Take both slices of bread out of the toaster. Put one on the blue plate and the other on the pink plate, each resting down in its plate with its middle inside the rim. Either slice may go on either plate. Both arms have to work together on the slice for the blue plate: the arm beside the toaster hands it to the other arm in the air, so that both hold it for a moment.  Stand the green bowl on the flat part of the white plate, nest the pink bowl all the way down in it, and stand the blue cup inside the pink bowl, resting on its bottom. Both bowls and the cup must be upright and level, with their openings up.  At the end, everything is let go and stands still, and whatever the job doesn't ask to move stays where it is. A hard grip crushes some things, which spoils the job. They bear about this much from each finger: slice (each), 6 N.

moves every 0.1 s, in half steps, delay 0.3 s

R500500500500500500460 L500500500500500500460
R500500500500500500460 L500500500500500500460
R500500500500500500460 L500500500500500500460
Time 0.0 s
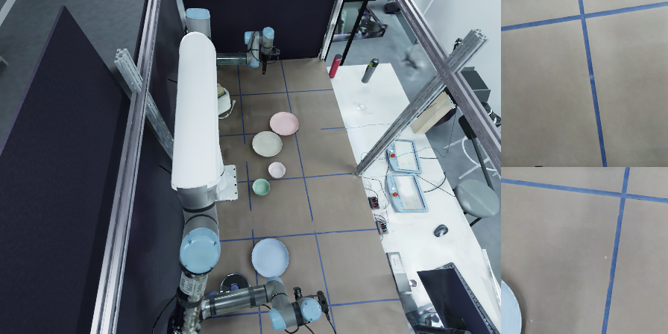C563 R557845239502600502522502402089 L522841634495600500493499400089

hold
R500500500500500500460 L500500500500500500460
R500500500500500500470 L500500500500500500460
R500500500500500500481 L500500500500500500470
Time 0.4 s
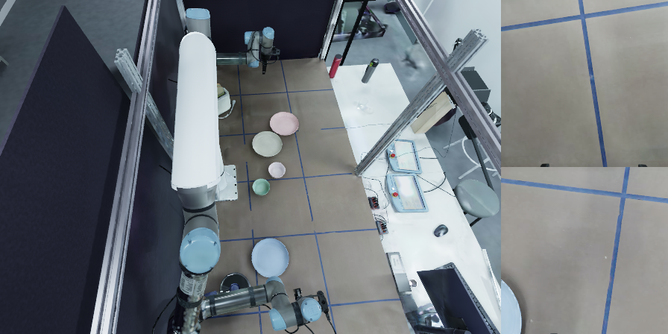C563 R557845239502600502522502402069 L522842634495600500493499400072

R500500500500500500481 L500500500500500500472
R500500500500500500490 L500500500500500500478
L500500500500500500490
hold
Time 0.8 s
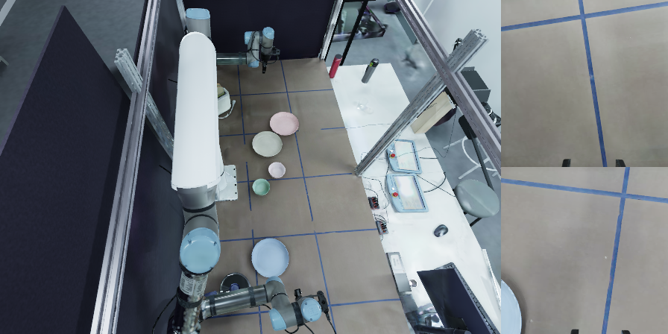C563 R557845239502600502522502402037 L522842634495600500493499400037

hold
hold
hold
hold
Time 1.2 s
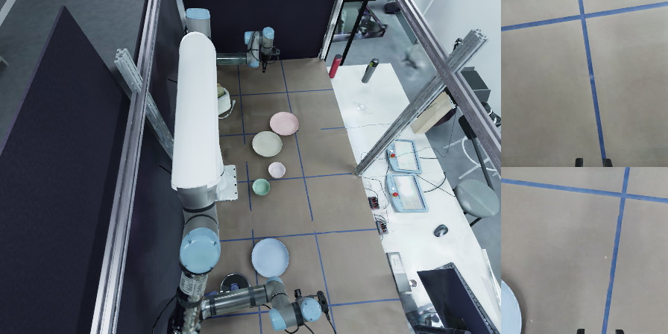C563 R557845239502600502522502402030 L522842634495600500493499400021

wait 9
L496502499
L486506498499498506500
L468512496496496514500
L447520491493494521500
L423526486490492531500
L404528480487490539500
L385528471486486545500
L370524463484484550500
L357518454481482554500
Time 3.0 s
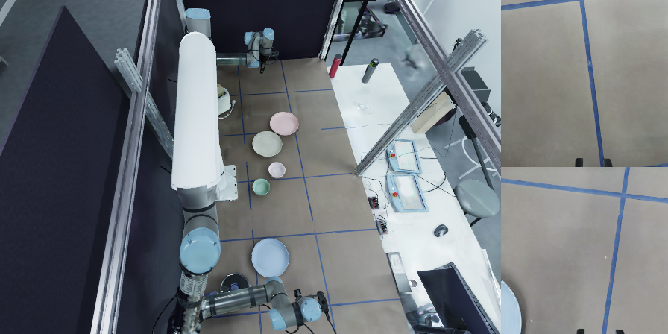C563 R557845239502600502522502402031 L517844634487599497495497400021

L348510446479478558500
L345500438476474559500
L346488430474472559500
L351476423475470557500
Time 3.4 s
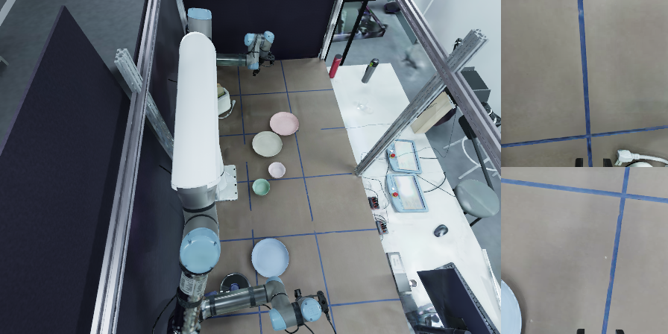C563 R557845239502600502522502402031 L502847630467594489503490401021

L359466418475468553500
L372458413477466552500
L384454413480466548500
L398452416482466544500
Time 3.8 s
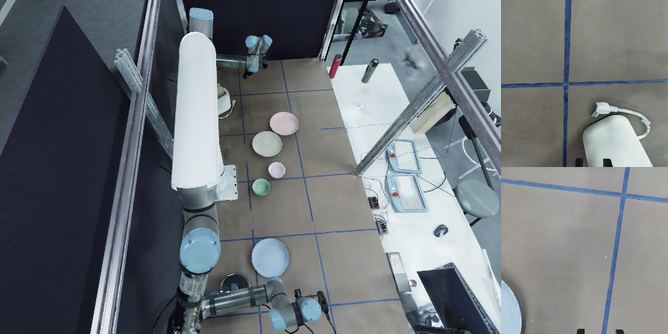C563 R557845239502600502522502402031 L483846622447581475518482403021

L413452420485468538500
L429454426488470533500
L444458436491474527500
L456466448493478521500
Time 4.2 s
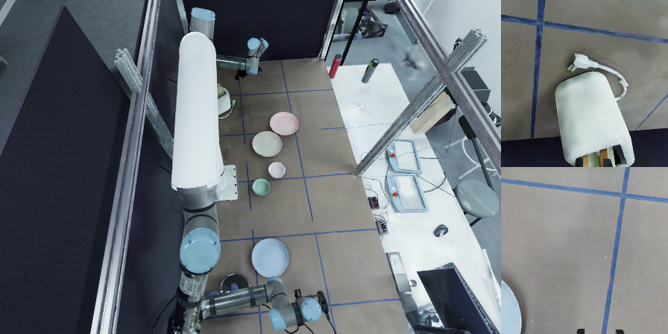C563 R557845239502600502522502402031 L468841612436566461535479409021

L471474462494484515500
L481484475497490510500
L490490485497494506500
L495494491
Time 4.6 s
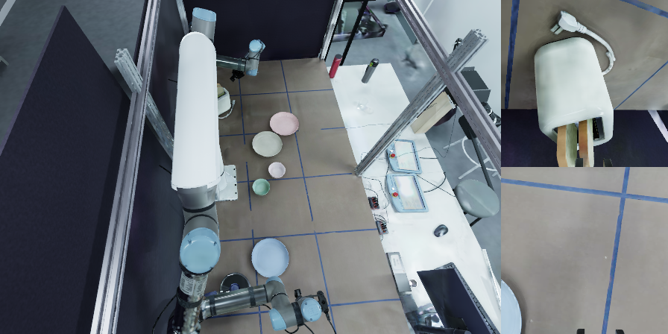C563 R557845239502600502522502402031 L461836604434556451547480414021

L497498496
hold
hold
hold
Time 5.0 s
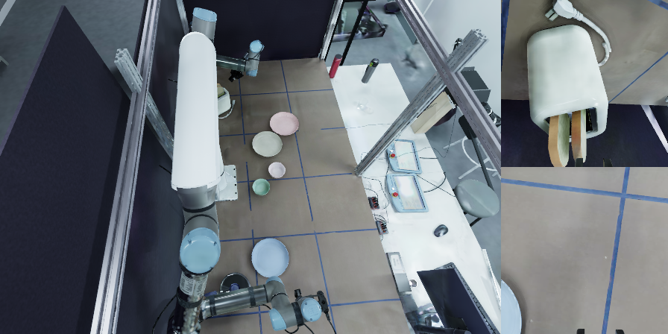C563 R557845239502600502522502402031 L459835602434554448551481416021

hold
L490508501503500508505
L482514500504502515505
L480516499504502517505
L474520499505502521505
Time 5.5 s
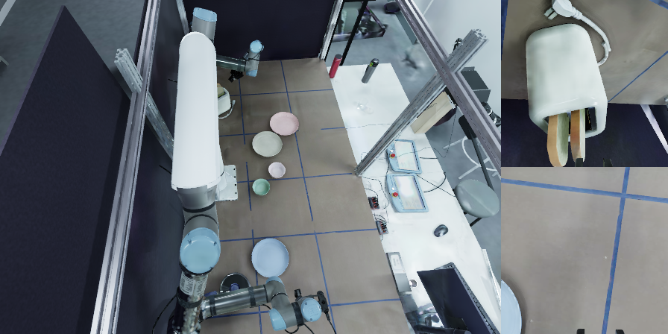C563 R557845239502600502522502402031 L459835602434553447551481416021

L470524498505502525500
L468526496507502527500
L464528495506502529500
L472524496505500525500
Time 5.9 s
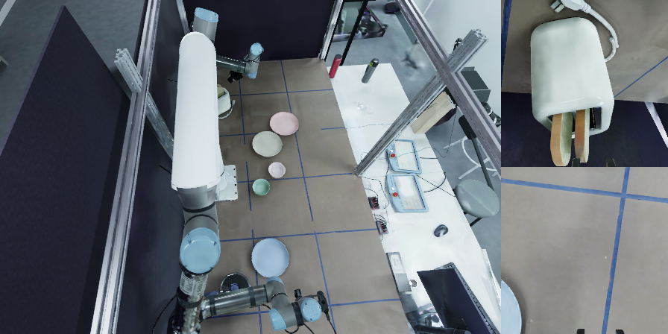C563 R557845239502600502522502402031 L456837602430550449552486416026

L471522492505500521500
L471522488504500517500
L468522486504500515500
L466524484504500515500
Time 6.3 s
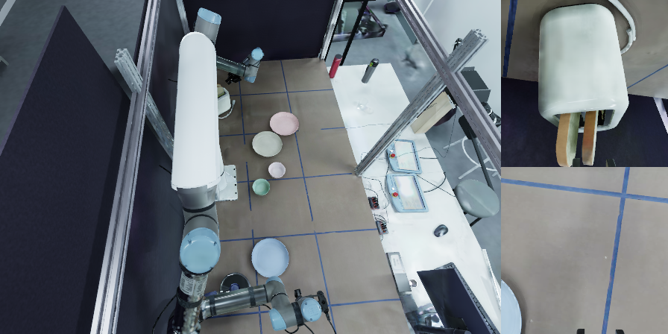C563 R557845239502600502522502402031 L452840601425543450552494415026

L466522484502500512500
L468520480503500510500
L469518474501500506500
L470518470
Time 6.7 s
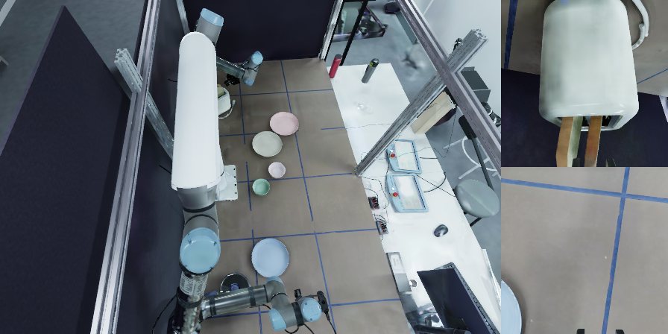C563 R557845239502600502522502402031 L449842599422538451553498415026

L470516468
L470516466
L470516466
L470516464
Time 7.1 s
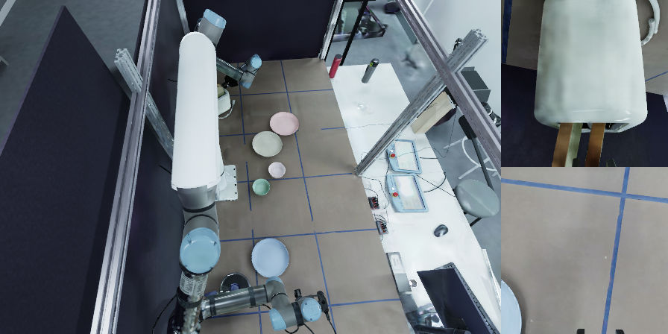C563 R557845239502600502522502402031 L445845596421536451553501415026

L470516464
L470516464
L477512471
L484508480
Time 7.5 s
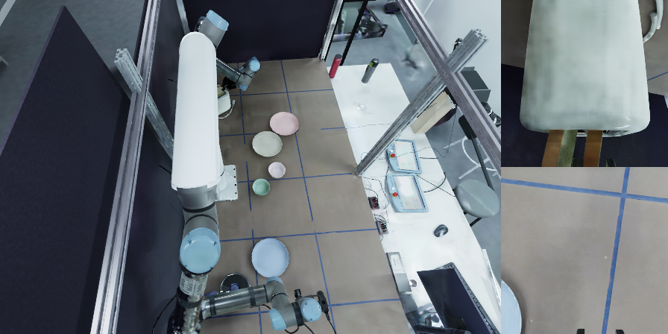C563 R557845239502600502522502402031 L441847592421536451553501415026

L491504489
L495502495500500500483
L496500498500500500483
L498500500500500500483
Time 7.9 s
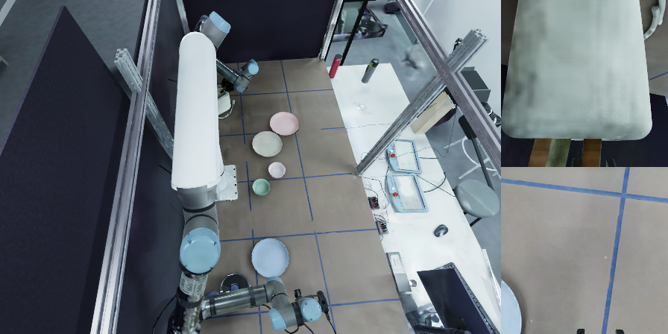C563 R557845239502600502522502402031 L439849589421536451553501415026

hold
L500500500500500500491
hold
hold
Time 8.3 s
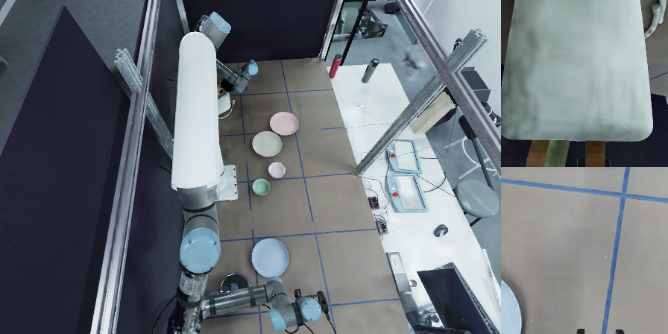C563 R557845239502600502522502402031 L438849588421536451553501415013

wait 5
L502480498504502502500
L504458497507504505500
L507426493513508508500
L509400491519510510500
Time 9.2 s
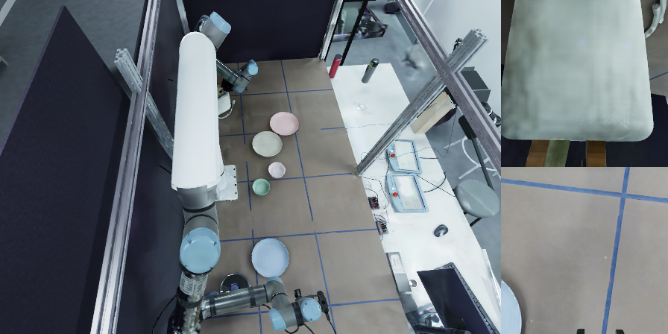C563 R557845239502600502522502402031 L438849588421536451553501415009

L519380476516516498500
L529370461512518485500
L541370447506522469500
L548374436500524456500
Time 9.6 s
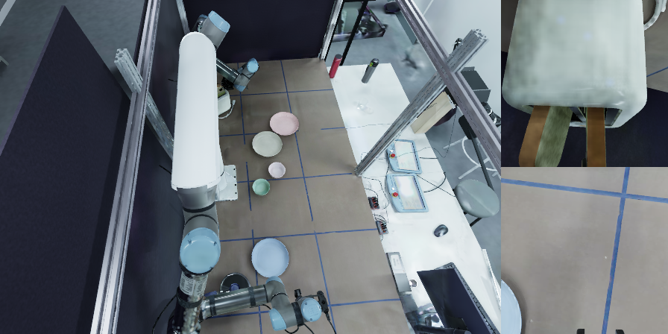C563 R557845239502600502522502402031 L439841587418536455550506414009

L553380430494524449500
L556384426493524445500
L549398434492522451500
L544410441494520455500
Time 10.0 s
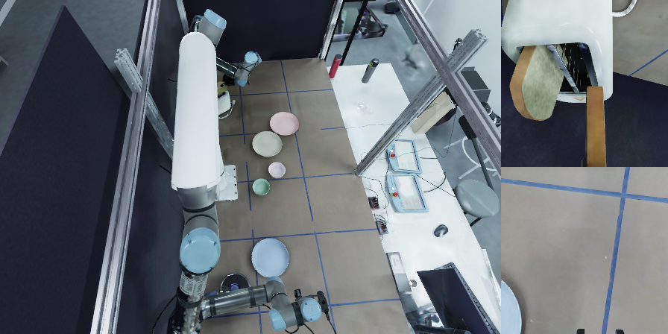C563 R557845239502600502522502402031 L444826581419545463543504410009

L532438458496514469500
L519460474497510479500
L512478485498506488500
L505488493499502494500
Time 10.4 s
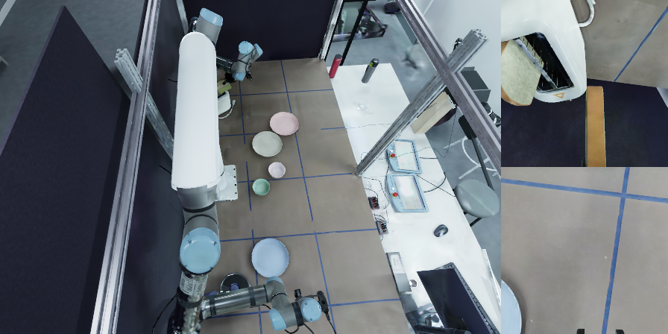C563 R557845239502600502522502402031 L450813573427560469535493406009

L502494496
hold
hold
hold
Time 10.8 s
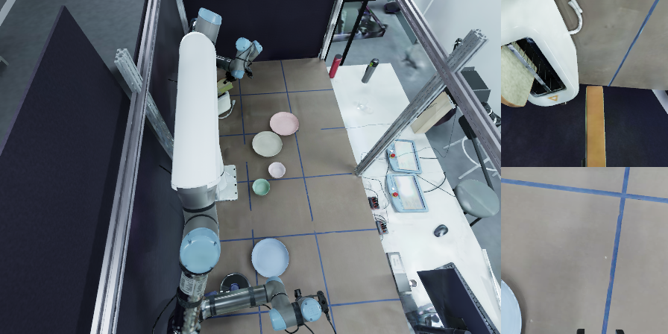C563 R557845239502600502522502402031 L452810571430565470531490406009

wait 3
L504504501500502500500
L518512500498510498500
L538524501497520494500
L564538502493534489500
L593554498490548485500
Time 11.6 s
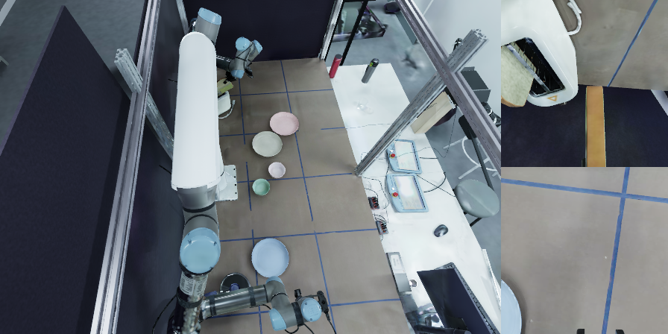C563 R557845239502600502522502402031 L452809571430565470531490406009

L622570489488560480500
L652584475485572474500
L679596452482582469500
L703606425478590463500
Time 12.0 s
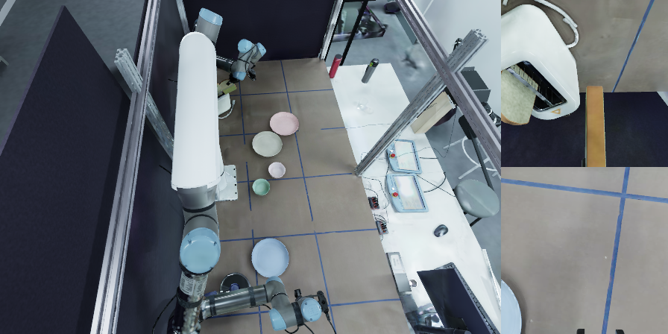C563 R557845239502600502522502402031 L459813571430568477519487403009

L723612391475594459500
L675588405480574467500
L683588374476576465500
L690586339473578460500
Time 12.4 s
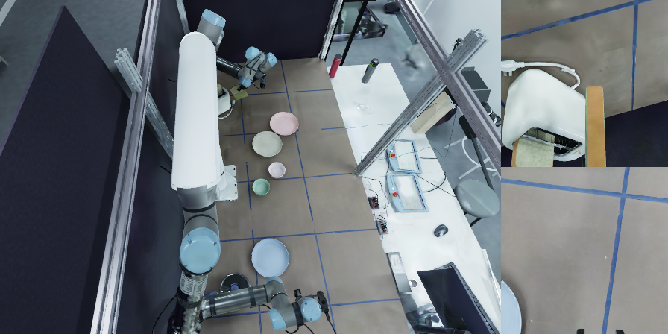C563 R557845239502600502522502402031 L479824566434575494485479403009

L649566362478562469500
L662568321473568462500
L667562281469570458500
L632548317474556466500
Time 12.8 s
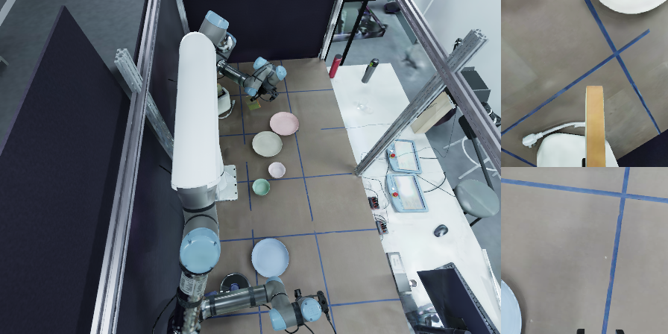C563 R557845239502600502522502402031 L502835552447584507451475417009

L637544277469560462500
L631534242463562459500
L601524289470550468500
L597514256464552463500
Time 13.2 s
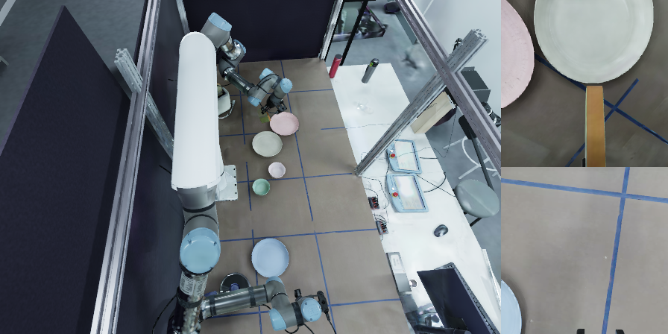C563 R557845239502600502522502402031 L521842530463592509426477436009

L588502235460552463500
L565498287470540470500
L560488268466540467500
L548478262464538469500
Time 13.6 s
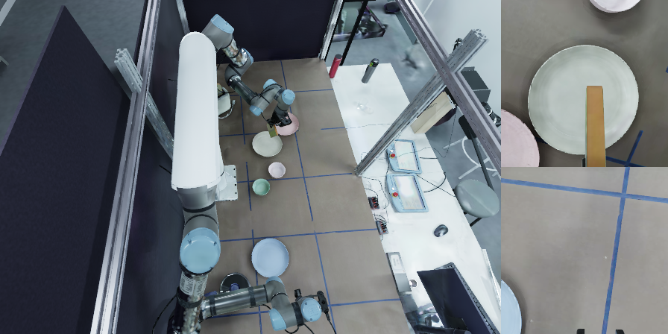C563 R557845239502600502522502402031 L535846502479598502411482458009

L539470257462538469500
L529464268463534471500
L519464301467528476500
L511470350476520481500
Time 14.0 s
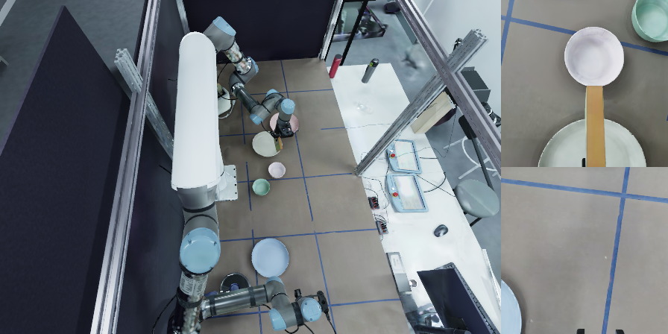C563 R557845239502600502522502402031 L543845474492599490403490477009

L504480402483514488500
L501488442491508493500
L500494470494504497500
L500498484
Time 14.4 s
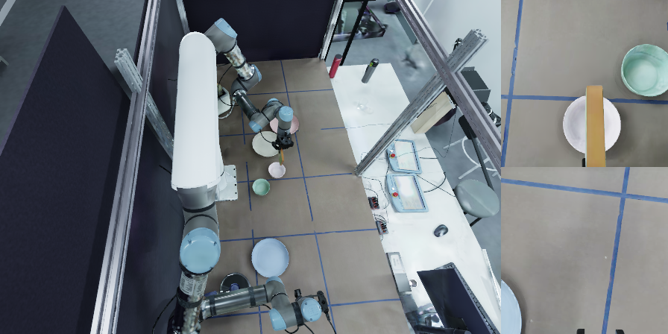C563 R557845239502600502522502402031 L546840450500597477401498490009

L499500492
L499502496
hold
hold
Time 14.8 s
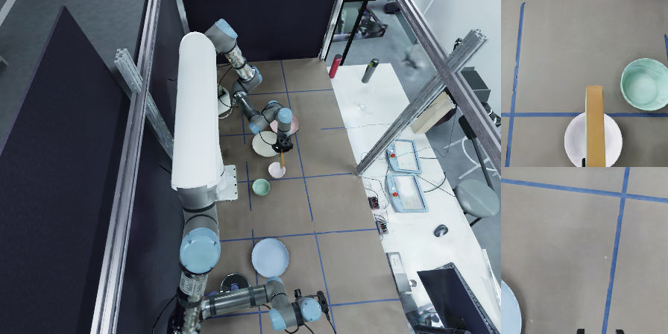C563 R557845239502600502522502402031 L546839445502597474400500492009

hold
hold
hold
hold
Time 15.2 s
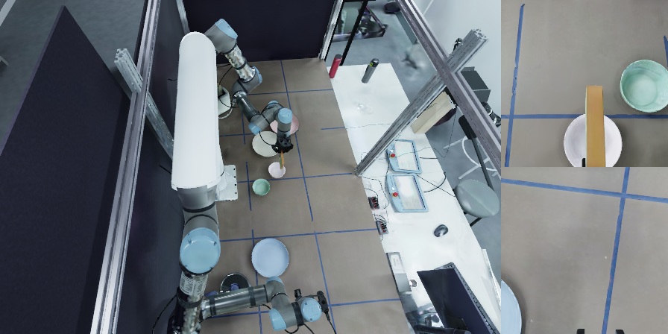C563 R557845239502600502522502402031 L546839444502596474400500492009

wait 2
R505500505500498500500
R520502519501492496500
R545506542501484492500
R573510574502472486500
R601516610504462482500
R622520651507450477500
R635524694510442471500
R639526739516432468500
R606520697513446473500
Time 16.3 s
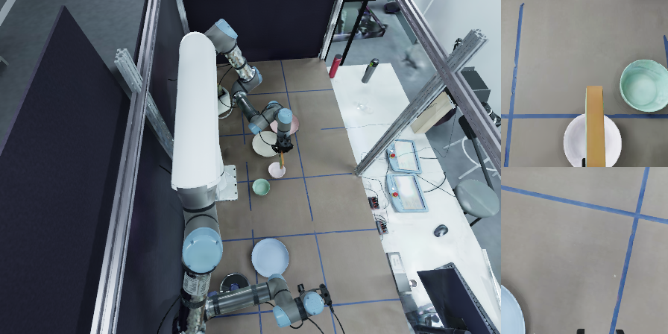C563 R564846247506600504532501405031 L546840444502597474400500492009

R598520732518442472500
R585518769524438471500
R563514720521450476500
R553514767528442473500
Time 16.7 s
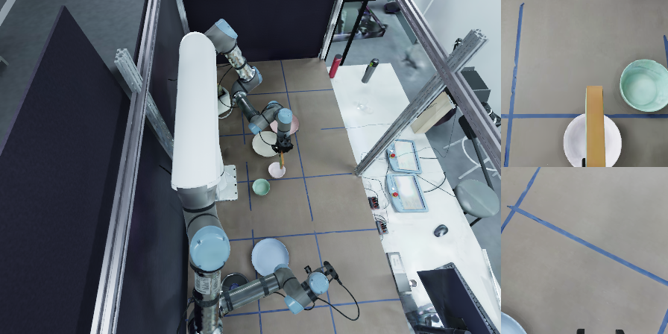C563 R580849271517598511555500416031 L546840444502597474400500492009

R532510804534436472500
R519506750529448477500
R498502790535442476500
R489500714528458483500
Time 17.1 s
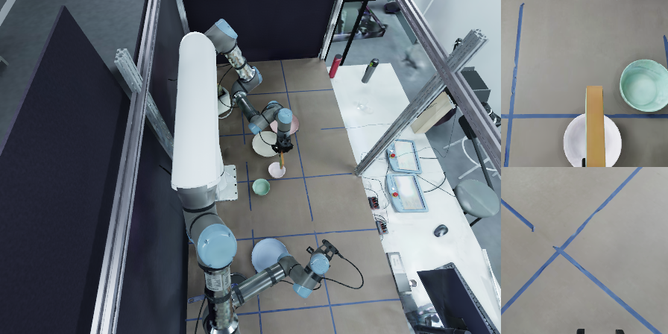C563 R589851300523594525573500431031 L546839444502597474400500492009

R467492758535452482500
R440484795545446481500
R445484743536456484500
R417474770544450485500
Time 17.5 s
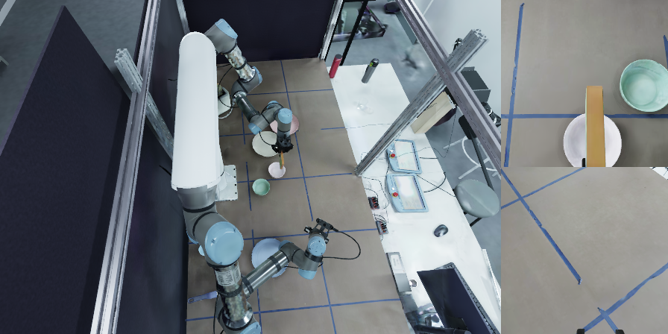C563 R590852332524587543587501450031 L546839444502597474400500492009

R433480695534464490500
R408470720542460489500
R384460735548456490500
R401466689539464493500
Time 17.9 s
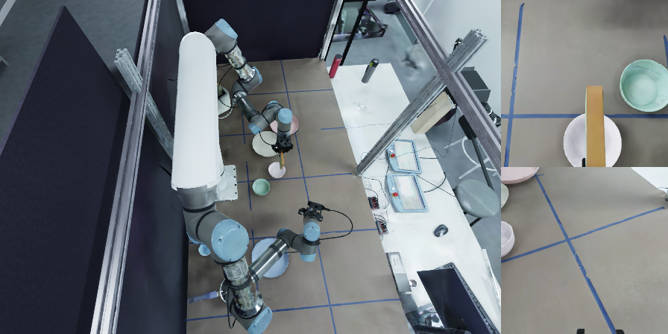C563 R584850363519577560595501468031 L546839444502597474400500492009

R384456697543462493500
R373450690545462496500
R366444685545464498500
R368444669545466498500
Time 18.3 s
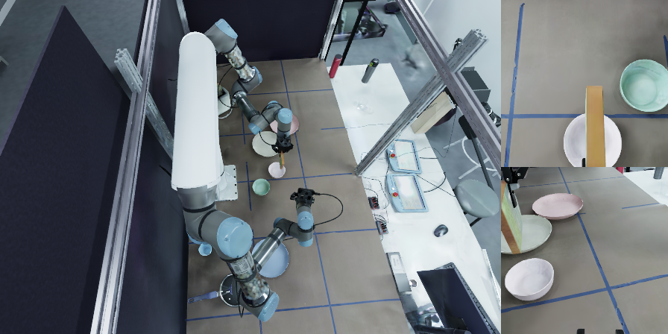C563 R572846389511565575599501485031 L546839444502597474400500492009

R384450638538472499500
R411460600528478500500
R440474563518486500500
R465484536510492501500
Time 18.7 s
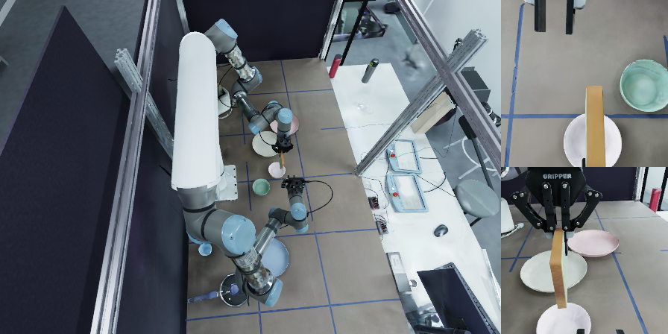C563 R557840411500550587600501500031 L546839444502597474400500492009

R481492520506496501500
R491496511
R495498505
R498500504
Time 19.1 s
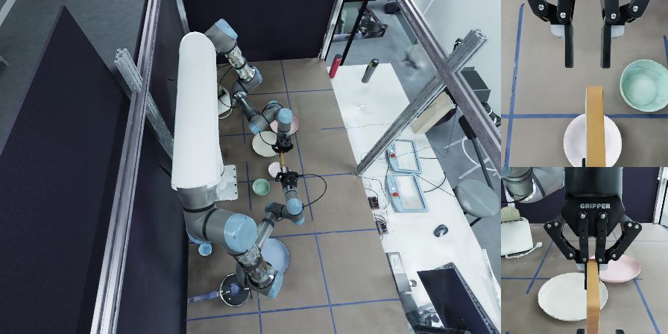C563 R549836420493542591600500507031 L546839444502597474400500492009

hold
hold
hold
hold
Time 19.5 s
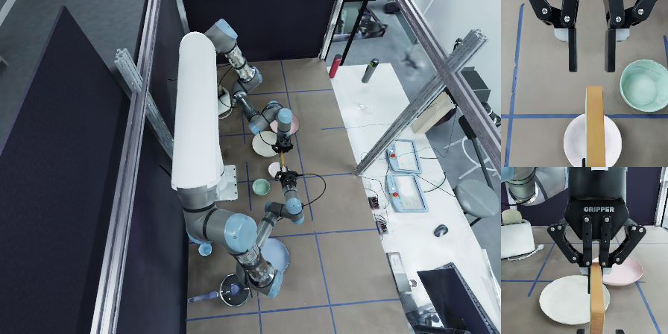C563 R548836421493541591600500508031 L546839444502597474400500492009

hold
R499504510
R497510520
R496514530
R496514530
R496516532
R496514532
R498514530
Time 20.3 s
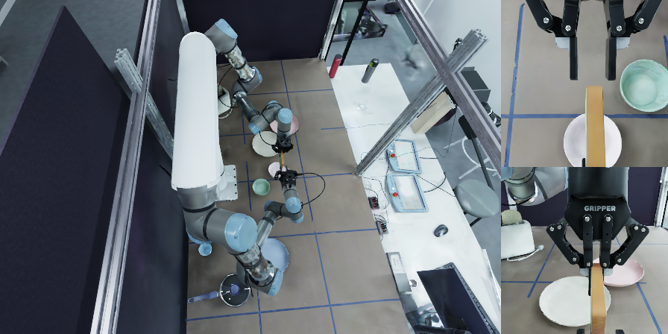C563 R548836423493540591600500508031 L546839444502597474400500492009

R498514530
R499514526
R499512524
R499510522
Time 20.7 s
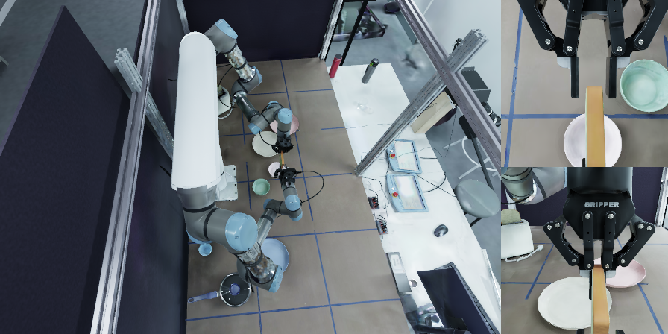C563 R547838427493540591600500508031 L546839444502597474400500492009

R499510520
R498508518
R498508516
R498508514
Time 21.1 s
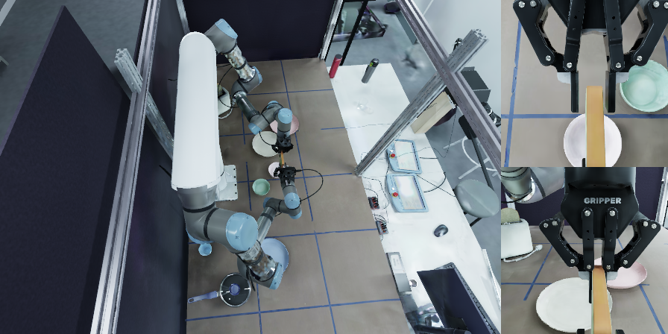C563 R547840430493540591600500508031 L546839444502597474400500492009

R498506514
R500506512
R501506510
R501506510
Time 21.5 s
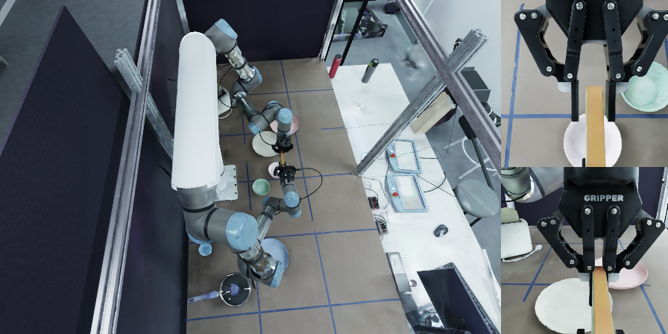C563 R547840432493540591600500508031 L546839444502597474400500492009

R499504508
R499504508
R499504508
R499504508
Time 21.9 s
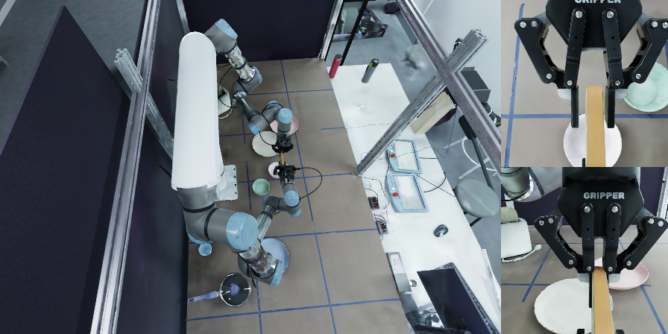C563 R547841433493540591600500508031 L546839444502597474400500492009

R499504508
R499504508
R501504508
R501504508
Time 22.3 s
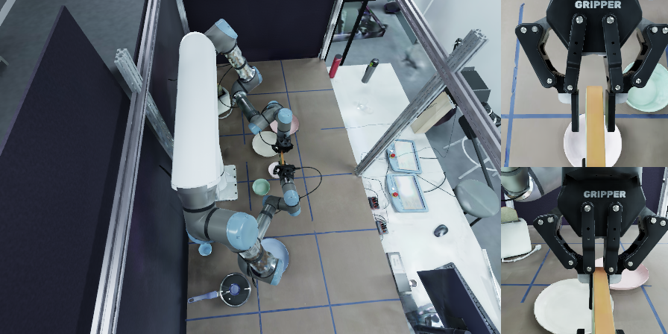C563 R547841434493540591600500508031 L546839444502597474400500492009

R501504508
R499504506
R499502504500500500479
R499502504500500500479
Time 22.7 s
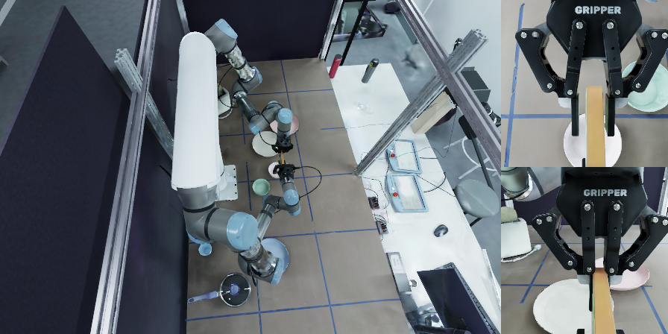C563 R547842435493540591600500508031 L546839444502597474400500492009

R500502502500500500479
hold
R500500500500500500490
hold
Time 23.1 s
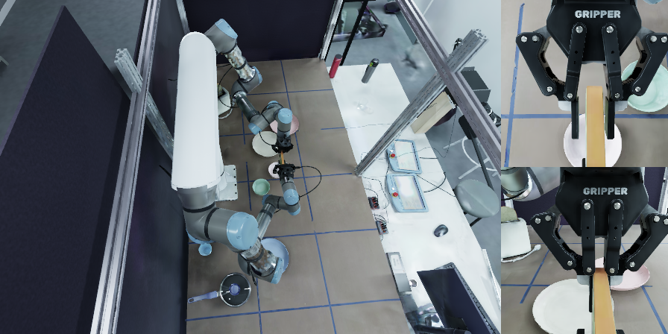C563 R547842436493540591600500508025 L546839444502597474400500492009

hold
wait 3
L500500500500500500521
L500500500500500500521
L500500500500500500521
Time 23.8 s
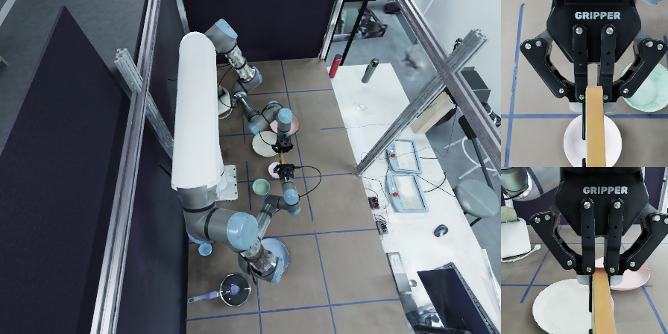C563 R547842436493540591600500508010 L546839444502597474400500492009

L500500500500500500521
L500500500500500500512
hold
hold
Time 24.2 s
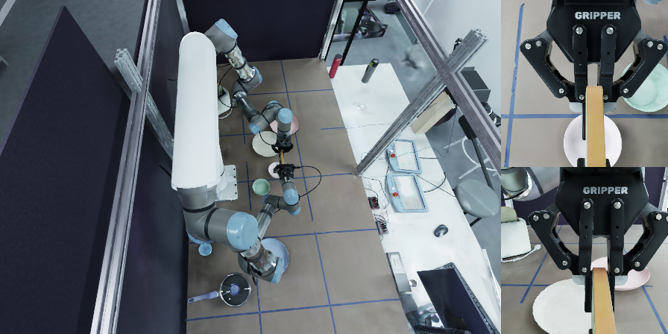C563 R547842436493540591600500508010 L546839444502597474400500492023

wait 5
L501480504
L501462510
L497428522502500500491
L492400531504498502491
L480386548515492508491
L468380560522486515490
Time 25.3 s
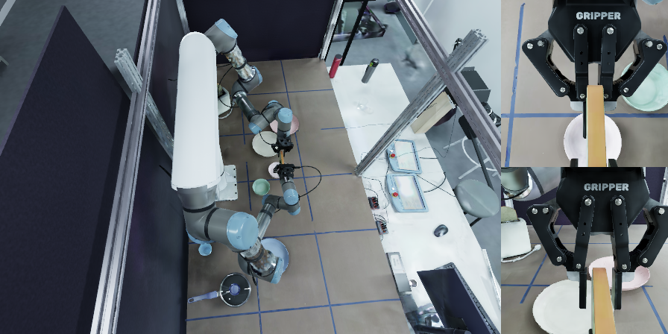C563 R546842436493540591600500508010 L546838445502597474400500492029

L461384570530480520500
L454388575533478522500
L457404567531478522500
L460416559528480520500
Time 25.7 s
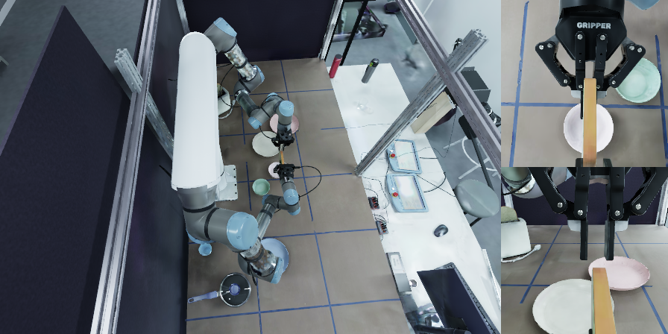C563 R547842436493540591600500508010 L544825450499598479401497489020

L473442541520486515500
L483462526513492510500
L490478515507496505500
L495488507
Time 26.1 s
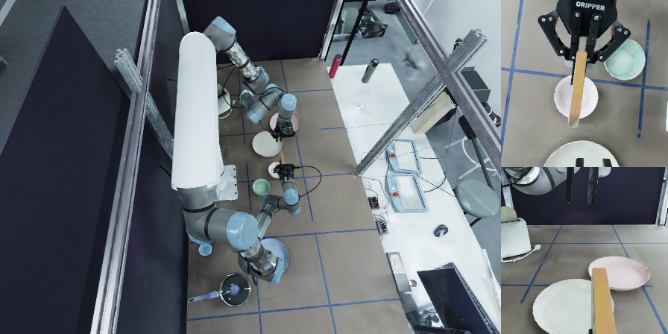C563 R547842436493540591600500508010 L539814458492599492403490480020

L498494504
L498496500
hold
hold
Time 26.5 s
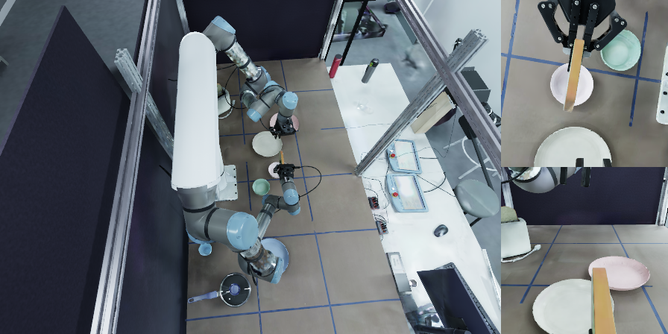C563 R547842436493540591600500508010 L538810460489599496404488477020

hold
hold
hold
R502508488498502504500
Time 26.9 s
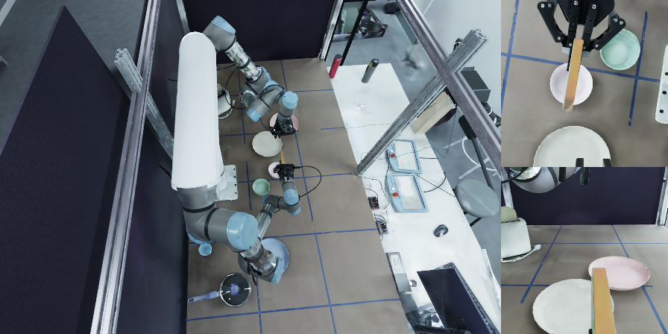C563 R547842436493540591600500508010 L538810460489599496404488476020

R506528450491504511500
R512558393483508524500
R515586320473514541500
R512610249462522558500
R507590285468520548500
R499596238462528560500
R495568304470522543500
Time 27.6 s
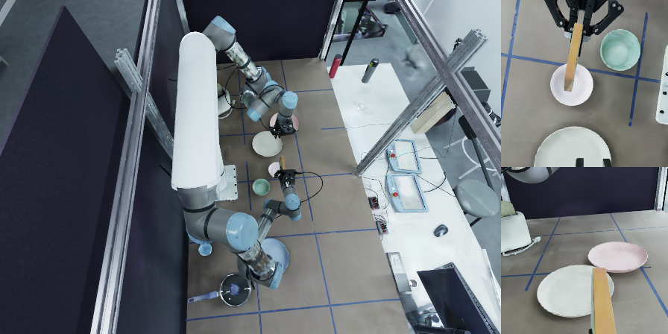C563 R548849425492546589599510504010 L538810460489599496403488477020

R484574248465530556500
R484554306472522543500
R466558246464532558500
R471542303472526545500
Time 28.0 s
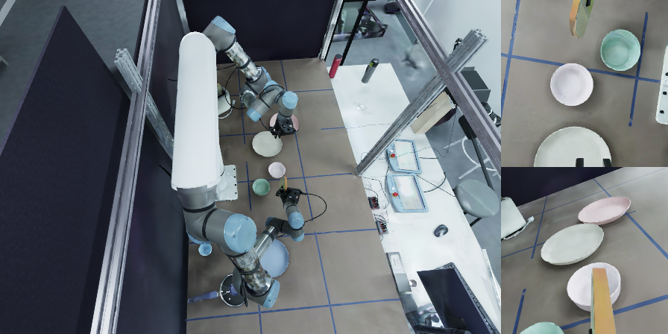C563 R548860396489556582594532491010 L538810460489599496403488477020

R449542248464536558500
R426536208459544567500
R434526260467538556500
R414518237464544562500
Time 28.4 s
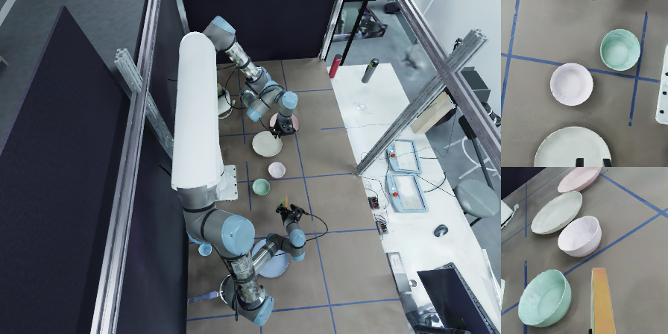C563 R546868369485564575584549476010 L538810460489599496403488477020

R400506241464546564500
R416500300471538551500
R412494307474538549500
R416488336476534543500
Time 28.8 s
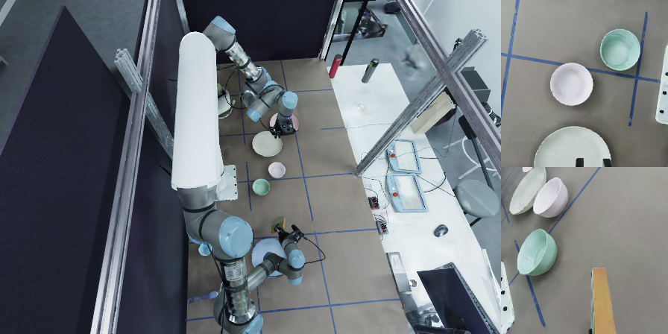C563 R538872337480571568564562454010 L538810460489599496403488477020

R428488368481528536500
R447490409487520525500
R467492445492512515500
R481494473495506507500
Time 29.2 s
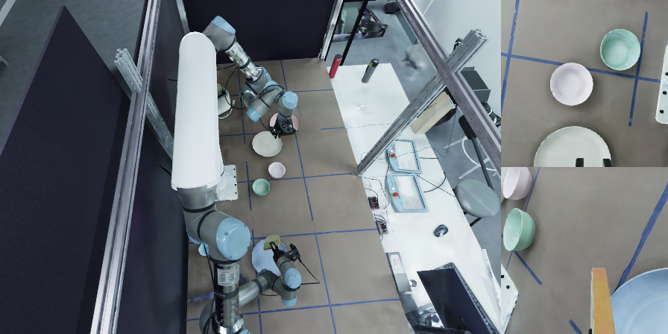C563 R527871313475574563541567438010 L538810460489599496404488477020

R491496489
R497498496
hold
hold
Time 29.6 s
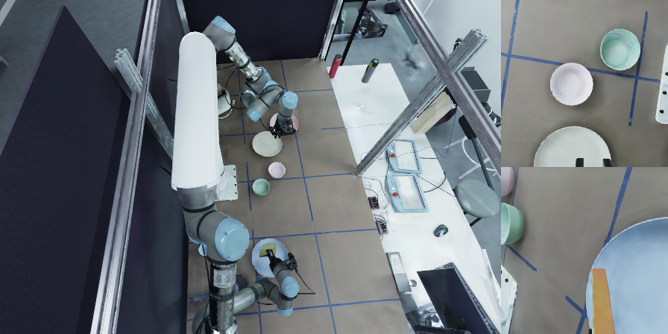C563 R522871304473574561531567433010 L538810460489599496404488477020

hold
hold
hold
hold
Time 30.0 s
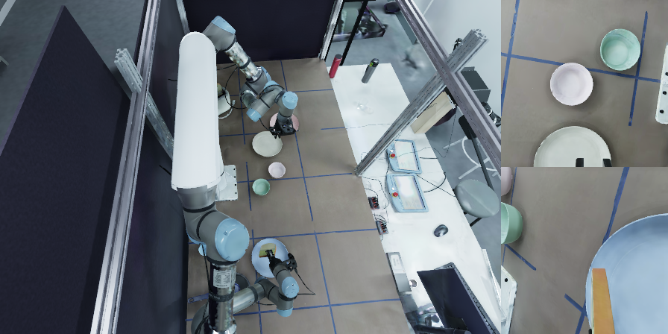C563 R522870304473575561531567432010 L538810460489599496404488477020

hold
R500512498
R498524498
R499536496
R499538496
R499542496
R499544496
R497546496
R497542496
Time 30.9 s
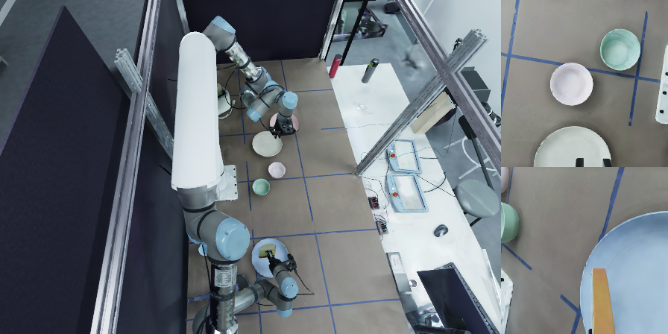C563 R522874303473575561531567432010 L538810460489599496404488477020

R502536486500500500527
R509528477500500500527
R514522470500500500527
R513516473500500500527
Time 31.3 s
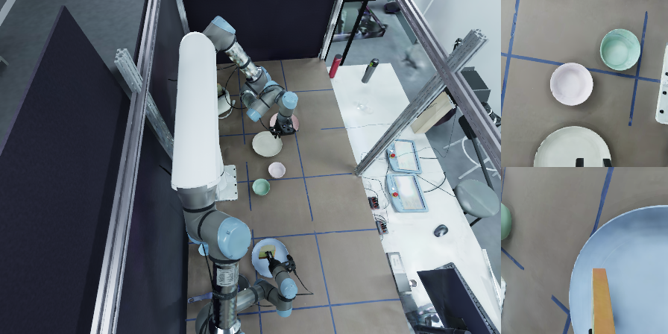C563 R522879303473575561531567432010 L538810460489599496404488477020

R514512470502500500515
R516512468
R517512464
R514512468
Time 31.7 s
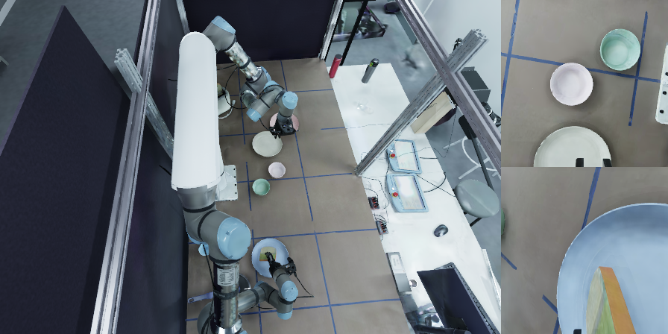C563 R523882300473575561531567432036 L538810460489599496404488477020

R516512466
R517512464
R519514462
R516512466
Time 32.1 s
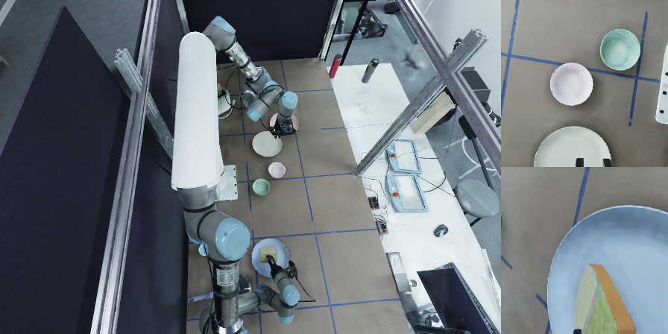C563 R524883296473574561531567433036 L538810460489599496404488477020

R516512466
R517512464
R517512462
R516512466
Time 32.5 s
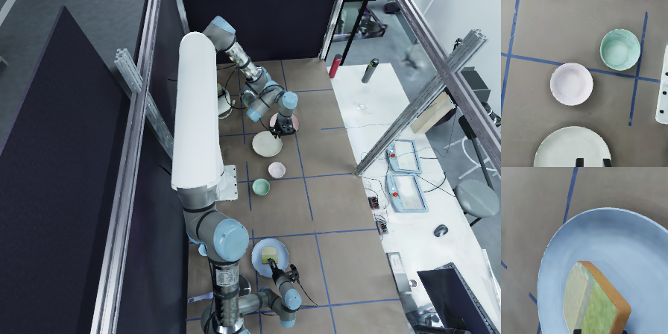C563 R526884291473574561531567433036 L538810460489599496404488477020

R519488460
R522466452
R511426457500500500540
R501394464498500500540
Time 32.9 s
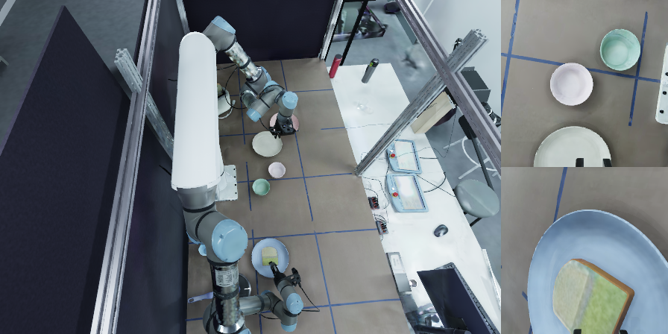C563 R528886287473574561531567433036 L538810460489599496404488477020

R468374482500500500540
R443364501500500500540
R432378512500500500540
R431394517500500500524
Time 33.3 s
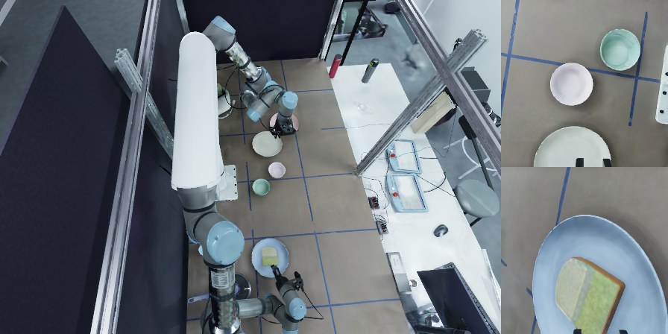C563 R530879282473574561531567432042 L538810460489599496404488477020

R448426516500500500512
R466452512500500502513
R481474506
R490488503
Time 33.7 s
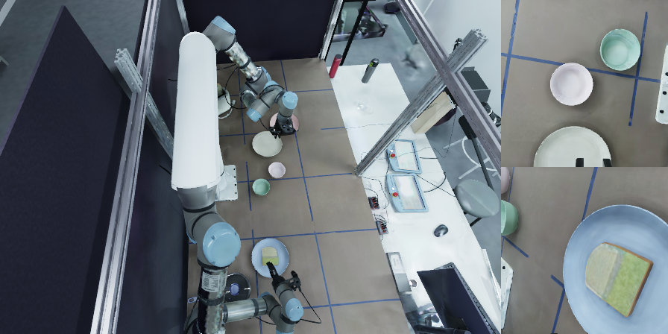C563 R523864282473574561531567433081 L538810460489599496404488477020

R496494501
hold
hold
hold
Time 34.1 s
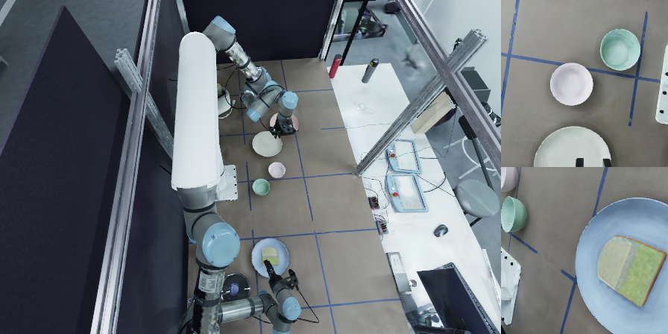C563 R520859284472574561531567433089 L538810460489599496404488477020

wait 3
L502508516502498502500
L507532559511490507500
L510566630522478517500
L507602717537464529500
L504590692533468524500
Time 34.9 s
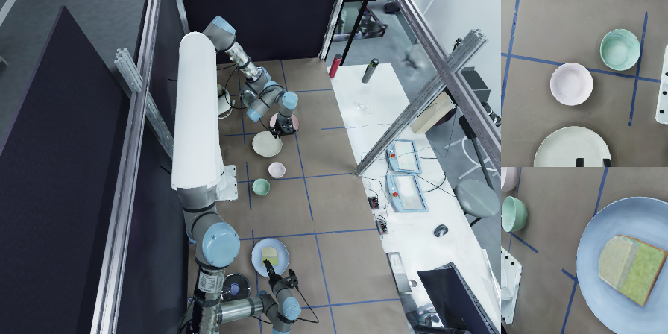C563 R520859284472574561530567432089 L538810461489599496404488476020

L487608758542456536500
L487580700533466526500
L461592773542452538500
L465568715532460530500
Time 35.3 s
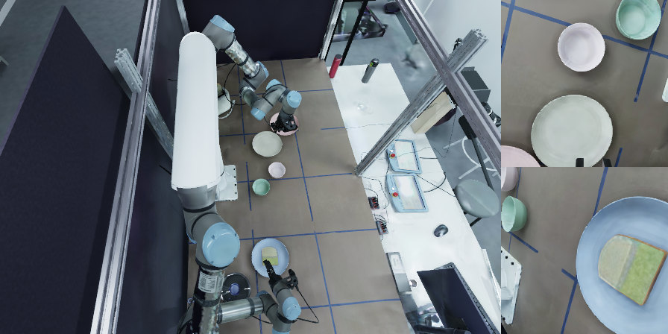C563 R520859284472574561530567432089 L539819480480598506408483464020

L429578791541444541500
L439556726532454534500
L392558797541436545500
L411542729530448536500
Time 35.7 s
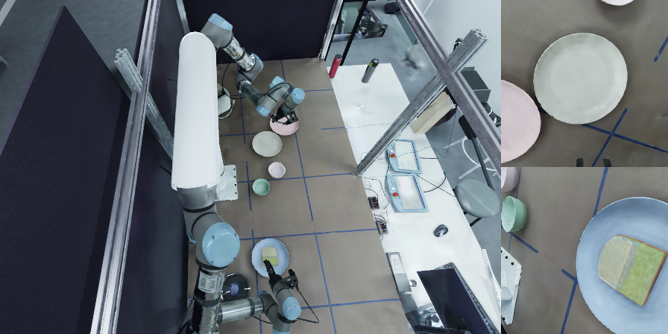C563 R520859284472574561530567432089 L536830508465592516418479446020

L357538788536430547500
L381524721528444536500
L325516766532426546500
L358508700525442538500
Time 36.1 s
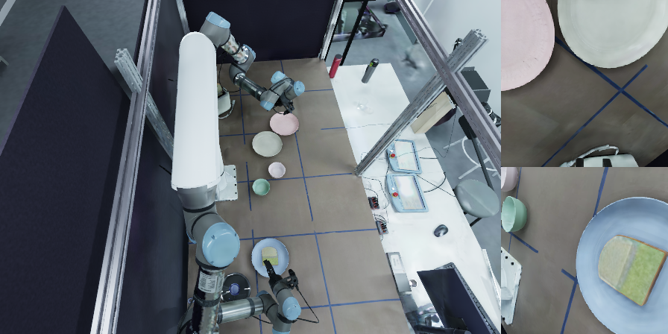C563 R520859284472574561530567432089 L526837540447582519437476426020

L301496731528422546500
L343494670522440535500
L291482687525422543500
L338484637518440533500
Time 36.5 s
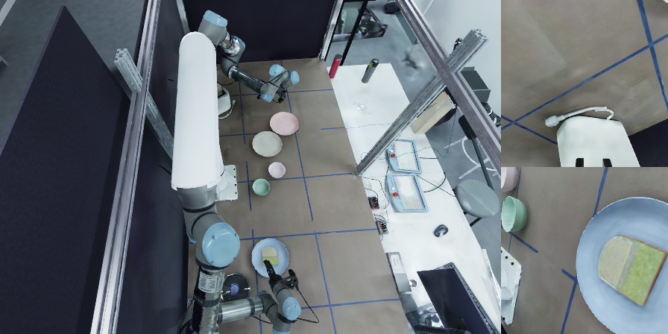C563 R520859284472574561530567432089 L509839569429569512463478410020

L292474645521424539500
L263464635521414543500
L303470604516428534500
L291464588516424536500
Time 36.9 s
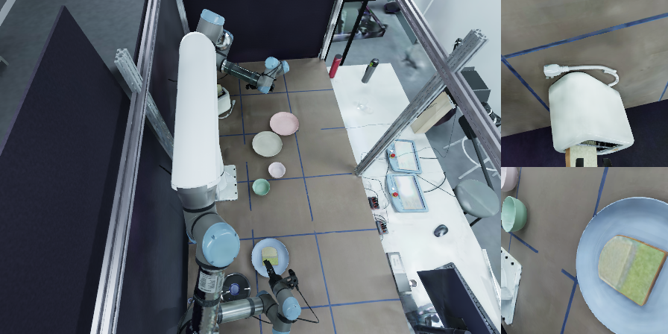C563 R520859284472574561530567432089 L487838591417556496494484401020

L302464568514428534500
L318466552512434530500
L353472534509446523500
L401480520506462517500
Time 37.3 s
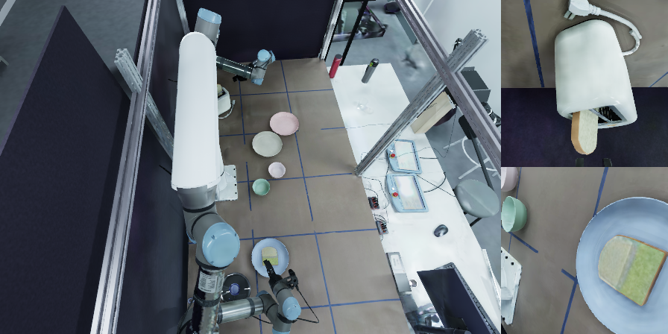C563 R520859284472574561530567432089 L462834605414544473527493404020

L440488511505478511500
L469494504503488506500
L484496502502494502500
L492498501
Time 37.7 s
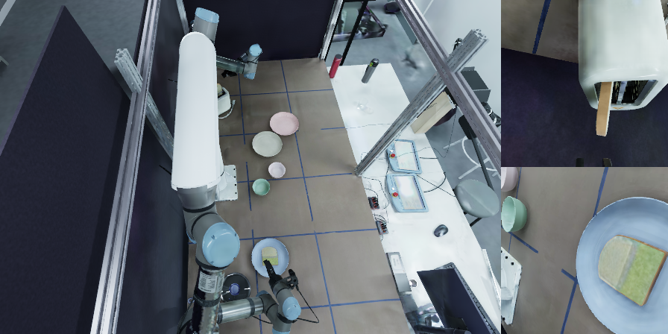C563 R520859284472574561530567432089 L444831610419537455549501413020

L494498501
L496500499
hold
hold
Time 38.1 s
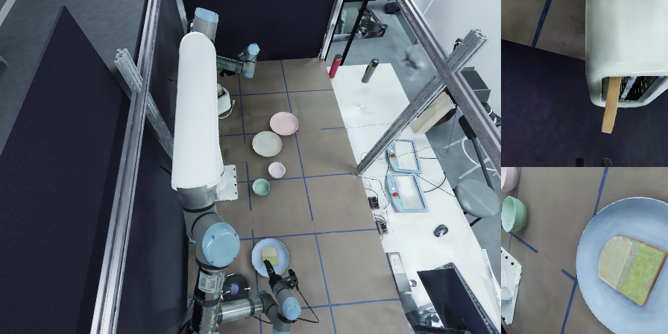C563 R520859284472574561530567432089 L441830611420536452552502414020

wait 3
L504510499498500502506
L507522495497500506506
L511532493497500508506
L511536491497500508506
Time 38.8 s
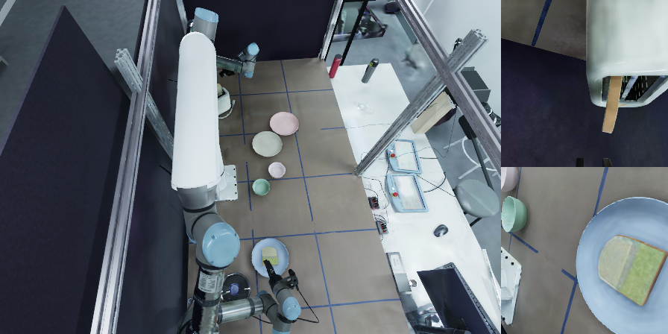C563 R520859284472574561530567432089 L441830610420536452552503415020

L511540491497500508500
L511542489497500508500
L511544489495500507500
L512544487495500509500
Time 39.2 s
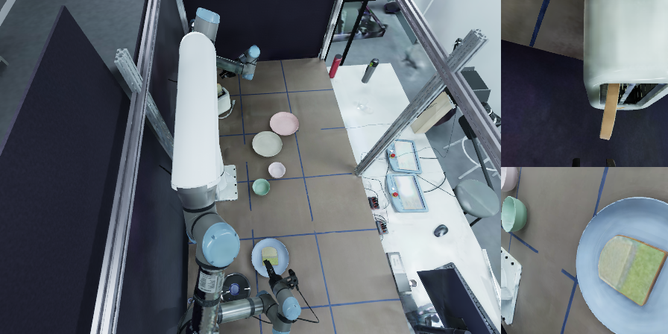C563 R520859284472574561530567432089 L442833610419533452552503415026

L512546487495500509500
L509534491497500508500
L500530486
L490526481
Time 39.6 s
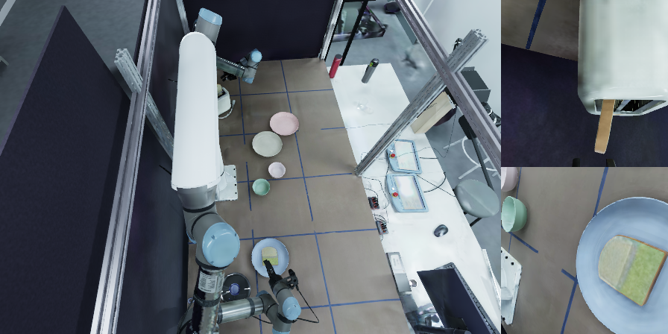C563 R520859284472574561530567432089 L443838608418530451552503415026

L483526476498500504500
L477526473
L479520477
L477518477
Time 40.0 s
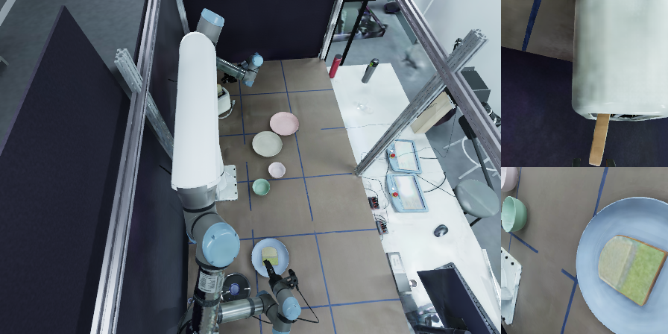C563 R520859284472574561530567432089 L443842607417527451552504414026

L475514475
L472512470
L470512468
L474510470
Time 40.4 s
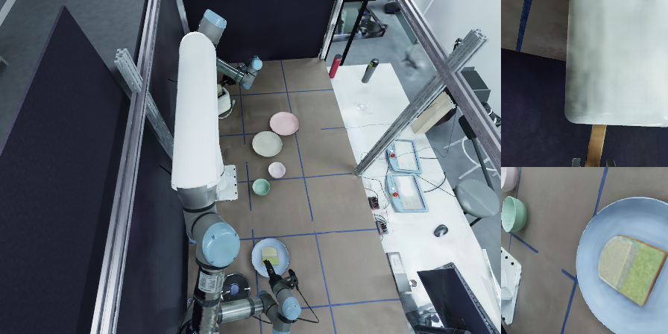C563 R520859284472574561530567432089 L441845603417526451552503414026

L472510470
L472510468
L470512468
L474510470
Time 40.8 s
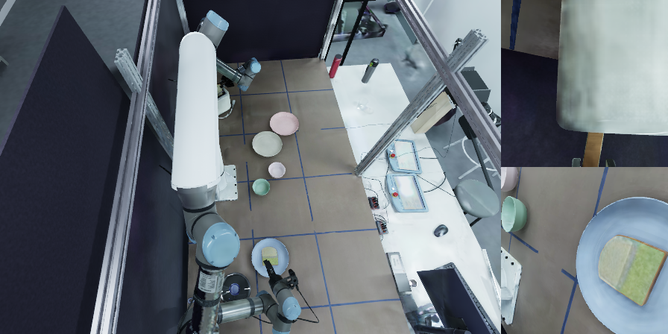C563 R520859284472574561530567432089 L437847600417526451552503414026

L480508479
L488504486
L493502493500500500483
L496500498500500500483
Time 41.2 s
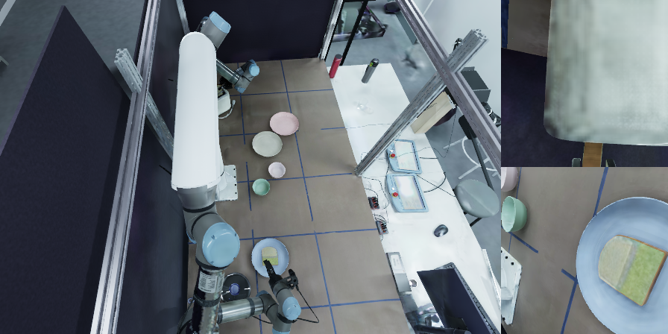C563 R520859284472574561530567432089 L434848596417526451552503414026

L498500500500500500483
hold
L498500500500500500492
hold
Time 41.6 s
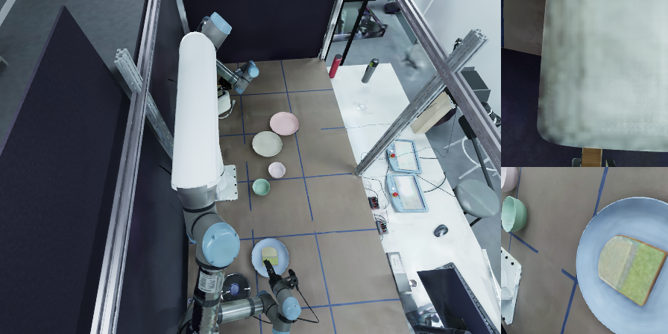C563 R520859284472574561530567432089 L433848595417526451552503414021

hold
hold
hold
hold
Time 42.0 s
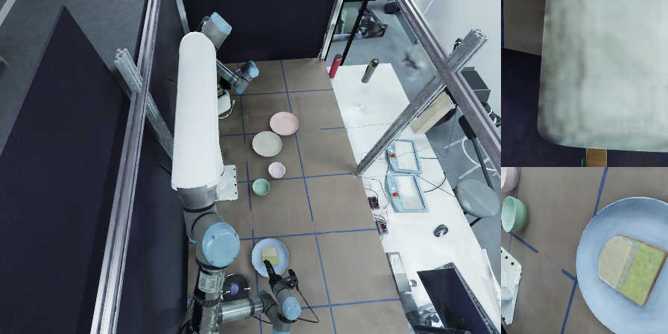C563 R520859284472574561530567432089 L433848595417526451552503414009

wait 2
L502482498504502502500
L504462497507504505500
L507434495513506508500
L509410491517508510500
L522392487514510500500
L535378482511512489500
L549384480501514474500
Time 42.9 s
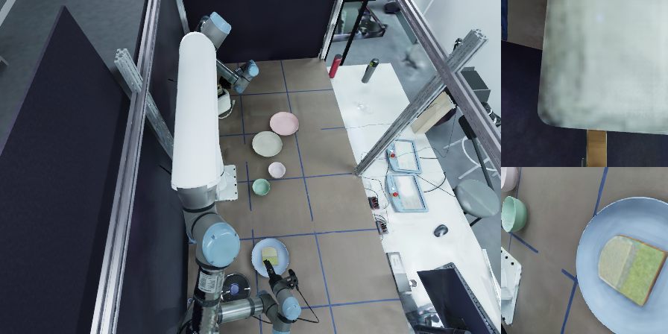C563 R520859284472574561530567432089 L433844594416526453550507414009

L557392479495514463500
L557410481491512463500
L553426482488510464500
L538450487491508473500
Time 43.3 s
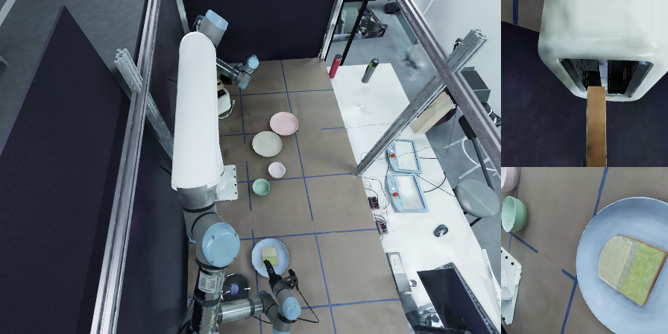C563 R520859284472574561530567432089 L437831592415530458547509412009

L525468493494504483500
L515482496497502490500
L508490499
L504496499
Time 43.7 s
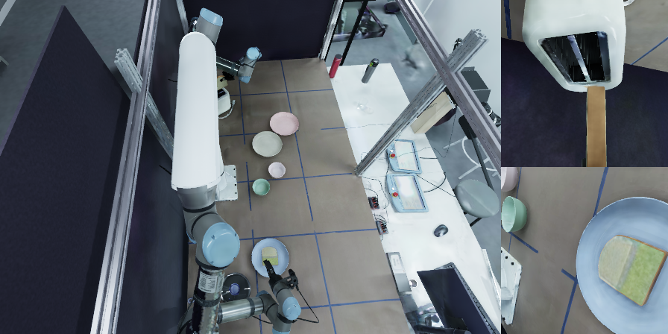C563 R520859284472574561530567432089 L443822590418540460543499410009

hold
hold
hold
hold
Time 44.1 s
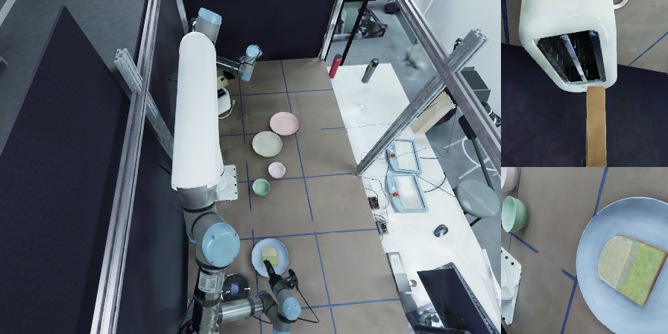C563 R520859284472574561530567432089 L444820589419543460543497410009

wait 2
L502502502500502500500
L509506507504506502500
L521512513507512505500
L534522520515518508500
L551532529521526511500
L570542535529532512500
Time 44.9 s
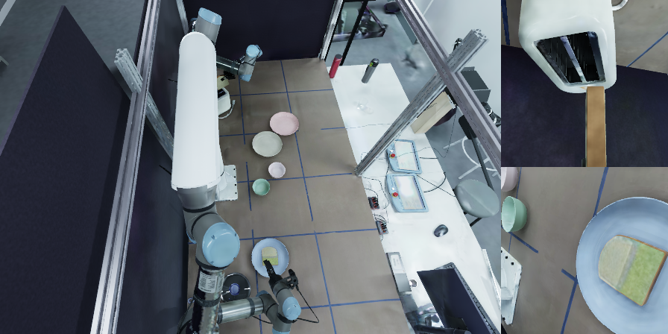C563 R520859284472574561530567432089 L445820589419543461542497409009

L590554540535540510500
L612564540541544507500
L634576537548550502500
L657586530555554495500
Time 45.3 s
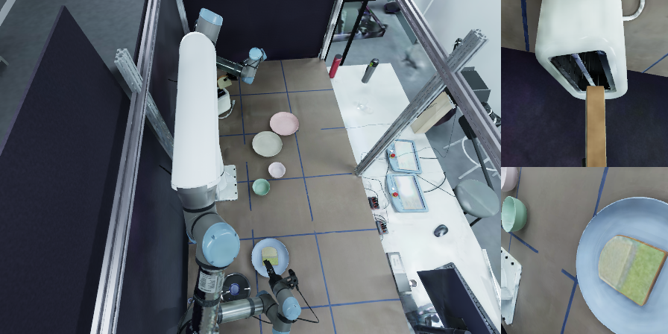C563 R520859284472574561530567432089 L450823593414543473533506406009

L679596517558556485500
L702604499562556476500
L718610479561556465500
L734614455558554455500
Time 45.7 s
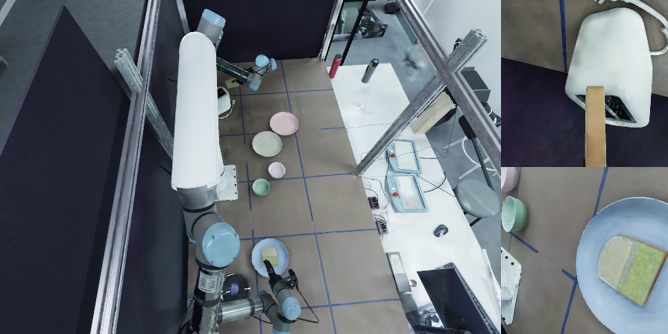C563 R520859284472574561530567432089 L465832597410544499513525404009

L683588457543540463500
L687588437540538457500
L692588415537536450500
L710592389534536440500
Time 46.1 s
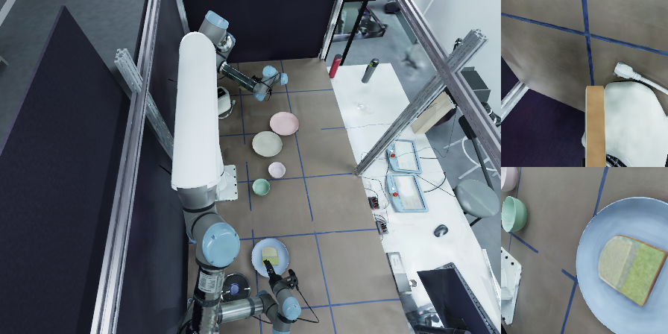C563 R520859284472574561530567432089 L491845596420550531495548412009

L665574406526526451500
L668572386521524444500
L665568372517522442500
L670566354514520437500
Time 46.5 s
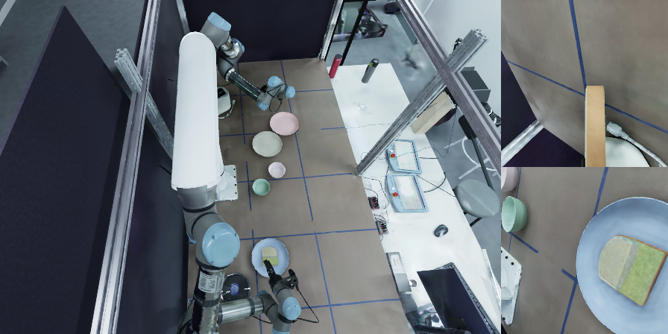C563 R520859284472574561530567432089 L514855587437558552493562422009

L667562344510518437500
L651554344506514440500
L629544355503512446500
L602534376500508456500
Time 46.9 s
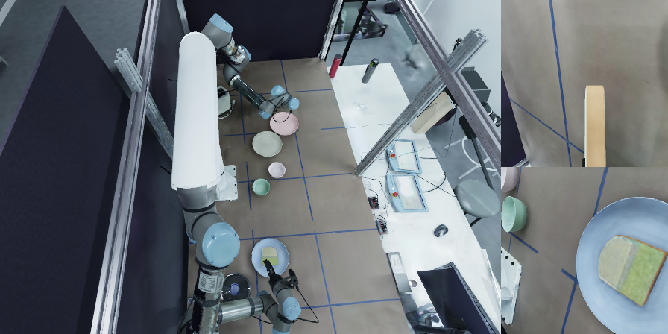C563 R520859284472574561530567432089 L534864573458566562502569428009

L572524406500506468500
L546516439499504480500
L525508465500502488500
L512506483
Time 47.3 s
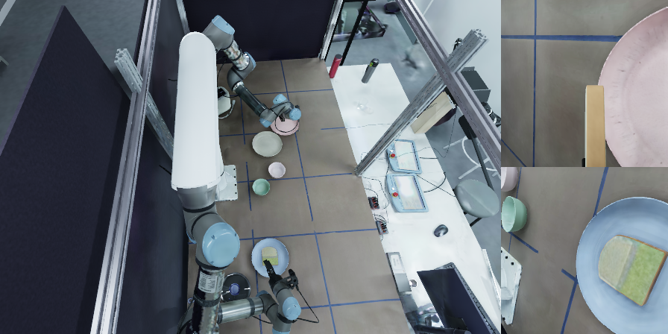C563 R520859284472574561530567432089 L551870555477573565514568428009

L505502493
hold
hold
hold
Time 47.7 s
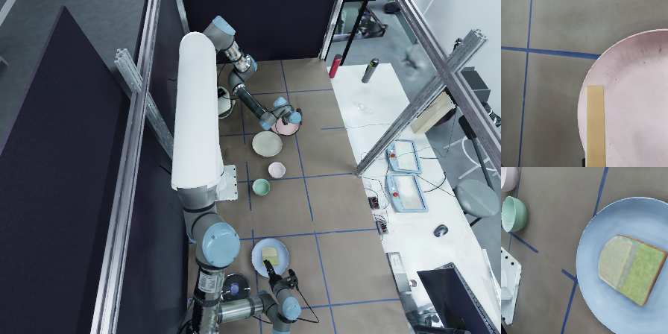C563 R520859284472574561530567432089 L555871550483574565518567428009

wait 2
L508508503
L517516506
L521520507
L519528506
L515532506
L510538503
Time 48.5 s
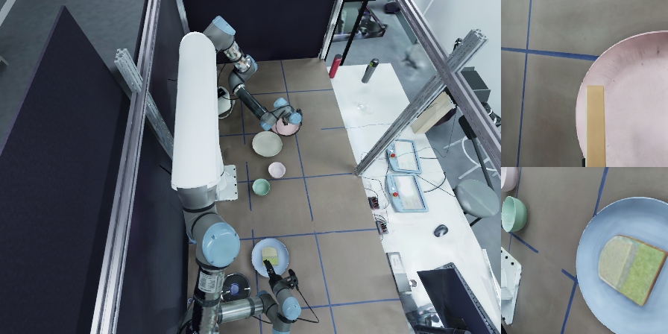C563 R520859284472574561530567432089 L556872549484574565518567428009

L506542503
L502546500
L502542500
L503536488500500500527
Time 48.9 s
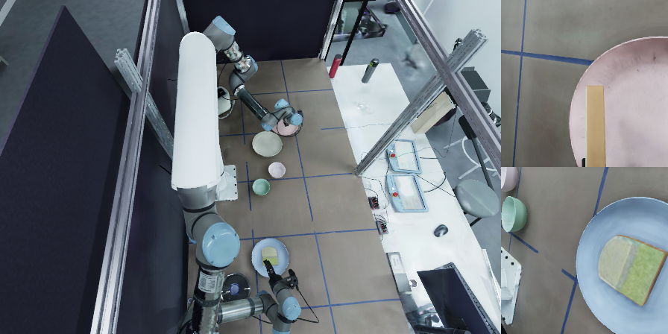C563 R520859284472574561530567432089 L558876550484574565518567428009

L507528477500500500527
L508522467500500500527
L508516469500500500527
L508514467500500500518
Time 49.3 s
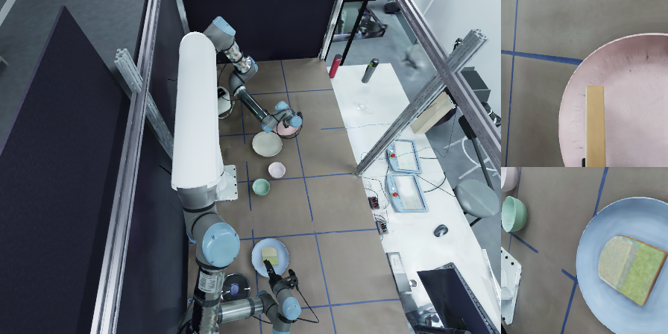C563 R520859284472574561530567432089 L558881550484574565518567428009

L508514465
L511514461
L511512463
L511514461
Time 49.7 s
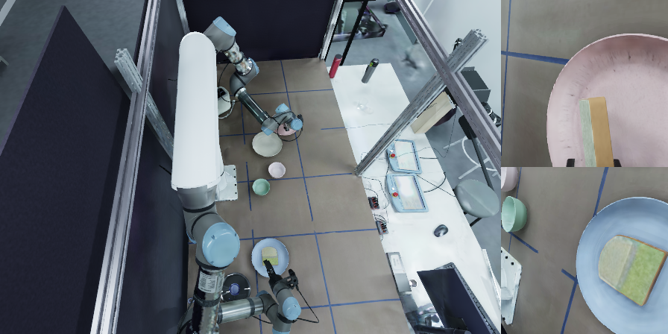C563 R520859284472574561530567432089 L559883546484574565518567428036

L511514461
L511514459
L509514463
L512488455
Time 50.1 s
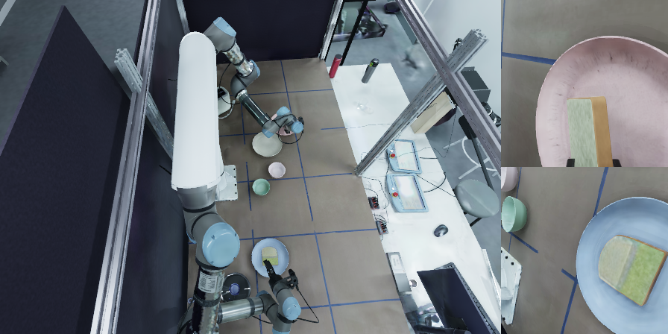C563 R520859284472574561530567432089 L560885541484574565518567428036

L513464447
L510422439500500500492
L504390434500500500492
L496384433500500500492
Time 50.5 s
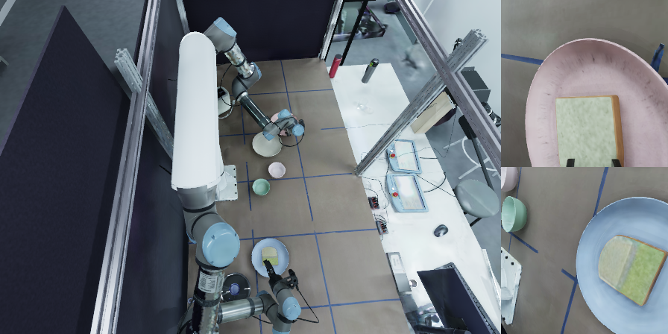C563 R520859284472574561530567432089 L562886537484574565518567428036

L490388438
L490420454
L494446471
L498470484
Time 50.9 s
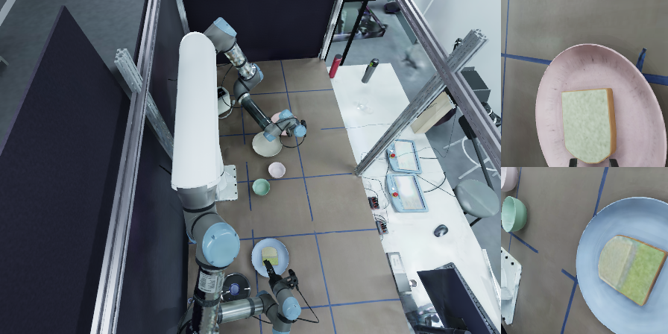C563 R520859284472574561530567432089 L562875529483574565518567428029

L499484492
L500490498
L502494500
L502496500
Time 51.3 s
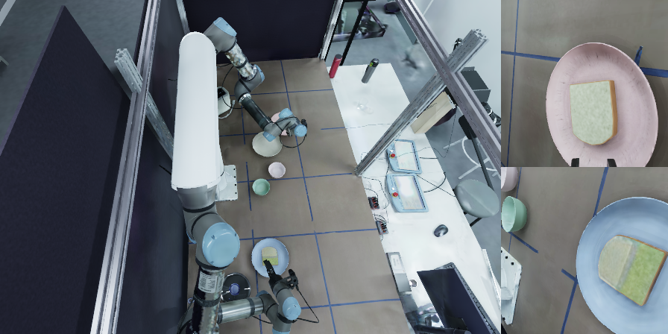C563 R520859284472574561530567432089 L561868524483574565518567428028

L502496500
hold
hold
hold
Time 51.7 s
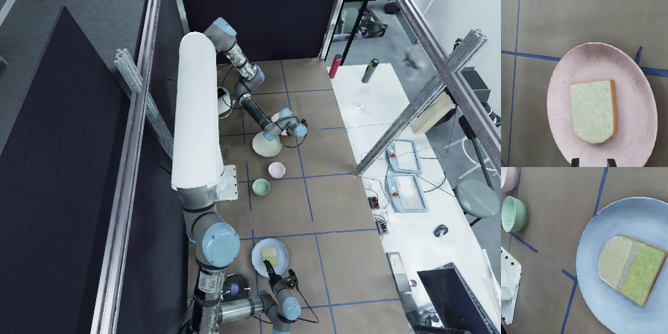C563 R520859284472574561530567432089 L561867524483574565518567428028

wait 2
L498508486496502499500
L493524443484510500500
L485546377467522502500
L467568300447538503500
L442578225429550505500
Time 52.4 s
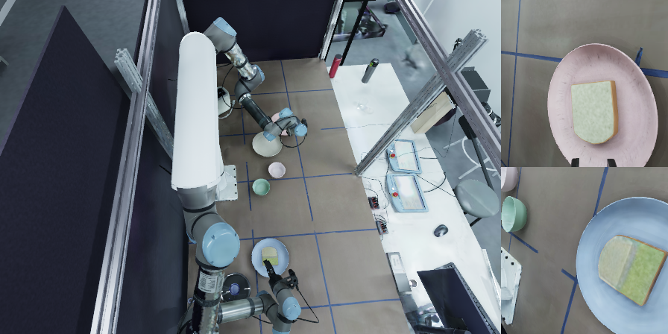C563 R520859284472574561530567432089 L561867524484574565518567428028

L447562265441542505500
L422552224431550505500
L435534294449538506500
L407524248437546506500
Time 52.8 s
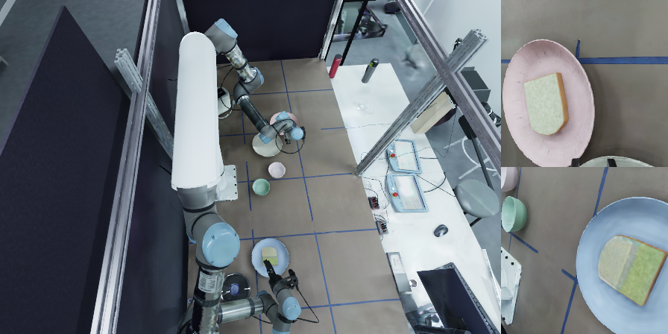C563 R520859284472574561530567432089 L558874504491585552507552415028

L423514309451536506500
L393502265439544506500
L367486241432550510500
L388484288445540507500
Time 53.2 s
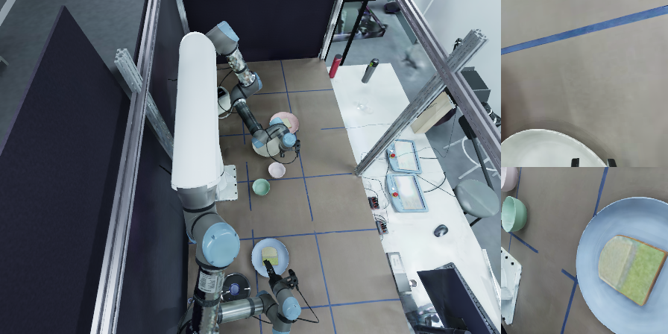C563 R520859284472574561530567432089 L550879475496595530490529405028

L374470286442542509500
L379464311447538507500
L395464344455532506500
L421472389467524504500
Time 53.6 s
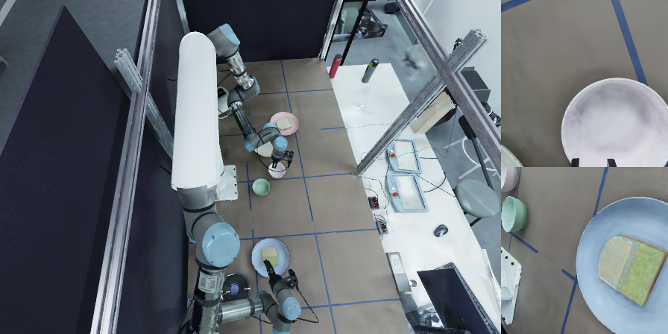C563 R520859284472574561530567432089 L537879447497600506472505404028

L448482433479516503500
L470490464490508503500
L482496482496504501500
L489498489
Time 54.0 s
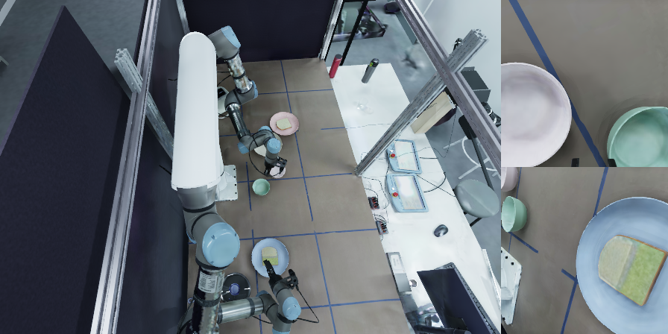C563 R520859284472574561530567432089 L525875428494599488460486410028

L493500493
L495500495
hold
hold
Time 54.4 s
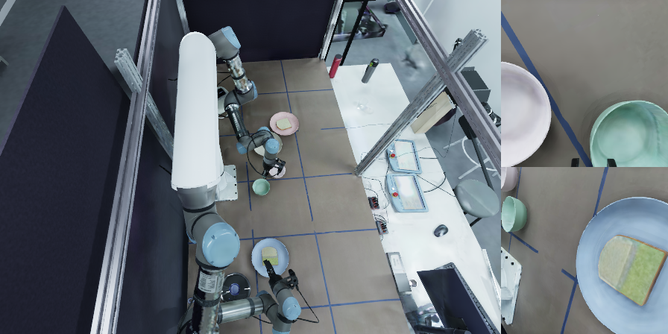C563 R520859284472574561530567432089 L523874425493599485458483411028

hold
hold
hold
hold
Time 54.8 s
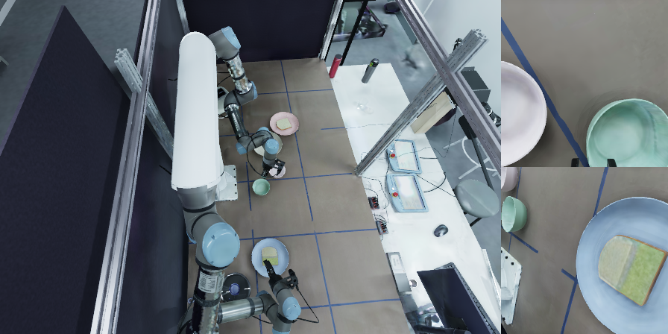C563 R520859284472574561530567432089 L522874425492599485457483411028

L502512500
L502524500
L500536498
L500536498
L498540498
L498542498
L499546496
L499550496
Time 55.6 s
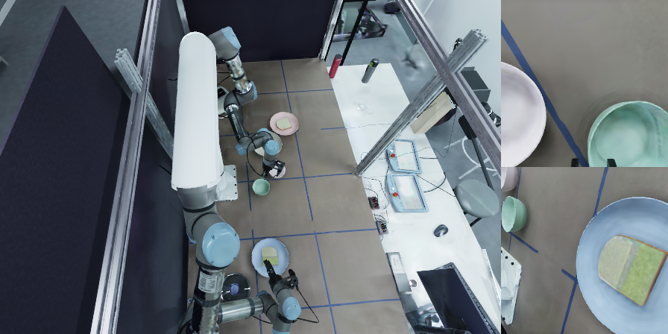C563 R520859284472574561530567432089 L523877424493599485457483411028

L499540496
L497540496
L497540494
L497544494
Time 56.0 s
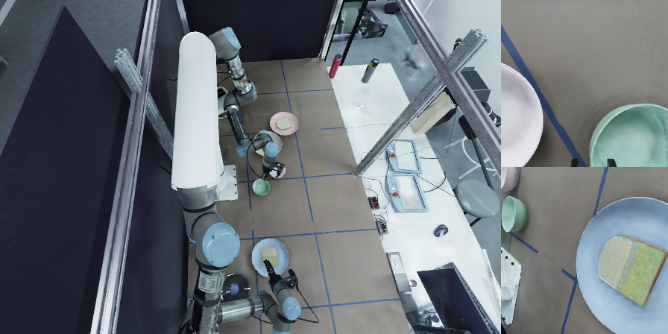C563 R520859284472574561530567432089 L522882424493599485457483411028

L497538494
L497528496
L498518498
L498510498498500500472
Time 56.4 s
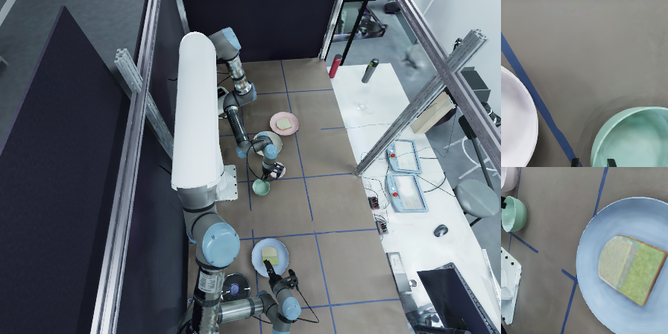C563 R520859284472574561530567432089 L522886423493599485457483411028

L500506500498500500472
L500504500500500500472
L500504502
L499504504500500500481
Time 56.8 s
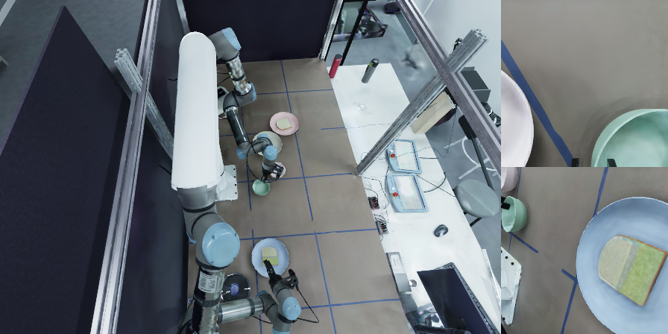C563 R520859284472574561530567432089 L522889423493599485457483411028

L499502504500500500495
L500502502
L499502504
hold
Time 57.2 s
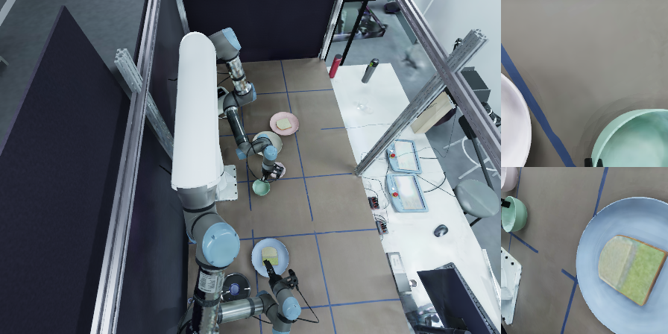C563 R520859284472574561530567432089 L522889422493598484457483411004

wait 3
L499478504
L499454504
L501414520
L507380537
L514362566
L515354589
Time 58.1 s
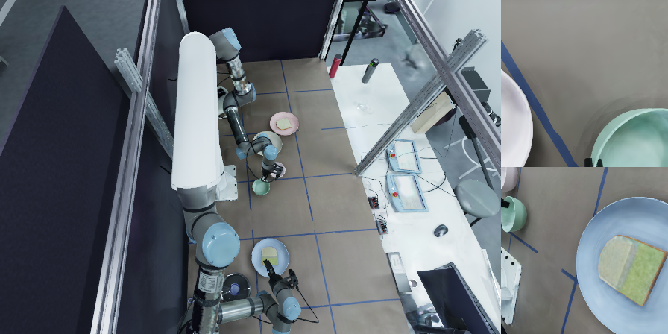C563 R520859284472574561530567432089 L522887423493598484457483411004

L517368591
L515384587
L510416564
L507446541
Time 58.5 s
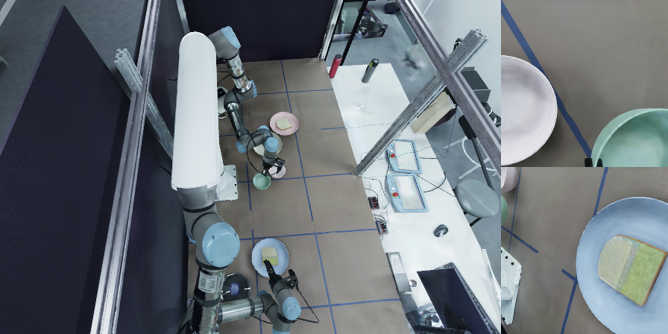C563 R520859284472574561530567432089 L523872429493598484457483411004

L505468525
L502482512
L503490506
L501492504
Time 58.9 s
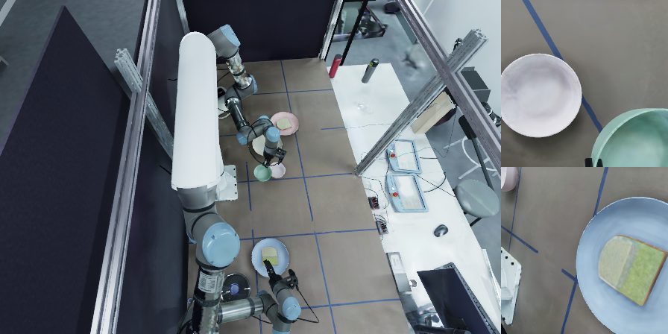C563 R520859284472574561530567432089 L524862437493598484457483411004

L502494502
L502496500
hold
hold
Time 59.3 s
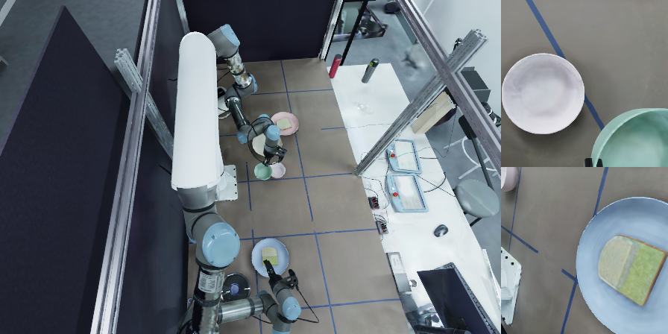C563 R520859284472574561530567432089 L524860438493598484457483411004

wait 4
L506510517
L524532568
L546558643502500500496
L566584730
L555572703
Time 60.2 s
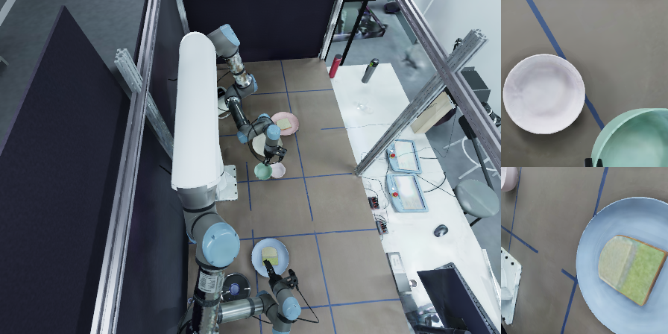C563 R520859284472574561530567432089 L525860439493598484457483411004

L556576755
L538552694
L534552738
L523546765
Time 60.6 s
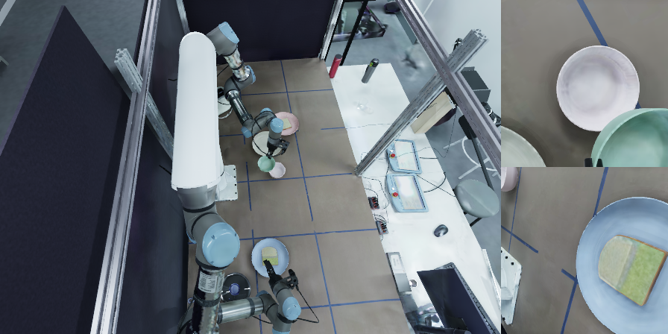C563 R520859284472574561530567432089 L531868459493599485457483411004

L515536718
L505528714
L498518671
L497512623
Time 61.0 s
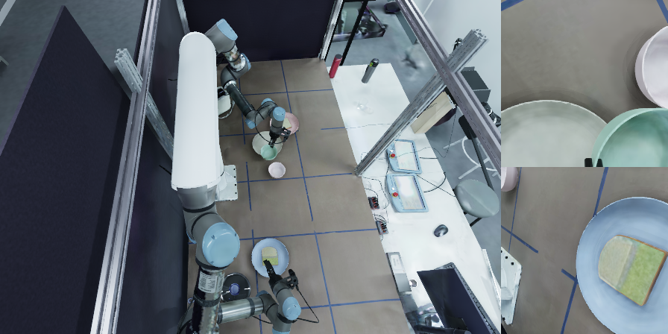C563 R520859284472574561530567432089 L536875487493599485457483411004

L496506578
L496504544
L497502522
L498502512
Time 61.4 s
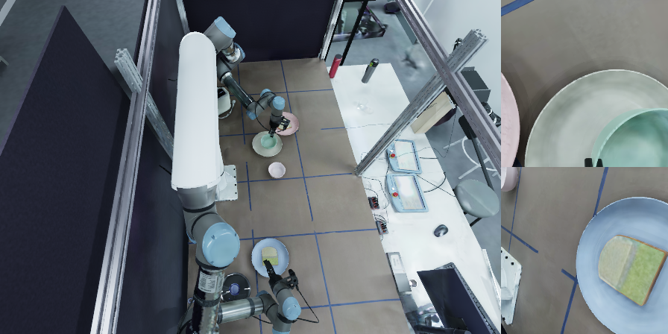C563 R520859284472574561530567432089 L536877508493599485457483411004

L499502508
L499502506
L500500502
hold
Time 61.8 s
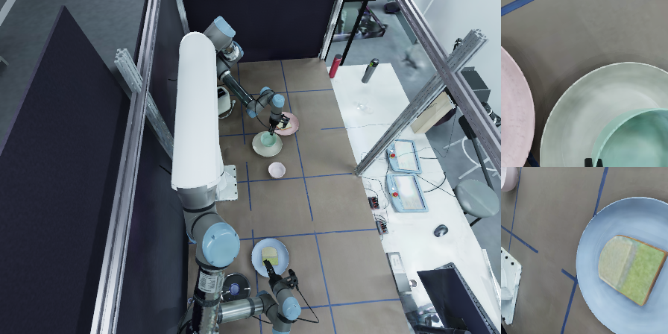C563 R520859284472574561530567432089 L536877512493599485457483411004

hold
hold
hold
hold
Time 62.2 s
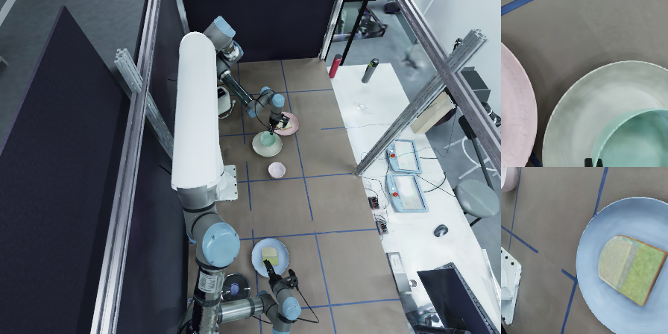C563 R520859284472574561530567432089 L536878512493599485457483411004

L497510496
L493522493
L489532489
L489534489
L493538491
L495540493
L497536496
L498530498
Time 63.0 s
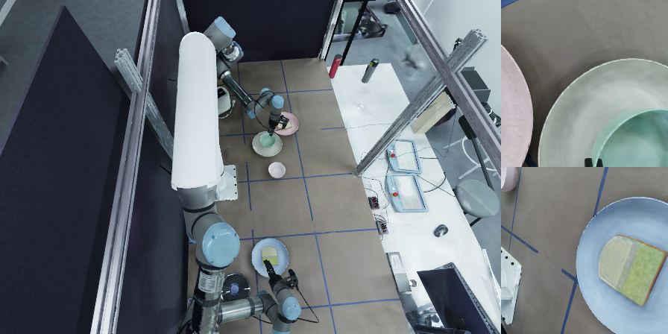C563 R520859284472574561530567432089 L535880512493599485458483411004

L498524498
L498520498
L498518498
L498514498
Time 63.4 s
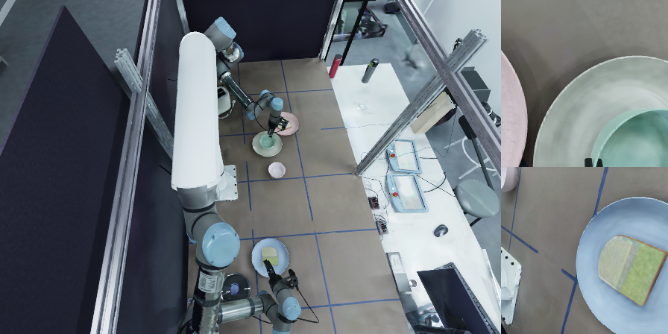C563 R520859284472574561530567432089 L535885511493599485458483411004

L498510500
L500506500498500500524
L500504500498500500524
L500504500498500500524
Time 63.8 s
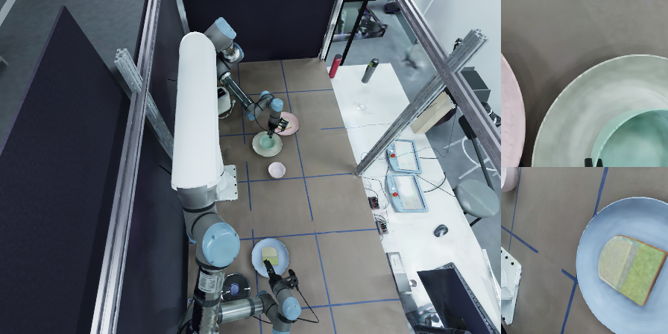C563 R520859284472574561530567432089 L535887511493599485458483411004

L498502500500500500524
L498502500500500500517
hold
hold
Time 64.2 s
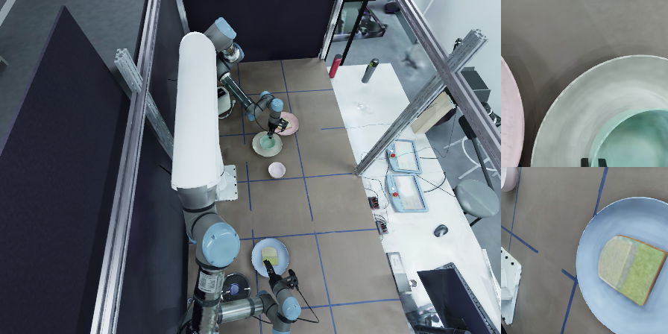C563 R520859284472574561530567432089 L535887511493599484457483411018

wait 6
L502480502
L503462506
L507436495
L510416483
L510414471
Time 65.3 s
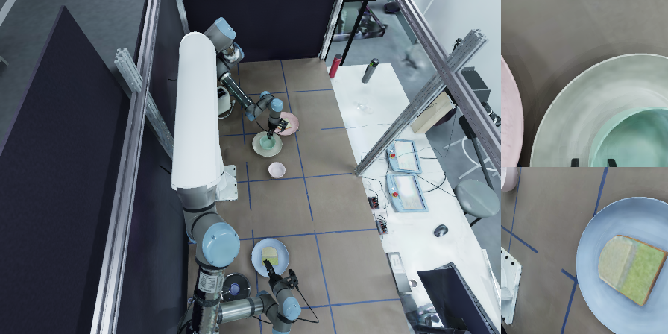C563 R520859284472574561530567432089 L534887511493599485457483411028

L509420461
L508440465
L505460474
L504476484
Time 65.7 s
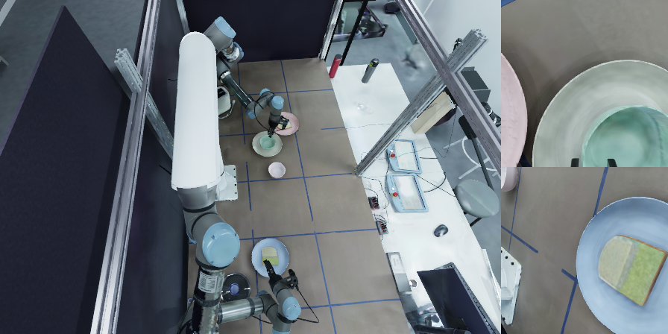C563 R520859284472574561530567432089 L535879510493599485457483411028

L503486492
L502492496
L502494498
L502496498
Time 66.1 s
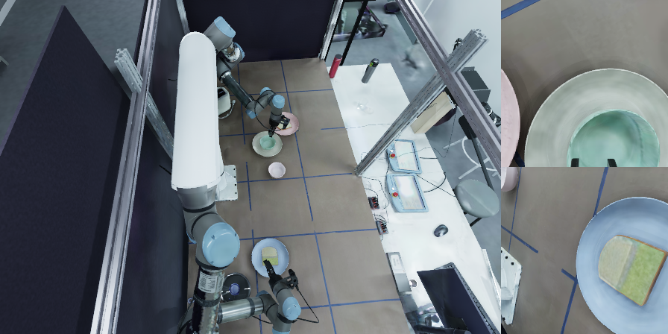C563 R520859284472574561530567432089 L536873506493599485457483411028

hold
hold
hold
hold
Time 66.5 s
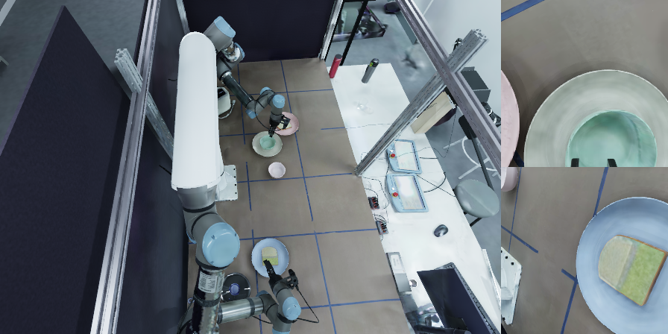C563 R520859284472574561530567432089 L536872506493599485457483411028

hold
L509506475500496500500
L532514409500486500500
L555522321502472500500
L565522240502458502500
L553516275502464502500
L545506258500462502500
L530498298500468500500
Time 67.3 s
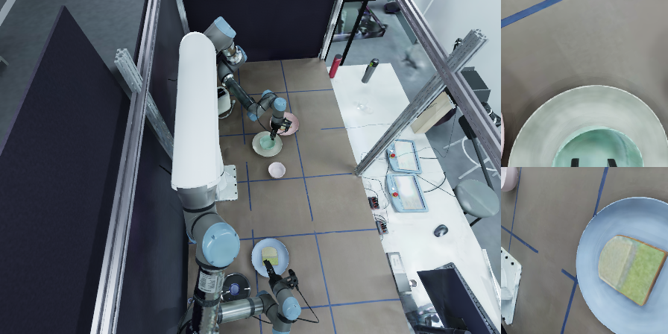C563 R520859284472574561530567432089 L540873496494599484462483409028

L519498351500478500500
L510498405500486500500
L505500448500492500500
L501502474
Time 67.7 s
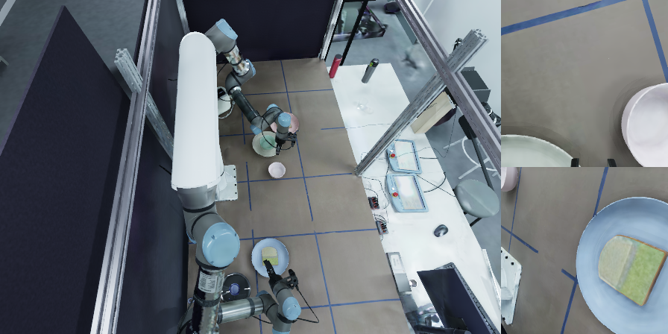C563 R520859284472574561530567432089 L546874468496599483477483404028

L500504488
L499504494
L498504498
hold
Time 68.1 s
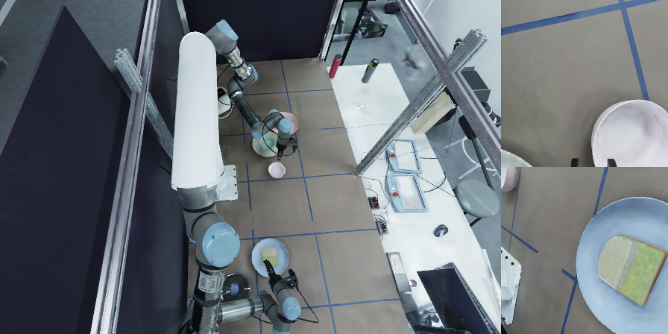C563 R520859284472574561530567432089 L547874459497598483481483403028

hold
hold
hold
hold
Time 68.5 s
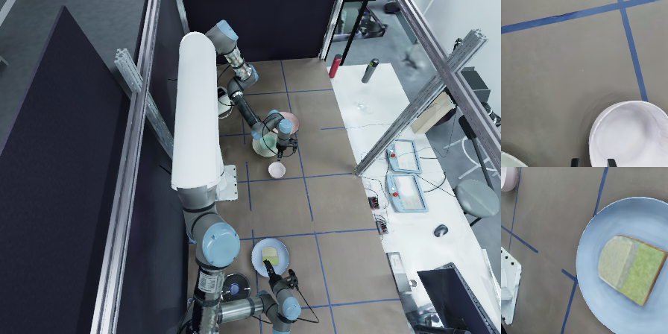C563 R520859284472574561530567432089 L547874459497599483482483403028

hold
L498512500
L498522498
L499528496
L499536494
L499540494
L499544492
L499540490
L499540490
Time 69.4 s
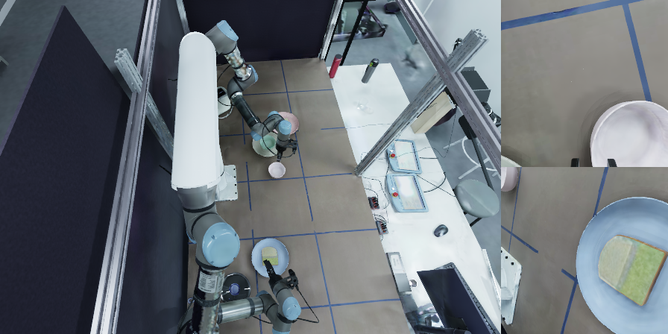C563 R520859284472574561530567432089 L547877458497599483482483403028

L500542488
L499538490
L499528490
L501518492
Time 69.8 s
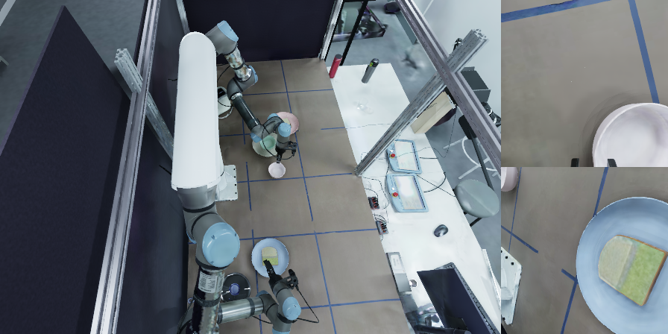C563 R520859284472574561530567432089 L546882458497599483482483403028

L501510494500500500472
L501504496500500500472
L501500496500500500472
hold
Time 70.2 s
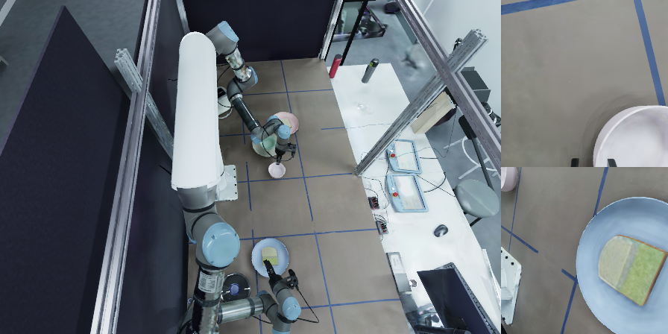C563 R520859284472574561530567432089 L546886457497599483482483403028

L501498496500500500481
L500500498500500500495
hold
hold
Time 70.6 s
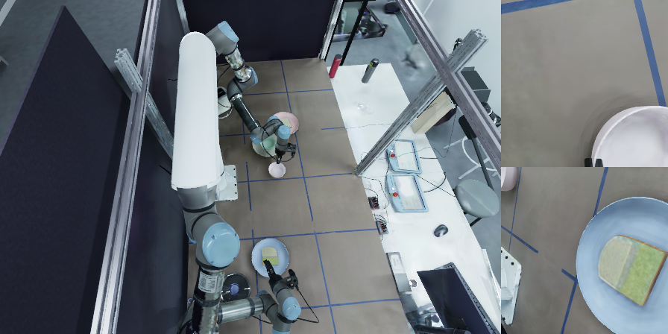C563 R520859284472574561530567432089 L546887457497599483482483403004

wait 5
L500478500
L500458500
L497424512
L497394524
L493394537
L492400547
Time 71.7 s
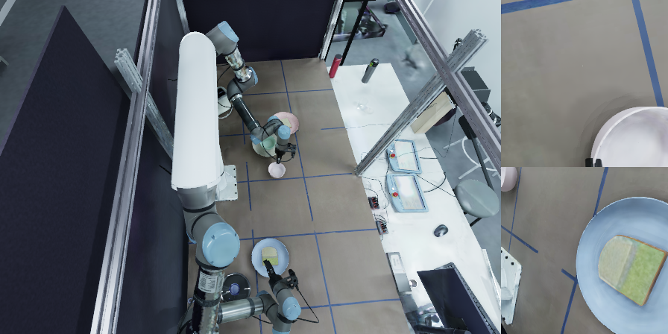C563 R520859284472574561530567432089 L546885456496599484482483403003

L493428539
L494452528
L498472516
L499484510
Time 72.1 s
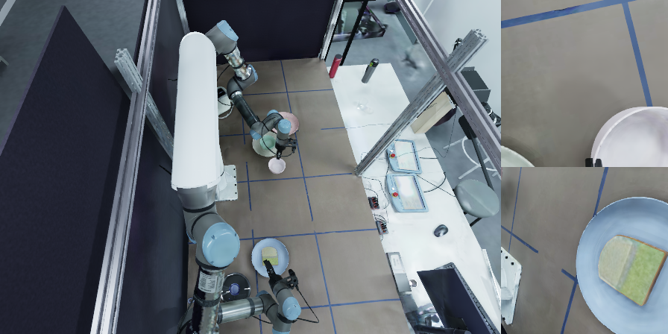C563 R520859284472574561530567432089 L545873460496599484482483403003

L501492506
L501494504
L502496502
hold
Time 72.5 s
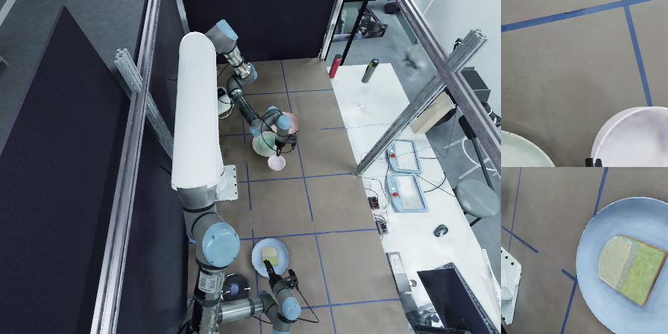C563 R520859284472574561530567432089 L545869462496599484482483403003

hold
hold
hold
hold
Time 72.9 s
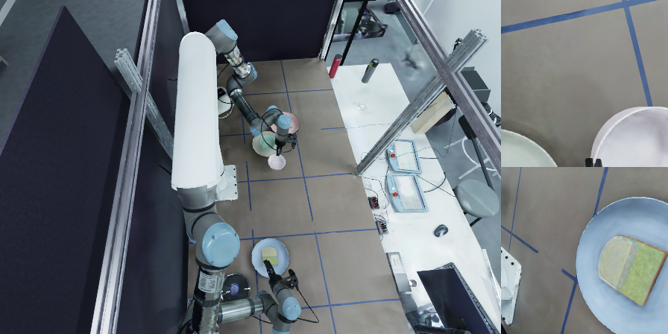C563 R520859284472574561530567432089 L545868463497599483482483403003

L497504522
L489512583
L473514664
L454510738
L458506706
L441494726
L434484715
L438480686
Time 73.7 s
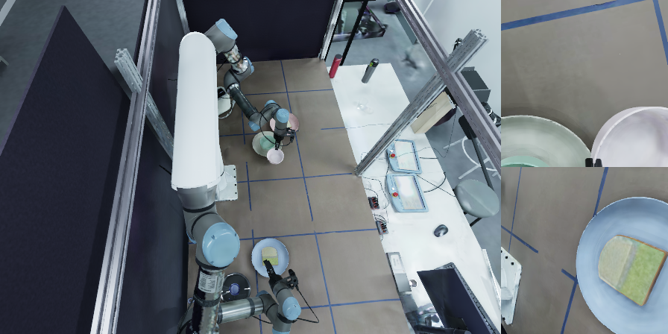C563 R520859284472574561530567432089 L542870479497599484482483403003

L453484633
L468488581
L483492542
L492496519
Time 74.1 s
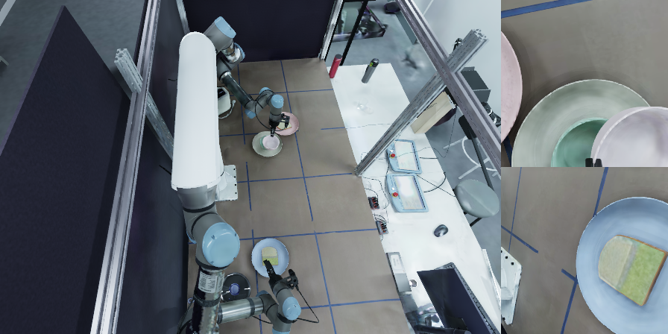C563 R520859284472574561530567432089 L535869505497599484482483403003

L495498507
L498498504
hold
hold
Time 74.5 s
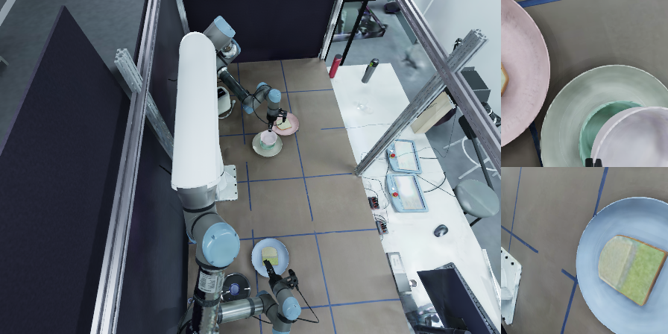C563 R520859284472574561530567432089 L532868513497599484482483403003

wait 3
L500512498
L500524498
L500536498
L500536498
L500540498
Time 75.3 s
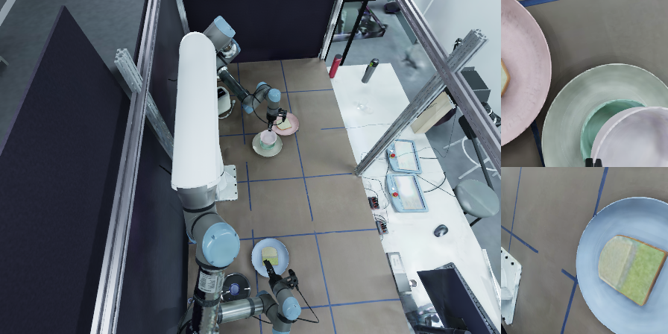C563 R520859284472574561530567432089 L532868513497599483482483403003

L500542500
L500546500
L498542500
L498542500
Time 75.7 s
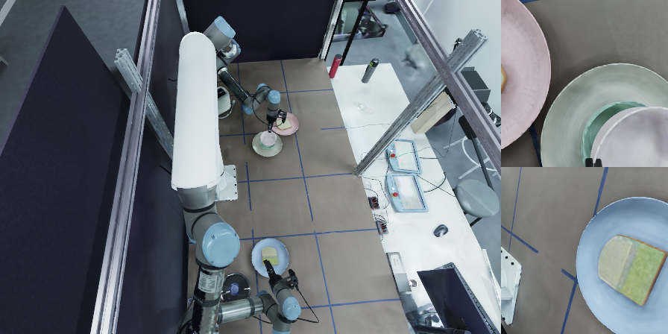C563 R520859284472574561530567432089 L532872513497599483482483403003

L498540498
L498534498
L498528498
L500522500
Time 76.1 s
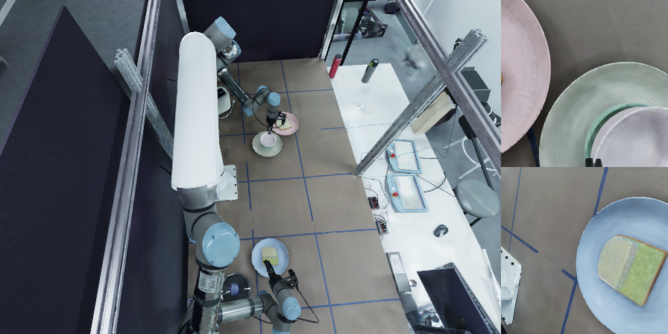C563 R520859284472574561530567432089 L532877513497599483482483403003

L500520500
L500514500
L498510500
L498508500500500500525
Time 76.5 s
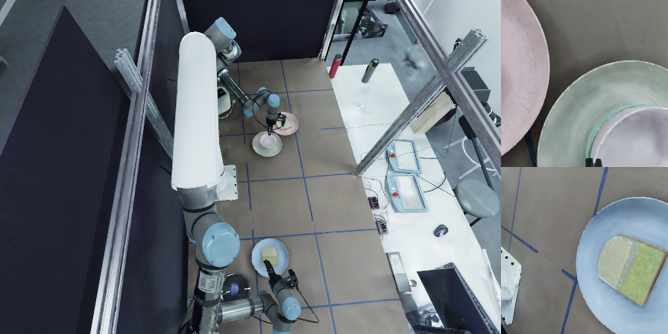C563 R520859284472574561530567432089 L532880513497599483482483403003

L498506500500500500525
L498506500500500500525
L498506500500500500525
L498504500500500500517
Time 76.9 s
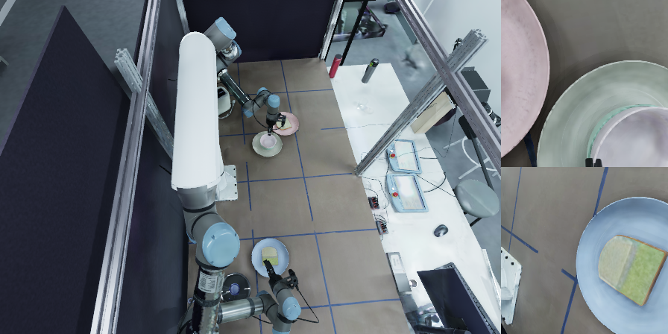C563 R520859284472574561530567432089 L532881513497598483482483403003

hold
hold
hold
hold
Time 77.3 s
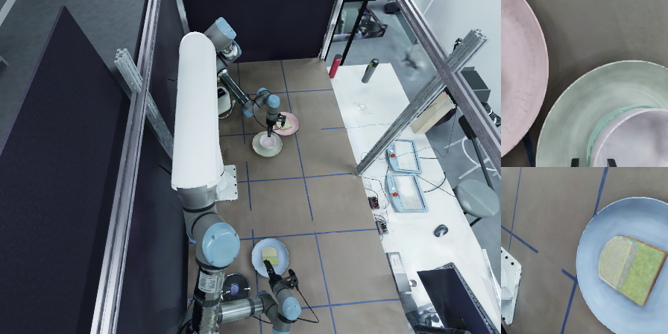C563 R520859284472574561530567432089 L532881513497598483481483403028

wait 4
L501478504
L503456508
L502424531
L500398550
L496380576
L494368594
L493362604
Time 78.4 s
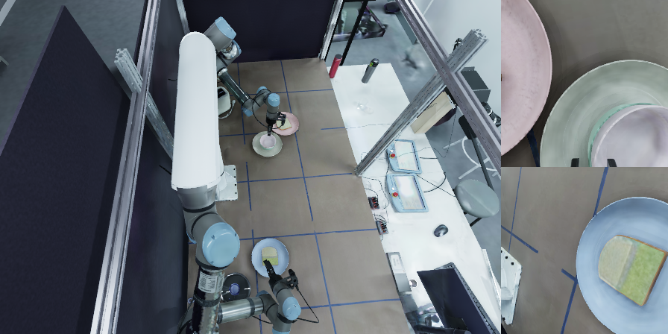C563 R520859284472574561530567432089 L532877514497599483481483403028

L492360610
L491374600
L493390588
L494422562
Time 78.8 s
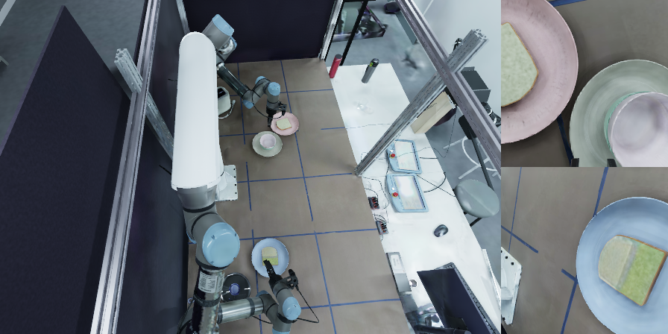C563 R520859284472574561530567432089 L532862525497599483481483403028

L495450538
L497472520
L499484510
L499492504
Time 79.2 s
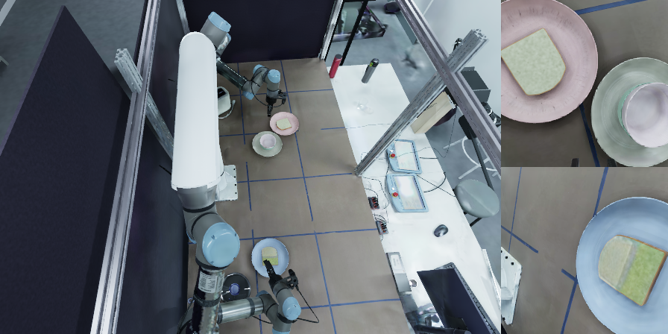C563 R520859284472574561530567432089 L531849535497599483482483403028

L500494502
hold
hold
hold
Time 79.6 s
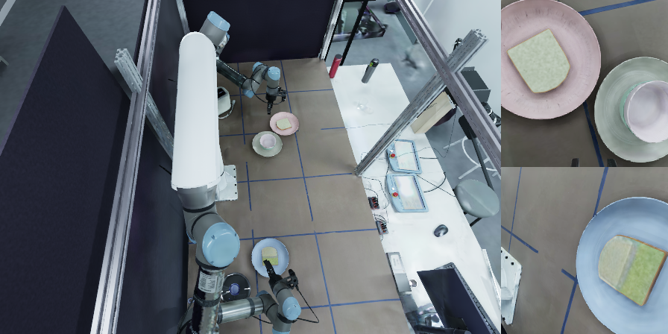C563 R520859284472574561530567432089 L531847537497599483482483403028

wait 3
R497504506
R489512521495502505500
R476524543489504511500
R459538571481504520500
R433554596472504527500
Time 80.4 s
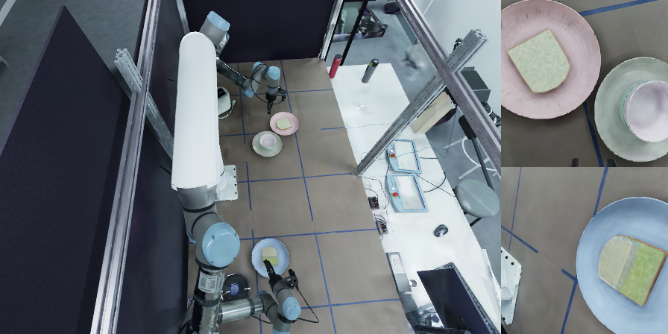C563 R520859284472574561530567432089 L531846537497598483482483403028

R405566617465504534500
R373576627457504537500
R338578631449502538500
R307574623441498537500
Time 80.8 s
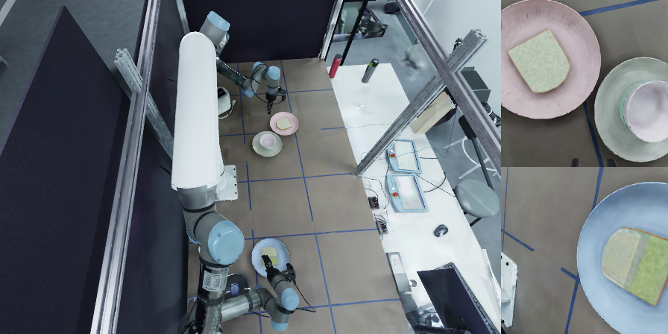C563 R515863291468576556525564427089 L531846537497598483482483403028

R277564607435492534500
R255548586434488530500
R307530556449488520500
R302512533450484516500
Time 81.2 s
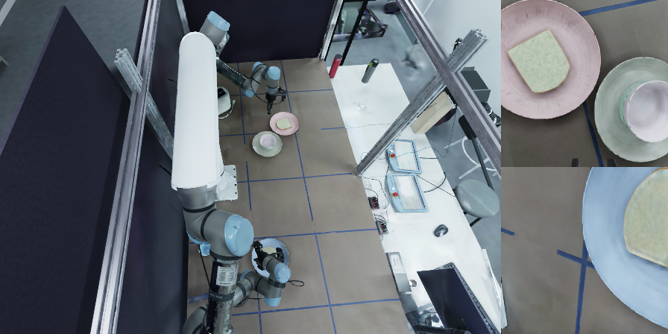C563 R498873307456580541514552416089 L531847537497598483482483403028

R303496515450480512500
R295480498448476510500
R298466485449472508500
R314454472453472504500
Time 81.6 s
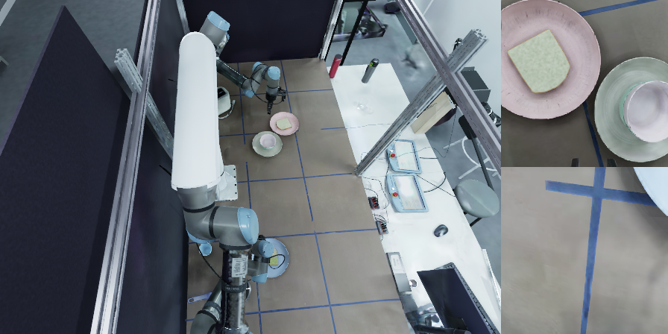C563 R472878316446582519515531406089 L531847537497598483482483403028

R343448466460472501500
R375450466468476500500
R413460473478482499500
R446472481486488498500
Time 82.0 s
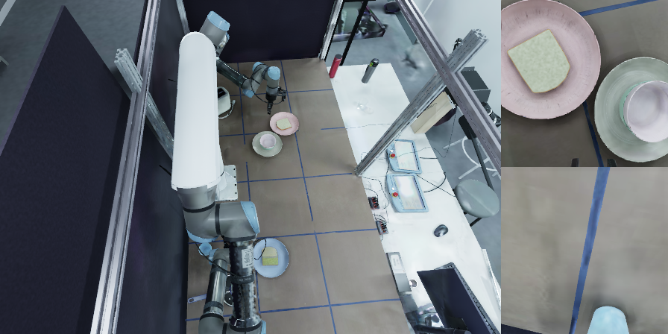C563 R448875315442581496524512404089 L531847537497598483482483403028

R469484488492492499500
R485490494
R493496495
R496498498
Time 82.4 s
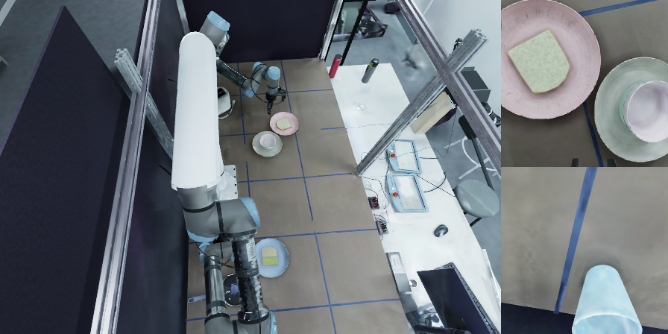C563 R436870312443580482532501405089 L531847537497598483482483403028

hold
hold
hold
hold
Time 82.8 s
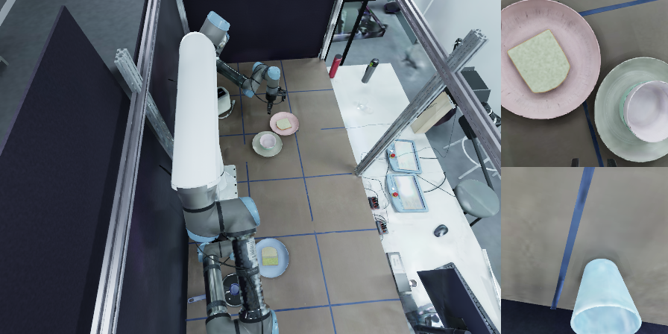C563 R434869311443580480533500406089 L531847537497598483481483403028

hold
R499508494
R496518487
R492528481
R492526483
R488530484
R484532486
R479536487
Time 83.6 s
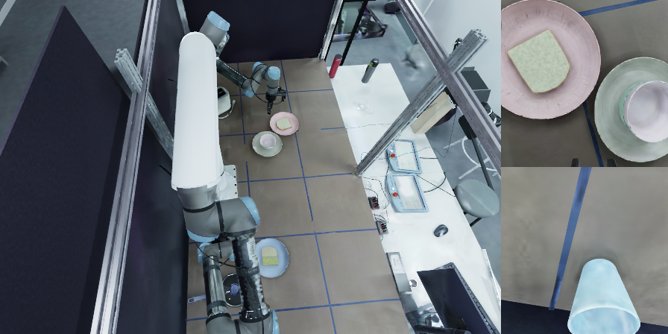C563 R434871310443580480533500406089 L531847537497598483481483403028

R475538489
R473540491
R471542492
R471542492
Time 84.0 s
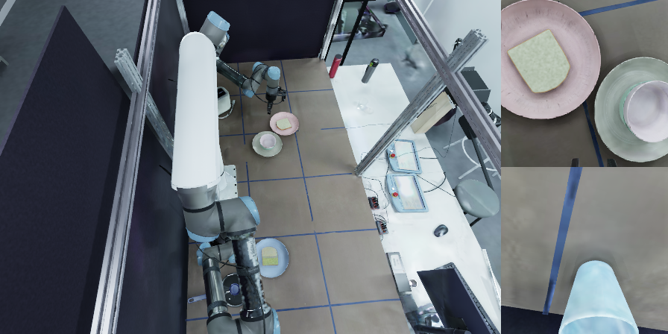C563 R432874308443580480533500406089 L531847537497598483482483403028

R478532495
R484522496
R490514499
R494508499500500500460
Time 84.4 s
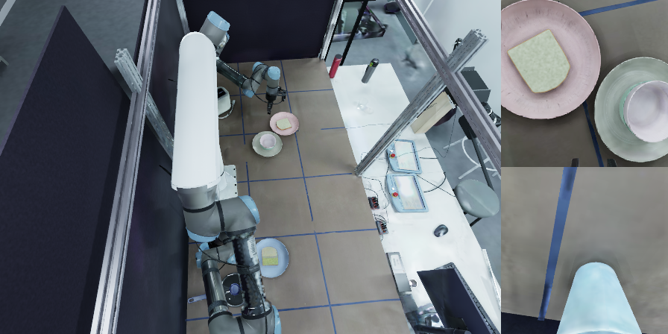C563 R429879307443580480533500406089 L531847537497598483482483403028

R498504502500500500460
R498504502500500500460
hold
R500502502500500500460
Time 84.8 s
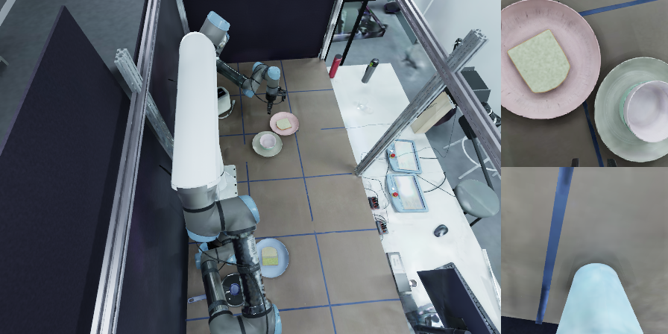C563 R428881306443580480533500406089 L531847537497598483482483403028

R500502500500500500460
R500502500500500500460
hold
hold
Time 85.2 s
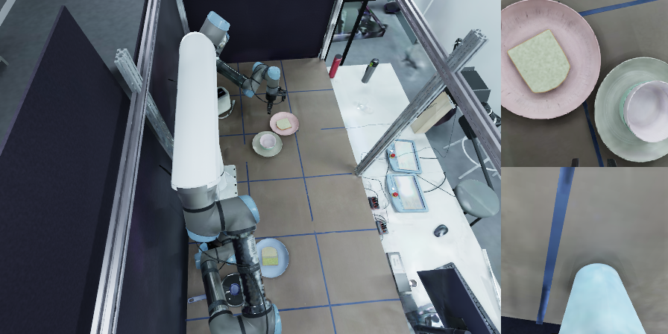C563 R427881307443580480533500406076 L531847537497598483482483403028

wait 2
R502478500
R504456501
R521424523500510500490
R537398543500518500490
R554382563500526500490
R569372579500532500490
R576366588500536500490
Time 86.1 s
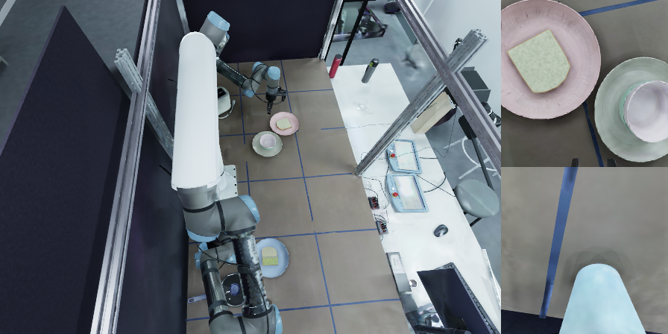C563 R428877308443580481532500405076 L531847537497598483482483403028

R579364593500538500490
R581362595500538500490
R561394572500530500490
R561394574500530500490
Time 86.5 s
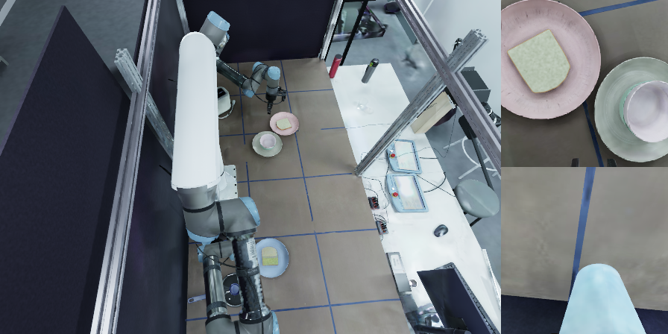C563 R435863317441580488520500402076 L531847537497598483482483403028

R563392577500530500490
R570382585500534500490
R575374592500536500490
R578368597500538500490
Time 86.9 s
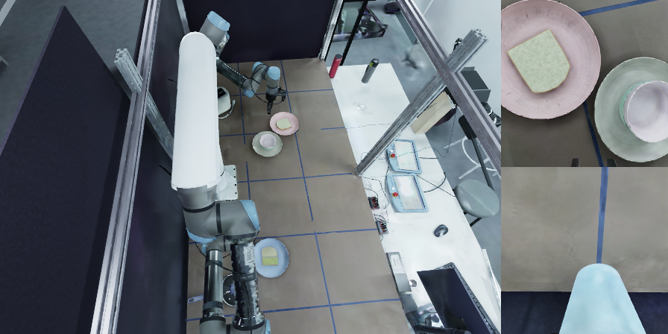C563 R444849327440580496506500400076 L531847537497598483482483403028

R578366597500538500490
R579366595500538500490
R572378586502534500490
R563390575502530500490
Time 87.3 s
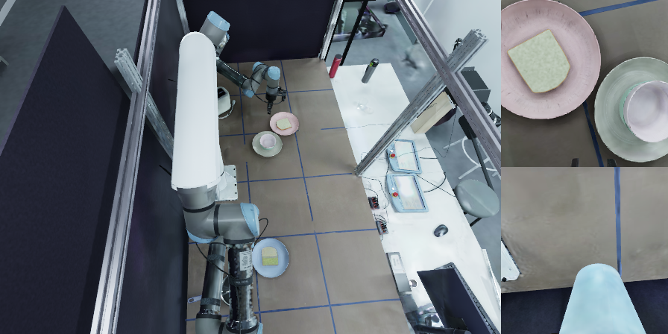C563 R452835338440580505492500400076 L531847537497598483482483403028

R546420552502522500490
R528448534500514500490
R516470518500508500490
R507484509
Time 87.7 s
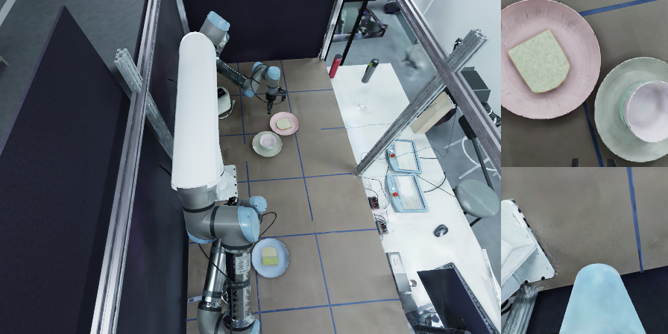C563 R461820348441580513477500403076 L531847537497598483482483403028

R504490502
R502494500
R500494500
hold
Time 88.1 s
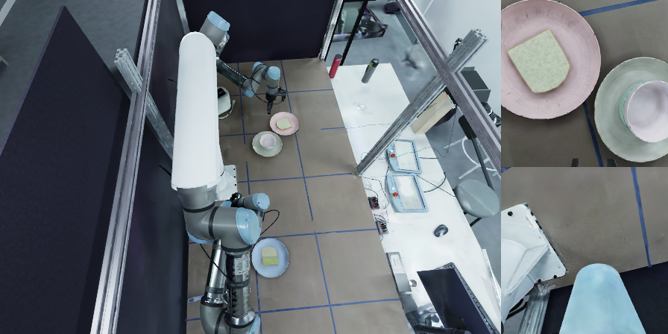C563 R464816351442580516473500404076 L531847537497598483482483403028

hold
hold
hold
hold
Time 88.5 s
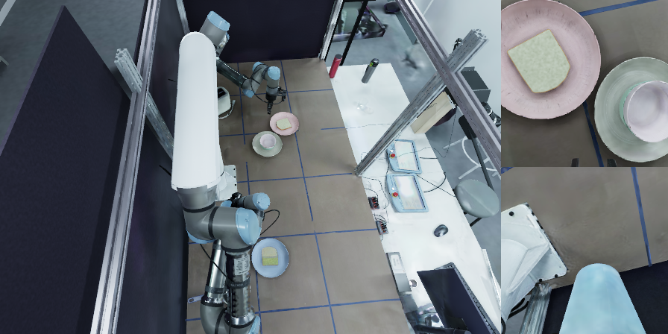C563 R464815352442580516473500404076 L531847537497598483482483403028

hold
R502506502
R510520513500502500490
R522540531498504498490
R536564553498510498490
R552588579499514496490
R568610603497518496490
R582628631497522496490
R595640657497526494490
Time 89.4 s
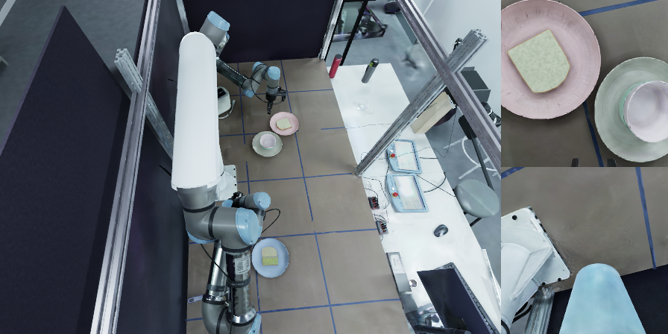C563 R466819355443580517471500404076 L531847537497598483482483403028

R606648683497528494490
R584614648499524496490
R590614667499526496490
R597612688499528496490
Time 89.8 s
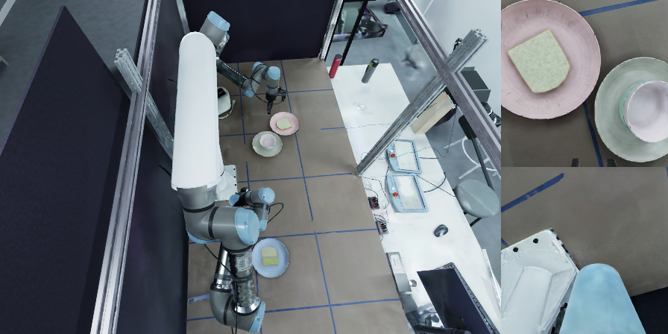C563 R475833369446582521463499407076 L531847537497598483482483403028

R609616719499532496490
R588590680499526496490
R595586702498528498490
R599576720500532498490
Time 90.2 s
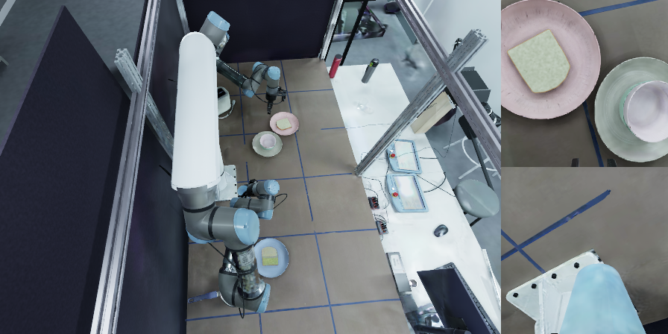C563 R486848390450583526453499412076 L531847537497598483482483403028

R580558678500526498490
R587552703500530498490
R591540721502532500490
R598532748502536500490
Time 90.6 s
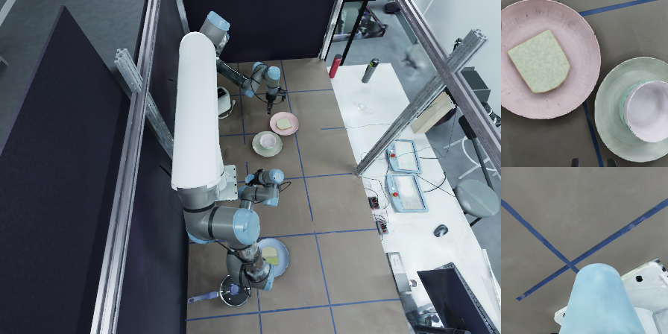C563 R497859414455583531443499418076 L531847537497598483482483403028

R578520699502528500490
R579506708502530500490
R576494709504530502490
R579482722504532502490
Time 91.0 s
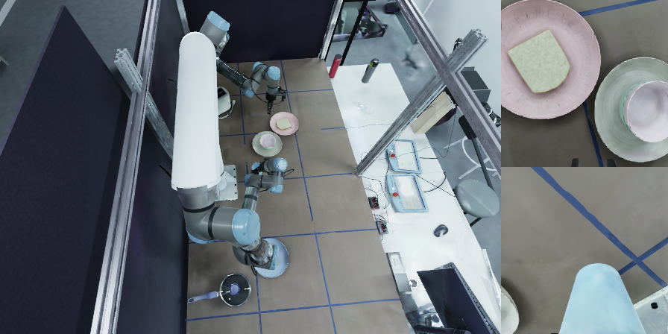C563 R508865440459583537432500426076 L531847537497598483482483403028

R576468725506532503490
R571458717505532505490
R561450699505530505490
R553448674505526505490
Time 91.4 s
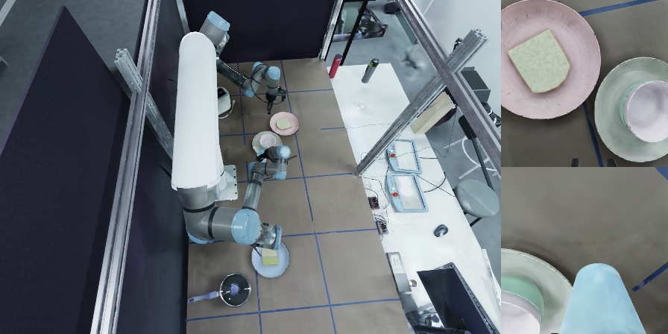C563 R517865465464583543424500435076 L531847537497598483482483403028

R544448647504522502490
R536454615504518502490
R526464582502514502490
R518476553502508502490
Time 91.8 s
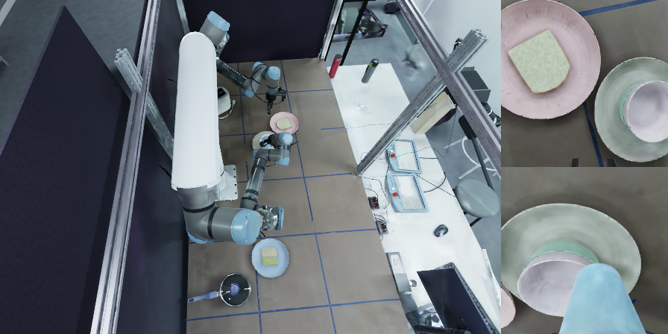C563 R524861489468581549416500445076 L531847537497598483482483403028

R512484530
R508492517
R505494509
R503496504
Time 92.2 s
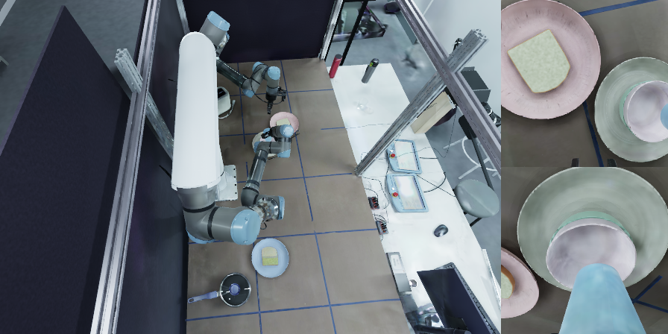C563 R527856501470580552413500450076 L531847537497598483482483403028

R504496502
R504496502
R504498501
hold
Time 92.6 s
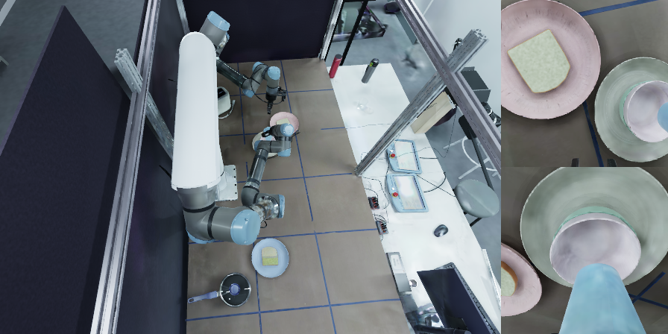C563 R527856502470580552413499451076 L531847537497598483482483403028

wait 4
R498512500
R498524500
R496536499
R496544499
R492548501
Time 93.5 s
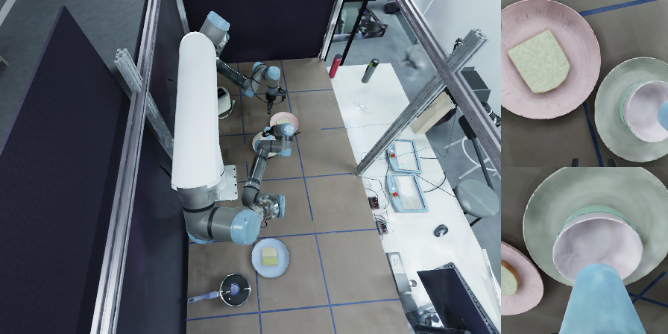C563 R528856502470580552413500451076 L531847537497598483481483403028

R494548501
R494550501
R494550501
R494546501
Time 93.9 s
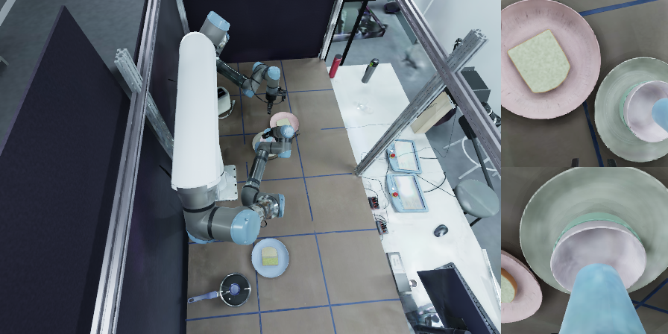C563 R528860502470580552413500451076 L531847537497598483481483403028

R494546501
R494548501
R494548501
R494540501
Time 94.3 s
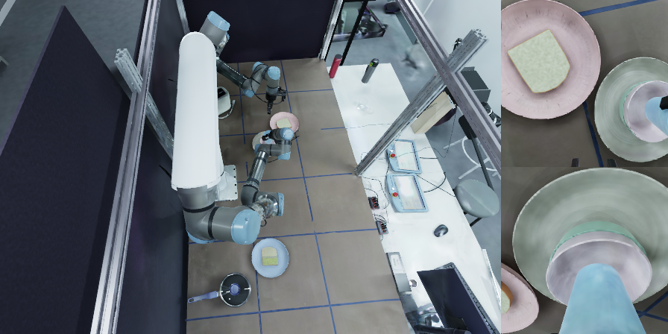C563 R528866502470580552413500451076 L531847537497598483481483403028

R496532501
R496526501
R496522501
R496518501
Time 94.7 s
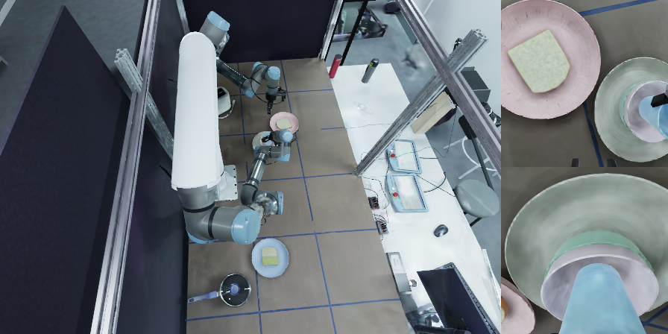C563 R528871502470580552413500451076 L531847537497598483481483403028

R494514501
R494510501
R494506501500500500514
R496504501500500500514
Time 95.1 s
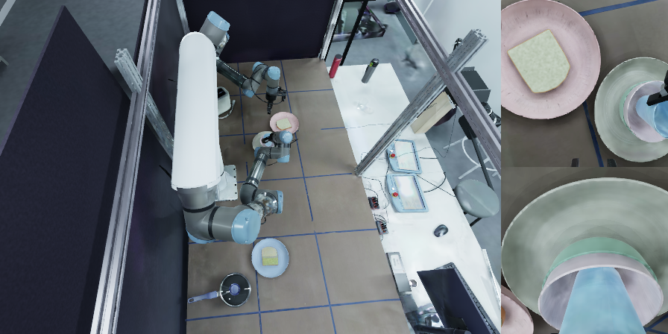C563 R528874502470580552413500451076 L531847537497598483481483403028

R496502501500500500514
R496502501500500500514
R496500501500500500513
R496500501
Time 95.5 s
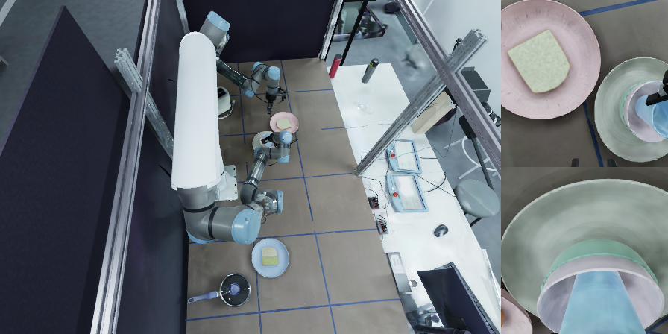C563 R528875502470580552413500451076 L531847537497598483481483403028

hold
hold
hold
hold
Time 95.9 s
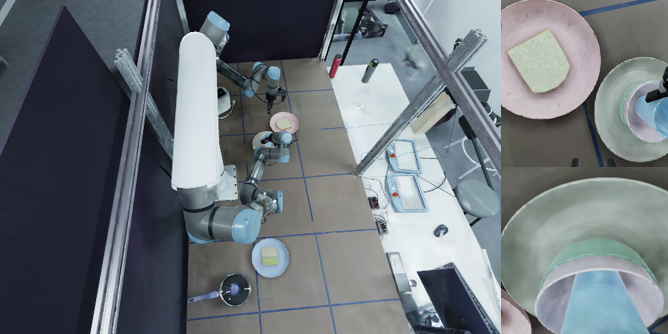C563 R527875502470580552413500451089 L531847537497598483481483403028

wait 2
R507488491
R510474481
R518454468
R528440455
R528418453
R528404453
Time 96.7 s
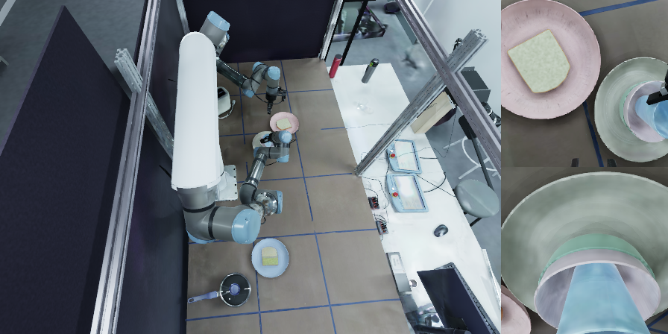C563 R527873502470580552413500451089 L531847537497598483481483403028

R523406461
R520412466
R515436476
R510460483
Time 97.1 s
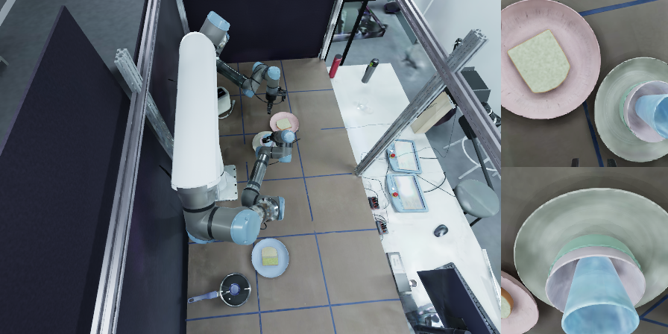C563 R530864497470580552413500451089 L531847537497598483481483403028

R507478489
R507492493
R507498495
R504500497
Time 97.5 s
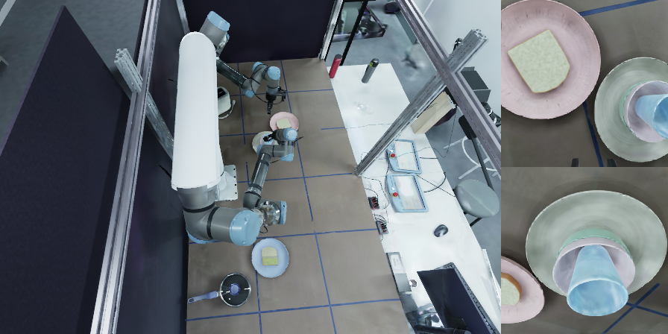C563 R531855494470580552413500451089 L531847537497598483481483403028

R504502499
hold
hold
hold
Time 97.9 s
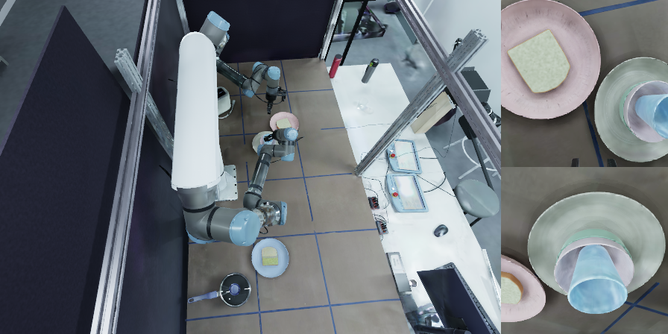C563 R532854493470580552413500451089 L531847537497598483481483403028

hold
hold
hold
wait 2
R498498502
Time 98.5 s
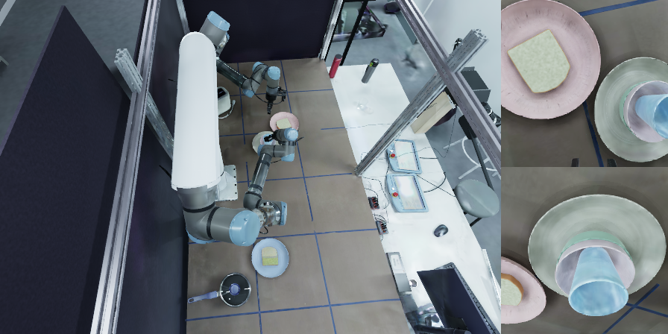C563 R532855493470580552413500451089 L531847537497598483481483403028

R498498502
hold
hold
hold
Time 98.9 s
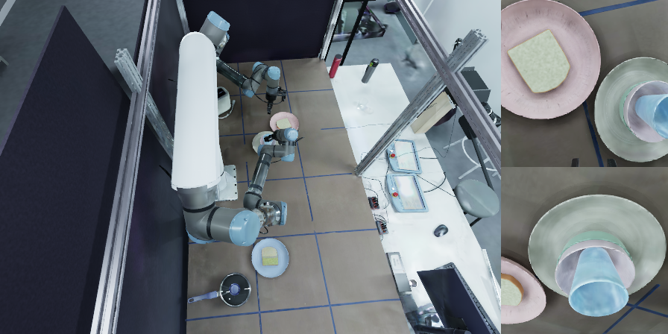C563 R532855493470580552413500451089 L531847537497598483481483403028

hold
hold
hold
hold
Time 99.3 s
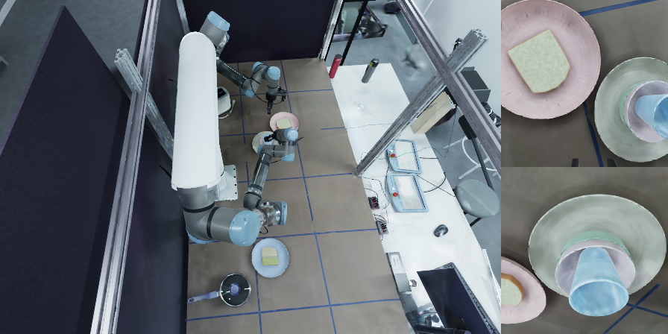C563 R532855493470580552413500451089 L531847537497598483481483403028

hold
hold
hold
hold
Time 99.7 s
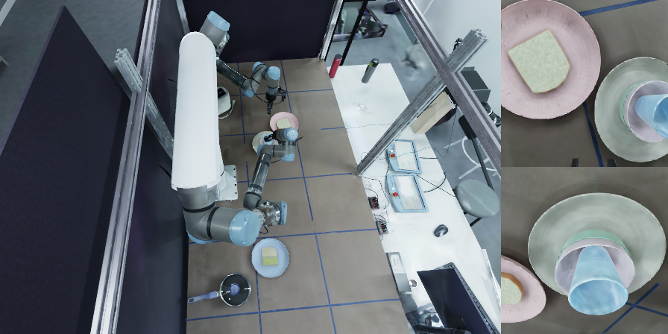C563 R532855493470580552413500451089 L531847537497598483481483403028

done
